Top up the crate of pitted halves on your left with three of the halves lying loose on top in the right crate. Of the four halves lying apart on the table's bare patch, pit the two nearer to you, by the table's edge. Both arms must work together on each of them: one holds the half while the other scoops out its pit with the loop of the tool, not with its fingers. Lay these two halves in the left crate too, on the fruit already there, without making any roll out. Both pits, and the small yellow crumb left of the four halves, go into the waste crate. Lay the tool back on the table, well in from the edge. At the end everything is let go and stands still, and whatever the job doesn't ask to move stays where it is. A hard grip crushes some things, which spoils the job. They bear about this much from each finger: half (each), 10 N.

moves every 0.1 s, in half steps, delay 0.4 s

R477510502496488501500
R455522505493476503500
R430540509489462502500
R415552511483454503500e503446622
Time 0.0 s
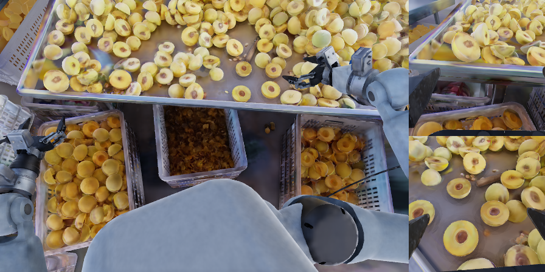C569 R571667379447557563576499565102e635631246 L380667338497526597600500503101e399678181

R401560510477458492479e489444644
R399566508473464477479
R405550499475478466470
R421540497477492456482
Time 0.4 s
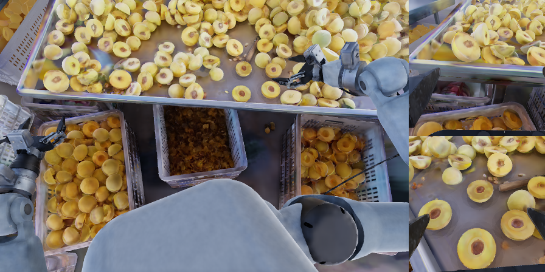C569 R556673380431559542556506583102e635626262 L380667338497526597600500503101e399678181

R433528491481500452475
R445526491481508444482e361230623
R469530491479516428470e298190621
R502530498481522416478e226190604
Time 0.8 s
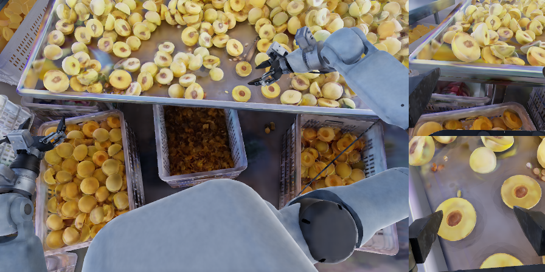C569 R537685381440578519544512589070e627612290 L380667338497526597600500503101e399678181

R523524506488520425475e226270563
R515520508491514442485e255362535
R509510508497504471491
R512508504499502492500
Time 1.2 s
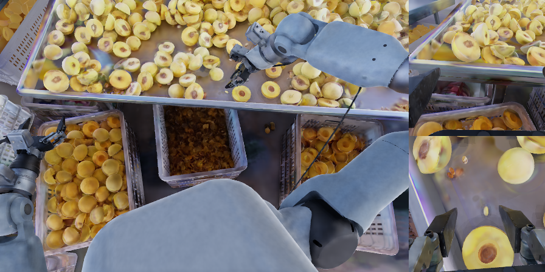C569 R521689377460591508547513587042e609587308 L380667338497526597600500503101e399678181

R510504502
hold
hold
hold
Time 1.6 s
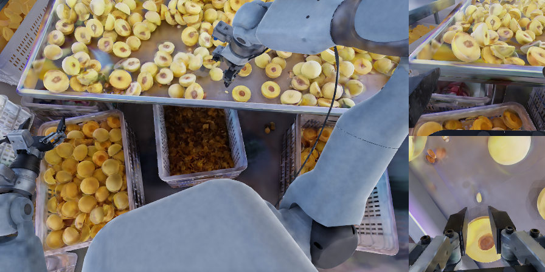C569 R522691378490599505555501583023e570559316 L380667338497526597600500503101e399678181

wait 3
R498526500
R498552502
R496564499e455514527
R494560501e441512525
R502546500
R502534500
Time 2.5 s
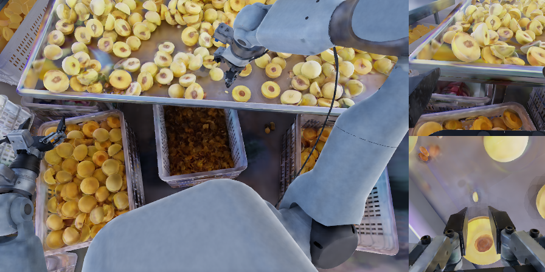C569 R523695378491599505556501583023e569560317 L380667338497526597600500503101e399678181

R497514504500500500477e455494503
R500500500500500500477
R500500500500500500487
R496498501500500502495
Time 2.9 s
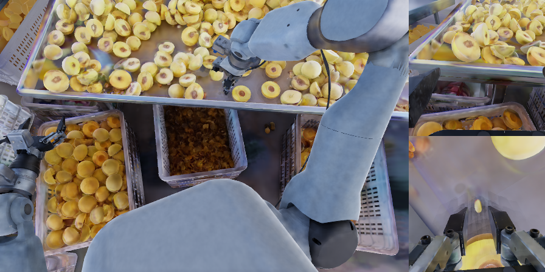C569 R523705378491599505556501583023e562563322 L380667338497526597600500503101e399678181

R494500501500500502495
R494498501500500502495
R494498501e516504503
R496498501
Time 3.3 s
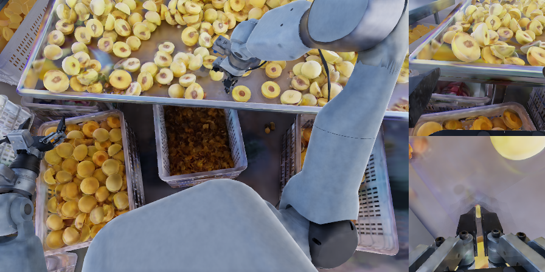C569 R522706378490599505557502582006e558562321 L380667338497526597600500503101e399678181

R496500501e490496498
R496500499
R503476496
R503454494
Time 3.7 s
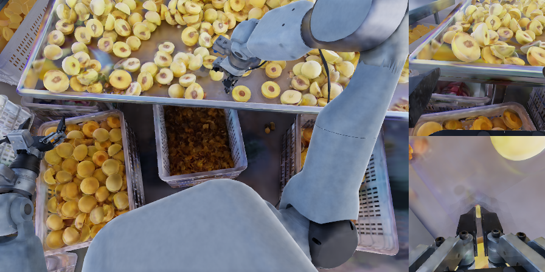C569 R522706378490599504557502582006e558562321 L380667338497526597600500503101e399678181

R497420491e484446451
R499400484502498500495e478434434
R487406469504488501495
R478426450502478500495
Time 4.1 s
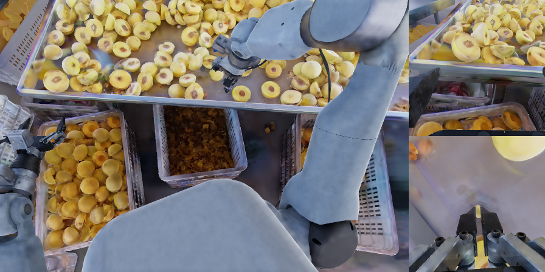C569 R522703378490599504557502582006e557560319 L380667338497526597600500503101e399678181

R459460418502464502495
R441482403503454507495
R436504384499450506495
R436512384499450504495
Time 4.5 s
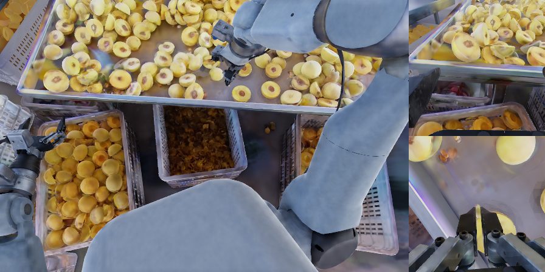C569 R520686373489599505552502586006e556549308 L380667338497526597600500503101e399678181

R437536390499452504495
R441558399499456504495e509522532
R457590418498468502495e507548570
R464610435495478503495
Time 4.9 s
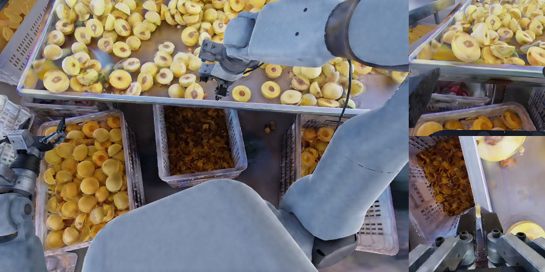C569 R507683352485599502517501599006e558545302 L380667338497526597600500503101e399678181

R478626458496488501495
R488632474e478596598
R493634483e488612597
R488632484
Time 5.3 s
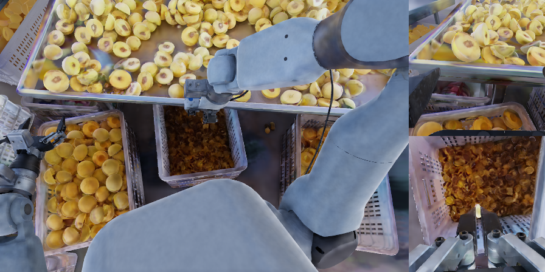C569 R497699338482598500493499600006e557552310 L380667338497526597600500503101e399678181

R490632486
R492634489e478624563
R492634489e489634555
R490634488
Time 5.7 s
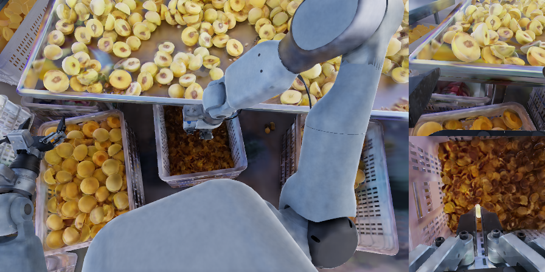C569 R495722335482598499491499600006e552568326 L380667338497526597600500503101e399678181

R490630488
R491630491e484628522
R493608493e500614512
R495590495
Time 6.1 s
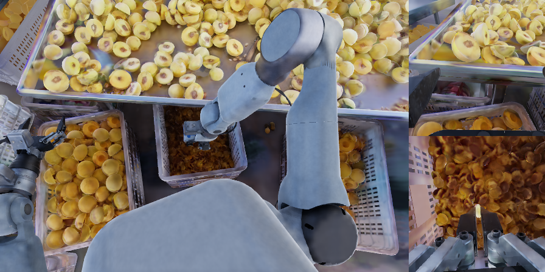C569 R494749334482598499491500600006e547592338 L380667338497526597600500503101e399678181

R494564499
R496548497
R496524499
R496508497e506514499
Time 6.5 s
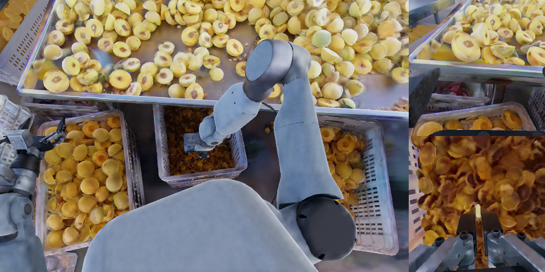C569 R493772333483598498491501600006e544614342 L380667338497526597600500503101e399678181

R496500499e508506499
R497500495
R497502495
R497502495
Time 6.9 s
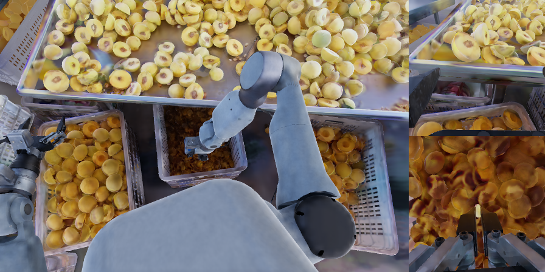C569 R493780333483598498491500600006e542622342 L380667338497526597600500503101e399678181

hold
hold
hold
R500500500500500500525
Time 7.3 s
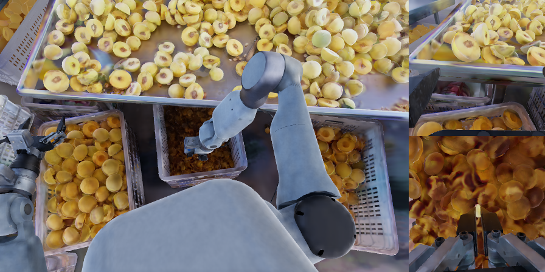C569 R492780333482598498491500600006e543623342 L380667338497526597600500503101e399678181

R500500500500500500525
R500500500500500500520
R500500500500500500506
hold
hold
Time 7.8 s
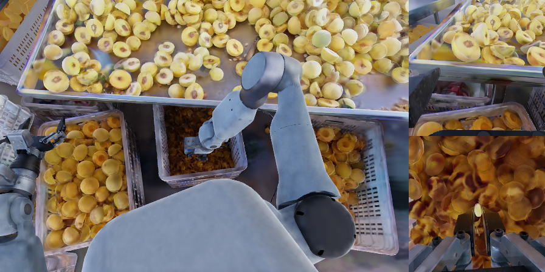C569 R492780333482598498491500600025e543623342 L380667338497526597600500503101e399678181

hold
R502472498
R505446495
R507406495500500500510
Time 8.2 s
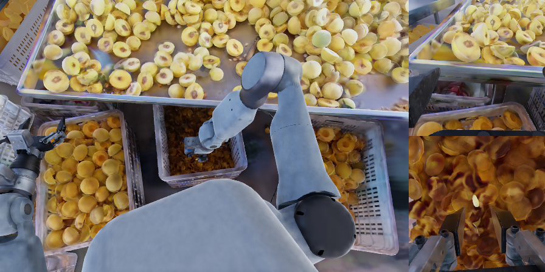C569 R492780333482598498491500600030e543623342 L380667338497526597600500503101e399678181

R509382491500500500510
R509366491502500500514e565394486
R510360487500498500509e569392477
R504356486500500502511
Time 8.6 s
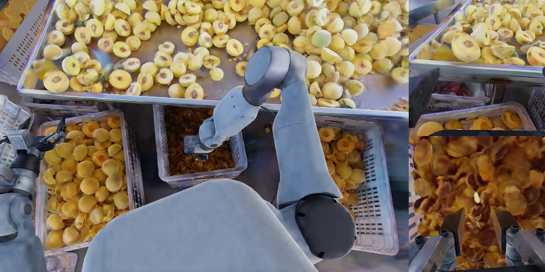C569 R493770332483598497491501600032e547614342 L380667338497526597600500503101e399678181

R506356491501502504507
R513358494505510507508
R518360499509518509505e576390429
R526366502512530514507e591400413
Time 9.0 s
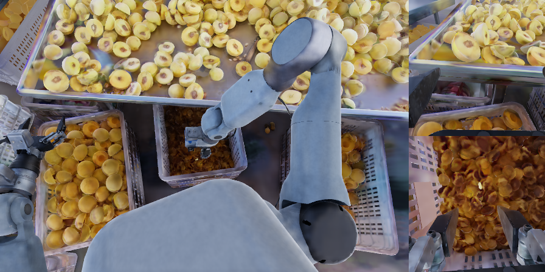C569 R496747330483599498492501600046e557596338 L380667338497526597600500503101e399678181

R533368509516538517505
R535384508515544519505
R533396509515546521500
R536408514515546519500e581466400
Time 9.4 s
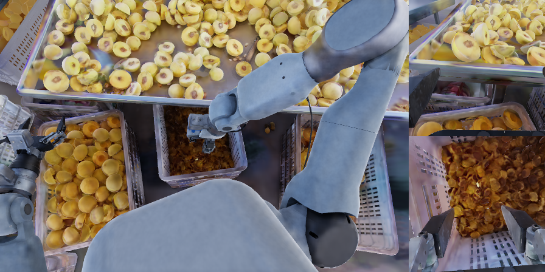C569 R499715330477597505507496600055e576574324 L380667338497526597600500503101e399678181

R535416520515548519500e560466402
R542426531512548514500
R541434533510548514500
R541446549508552513500
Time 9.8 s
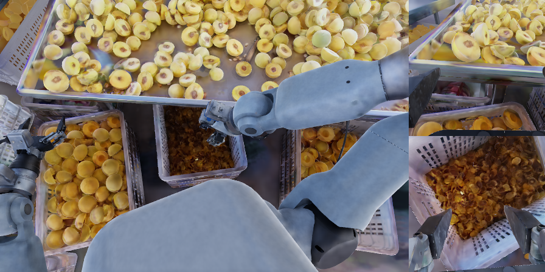C569 R506693334468592525541490590059e598566305 L380667338497526597600500503101e399678181

R544458554504552513500
R548470568502552511500
R550480577499552508500
R553490584495552507500
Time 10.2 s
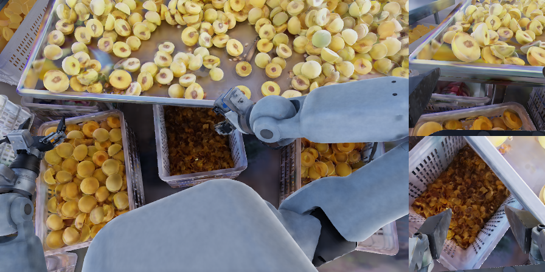C569 R514681340471587540569490571059e606563291 L380667338497526597600500503101e399678181

R553492588495552507500e497516528
R550508581497546506510e504530539
R543524572497538506510
R531542544497520504519
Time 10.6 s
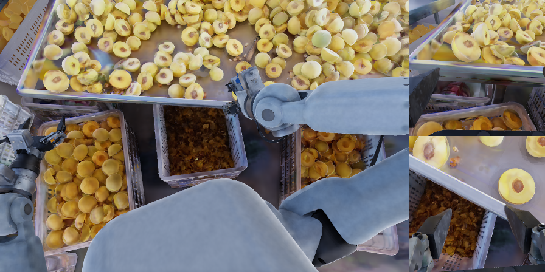C569 R525676355484586549594498535059e608563290 L380667338497526597600500503101e399678181

R520546526500506500514e517546531
R512534504498502500509e519540519
R502512498
hold
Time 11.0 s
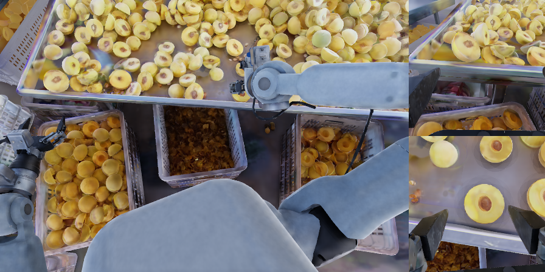C569 R533679368493586550599501511070e607567296 L380667338497526597600500503101e399678181

hold
hold
R499518506
R498540510
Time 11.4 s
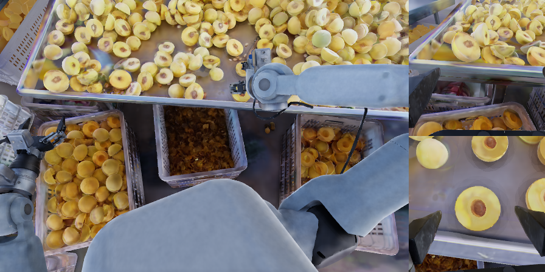C569 R535684370494586550600501509080e608572300 L380667338497526597600500503101e399678181

R498564510
R498574512e492546547
R501562508496500499495e500548538
R501546504496500499495
R499520506500500500494
R500508500500500500494
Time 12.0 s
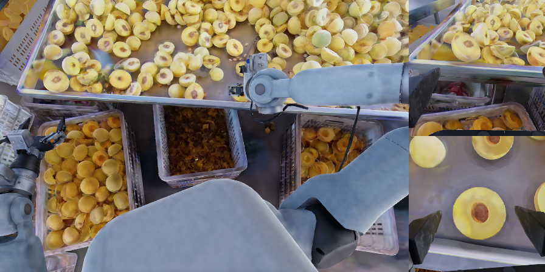C569 R534694373494586551600501509080e606575305 L380667338497526597600500503101e399678181

R498502500500500500494
R498500500500500500494
R500500500500500500494
R500500500500500500494
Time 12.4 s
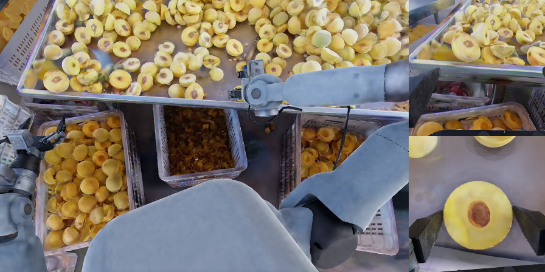C569 R535700373495587550600501509075e606580310 L380667338497526597600500503101e399678181

hold
hold
R498482500
R498464500500500500507
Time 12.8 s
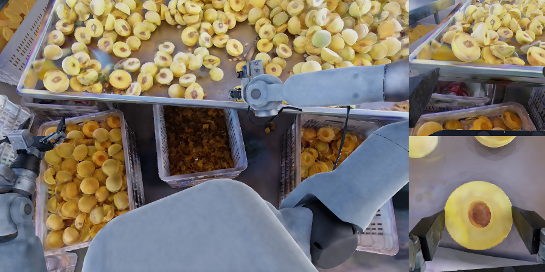C569 R534700373494587550600501509069e606580310 L380667338497526597600500503101e399678181

R478462511
R459472518e483502518
R437486526e461508542
R420498530
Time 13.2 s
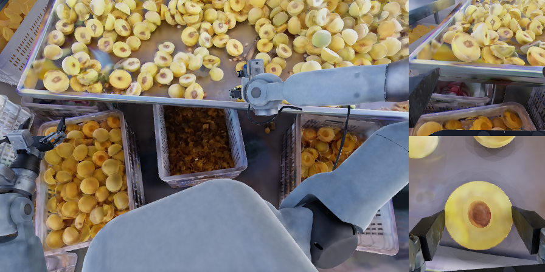C569 R535698373495587549600501509068e605580310 L380667338497526597600500503101e399678181

R437512524
R463522516e476528535
R487532504e500542524
R494536501
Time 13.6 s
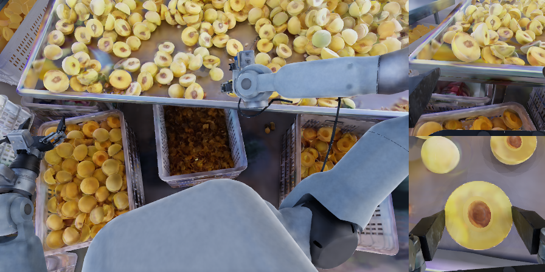C569 R525694377495587550600501508068e601579313 L380667338497526597600500503101e399678181

R500522500498500500514
R500508500500498500513
R498500502500500502510
hold
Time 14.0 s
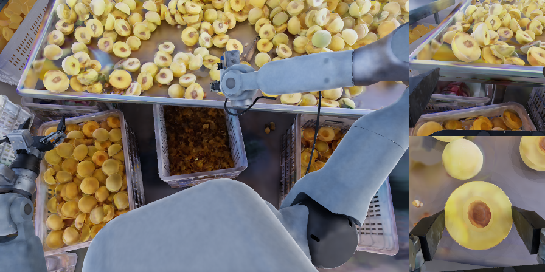C569 R518698380494586550600501509068e595583321 L380667338497526597600500503101e399678181

hold
hold
hold
hold
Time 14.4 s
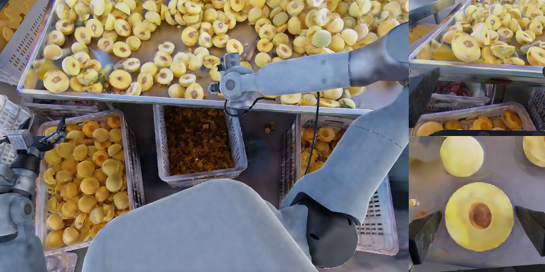C569 R518700380494587550600502509081e595584321 L380667338497526597600500503101e399678181

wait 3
R501478496
R501454492
R502424490502496500500
R504410486504494499500e553506460
R523428494507482497500e577532448
R537456496507470497500
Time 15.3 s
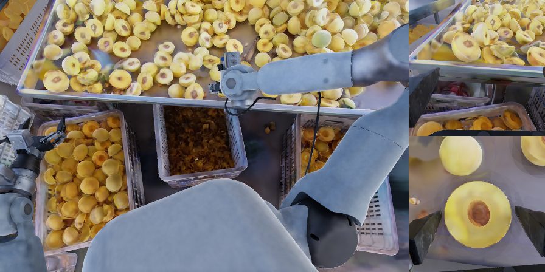C569 R519698379494587549600502509081e596584320 L380667338497526597600500503101e399678181

R565486496507462497500
R582504497509454495500
R607512491502468498500
R620508487495482503500
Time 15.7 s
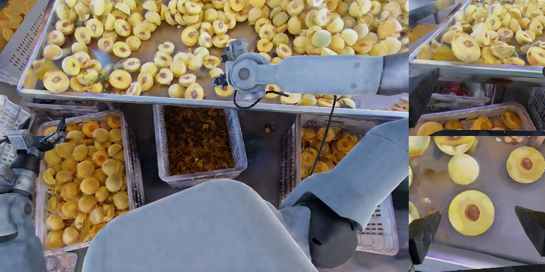C569 R523683378490586551598499522081e611589308 L380667338497526597600500503101e399678181

R629498491493492505500e517396383
R660502487489502504500e493352383
R660500489489510504500e480360398
R641498494491514503500e473392427
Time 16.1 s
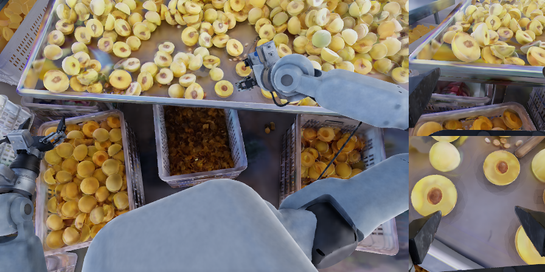C569 R538684377480584550590495544081e626600290 L380667338497526597600500503101e399678181

R573500500496510499500
R516504499
hold
hold
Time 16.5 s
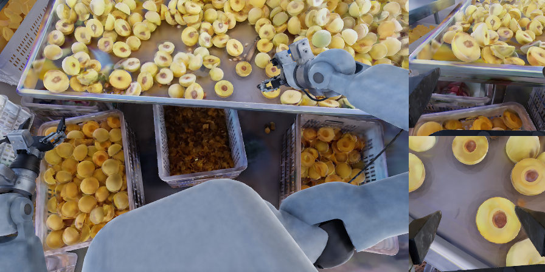C569 R562683375477586545590502544081e626581276 L380667338497526597600500503101e399678181

R500522502
R497544508
R494568509e490510547
R492576513e489512555
R497566506498500498495
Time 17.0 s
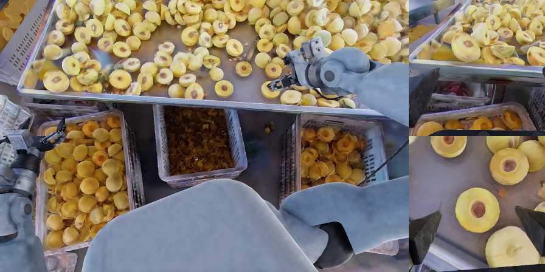C569 R563685376477587545590502543081e624578275 L380667338497526597600500503101e399678181

R497548504500500500495
R499520504500500500494
R502506502500500500494e493492507
R501496504502500498494e491486505
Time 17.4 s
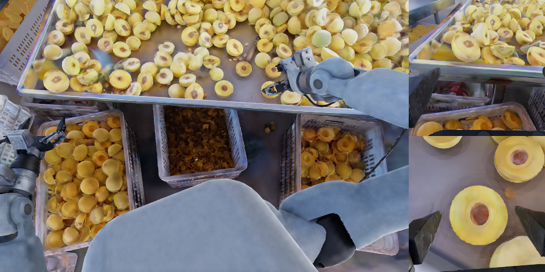C569 R562699377477587544590502543080e624582282 L380667338497526597600500503101e399678181

R504500501500500498494
R500500500500500500494
R500500500500500500494
hold
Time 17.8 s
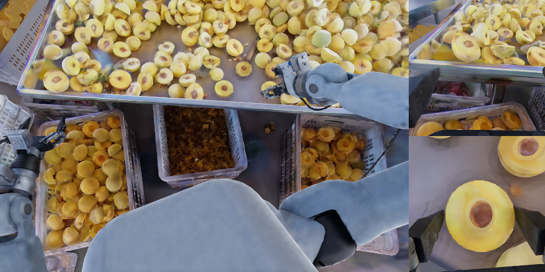C569 R562701378477587545590502543073e624584284 L380667338497526597600500503101e399678181

hold
hold
R498480500500500500507 L529502509498504500500
R496460501 L558504516496510497500
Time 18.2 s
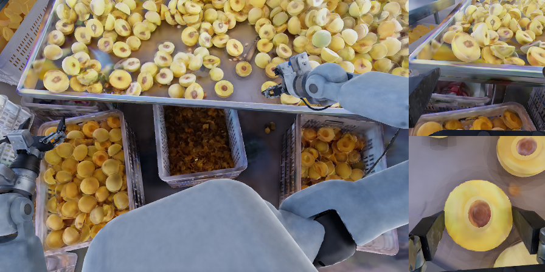C569 R562701378477587545590501543068e624583284 L380667338497526597600500503101e399678181

R469462505 L599502526494518497495e459470516
R440474508e479482529 L618502533492520497495e443462525
R408488507e470492558 L634504536490522498494
R395498509 L640506537490524496495
R410514506 L642500537493524495494e462492573
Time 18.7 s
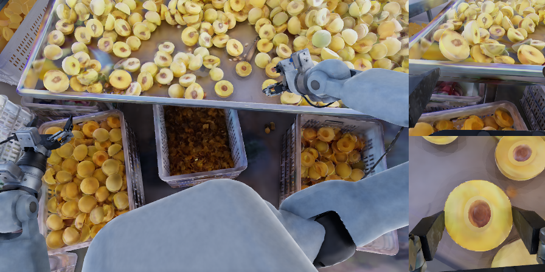C569 R561697378478587544591501542068e622581284 L387668340502528596600498498101e398678183

R437522502 L640502539493524495494e461488579
R474534500e471496540 L638504537492524499494
R492538501e481502529 L638504537492524497495
R502526498498500498514 L632504536492522497494e465472604
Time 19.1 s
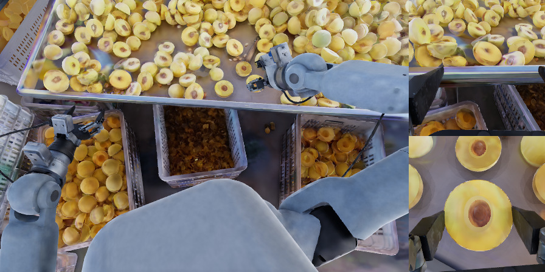C569 R542695381477586545590502543068e617580295 L417670348519535592598493482093e388675195

R502508500500500500513 L626506537490520496495e472468609
R502500502502500500510 L601506528492518499495
R502500500 L579504523496514499500
L538502514498506500500
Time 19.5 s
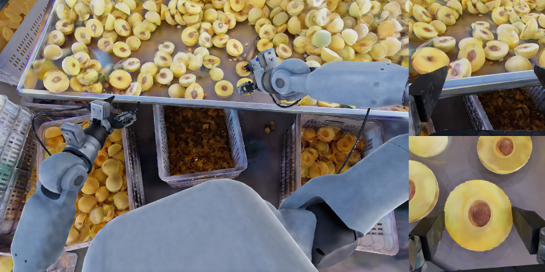C569 R539700381477587544590502543069e613581301 L441671354533539586594490469087e383673211

L511502506e492488513
L498500502e491488503
hold
hold
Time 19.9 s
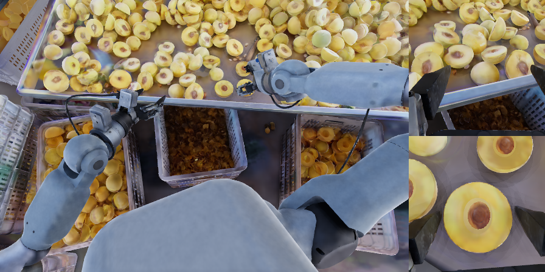C569 R539701381477586545590501543080e613581302 L460671359542542580590487459082e381670227

hold
R501480496
R503458494
R503428496
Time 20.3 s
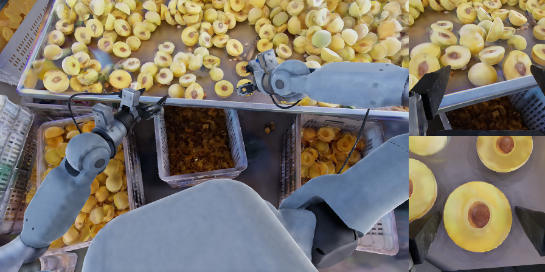C569 R539701381477586545590501543080e614581301 L461672360543542580590487459082e380669228

R505412495502504500500
R507424517510516504500
R508448538517524505500e492476489
R510478552519532505496e483490519
R510496562521538505500
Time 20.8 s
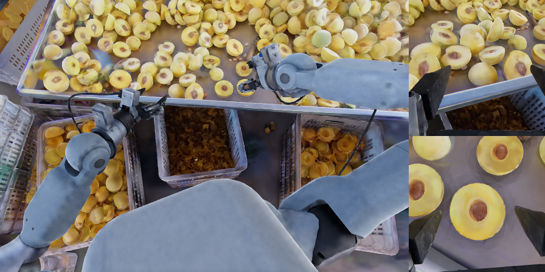C569 R540689379478587544591502542080e615578296 L461672360543542580590487459082e380669228

R508510564519542507487
R508514564515544508489
R506520564511546508484
R506524564509546508489
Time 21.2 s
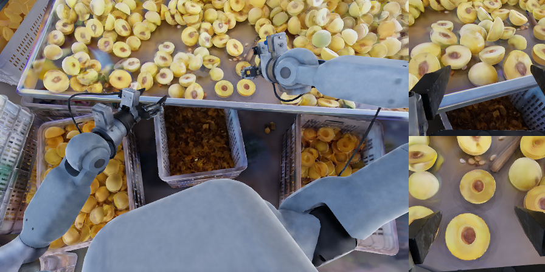C569 R543681390487578561598501519078e612575297 L461672360543542580590487459082e380669228

R504526563505546509477e449540575
R506528564502548511481e456554570
R503522555503538509478
R501516545503528507487
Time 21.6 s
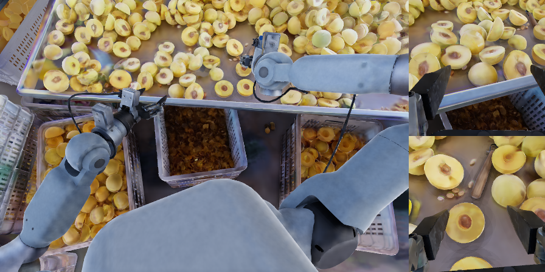C569 R545685403506572569598507484060e604579310 L461672360543542580590487459082e380669228

R500508524501516504493e491530521
R498502510e507524507
hold
hold
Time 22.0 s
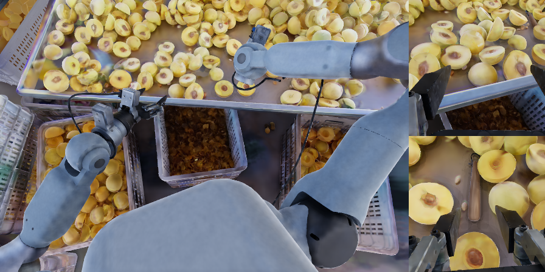C569 R547689413521572567589513457034e596585321 L461672360543542580590487459082e380669228

hold
hold
hold
hold
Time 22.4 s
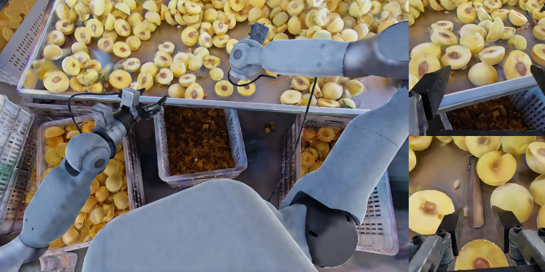C569 R547690414522572566589514456033e594589324 L461672360543542580590487459082e380669228

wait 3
R502518514499500496500
R506538527497500491500
R512558540497500493500e485554528
R518566550497500495500e494570527
R522558538
R515536531
R505514517500500500467
R503504505500500500467e514528498
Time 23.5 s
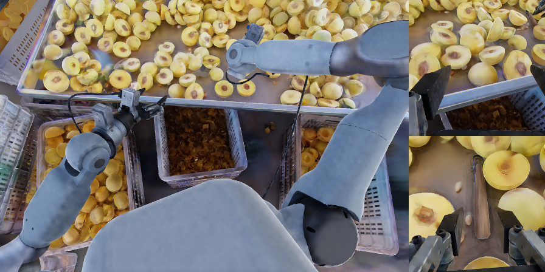C569 R548698421524571566590509457033e591594328 L461672360543542580590487459082e380669228

R498500500500500500479e515524496
R501504496500502502483
R498500500500500500483
R500500500500500500483
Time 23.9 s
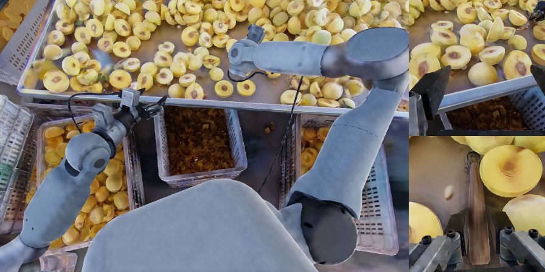C569 R550704426525572565589508456020e590600330 L461672360543542580590487459082e380669228

R500500500
hold
hold
R487486494
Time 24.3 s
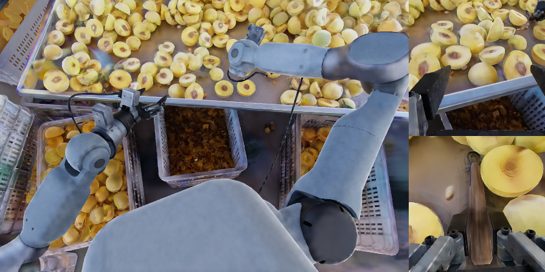C569 R550704426525572565589509456018e591602330 L461672360543542580590487459082e380668228

R474472488
R475444492 Le479468503
R488428498e523490483 Le473458504
R502414498505488497490e546490469
R501410492505476493490
R503430484508464489490 Le477460504
R503452480510456485490 Le471448505
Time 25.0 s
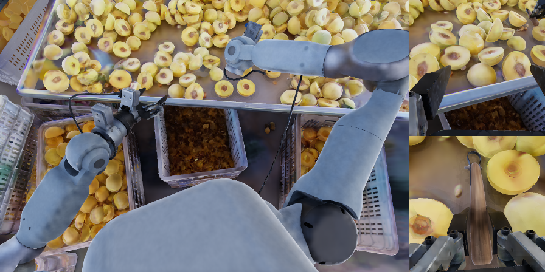C569 R548697424526572565589508456018e593600328 L461671360543542580590487459082e378666228

R507476471509454483490 L494504501
R503478472509452483490
R503482472509454483490 Le479458505
R504484474508454485490 Le477450506
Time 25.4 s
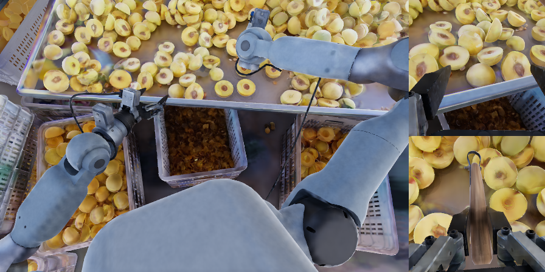C569 R549680423515566574598501480018e606598318 L461671360543542580590487459082e375661229

R504488474508454485490 L494502501
R508488475509456483490
R504490474507454483490
R504488476507454485490 Le483462505
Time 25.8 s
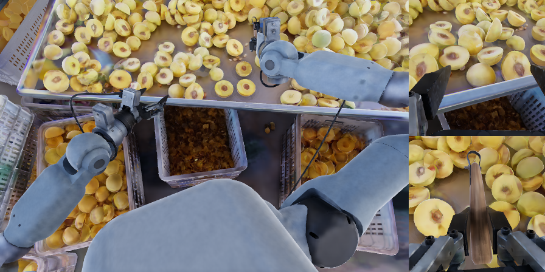C569 R549676418494559580598488516018e620603304 L461672360543542580590487458082e373657230

R507486479507456485490 Le483460505
R509486479507456483490
R509482481505458481490
R509482481503458480490
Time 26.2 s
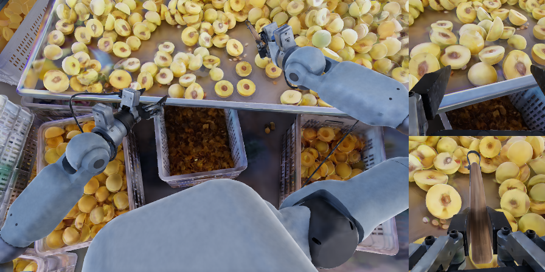C569 R549673413473556578584473548018e629615289 L461671360543542580590486459082e372654230

R507480479502458478490 Le491474505
R509482479500460474490 Le489470504
R506482477499460471490 L521504505495506503500
R504484474495462469490 L547508510489512504500
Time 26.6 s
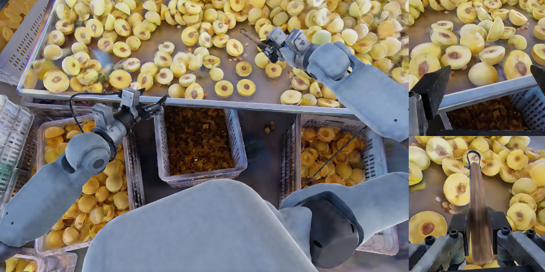C569 R549672407457560568558461572018e632623281 L461672360543542580590487459082e370650231

R502486474491466466490 L582508519483520507500
R500484474492468464490 L599512526478524509500
R496484473490472460490 L614510533476528510500e544454641
R497486471489476458490 L616516533474530512500e545390649
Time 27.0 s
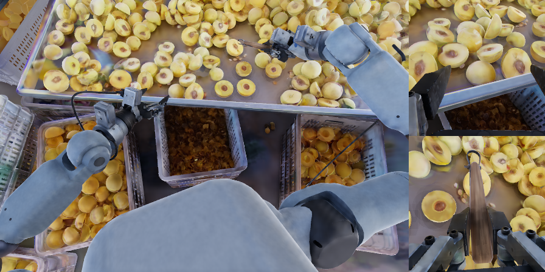C569 R550670401453571552524454585018e631620283 L466673360545547576588487455082e371647238

R493484470487478455490 L613518541477528515500
R495488471485480455490 L602526547479524517500
R493492468485482455490 L591532549486514512500e586406605
R497494469485482455490e439420553 L574536559494506509500e584444580
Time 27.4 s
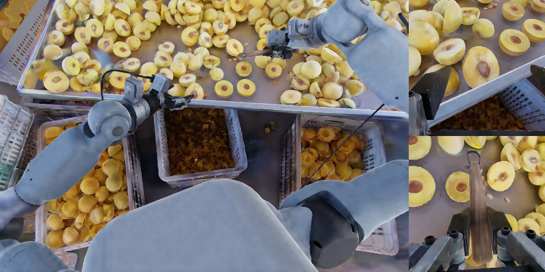C569 R550668394467587536492460591018e627609293 L491676364557562554578481440082e381641262

R498494473488484462490 L549536546497500506500
R499496480491488468490 L530528539
R502502488495494483490 L508514526e522474516
Re488478502 L496508512e507472507
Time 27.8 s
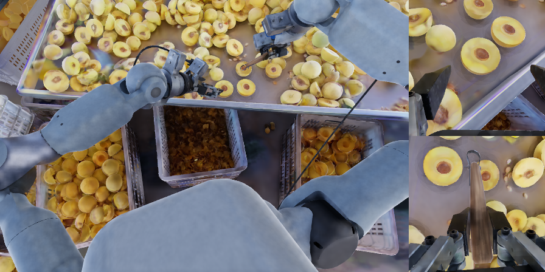C569 R549666387494597522468477592018e617593303 L513682372559571539570479432082e395625285

R504504501e494486497 L487502508
R504498503 L491502505
L491500505
L491500505
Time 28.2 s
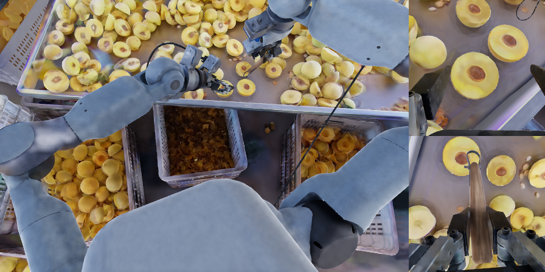C569 R548666384506598518460485591018e610585308 L518685376558572539571479433082e403623291

L493500503
L496500501
hold
hold
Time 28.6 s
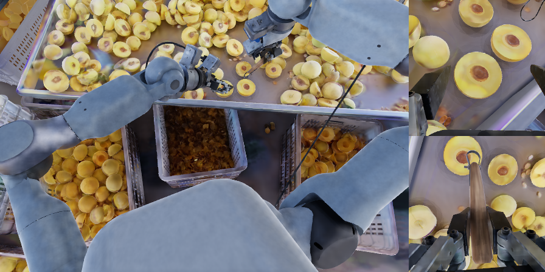C569 R549666384506598519460485591018e610584308 L518685376557572539571480433082e403621291

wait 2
L504520503
L505540505
L509564506e520500513
Re487466492 L513574508e526500516
R476506496501498492490e459442505 L507562509500502502495
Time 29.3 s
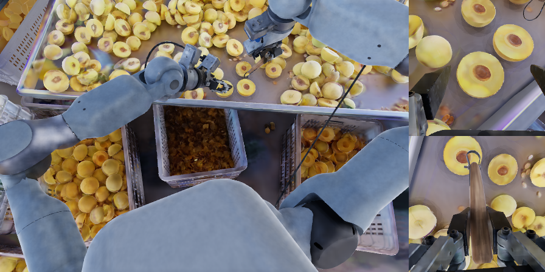C569 R549666384506598519460485591018e610583307 L517686377557571540572480433082e403621291

R461510494507496481490 L505546507500500502495
R424522484508490473490 L503524505498500500494
R406530479510488465490e356422550 L504510501498500500494e509480506
R422534481506490477490e375438536 L500502502500500500494e507472505
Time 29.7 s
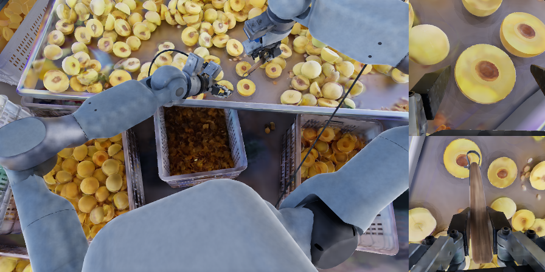C569 R547666385508598519460485590018e604578309 L519698378558572540571480432081e406622293

R459538489500494486490 L500500500502502502494
R492528497 L500502500500500502494
R496512497 L502502498500500500494
L502500500500500500494
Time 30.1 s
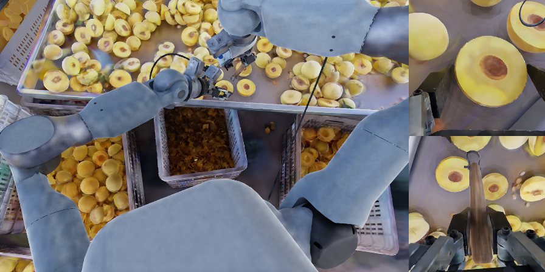C569 R530670382524593527451487586018e587568315 L520701379558572539571479433073e408622294

L500502500500500500495
L500502498500500500495
R501506506505492497490 L500500498500500500507
R504510513508484491490
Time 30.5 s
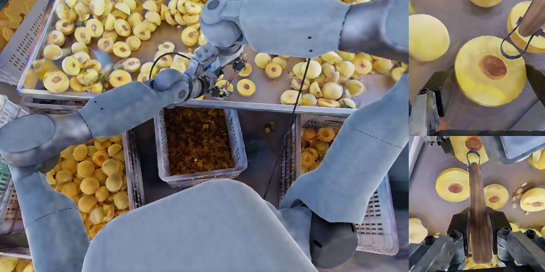C569 R529673381527593527451489586018e580566318 L520701379557572539571480433069e408620294

R502514500503488494490
R501516496e481484495
R503516496e479482495
R506508499
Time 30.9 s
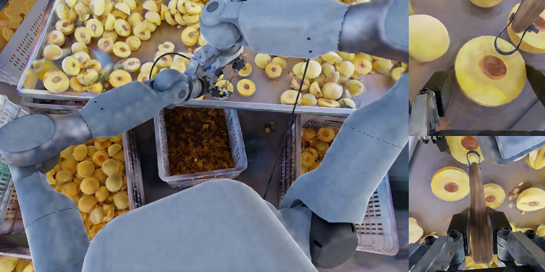C569 R529673383527591530447488584018e579565318 L520701379557572540571480433069e408620294

R502508498
R501508496
R501510496e480486497
R501512496e475482494
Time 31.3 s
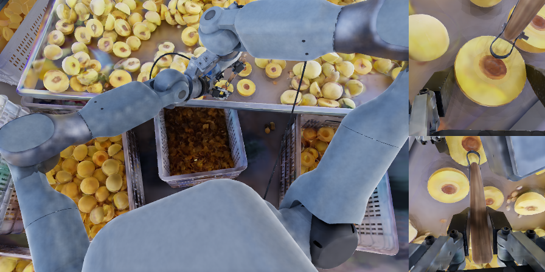C569 R529676383527591532444488582018e576563318 L520701379557572540571480433069e408620294

R502510498
R501514494
R499516492
R497520491495500503490e486492498
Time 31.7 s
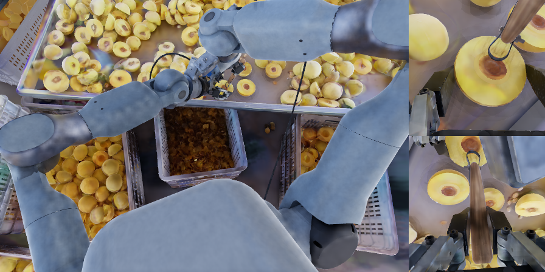C569 R528677383527591532444488582018e575562317 L520701379557572539571480433069e408620294

R501524492492500513490e509496493
R508526489489498520490
R508528487486500522490
R505528483486500522490
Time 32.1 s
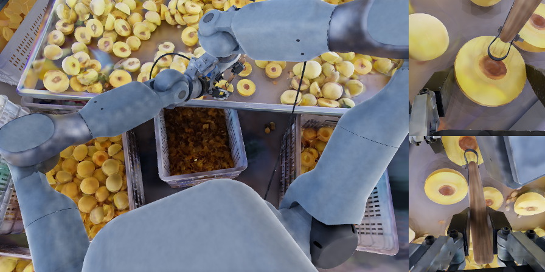C569 R528678384527590533445486582018e575562317 L519701379557572539571480433069e408620294

R501526482486498524490
R499526480484498526490
R495524479484498526490
R494524477484498526490e544526491
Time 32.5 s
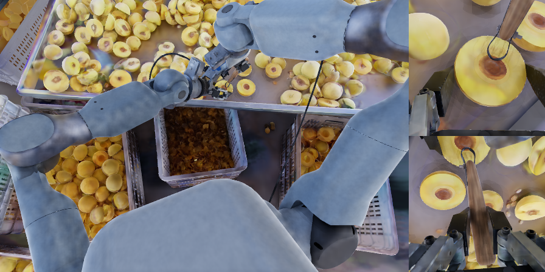C569 R531680386514595529447483583018e582564315 L519701379557572539571480433069e408620294

R492522476486496526490
R497520483488498524490 L504500501
R502514490488500524490 L504500499
R501512492488500524490 L504500499
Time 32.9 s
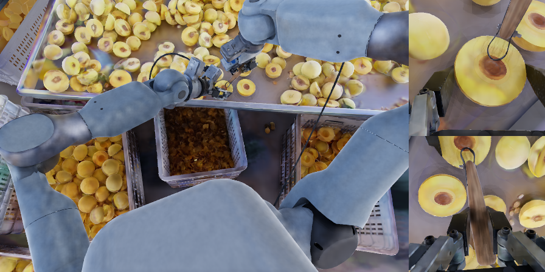C569 R532683386498598522450480584018e593570313 L519701379557572540572480433069e408620294

R501512492488500524490 L504500499
R508510499491500521490
R512508504493502521490 L498502502
R510508504492502523490 L497500504
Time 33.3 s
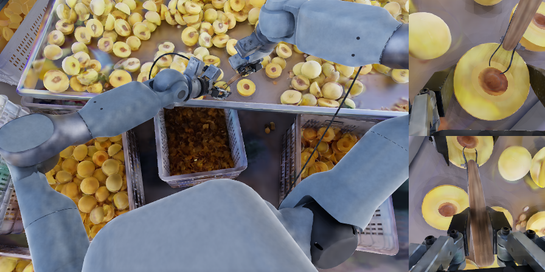C569 R532685384480597514453478585018e602576311 L519701379557572540571480433069e408620294

R508506503491502519490 L497500504
R508502503493502515490
R503492505496500512490
R504490501496500510490
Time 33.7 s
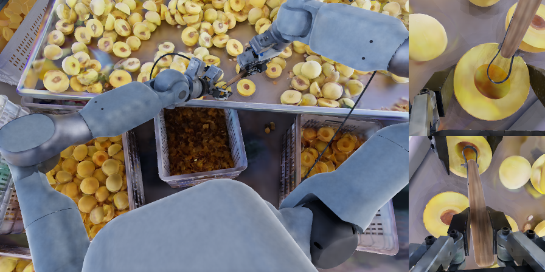C569 R533687384467594509455476586018e607582309 L520701378558572539571480433069e409620294

R503480505499500506490
R508474503
R501478504
R497490504
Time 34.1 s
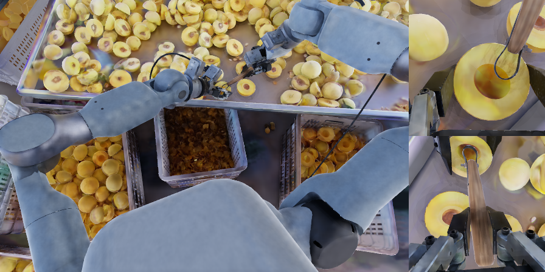C569 R534687384458591505458476587018e611586308 L520701379557572539571480433069e409620294

hold
hold
hold
hold
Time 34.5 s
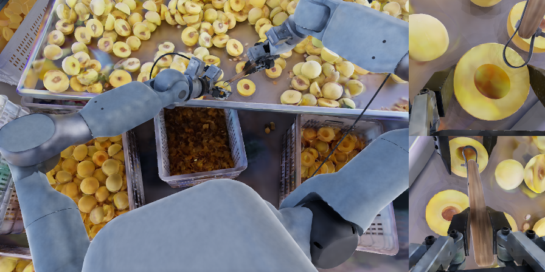C569 R535683385457590505458475588018e612586307 L520701379557572539571480433069e409620294

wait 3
R518488503503500494490
R536478506508500487490
R559462510514500478490
R576454508517500470490
R578454507520502463490 L498476498e500470500
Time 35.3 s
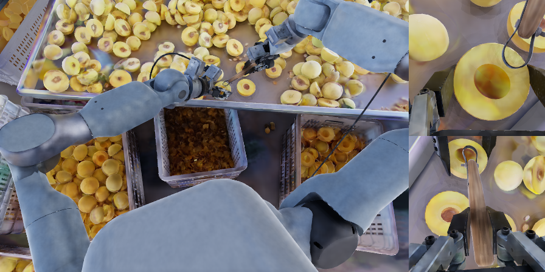C569 R536683385457590505458475587018e612586306 L520701379557572539571480433069e409620294

R575460500519504458490 L496450497e494454497
R570466493517504458490 L492414497
R568470493517504458490e494466475 L487394492
R552478490514504466490e493472483 L471404481502498500500
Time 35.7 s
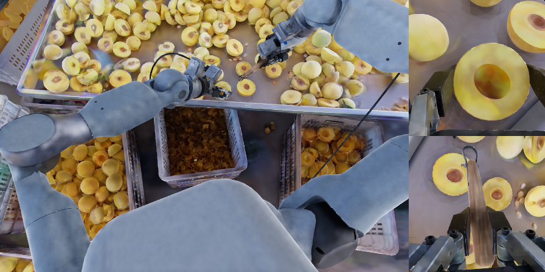C569 R552674388479596517454475585018e614581300 L520700378557572539572479433069e408618294

R536484492510504475490 L457428467500494500500
R519494493504502486490 L426468441497490504500e436446443
R505500495 L409484424497488504500e425446427
R503502496 L389502409497488506500
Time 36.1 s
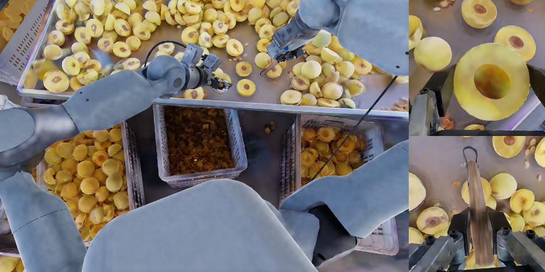C569 R565668388505596529450478584018e614575296 L517684377557572540572480433069e405609291

L388504405497486504500
L388508403495486503500
L390512403495488503500
L387518407496490501500
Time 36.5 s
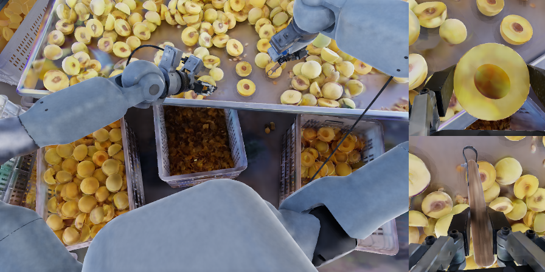C569 R569666388513594532450479584018e612572294 L497676365551574544579481441069e390600276

L387524411498492502500e441504367
L386532415498492502500e451512362
Re494490499 L386536415496492501500
Re494490499 L384542418496492501500
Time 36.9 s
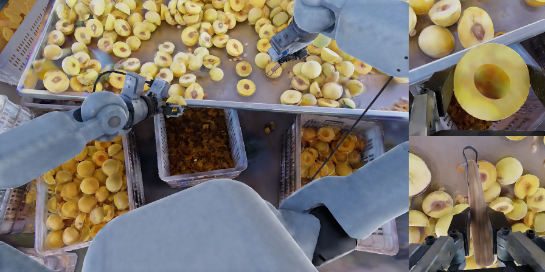C569 R569666388514594531449479584018e612572294 L473678347545576547585481450069e374599253

L385544423498494500500
L387548423496494499500
L385548425496494499500
L384546429498494500500
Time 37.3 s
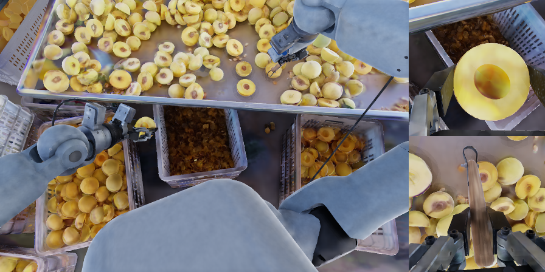C569 R569667387514594531450480584018e612572294 L451684333541577549587482454069e365603227

L380546430498490500500
L382546430498490498500
L382546430498492498500
L378548430498492500500
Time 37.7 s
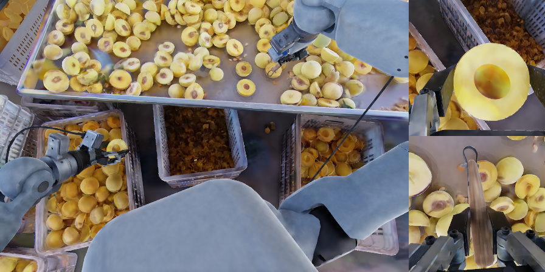C569 R569667387514594531449479584018e612571294 L424694316539578549589483457069e367615195

L376548429498492500500e531496444
L376550429498492500500e523480461
L370554424496490501500
L379568436496492501500
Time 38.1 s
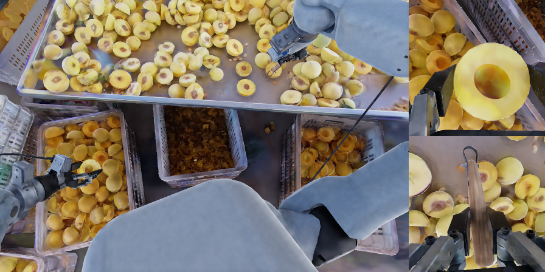C569 R569667387514594531449479584018e612571294 L403702303537578550590483460069e373623177

L387578447498494502500
L416588466
L436594480e464480561
L467576489e469482556
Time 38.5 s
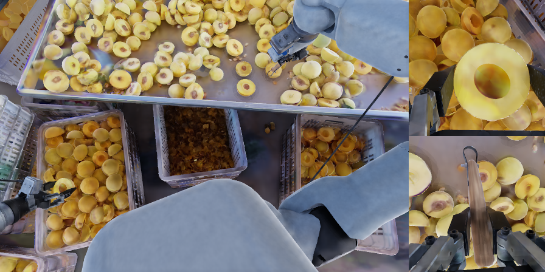C569 R569667387514594531449479584018e612571294 L378712290535579551592483464069e377622170

L482560485
L495530491
L501512492
L501504496
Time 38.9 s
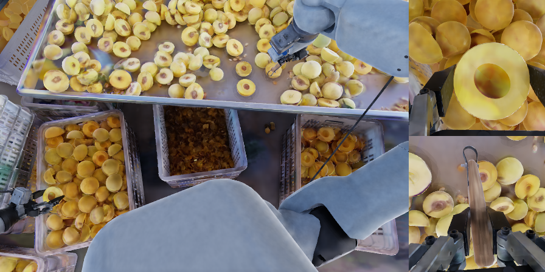C569 R569667387514594531449479584018e612571294 L363727286533579552592484465069e373619177

L501504496
L503504496
L503502496
hold
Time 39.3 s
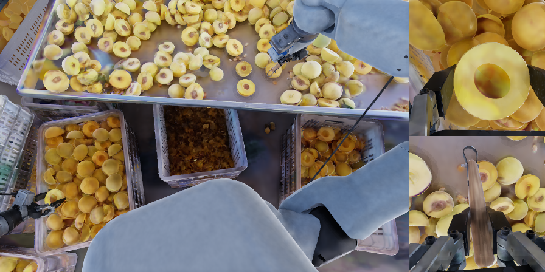C569 R569667387514594531449479584018e612571294 L361733285533579551592484466069e371618181

hold
L502500498500500498514
L502500498500500498513
L498500498498500500510
hold
L500476502
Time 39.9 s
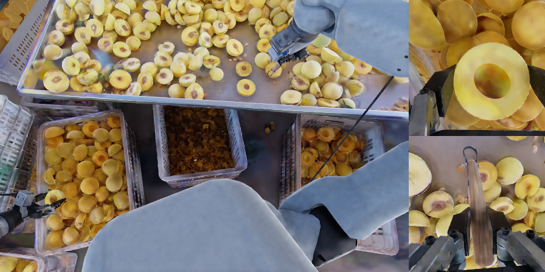C569 R569667387514594531449479584018e612571294 L362733284533579551592483466070e371618181

L502454502
L516428513
L527414521504500501500
L558420544508502501500
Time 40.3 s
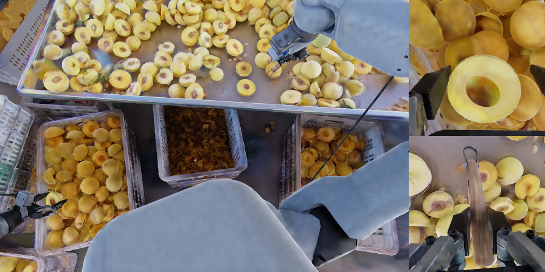C569 R569667387514594531449479584018e612571294 L362732283534580550592482466081e372619179

L584434558510504502500
L607442568510506500500
L610446569508504499500e492490513
L614448569508506499500e486488524
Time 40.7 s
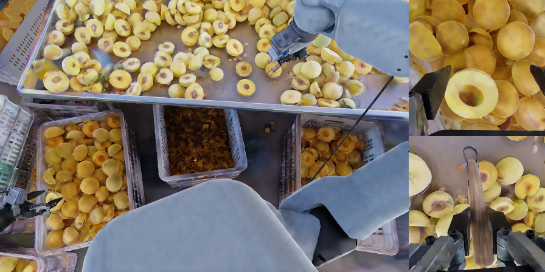C569 R569667387514594531449479584018e612571294 L365720286533580551593483467081e375619174

L617454566508508501500
L613454565508506501500
L615450567508506501500
L613450567508506501500
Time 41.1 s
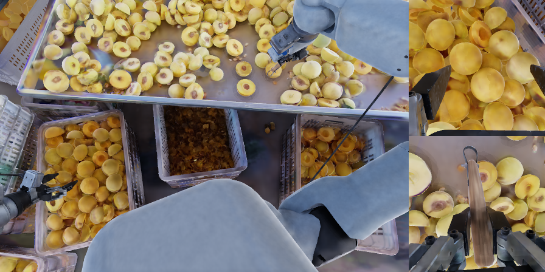C569 R569667387514594531449479584018e612571294 L384708299533577556593486465081e375619173

L613450565508508499500
L611452565508508501500
L611452567508506501500
L615454563508506501500
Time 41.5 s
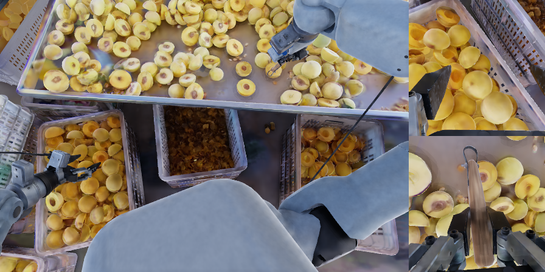C569 R569667387514594531449479584018e612571294 L408698315533574559592489462081e370618184

L614458561506508501500
L618462558504510499500e489512618
L616466559504508499500e498516623
L621476554503508496500
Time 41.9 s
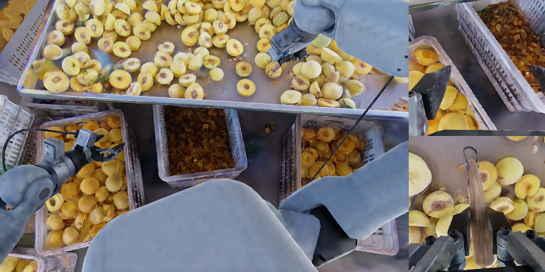C569 R569667387514594531449479584018e612571294 L427690327534571562591491460081e365618199

L619480554501510496500
L617486553499510496500
L617488553499510496500
L617492551497510495500
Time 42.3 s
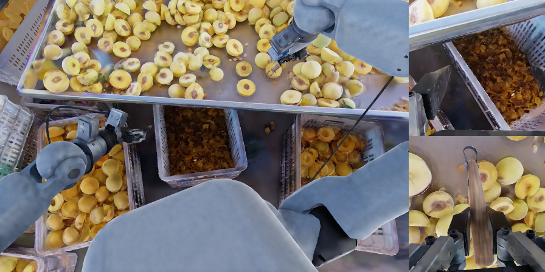C569 R569667387514594531449479584018e612571294 L450683339537569562589492456081e364619224

L617496551497510495500e557486621
L617496551497510495500e567484614
L613496551497510495500
L615494553497508495500
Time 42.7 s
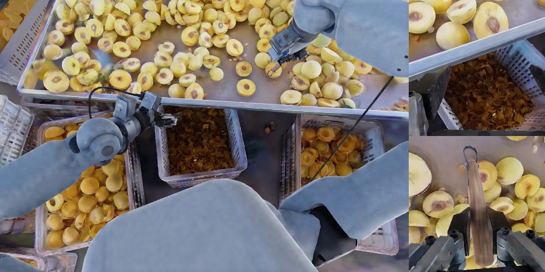C569 R569667387514594531449479584018e612571294 L475681350544568558585488449081e370619251

L619496554497508495500
L617500553497508495500
L615504555497508495500e595496574
L604516555497506495500e595498564
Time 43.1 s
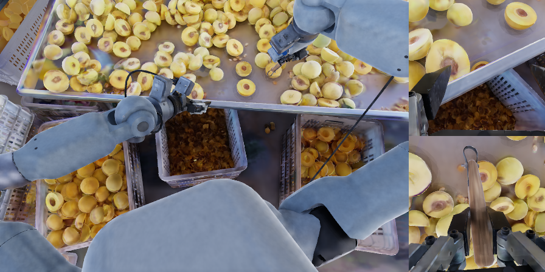C569 R569667387514594531449479584018e612571294 L500680359551568553581483443081e384618274

L590528557
L561530548
L545526534
L519514519
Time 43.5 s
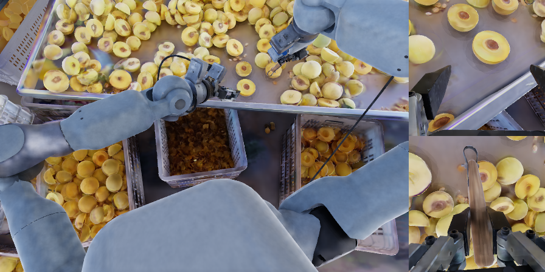C569 R569667387514594531449479584018e612571294 L525680369557567548576479439081e402619290

L505506505
hold
hold
hold
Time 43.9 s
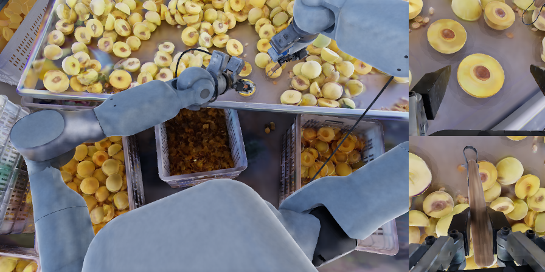C569 R569667387514594531449479584018e612571294 L538685378557567547576479439081e416621298

L504520503
L507540505
L512562504
L511570506
R478508496504500490490 L509560506498500500495
R455514491507500481490 L507542505498500500495
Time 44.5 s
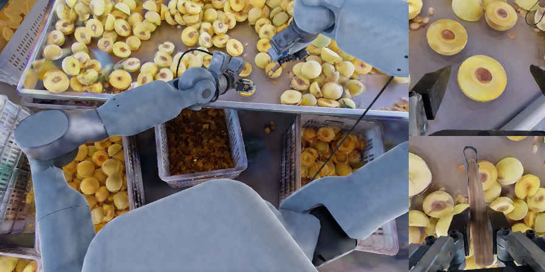C569 R569667387514594531449479584018e611571294 L538689379557567548576479439081e417623298

R424524480508496473490 L506518503500500500494
R408532477509496467490 L502506500500500500494
R424538480506496477490 L502500500500500500494
R447542487502496488490 L502500498500500500494
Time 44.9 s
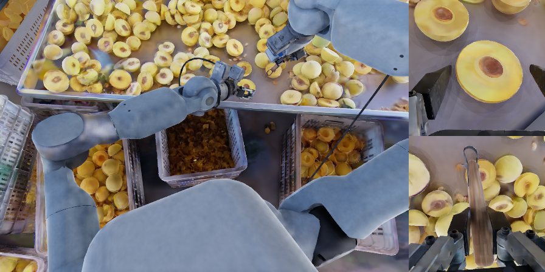C569 R567667388518592533450480584018e607568296 L540699380558567547576478439079e420628299

R479526495e464496521 L502500498500500500494
R490510496e483494505 L502500498500500500494
L502500498500500500495
L502500498500500500495
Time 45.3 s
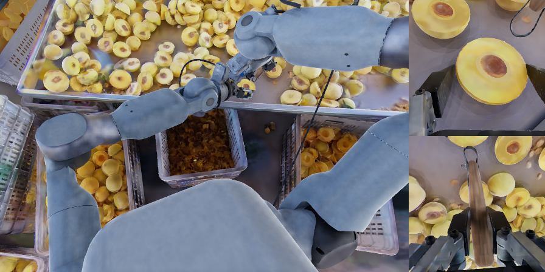C569 R552672385534585539446483582018e590561307 L540701380557567547576478439072e421629299

L502500498500500500495
R500506502500496500490 L502500498500502500507
R498512502502494500490
R498514498
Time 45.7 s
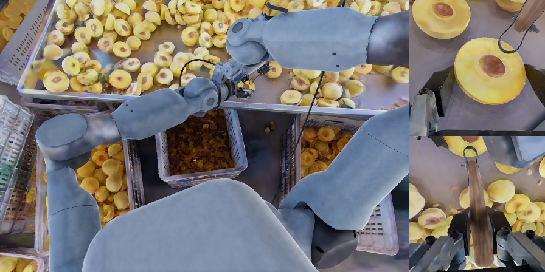C569 R550675384535585540445484582018e586560310 L540701380557567548576478439069e421629299

R501514496
R500512498e480488499
R500512498e476484498
R502506500
R500508500
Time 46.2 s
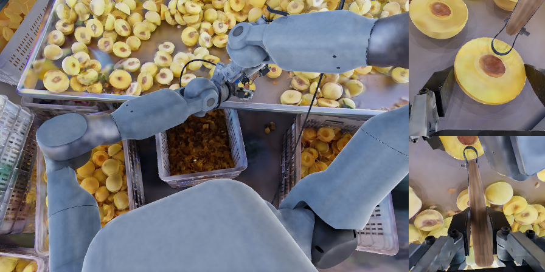C569 R550676384533585541443483580018e586561310 L541701380558567547576478438069e421629299

R498510498
R498512498e478488500
R496510497500500502490e476484496
R500508500500500502490
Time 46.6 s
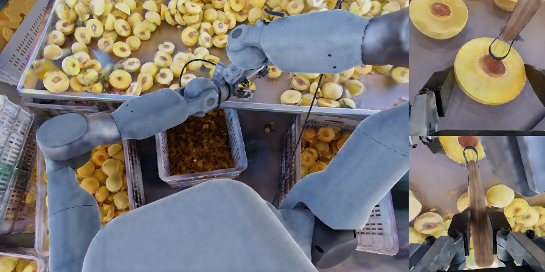C569 R549678384533585541443483580018e582559310 L541701380558567547575478438069e421629299

R500506500
R500504498
hold
hold
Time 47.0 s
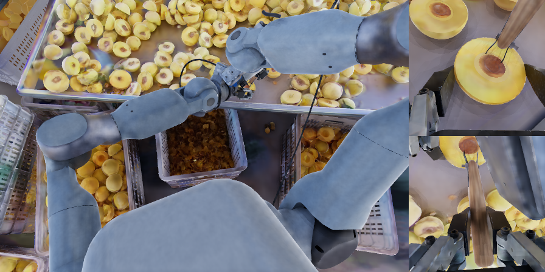C569 R549680384532585541443483580018e580558310 L541701380558567547575478438069e421629299

R504508501496500512490
R508512501493500519490
R513510506493502521490
R509506508492502523490
R509506508492502523490e544514479
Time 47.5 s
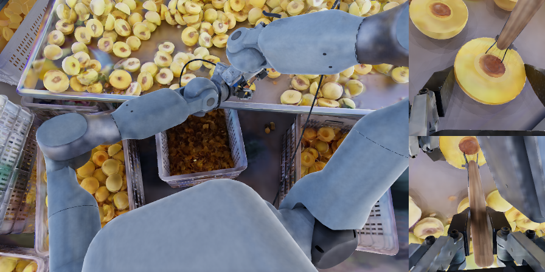C569 R549681384529587540443482580018e583559309 L541701380558567547576478438069e421629299

R507508505492500523490e540514480
R503504505496500514490
hold
hold
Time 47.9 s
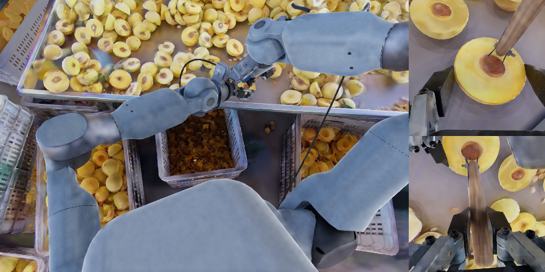C569 R550683384517592535446479582018e592562307 L541701380558567547576478438069e421629299

hold
R500502502496500510490
R504504503493500519490
R506506503492502523490
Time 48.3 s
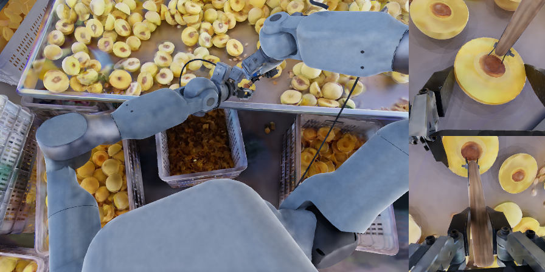C569 R551684385510594532448477582018e597564304 L541701380558567547576478438069e421629299

R506504503492502523490
R508504503492500523490
R513506506493502521490
R514506504493502521490
R514506504493502521490
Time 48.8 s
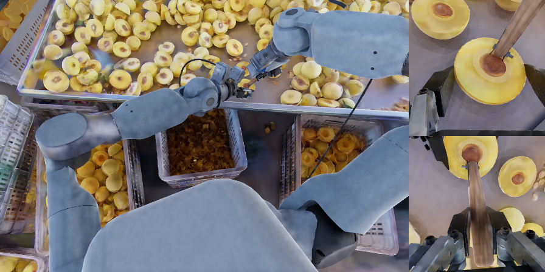C569 R551686385495596527451474584018e605570302 L540701380558567547576478438069e421629299

R512504504494502511490
R510502504
R502500500
hold
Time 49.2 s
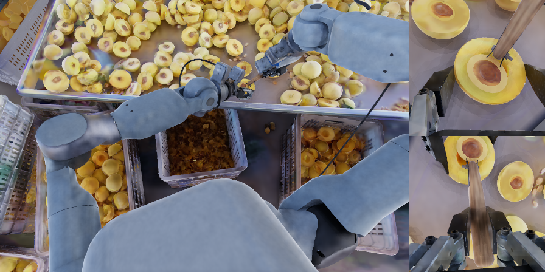C569 R552687385479596521456471585018e611576300 L540701380558567547576478438069e421629299

hold
R502502500497500508490
R504506503493498515490
R510508504493500517490
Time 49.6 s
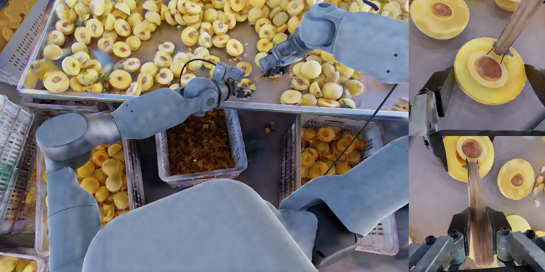C569 R554687386479595521457472586018e613578299 L540701380558567547576478438069e421629299

R510506504493502519490
R508504503493502517490
R507502505494502513490
R505492505496500510490
R505486505
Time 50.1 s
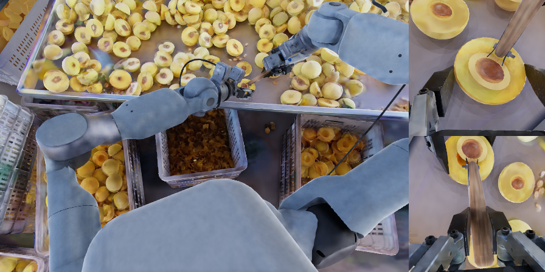C569 R554688386468593516458471586018e616582299 L540701380558567547576478438069e421629299

R505478505
R507472505
R505480505
R502494502
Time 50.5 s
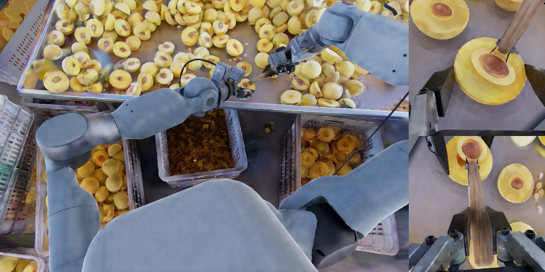C569 R555687386460591512461471588018e618586298 L540701380558567547576478438069e421629299

hold
hold
R523490498
R545478497500500498490
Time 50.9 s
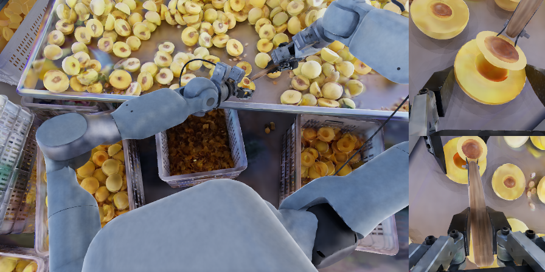C569 R556684387460591513461471587018e619586297 L540701380558567547576478438069e421629299

R574460496505502495490
R589448490505502493490
R566452468 L498478500
R543462448 L498456498
R506480410501502504490e525488409 L491414503
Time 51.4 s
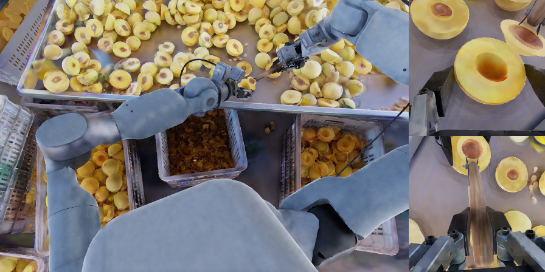C569 R562681386462592513460471587018e621587294 L540701380558567547576478438069e421629299

R484492384499504506490 L486392502
R469502365497502508490 L471398493504496501500
R465510363497502508490 L459420479502494500500
R446528372495502507490 L434456455502494500500
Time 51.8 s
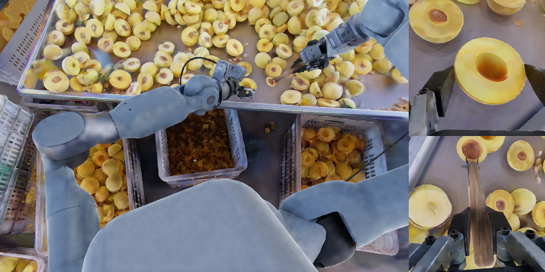C569 R574673377464592515461471587018e627587280 L541695378558567546575478438069e420626299

R428544381495502507490 L417474438502492500500
R409564408497502506490e488480484 L399492421500490500500
R402578431e500500524 L397492412502490500500
R394590452 L392498414502490500500
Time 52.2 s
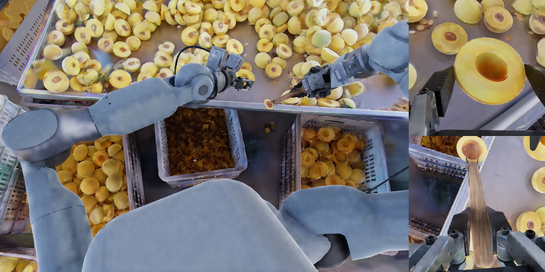C569 R567673350459590516466469589018e626576260 L532678374556567549578478441069e409618294

R389592470496498501490 L392502414500492500500
R387588482 L385508421500492500500
R389586482497500504490 L382512426502490500500
R389586484e517666596 L381520432500492500500
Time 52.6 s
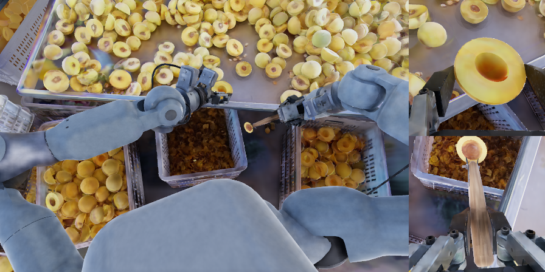C569 R552686338458589517469469590018e625576258 L513677360552567553582479447069e392617282

R389588484 L383526432500494500500
R393590487498500502490 L378534442500494500500
R396592489 L379540444498494500500
R408602493498504502490 L372542451498494500500
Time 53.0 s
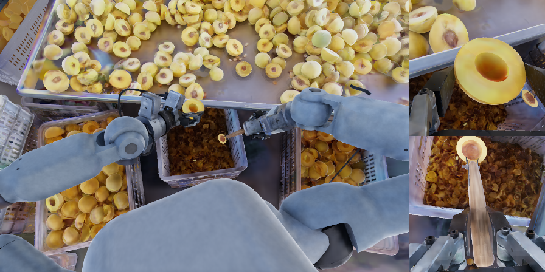C569 R528707336459590516470469590018e630605279 L486680343548567557585479452069e372618255

R420612495498504498490e425658514 L372542453498494500500
R438622498499502494490e424632506 L370544455498492502500
R452630498499504492490 L367546456500492502500
R471634501500504488490 L367546456500492500500
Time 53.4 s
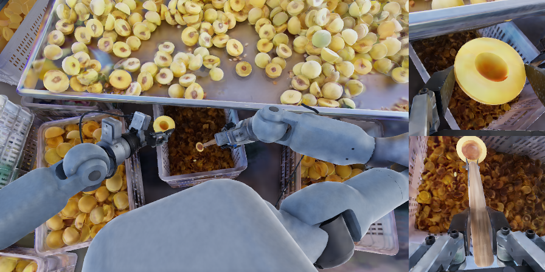C569 R510724335459590517470469590018e625643288 L464686333547566558586479454069e364619228

R475630504500502488490 L365546456498492500500
R485602508503498484490e440564494 L363544458498492502500
R489574508507494483490e444552497 L361544457500492502500
R486538510512482478490 L361546457500492500500
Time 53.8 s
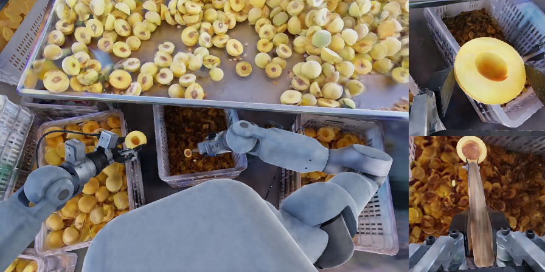C569 R498749335464591519470469590017e611668290 L440694323546566559587479456069e365619201

R488516512515472468490 L359548455498490500500
R480492521518468464490e436518546 L357550455498490502500
R481486515518466464490e436514544 L359552455498492502500
R483484516520464467490 L370564463500494502500e493490515
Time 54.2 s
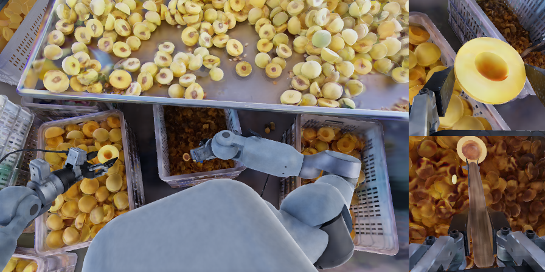C569 R495767337474594522463469588017e599680291 L415702314545566560588479458069e369618185

R485484516520464465490 L379578470499494504500e485496532
R488486512515470470490 L412586480496494501500
R486488510512476478490e460512510 L433586489
R497494508508488487490e480520485 L462566496
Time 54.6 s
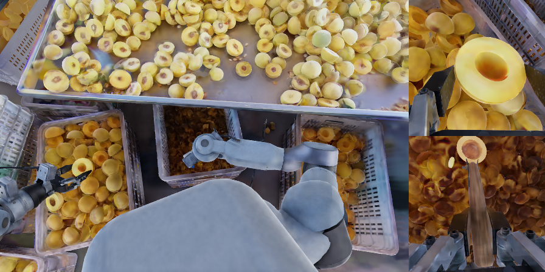C569 R493766341493595531437472572017e587682300 L389712306543566562589478461069e371617181

R497502495 L477550494
L486524498
L490510496
L492500501
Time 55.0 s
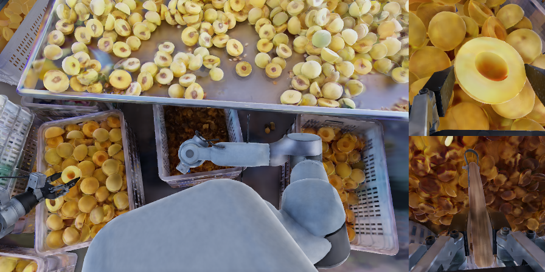C569 R491763344504591541419479555017e578682307 L375727303541566562590478463069e368619189

L492500501
L492500501
L494500499
hold
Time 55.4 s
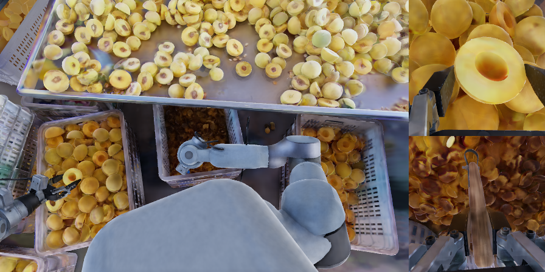C569 R491764344505591541419480555017e577683305 L373732302541567562591478464069e367620192

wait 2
R505478497493500515490 L498498500500500500514
R509454493489500529490 L498498500500500500513
R519424497487500541490 L498498500500500500509
R514410488484500550490e624456437
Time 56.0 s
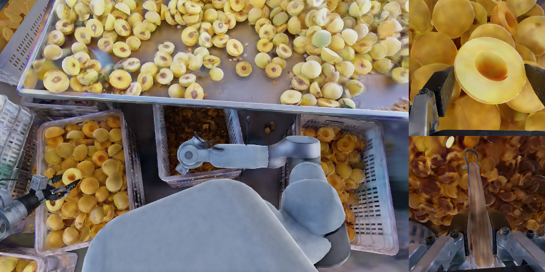C569 R491764344505591541419480555017e581682304 L373732302541567562591478464069e367620192

R523400494486502550490e626446425 L502478502
R524400490485502552490 L502458500
R535390494486506550490 L503426509502502502500
R548384494484512546490 L500408512
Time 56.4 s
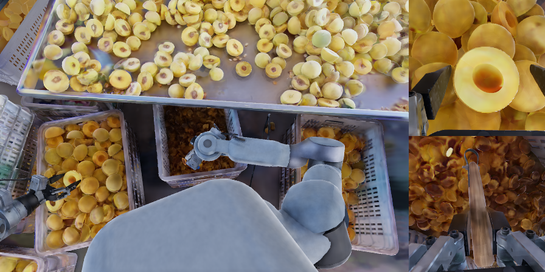C569 R494752342479593530426465558017e597675298 L373732302541567562591478464081e367620191

R559380495486518536490 L480394535505504505500
R570384493488522526490 L462396547503504509500
R577388490490528513490 L446396556502504511500
R583398485490530498490 L440398559504504511500
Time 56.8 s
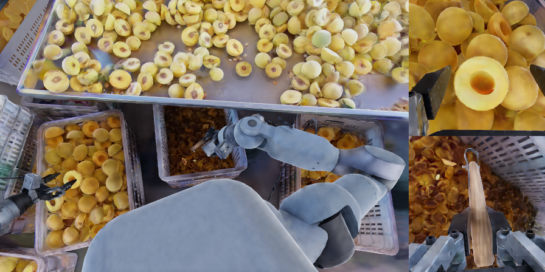C569 R499730339446582520446448567017e620651287 L372719302540568562591478464081e368618187

R595398479487534490490e414180482 L442408557505504509500
R604396484488540486490e418260408 L445416552503502509500
R596396495492540489490 L455434541501502508500
R589396500491542491490 L467448531503502507500
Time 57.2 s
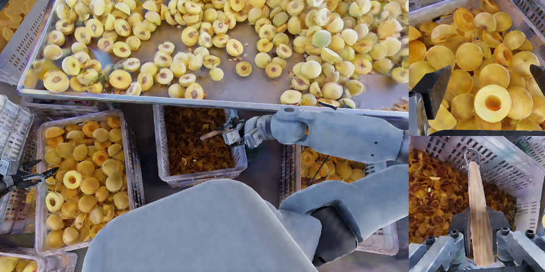C569 R513706338439576525469449580017e627602283 L363700312538570561591484461081e369618187

R581406525491548492490 L483474516
R571414548491550494490 L493492505
R552436579492550497490
R538452605496552499490
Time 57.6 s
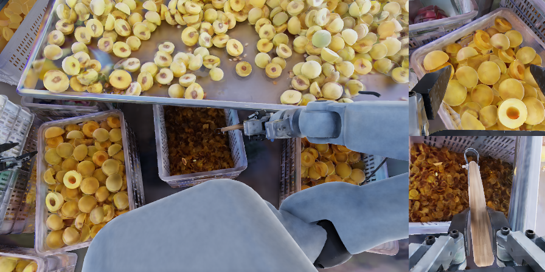C569 R531688336453582532488458590017e613561271 L355687319536571560591489459081e367619192

R519476621496550501490
R509490635495550503490
R500500636497550508490
R501506634498550510490e459504615
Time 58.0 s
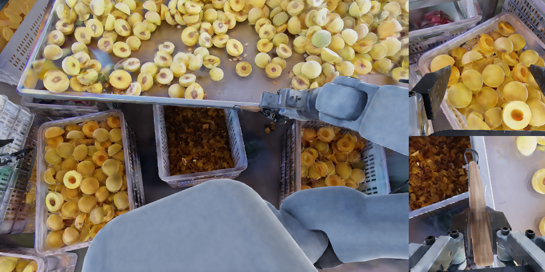C569 R545673347469587539523466591017e605551258 L354685320536571561591490459081e366619193

R503512622498550512490e445498604
R507516617500550510490
R507520605504550513490
R506522598506550515490
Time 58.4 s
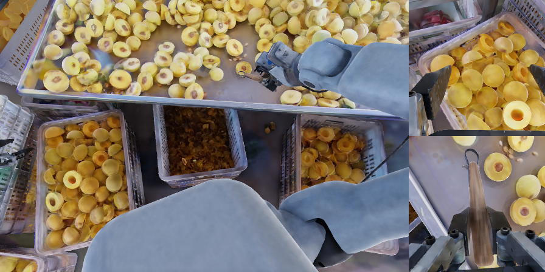C569 R546672373481587546557472577017e604554277 L354685320536571561591490459081e366619193

R506528586507548517490e470528570
R507528582509548520490e475532565
R508534574509548520490
R509534572509548520490
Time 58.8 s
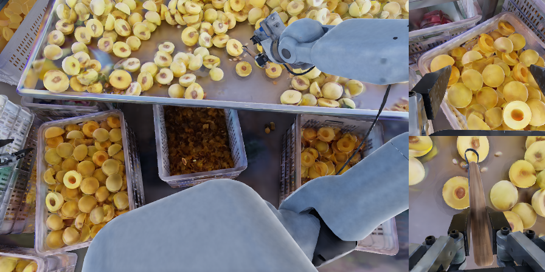C569 R547675395491585552585479549017e596557296 L354685320536571561591490459081e366619193

R507554570507544519490
R507566572509542518490e501588569
R507586546505526509490e511594558
R498596522499508504490
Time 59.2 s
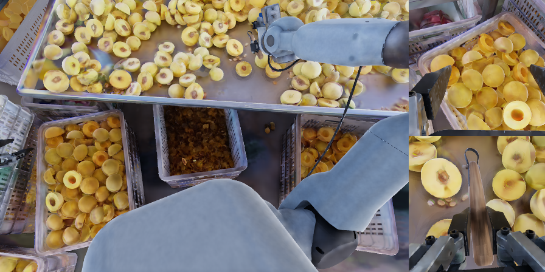C569 R549682414499580560599494509017e592566311 L354685320536571561591490459081e366619193

R499576508
R501554504e509548518
R499524504e517534507
R500510498
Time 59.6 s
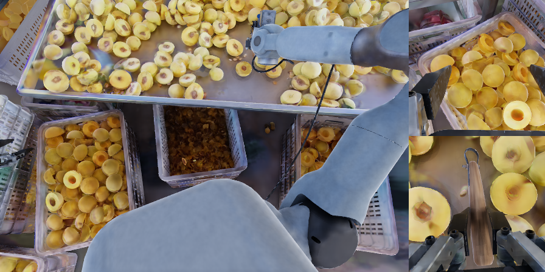C569 R549695424505577563600502491017e591579321 L354685320536571561591490459081e366619193

hold
hold
hold
R500500498500500500514
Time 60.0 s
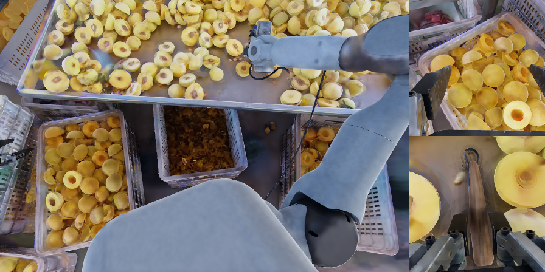C569 R549704425505578563600502491018e591587325 L354685320536571561591490459081e366619193

R500500498500500500510
R500498500500500500508
Re517516497
R501474496e531510485
R500456490
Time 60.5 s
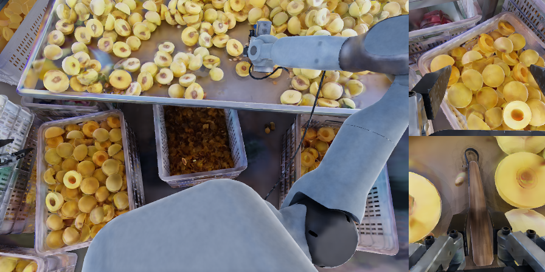C569 R550704425505578563600502491022e592587325 L354685320536571561591490459081e366619193

R491422482502494502500
R486404473502488502500
R476424458504470503500e576500433
R464448446506454503500e589522427
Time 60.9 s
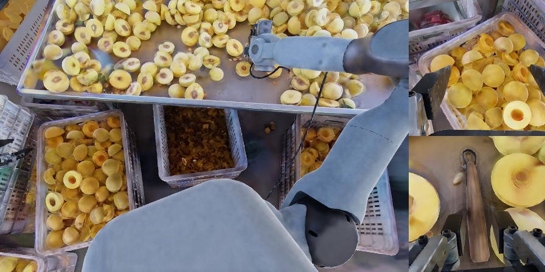C569 R550701424505578562600501490026e595588322 L354685320536571561591490459081e366619193

R460476435503450507500
R457484438505448507500
R461492439503450505500
R461494439499450504500
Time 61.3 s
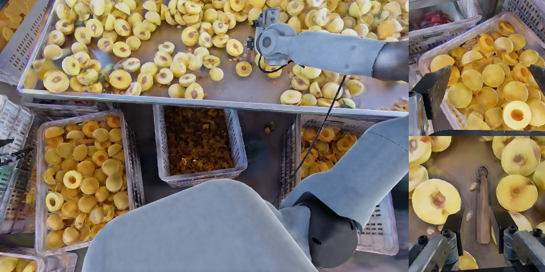C569 R545685416491577564599503511026e608586311 L354685320536571561591490459081e366619193

R459494443497450504496
R460496445496450501500
R462500447490452498495e478458509
R461502451488452496500e457434527
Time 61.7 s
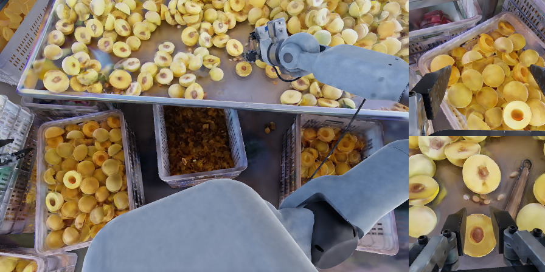C569 R537683404467575558589505545026e619592300 L354685320536571561591490459081e366619193

R463506455487452490500
R463516453482454489500
R457514454480454489500
R456514458480456487500e402452567
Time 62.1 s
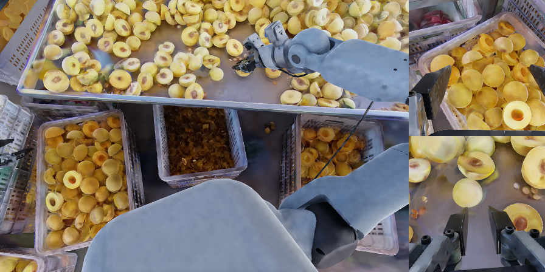C569 R526683391447577536566511575022e619590299 L354685320536571561591490459081e366619193

R454516460480456487500e392462568
R456518458480456485500
R463516468484464487500
R467512476487472492500
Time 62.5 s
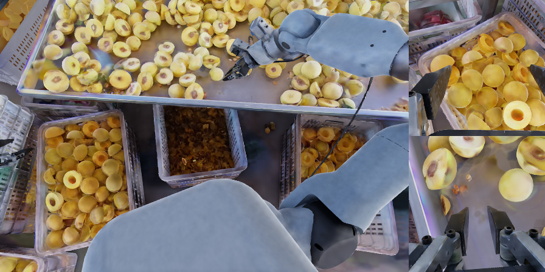C569 R515685377445584500533521592022e601578311 L354685320536571561591490459081e366619193

R485508493495486495500
R497506504
R501502506
R501502504
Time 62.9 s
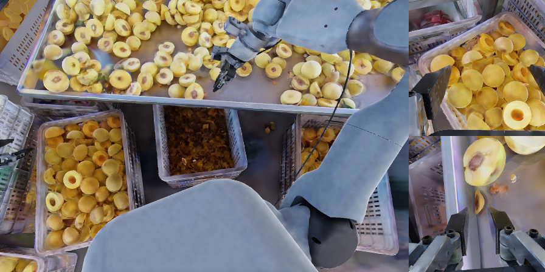C569 R507687369455586477511531594022e585574321 L354685320536571561591490459081e366619193

R501502504
R501502504
hold
hold
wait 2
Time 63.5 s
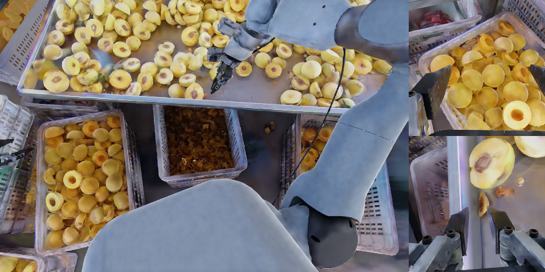C569 R506688369457587474508532594022e581574324 L354685320536571561591490459081e366619193

R500520502495500491500
R502540502491498480500
R496550499489496480494
R496552499491496482494
R495544495496498489500
R491534492
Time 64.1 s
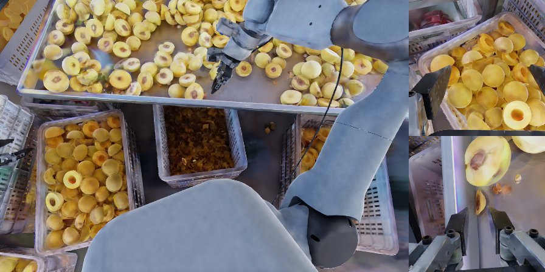C569 R506690369461588473509533594022e578575325 L354685320536571561591490459081e366619193

R493518493
R495506491e488496500
R497500495e488492498
hold
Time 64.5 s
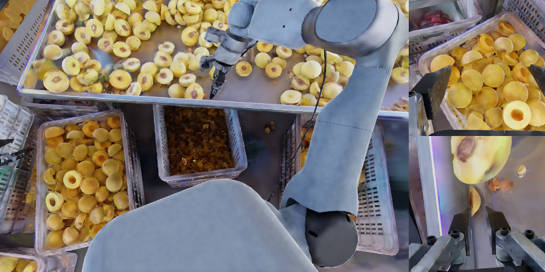C569 R506700369471590468511536592016e568578331 L354685320536571561591490459081e366619193

hold
hold
hold
hold
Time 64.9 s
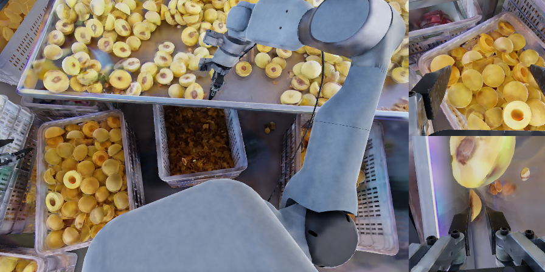C569 R505701368471590468511537592016e566579331 L354685320536571561591490459081e366619193

hold
R497508495
R493516491
R494520489
R494518489
R493512493500500502495
R495506495498500502495e486498502
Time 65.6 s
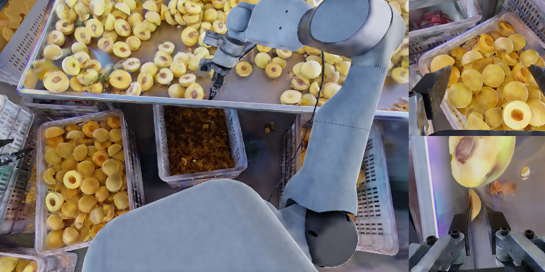C569 R505703368471590468511536592016e566579331 L354685320536571561591490459081e366619193

R496504497498500500494e484496501
R504504503500500498495
R504500503500502500495
R504500503500502500495
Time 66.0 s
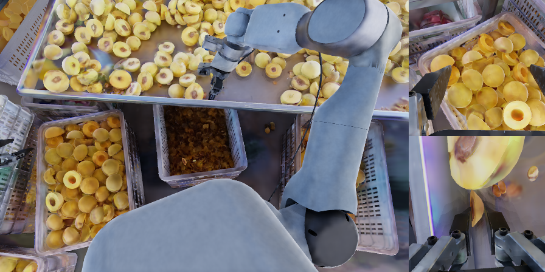C569 R503705366470590468511537592014e565580332 L354685320536571561591490459081e366619193

R502500502500500500495
R500500502500500500495
R500500500500500500506
hold
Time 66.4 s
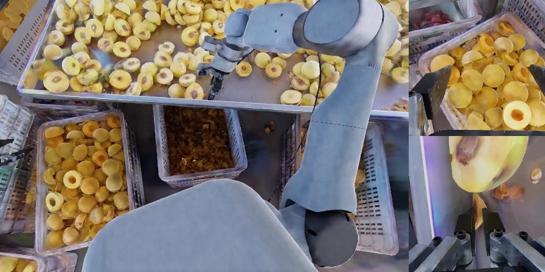C569 R503705366470590467511537592009e564579332 L354685320536571561591490459081e366619193

hold
R505482505
R512462512
R514424516
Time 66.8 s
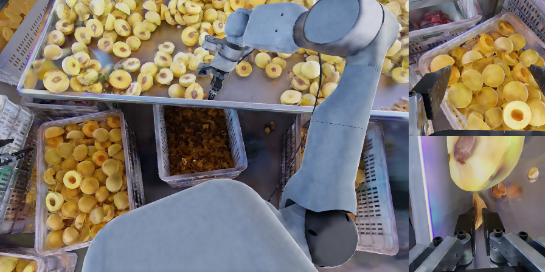C569 R504705366470590468511537592009e564579332 L354685320536571561591490459081e366619193

R512400512
R503390496504498501500
R499392482506496499500
R491424456514488498500
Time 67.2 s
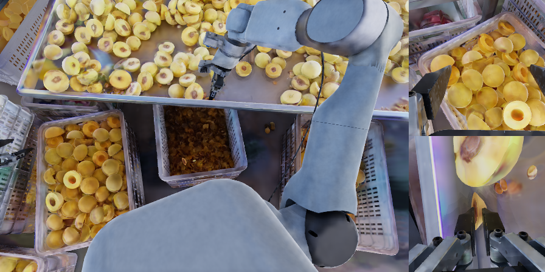C569 R505700367471590466511538592009e565576330 L354685320536571561591490459081e366619193

R486456439521480497500
R479494407525470496500e502434438
R473516394531462497500e496438437
R480552385527464494500
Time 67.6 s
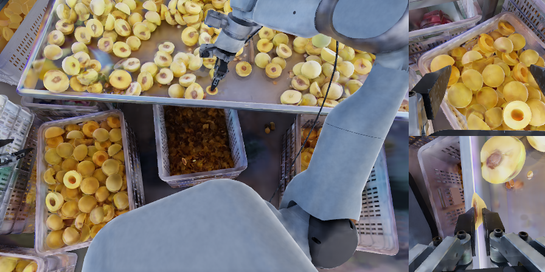C569 R506680365472591470509534594009e568565321 L354685320536571561591490459081e366619193

R483576394527466494500
R487600415517474497500
R492614434509482497500
R502628462505492497500
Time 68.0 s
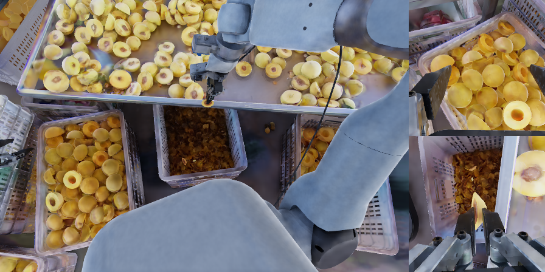C569 R501680350479597485490513599009e569554311 L354685320536571561591490459081e366619193

R504630472
R507632485e479594580
R508632491e484604576
R503630492
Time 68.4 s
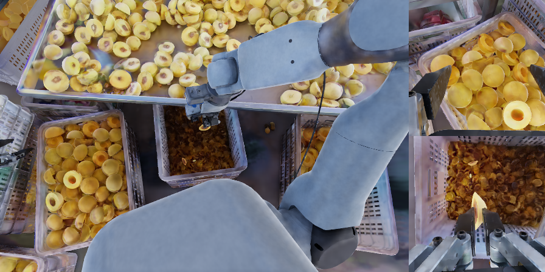C569 R499701337483598496475500597009e564557315 L354685320536571561591490459081e366619193

R503630492
R505630493
R507632495e481620542
R507632497e486622534
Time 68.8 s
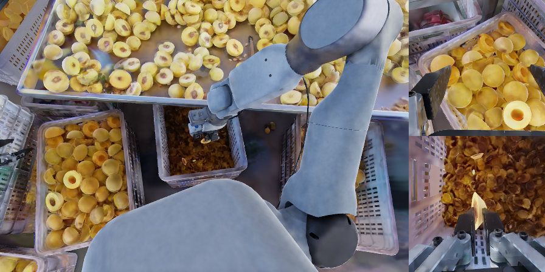C569 R500730335484599495474500597009e558577331 L354685320536571561591490459081e366619193

R503628496
R500606498
R500586500
R497562504
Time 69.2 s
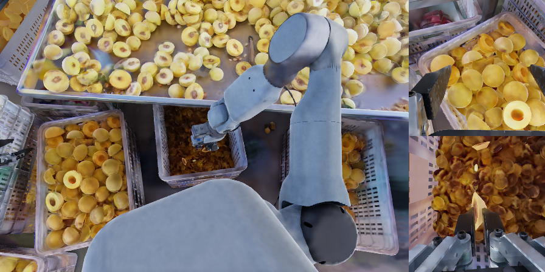C569 R501754334484599495474501597009e552596339 L354685320536571561591490459081e366619193

R497548504e500548500
R495524505e504526501
R498508502
R496500501
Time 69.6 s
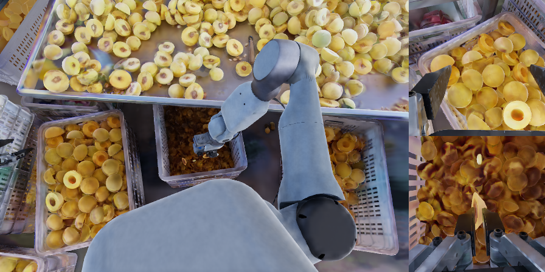C569 R502774333484599494474501597009e549614342 L354685320536571561591490459081e366619193

R496498501
R497498504
R497498504
hold
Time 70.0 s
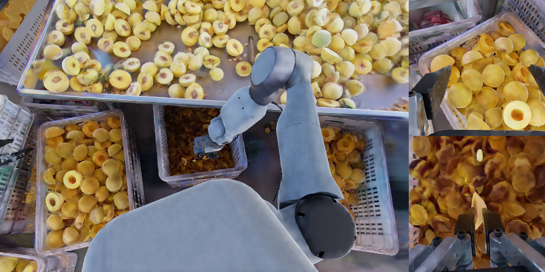C569 R502778334484599495474501597009e548619342 L354685320536571561591490459081e366619193

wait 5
R500500500500500500520
R500500500500500500520
R500500500500500500515
hold
hold
hold
hold
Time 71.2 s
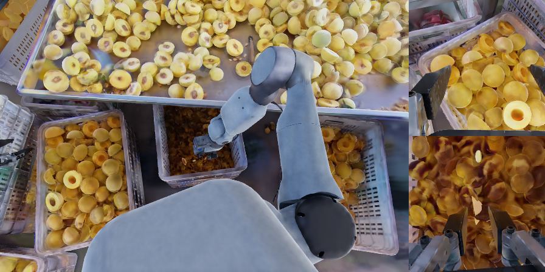C569 R502778334484599495474501597026e549619342 L354685320536571561591490459081e366619193

R501476496
R503450492
R508416487500500500506
R513392482500498500506
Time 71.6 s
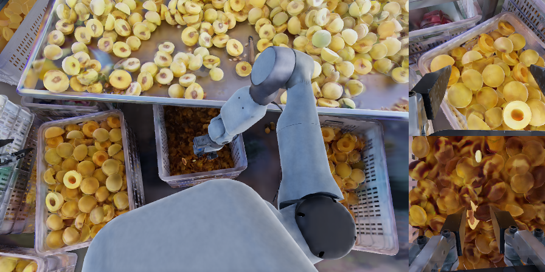C569 R502778334484599495474501597027e549618342 L354685320536571561591490459081e366619193

R514376478500498500508
R514370476498500500505e570398471
R516368476498500500508e577400460
R512368478500500502506
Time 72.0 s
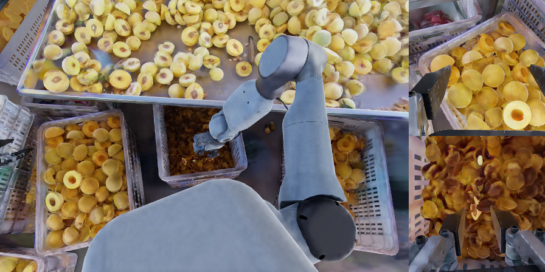C569 R503766333484599495475501597030e553609341 L354685320536571561591490459081e366619193

R534380479497512504510
R560396479496522501508
R588430482494536501510
R602456484491544505507
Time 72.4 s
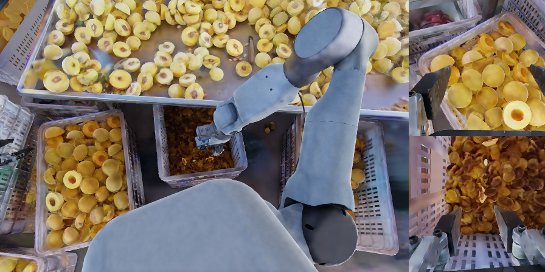C569 R506740329484599494475501597039e567589335 L354685320536571561591490459081e366619193

R614480484487550504510e607480412
R613490488487552504507e585480412
R617496491489552502509
R617496491489552502507
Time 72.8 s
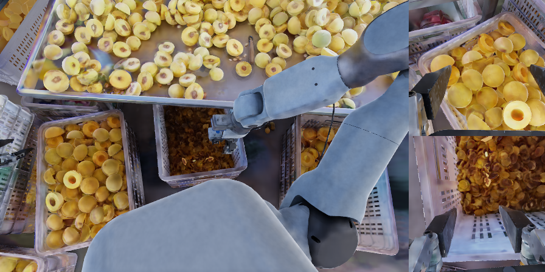C569 R522720326480598494499506600051e590574318 L354685320536571561591490459081e366619193

R615496488489552502507
R619496491491554503505
R622498485494554501506
R625500482494554499500
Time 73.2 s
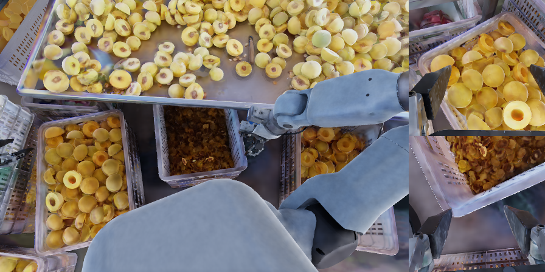C569 R542719324475597494530513594060e606571302 L354685320536571561591490459081e366619193

R625502476494554497506
R626502474497554495500
R625504466499552494506
R624506459501552494505
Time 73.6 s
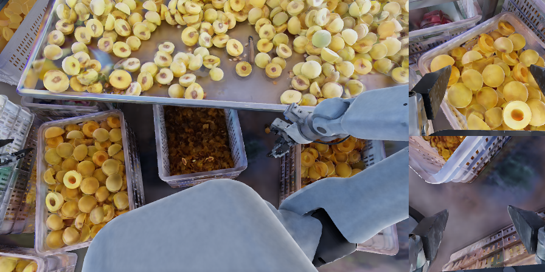C569 R564718322471596499562520576067e610565288 L354685320536571561591490459081e366619193

R623508453504554490507
R624508447506554489505
R619512438506552487500
R618514434507550485500
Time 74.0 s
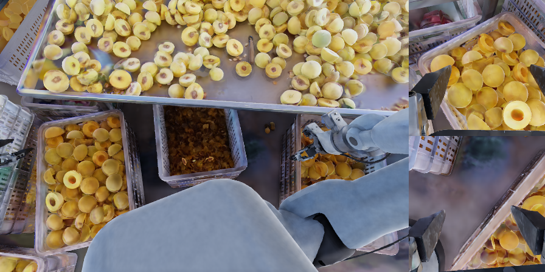C569 R588718317473596509586519547073e608559282 L354685320536571561591490459081e366619193

R616528434508548485500
R618542434508548485500
R600572443504536490500
R584594455501524492500e561596526
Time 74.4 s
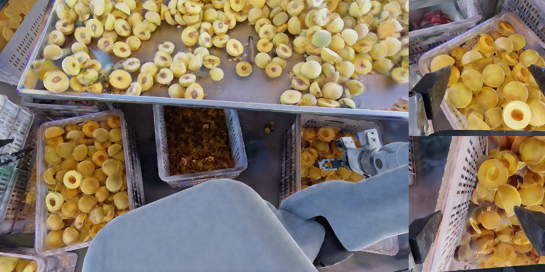C569 R615720306489596524599509507079e610560278 L354685320536571561591490459081e366619193

R561604471501512496500e558608532
R546606477
R535584485
R528560490
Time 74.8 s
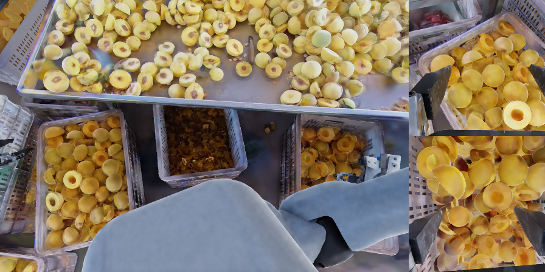C569 R633731298502595531598503483079e617569278 L354685320536571561591490459081e366619193

R519528495
R509508495
R507498495
R505498495
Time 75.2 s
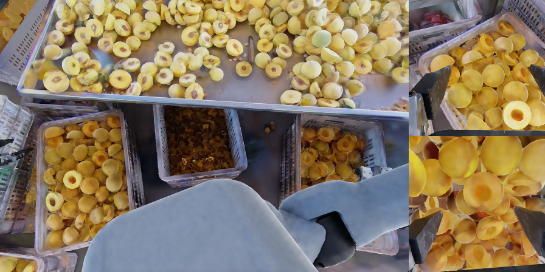C569 R640750295504595530598503480079e626588283 L354685320536571561591490459081e366619193

R505500497
R502500498
hold
hold
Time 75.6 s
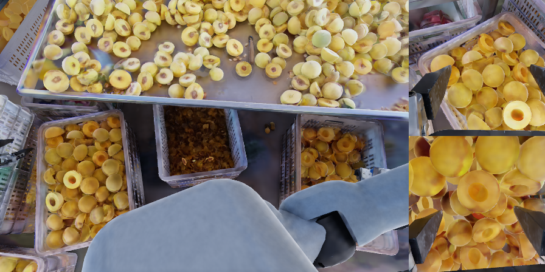C569 R642753294504595530598502480079e627591283 L354685320536571561591490459081e366619193

hold
R501518504
R502536511
R501558520
R503570529
R504564527
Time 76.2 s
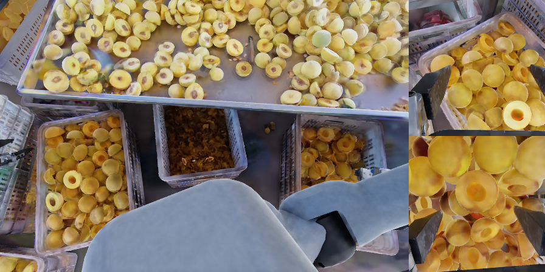C569 R642753294505595530598501480079e628592283 L354685320536571561591490459081e366619193

R506550523
R507538519502500498495
R503534517502500498495
R502518512500500500494
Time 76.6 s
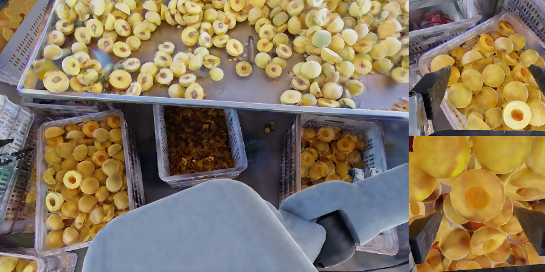C569 R642766297504595530598502480079e630603284 L354685320536571561591490459081e366619193

R501504508500500500494
R501498508502500500494
R499500506502500500494
R499500504502500500494
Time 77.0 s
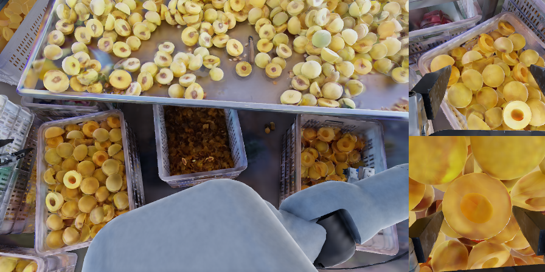C569 R643773299505595530598501479074e631610285 L354685320536571561591490459081e366619193

R499500504500500500494
R500500502500500500494
R500500502500500500494
R500500502500500500494
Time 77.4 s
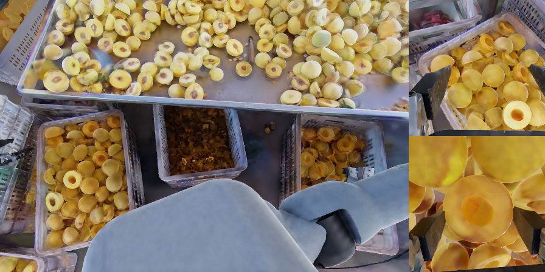C569 R643773300505595530598501479068e631611285 L354685320536571561591490459081e366619193

R500500502500500500507
hold
hold
R499476494
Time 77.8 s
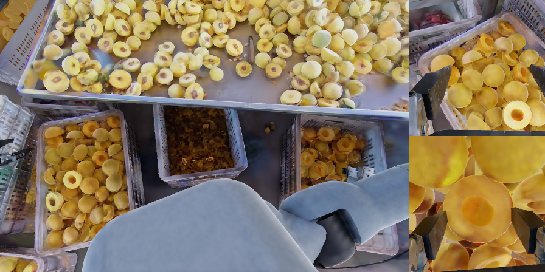C569 R643773300505595530598501479065e631611285 L354685320536571561591490459081e366619193

R498454488
R493418483
R488394484
R479378495
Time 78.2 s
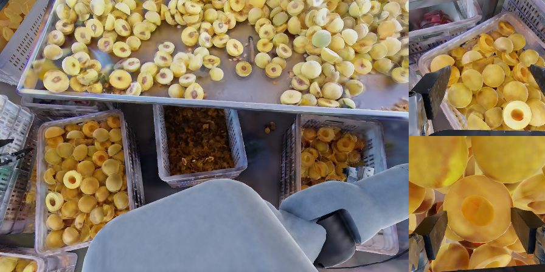C569 R643772300505595530598501479064e631609285 L354685320536571561591490459081e366619193

R467374505
R452372519502496502500e439376504
R440376519504492503500e426384508
R408404516505482505500
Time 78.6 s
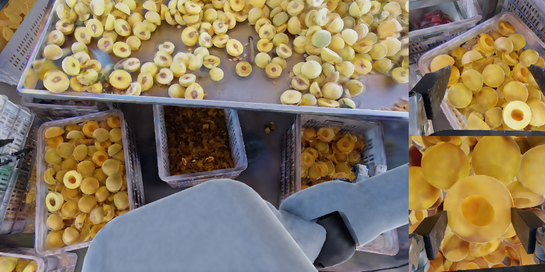C569 R643754299506595531598500479064e627592283 L354685320536571561591490459081e366619193

R385424520507474507500
R359456522511466510500
R352476525515460508500
R345492517513460510500
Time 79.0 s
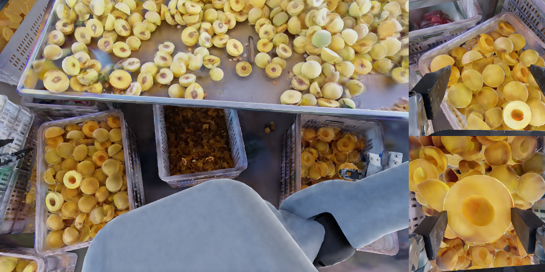C569 R633726304504594534599501487064e615568282 L354685320536571561591490459081e366619193

R349494520513460510500
R347496522515458510500
R345496521515458510500
R345496519515460510500e531536499
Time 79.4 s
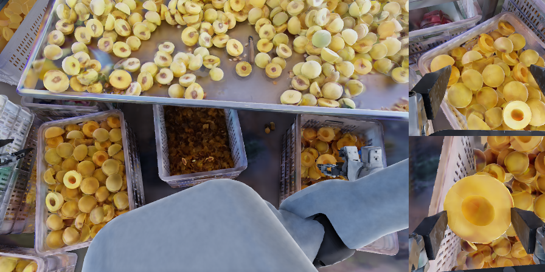C569 R608720309490591541599505511064e610561282 L354685320536571561591490459081e366619193

R347494520515460510500e535544496
R345492521515460510500
R345492519515460510500
R344490515513462510500
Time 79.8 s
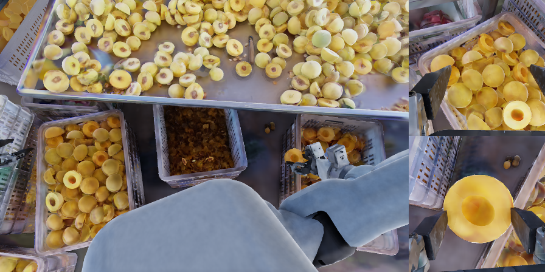C569 R578719315472585545590507542064e612565285 L354685320536571561591490459081e366619193

R346490514511464510500
R342488511511466510500
R343488509511468510500e541638511
R341484505509470509500e534670501
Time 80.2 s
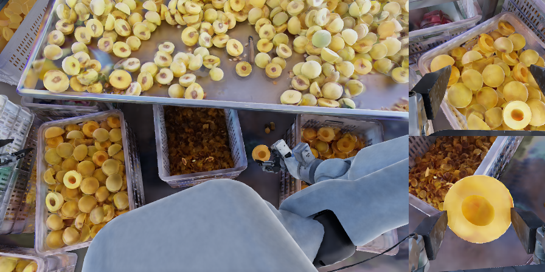C569 R544718319453578541571506570064e621581285 L354685320536571561591490459081e366619193

R348488500509472509500
R348486500507474509500
R348488498505476509500
R344484497505478509500
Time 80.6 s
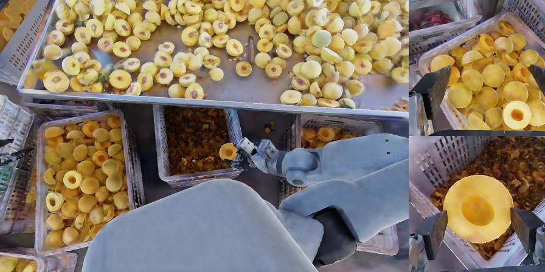C569 R517718321442574534555504584064e628604286 L354685320536571561591490459081e366619193

R348492488501478506500
R347492481501478506500
R353496484503478505500
R353498480502476502500
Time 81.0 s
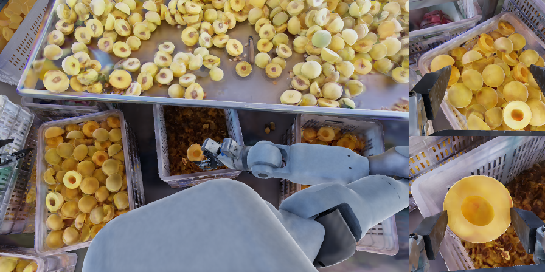C569 R483717320433570525536501593064e622650287 L354685320536571561591490459081e366619193

R355502481502478500500e362504615
R355500485504478503500
R357502481504478503500
R359506483502480500500e357496558
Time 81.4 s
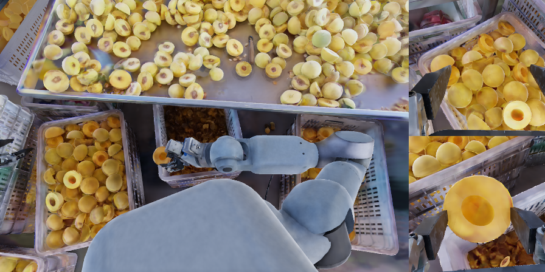C569 R452716315427567513521504598064e597667306 L354685320536571561591490459081e366619193

R359506483502480500500e358484550
R362518488502482502500
R370532491502486500500
R401560498500494498500
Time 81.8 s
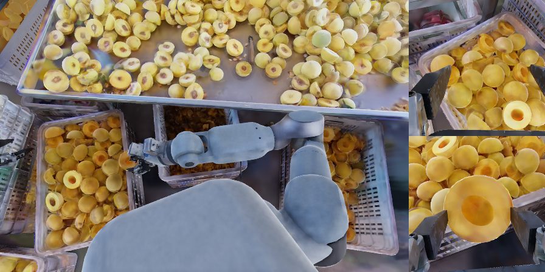C569 R421715311424565503506502600064e569669322 L354685320536571561591490459081e366619193

R427572500e419490499
R465574500e453484504
R488556502
R500532502
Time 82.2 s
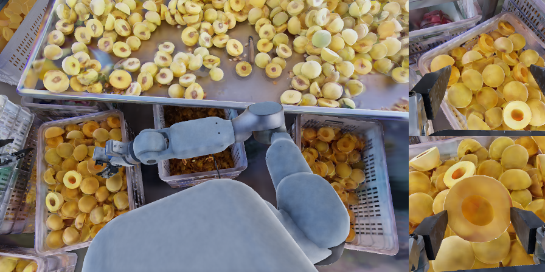C569 R397718309423564496496501600064e546667327 L354685320536571561591490459081e366619193

R501514494
R500502490
R500502490
R501502492
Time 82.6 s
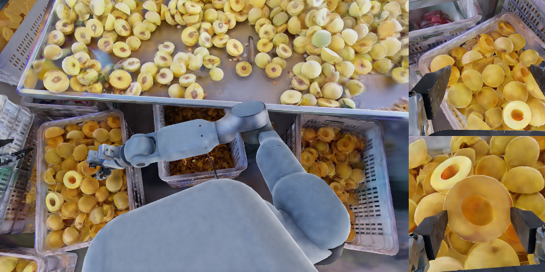C569 R390729310423564497497501600064e536666327 L354685320536571561591490459081e366619193

R501502492
R501502494
R501502494
R501500496
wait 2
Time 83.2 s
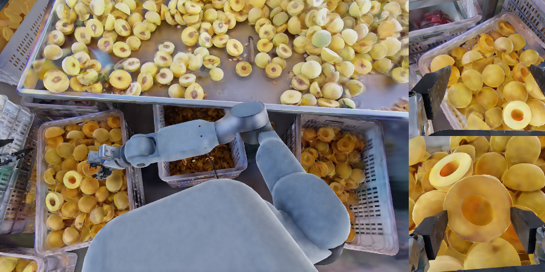C569 R390730310424564496497502600064e536666327 L354685320536571561591490459081e366619193

hold
hold
R500500500500498500516
R500498500500498500516
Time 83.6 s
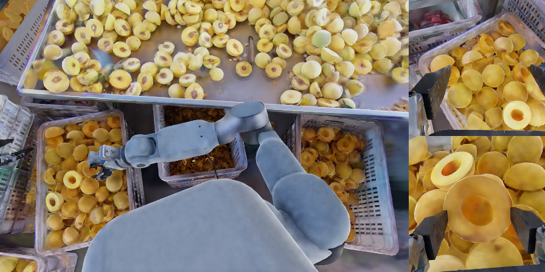C569 R390730309424564496496502600064e536666326 L354685320536571561591490459081e366619193

R499498504502500500512
Re492476515
R512480502e504464523
R524460502
R544440501500502500500
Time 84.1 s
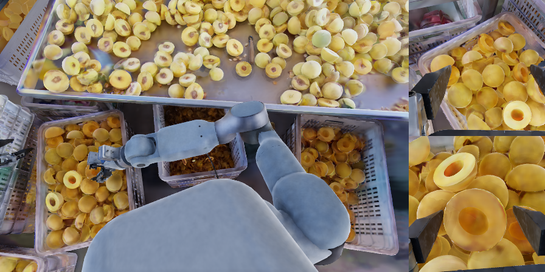C569 R390730309423564496496502600079e536665327 L354685320536571561591490459081e366619193

R561426500
R590438505498508502500e585456526
R614460508498514500500e605460517
R635488506501514496500
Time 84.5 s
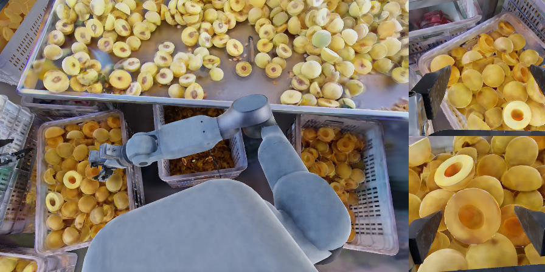C569 R394725309424565496496501600080e540661330 L354685320536571561591490459081e366619193

R638496500498514498500
R640502498496516497500
R640502500496518497500
R640500500496518497495
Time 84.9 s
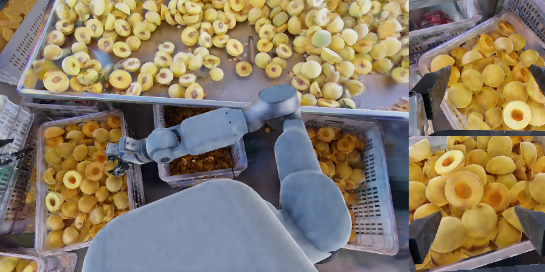C569 R417715314424565504506500600080e562654332 L354685320536571561591490459081e366619193

R641502503496518497495
R639502504496518497495
R639504504494518497500
R639504502494518497500
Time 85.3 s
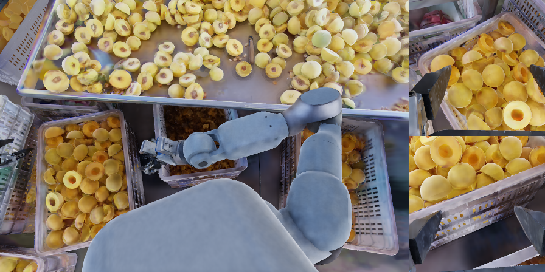C569 R446716317427567514519501598079e589649325 L354685320536571561591490459081e366619193

R641504503494520497500
R640504496494520497500e596420380
R641506494495522495500e579410377
R641504490493524495500
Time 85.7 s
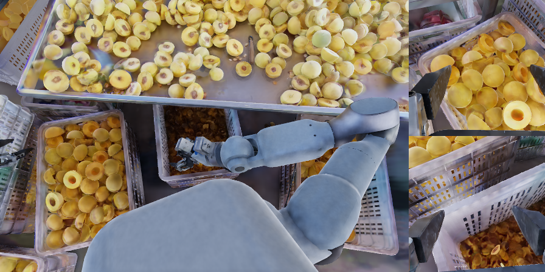C569 R475716320430568523531501595075e613637309 L354685320536571561591490459081e366619193

R640504488491522494500
R641506482491524494500
R641506480491526494500
R641508470487526492500
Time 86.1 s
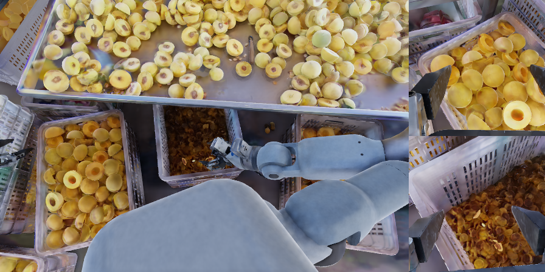C569 R505716321437571531545501589075e630618285 L354685320536571561591490459081e366619193

R641508470487526492500e472382445
R639508466487528492495e461386467
R644512459487528490495
R641510454485528490500
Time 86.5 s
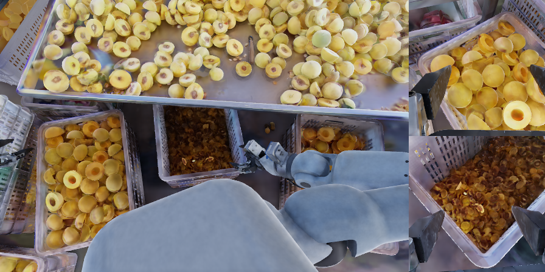C569 R530717318444575535557503582075e633598267 L354685320536571561591490459081e366619193

R642512450484530489500
R640510452485530490500e460438498
R640510448486530488500e462446512
R641510444484530487500
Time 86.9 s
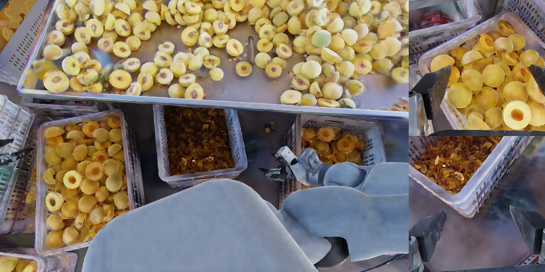C569 R558718310455581538571506571071e626577257 L354685320536571561591490459081e366619193

R641508444485530490500
R642508446486530488500
R644508446486530488500e486486522
R638512447488528488500e499498530
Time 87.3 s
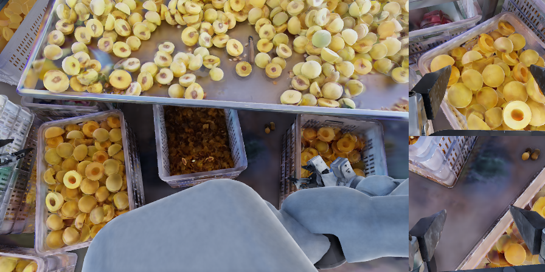C569 R585720300469588536583507555070e619565255 L354685320536571561591490459081e366619193

R639522443486526488500
R624548449489524490500
R615572456491520491500
R584598469495514495500
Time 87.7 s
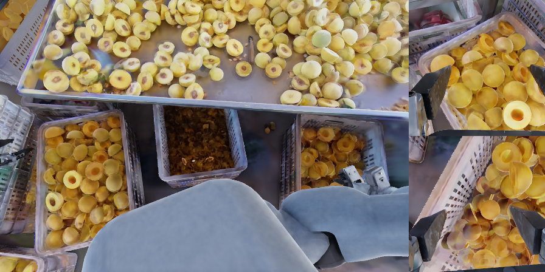C569 R612721289482593531593505537070e616562257 L354685320536571561591490459081e366619193

R566614478499508496500e558616556
R543616485e549622563
R537612482
R532584487
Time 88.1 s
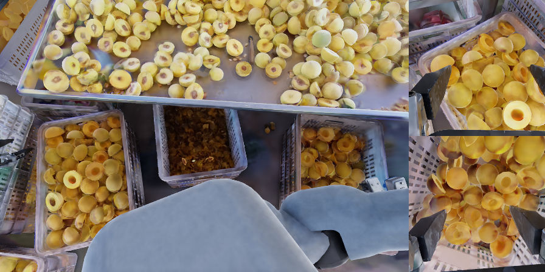C569 R637736278492597525597502523070e623574264 L354685320536571561591490459081e366619193

R526560492
R521528497
R512508502
R510500502
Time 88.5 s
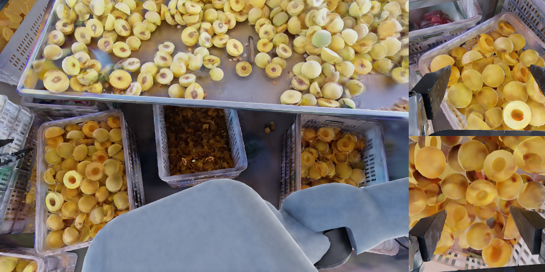C569 R642756276492597525598502522070e631594273 L354685320536571561591490459081e366619193

R508500503
R506500503
R506498503
R504500503
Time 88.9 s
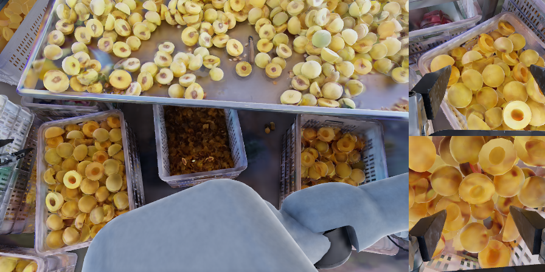C569 R644761275493597524598502522070e632601277 L354685320536571561591490459081e366619193

hold
hold
hold
hold
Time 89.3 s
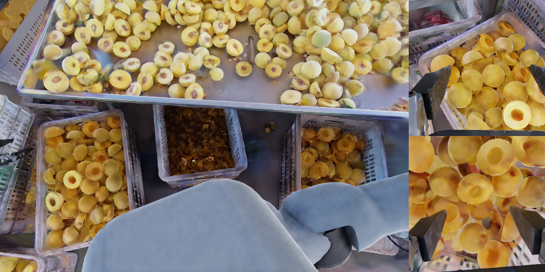C569 R644761275493597525598501521070e632602277 L354685320536571561591490459081e366619193

R497518506
R496534512
R489556518
R492570523
R491564521
R497550516
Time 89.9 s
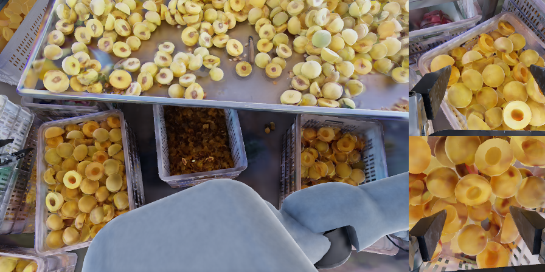C569 R644764276494597525598501521070e632604278 L354685320536571561591490459081e366619193

R503538509500500500495
R501534504500498500495
R502518498498498500494
R503506496498500500494
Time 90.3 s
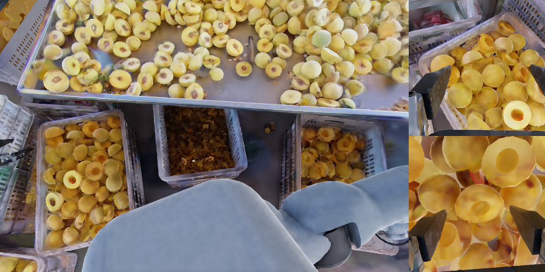C569 R642777281494596525598501520070e631618285 L354685320536571561591490459081e366619193

R500500498500500500494
R500500498500500500494
R499500496498500500494
R501500496498500500494
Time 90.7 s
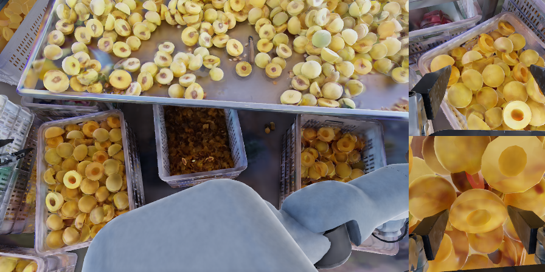C569 R642782281494597525598501521065e630623287 L354685320536571561591490459081e366619193

R500498502500500500494
R498500502500500500494
R498500502500500500494
R498500502500500500494
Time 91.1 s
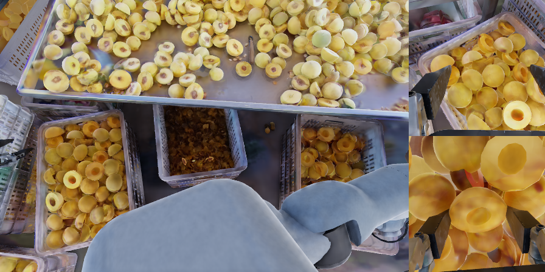C569 R642782281494597525598501521058e630623287 L354685320536571561591490459081e366619193

R500500502500500500507
hold
hold
R501476494
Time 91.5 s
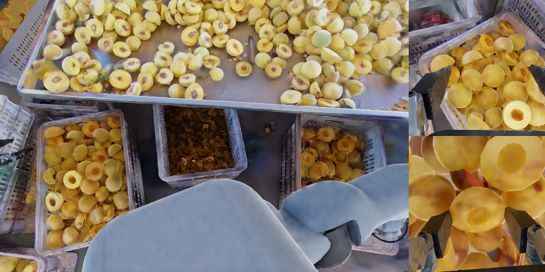C569 R642782281494597525598501521054e630623287 L354685320536571561591490459081e366619193

R502454488
R502422486
R494400489
R485382504
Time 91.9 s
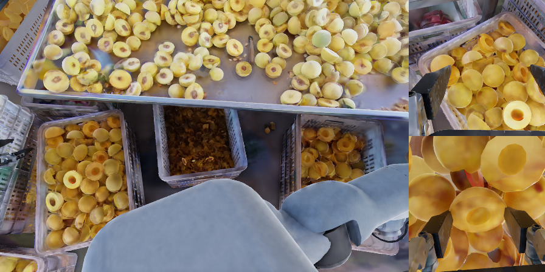C569 R642781281494597525598501521054e630621286 L354685320536571561591490459081e366619193

R473376514e480366446
R466370523e464368460
R465370515
R448378520503494505500
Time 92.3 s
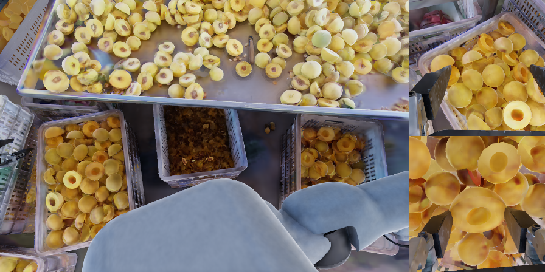C569 R643760278495597524598500521054e631599276 L354685320536571561591490459081e366619193

R429388527505490505500
R400414532509486508500
R379438537511480510500e453444504
R360468538512476512500e475472518
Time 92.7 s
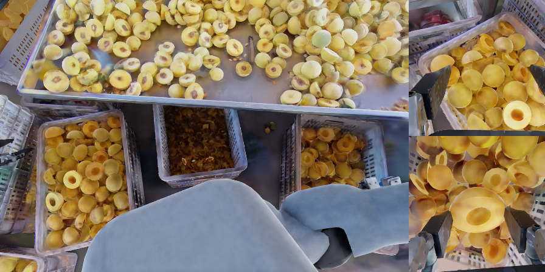C569 R638737282494597525598500522054e624576267 L354685320536571561591490459081e366619193

R358486536512474512500
R353494535514474514500
R354494539514474512500
R352494541514474512500
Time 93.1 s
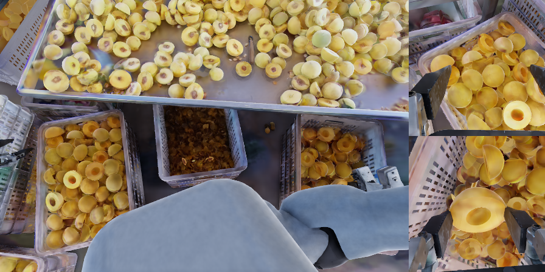C569 R614720291485594532593503536054e615560263 L354685320536571561591490459081e366619193

R352492541516472515500e520530528
R352492539516474515500e525540536
R357496534512474512500
R353494533512474512500
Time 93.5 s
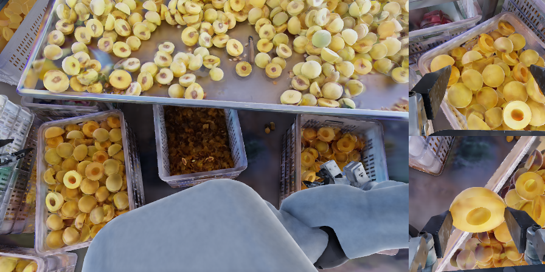C569 R589719298473589536585505552054e615562265 L354685320536571561591490459081e366619193

R354492539514476512500
R352490537512476512500
R352490537510476512500e533602546
R350488537510478512500e530620551
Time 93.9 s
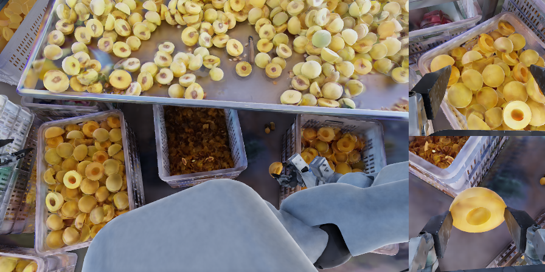C569 R557719307457582538572505569054e622573271 L354685320536571561591490459081e366619193

R353490531511480510500
R353490531509482509500
R351488533508482511500
R354490537507484509500
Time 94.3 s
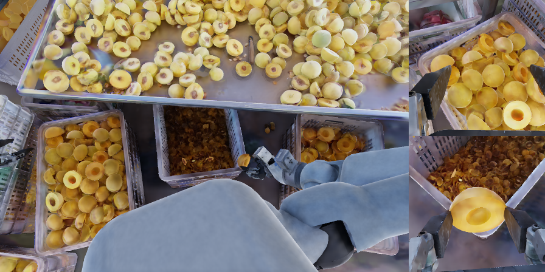C569 R532718313447577537561504579054e628591277 L354685320536571561591490459081e366619193

R356492536507486507500
R355490535507488507500
R357494532503488507500e406664545
R357494530501490506500e389642549
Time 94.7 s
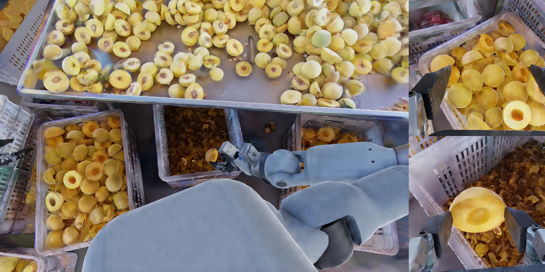C569 R502717318438572532549503587054e629624287 L354685320536571561591490459081e366619193

R357496530501492504500
R357498530501490504500
R358500528501490504500
R361504530504490501500e369506586
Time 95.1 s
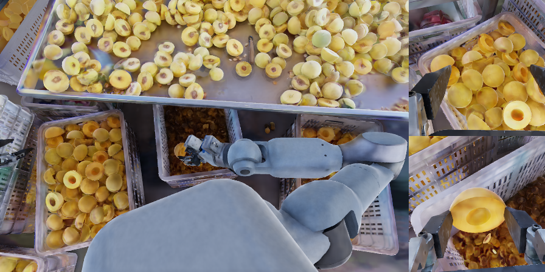C569 R469716325432568527539502592054e610659300 L354685320536571561591490459081e366619193

R360504526502488500500e366498576
R362504528504490501500
R362506528502490502500
R367524521500492502500
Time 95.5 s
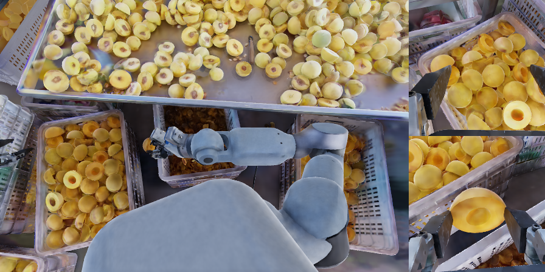C569 R443715329429566523533503594054e587671312 L354685320536571561591490459081e366619193

R376536527502494500500e380480529
R405560513e404478519
R433572513
R467572505
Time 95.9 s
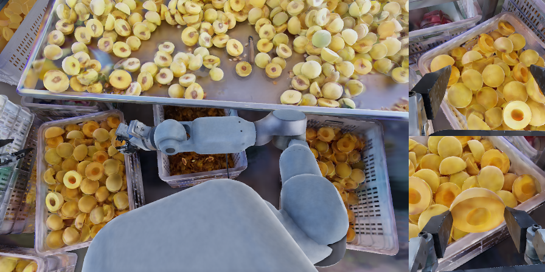C569 R414715333425564518525502597054e561671323 L354685320536571561591490459081e366619193

R486558500
R498534498e489486508
R501516494e494484511
hold
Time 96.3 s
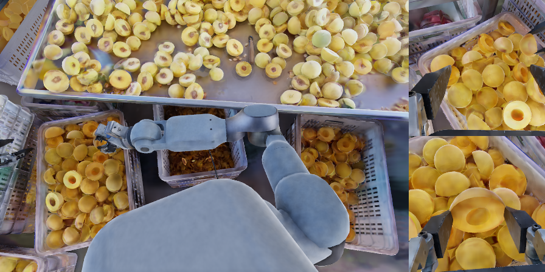C569 R395725336425563517523501597054e543669325 L354685320536571561591490459081e366619193

hold
hold
hold
hold
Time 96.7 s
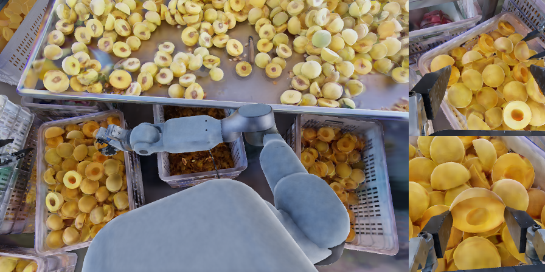C569 R394730335425564517523502597054e541668326 L354685320536571561591490459081e366619193

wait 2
R500500500500500500515
R500498500500500500515
R500498500500500500511
Re495472517
R512478500e508462526
R526458504
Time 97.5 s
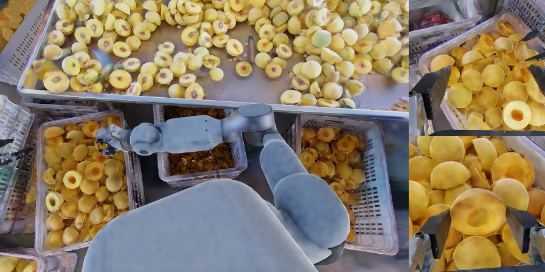C569 R394731335425564517523501597066e541667326 L354685320536571561591490459081e366619193

R545440497
R558426491498502502500
R589440490498504500500e586458522
R612460482498506500500e603456513
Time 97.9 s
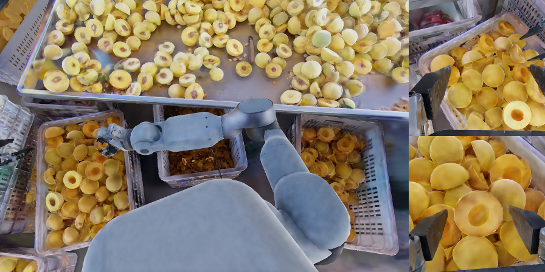C569 R396728336426565517523501597068e543664329 L354685320536571561591490459081e366619193

R631486479498508498500
R637498469496508497500
R639504468496508497500
R639504468494508499500
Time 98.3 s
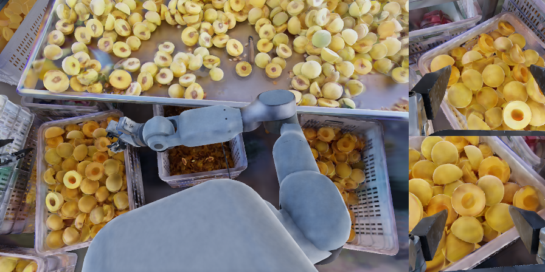C569 R412717337427565520526501596068e557658331 L354685320536571561591490459081e366619193

R639504468494508499500
R641504470494510497500
R639504468494510497505
R639502470494510497505
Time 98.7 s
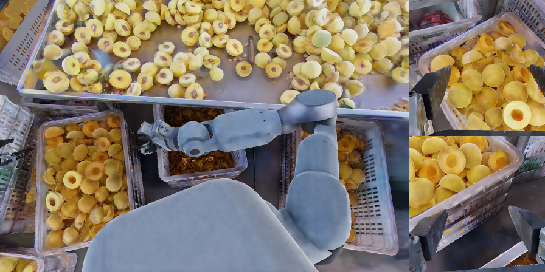C569 R444715334429566525534500594068e586651325 L354685320536571561591490459081e366619193

R639506468494510497500
R639504468492512497500e601424391
R640508464491514494500e586414384
R637504465491514494500
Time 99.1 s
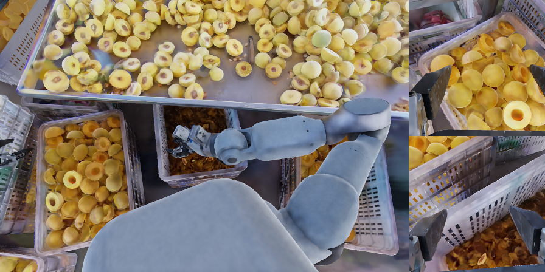C569 R473716331433568530541500591072e611640311 L354685320536571561591490459081e366619193

R634504459489514494500
R637506457487518494500
R636508451485520492500
R634508449485520490500
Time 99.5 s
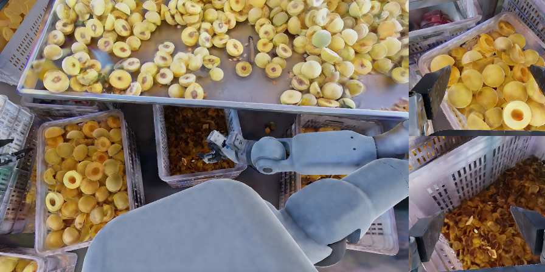C569 R499716327437570533547501588072e627625292 L354685320536571561591490459081e366619193

R630506446483520491500e474370435
R633506444482522489500e461370453
R634510439480522487500
R632508438480524487500
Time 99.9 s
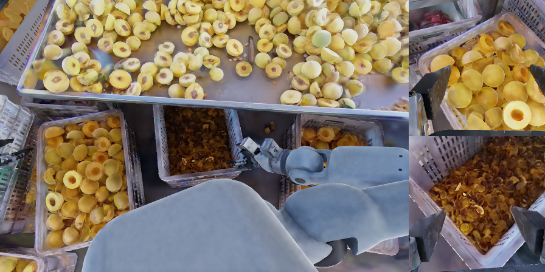C569 R530717318447577534558504582072e632597269 L354685320536571561591490459081e366619193

R632510436480526485500
R630508434480526485500e448424494
R629508430478526486500e450434510
R632510426476526484500
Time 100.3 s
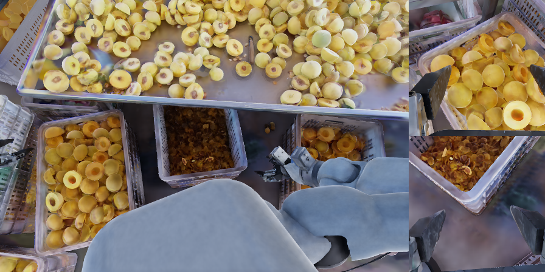C569 R553718307456585531567508574072e626577259 L354685320536571561591490459081e366619193

R633508430479528482500
R631506432480528485500
R631506430480526485500e479480529
R633506430479526482500e486488538
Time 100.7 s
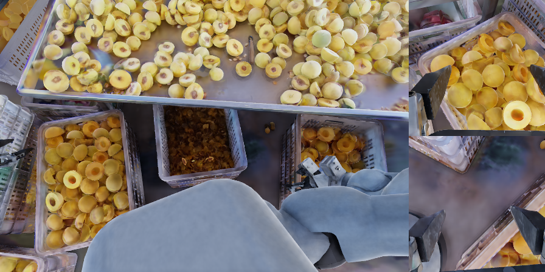C569 R579719293470593523579510561072e616562256 L354685320536571561591490459081e366619193

R631508428479526482500
R629510430481526483500
R622532433482524485500
R615554438484520487500e544558542
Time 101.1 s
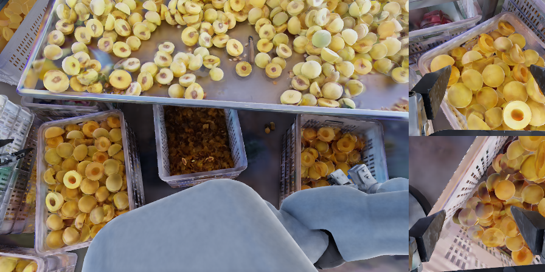C569 R605721279485598512589508546072e612557259 L354685320536571561591490459081e366619193

R591584448489516490500e561588548
R578604458493512491500
R550618468496508497500
R538624480
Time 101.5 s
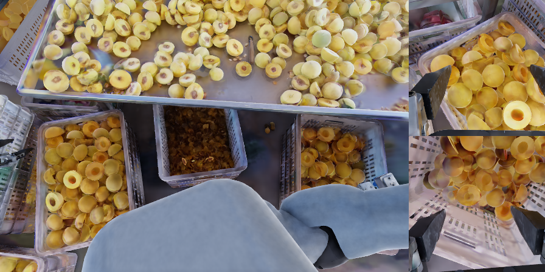C569 R630725265496600499595504531072e615561265 L354685320536571561591490459081e366619193

R531620485
R531614485e522628550
R528588488e510602540
R524562488
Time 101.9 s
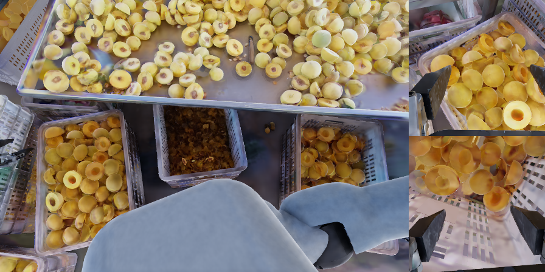C569 R643751257499600495597502525072e627586275 L354685320536571561591490459081e366619193

R521528495
R511508496
R509500497
R506500499
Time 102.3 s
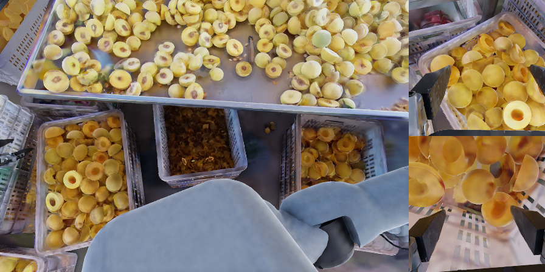C569 R645768255499600495597502525072e631605282 L354685320536571561591490459081e366619193

R506500501
R506500501
R502500500
hold
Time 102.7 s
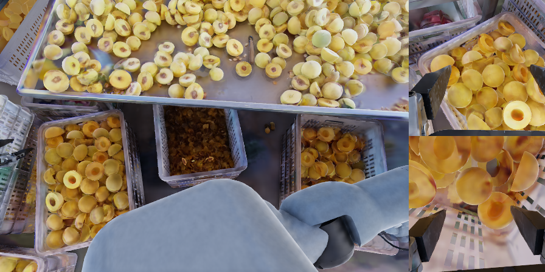C569 R647771254499600494597502525072e631609283 L354685320536571561591490459081e366619193

hold
hold
R496518501
R493536503
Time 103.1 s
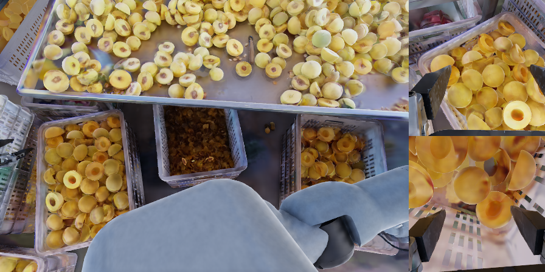C569 R648771254500600495597501524072e631610283 L354685320536571561591490459081e366619193

R491560507
R494574509
R497568506
R504552501
R509538495498498498495
R501534494498498500495
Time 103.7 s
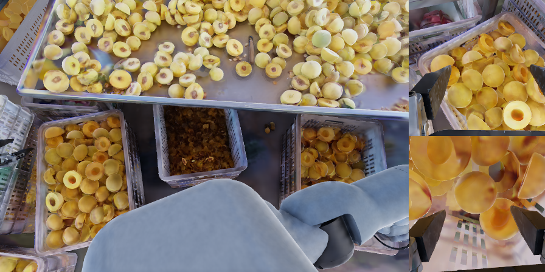C569 R645782255500600495597502523072e631619285 L354685320536571561591490459081e366619193

R501520496500500500494
R502506498500500500494
R502498498500500500494
R502496498500500500494
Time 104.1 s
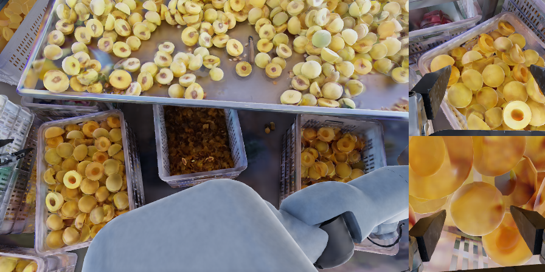C569 R645791256501600495597501524069e630629287 L354685320536571561591490459081e366619193

R504496499500500500494
R500498498500500500494
R500498498500500500494
R502498498500500500494
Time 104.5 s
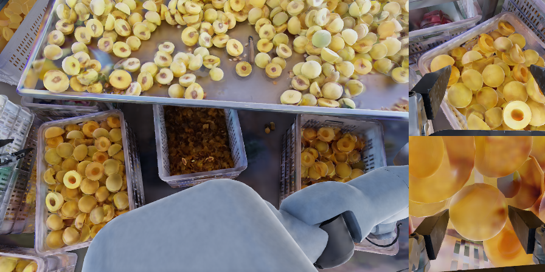C569 R645792256500600495597501524063e629631287 L354685320536571561591490459081e366619193

R502498498500500500494
R502498498498500500495
R502498498498500500507
hold
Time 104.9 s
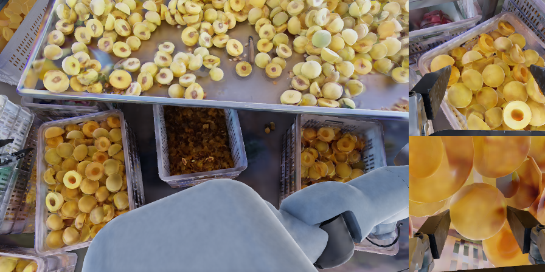C569 R645791256500600495597501524058e629631287 L354685320536571561591490459081e366619193

R498502502
hold
hold
hold
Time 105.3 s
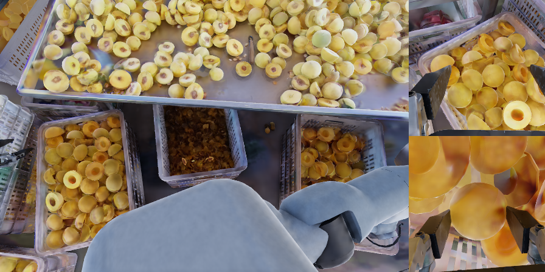C569 R646791255501600494597501524057e629630287 L354685320536571561591490459081e366619193

hold
R500474502
R499448504
R501438504
R493442503
R491466503
R496490501
R494500501
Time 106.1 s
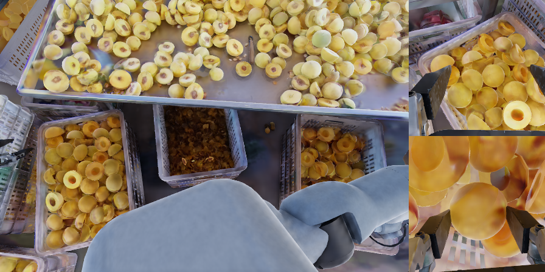C569 R646783256501600494597501525057e630623286 L354685320536571561591490459081e366619193

hold
hold
hold
hold
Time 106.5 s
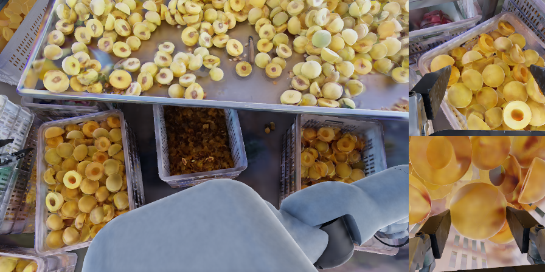C569 R646779256500600494597501524057e631617285 L354685320536571561591490459081e366619193

R500476502
R500452502
R497420504
R489398504
R481380507
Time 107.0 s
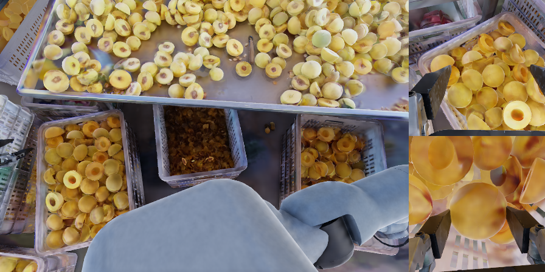C569 R645777256500600494597501525057e631612284 L354685320536571561591490459081e366619193

R470374507e462370484
R462370508e448372494
R461370506502498502500
R442382519505494505500
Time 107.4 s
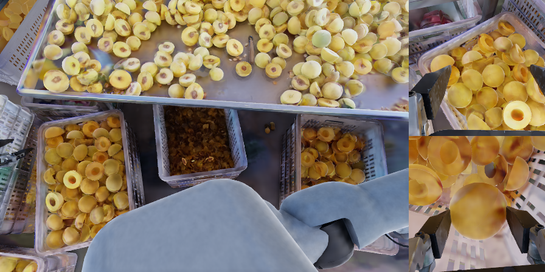C569 R646760257501600494597500525057e630597280 L354685320536571561591490459081e366619193

R422396530509492508500
R393428549514486512500
R379454559518482515500e451450504
R366478567519480517500e470474509
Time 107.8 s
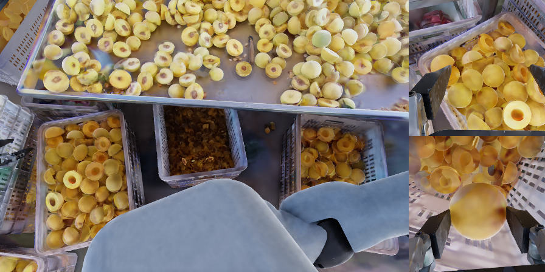C569 R638730260500600496596500526057e618569275 L354685320536571561591490459081e366619193

R368490564518478517500
R365496569519478517500
R367496574521478518500
R365494573521478518500
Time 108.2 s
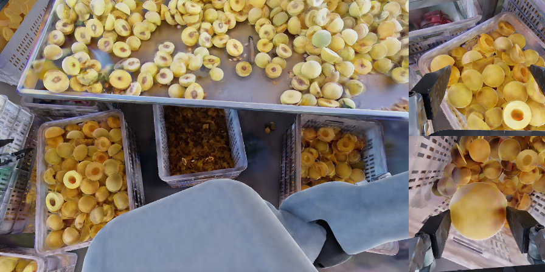C569 R619720270492599507593505537057e608556273 L354685320536571561591490459081e366619193

R365494571521478518500e518522511
R365494571521478520500e525532518
R366494567521476520500
R364494567521476518500
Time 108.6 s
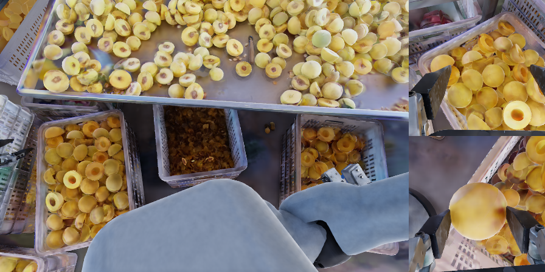C569 R593719285480596518585508552057e608556272 L354685320536571561591490459081e366619193

R362494565519478517500
R357492556519476517500
R356492550519476517500e547594536
R350492537516476517500e544612544
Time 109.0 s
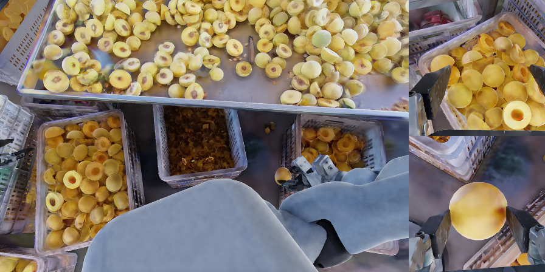C569 R563718301463588529573508568057e615565274 L354685320536571561591490459081e366619193

R350496524514476514500
R348494514514476514500
R349494504512476516500
R349494494510478514500
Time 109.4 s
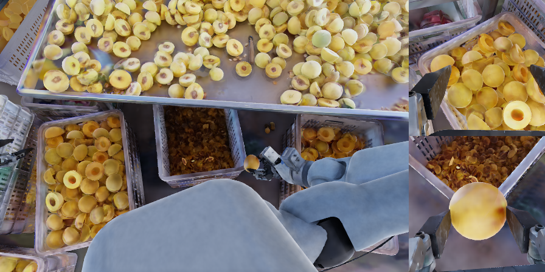C569 R538718311450580532561506579057e624581278 L354685320536571561591490459081e366619193

R354496487508478511500
R353494472504478511500
R358498465503480509500e434702506
R359498455501480506500e412686508
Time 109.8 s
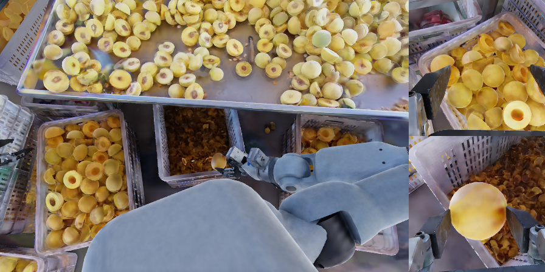C569 R504718312437573528543502590057e629619285 L354685320536571561591490459081e366619193

R363502447499480506500
R363502445501480506500
R365508444501480504500e363546622
R368508442502476502500e353528618
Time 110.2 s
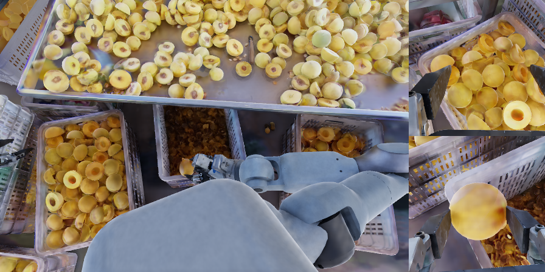C569 R478718305431569521530502595057e620653289 L354685320536571561591490459081e366619193

R367508444504476501500
R369510446504478503500
R369512444502478502500
R374528453500482500500e358506538
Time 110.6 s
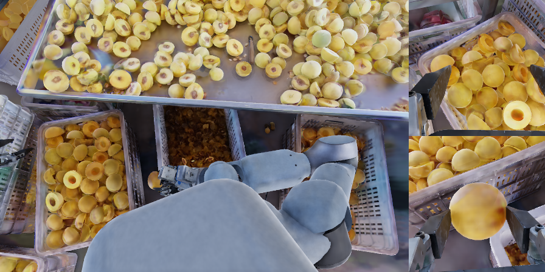C569 R447718292425566509514503599057e591674305 L354685320536571561591490459081e366619193

R377538462502486500500e366498525
R406560483502492500500
R430574495
R467572505
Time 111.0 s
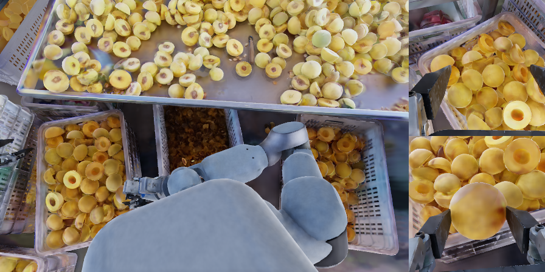C569 R419720281423564498499502600057e563678316 L354685320536571561591490459081e366619193

R486556498e469484513
R498534498e481480517
R500514500
R500504498
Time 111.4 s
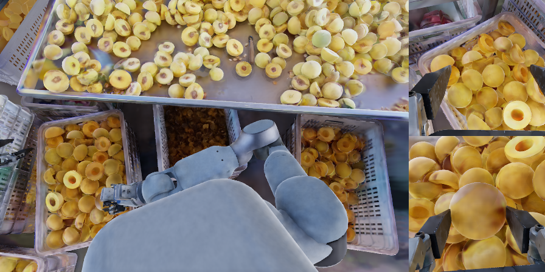C569 R405729279423563496496501600057e547679318 L354685320536571561591490459081e366619193

hold
hold
hold
hold
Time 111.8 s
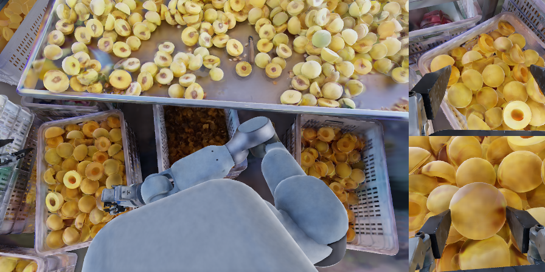C569 R404735279423564496496501600057e544677319 L354685320536571561591490459081e366619193

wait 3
R500500500500500500520
R500498500500500500520
R500498500500500500515e487480516
Re484474522
R510480502
R522464500
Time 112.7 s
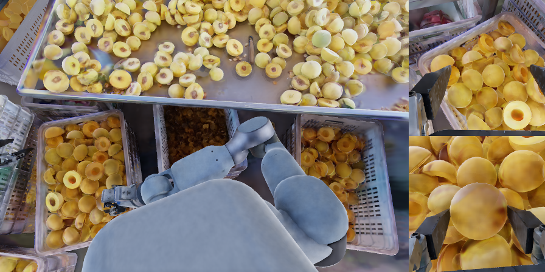C569 R404735278423564496496502600073e544676320 L354685320536571561591490459081e366619193

R536436506
R549420512e533444544
R562418532e554420555
R572426554
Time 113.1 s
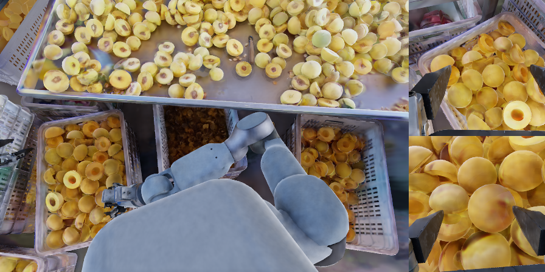C569 R405733278424565496495501600076e544673322 L354685320536571561591490459081e366619193

R580442572
R579444578
R573450577e590402523
R565452571e581402513
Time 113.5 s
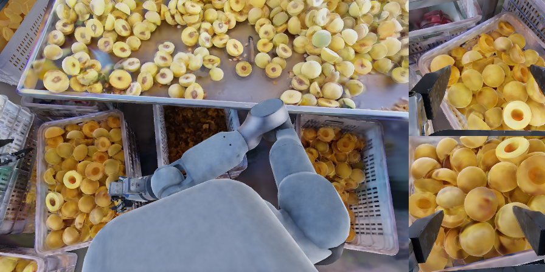C569 R416719283424564495495502600076e554663329 L354685320536571561591490459081e366619193

R552464553
R538476541
R518486515
R505494507e501478506
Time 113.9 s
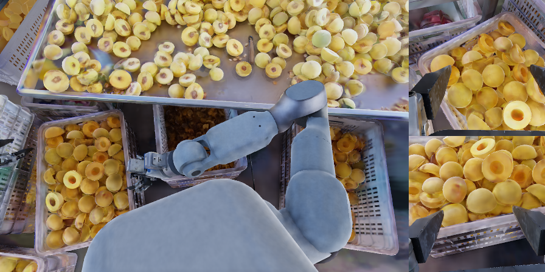C569 R432709298423564495495502600076e573648333 L354685320536571561591490459081e366619193

R498496498e495482507
hold
hold
hold
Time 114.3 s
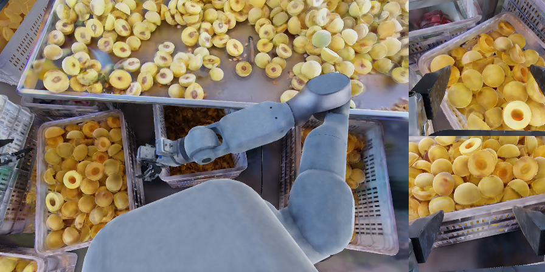C569 R438705305424564496495501600076e582640333 L354685320536571561591490459081e366619193

hold
hold
hold
hold
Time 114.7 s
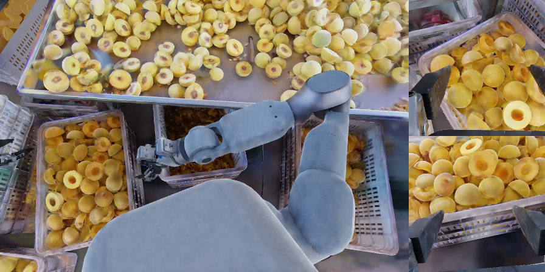C569 R438705305423564496495501600076e582638333 L354685320536571561591490459081e366619193

hold
hold
hold
hold
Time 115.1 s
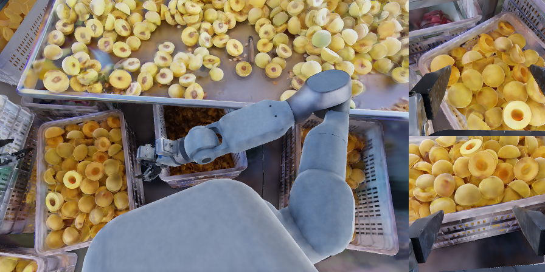C569 R438705305423564496496502600076e582638333 L354685320536571561591490459081e366619193

hold
hold
hold
hold
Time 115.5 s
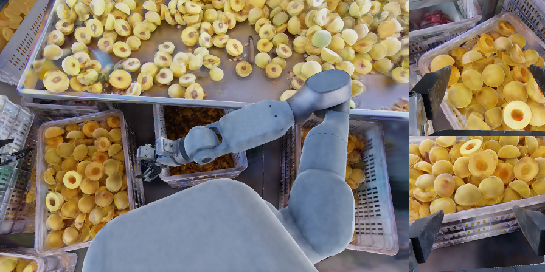C569 R438705305423564496496502600076e582638333 L354685320536571561591490459081e366619193

hold
hold
hold
hold
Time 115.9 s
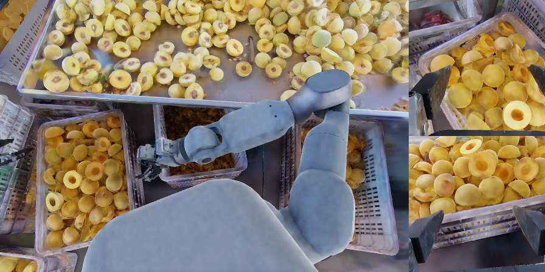C569 R438705305423564496496502600076e582638333 L354685320536571561591490459081e366619193

done
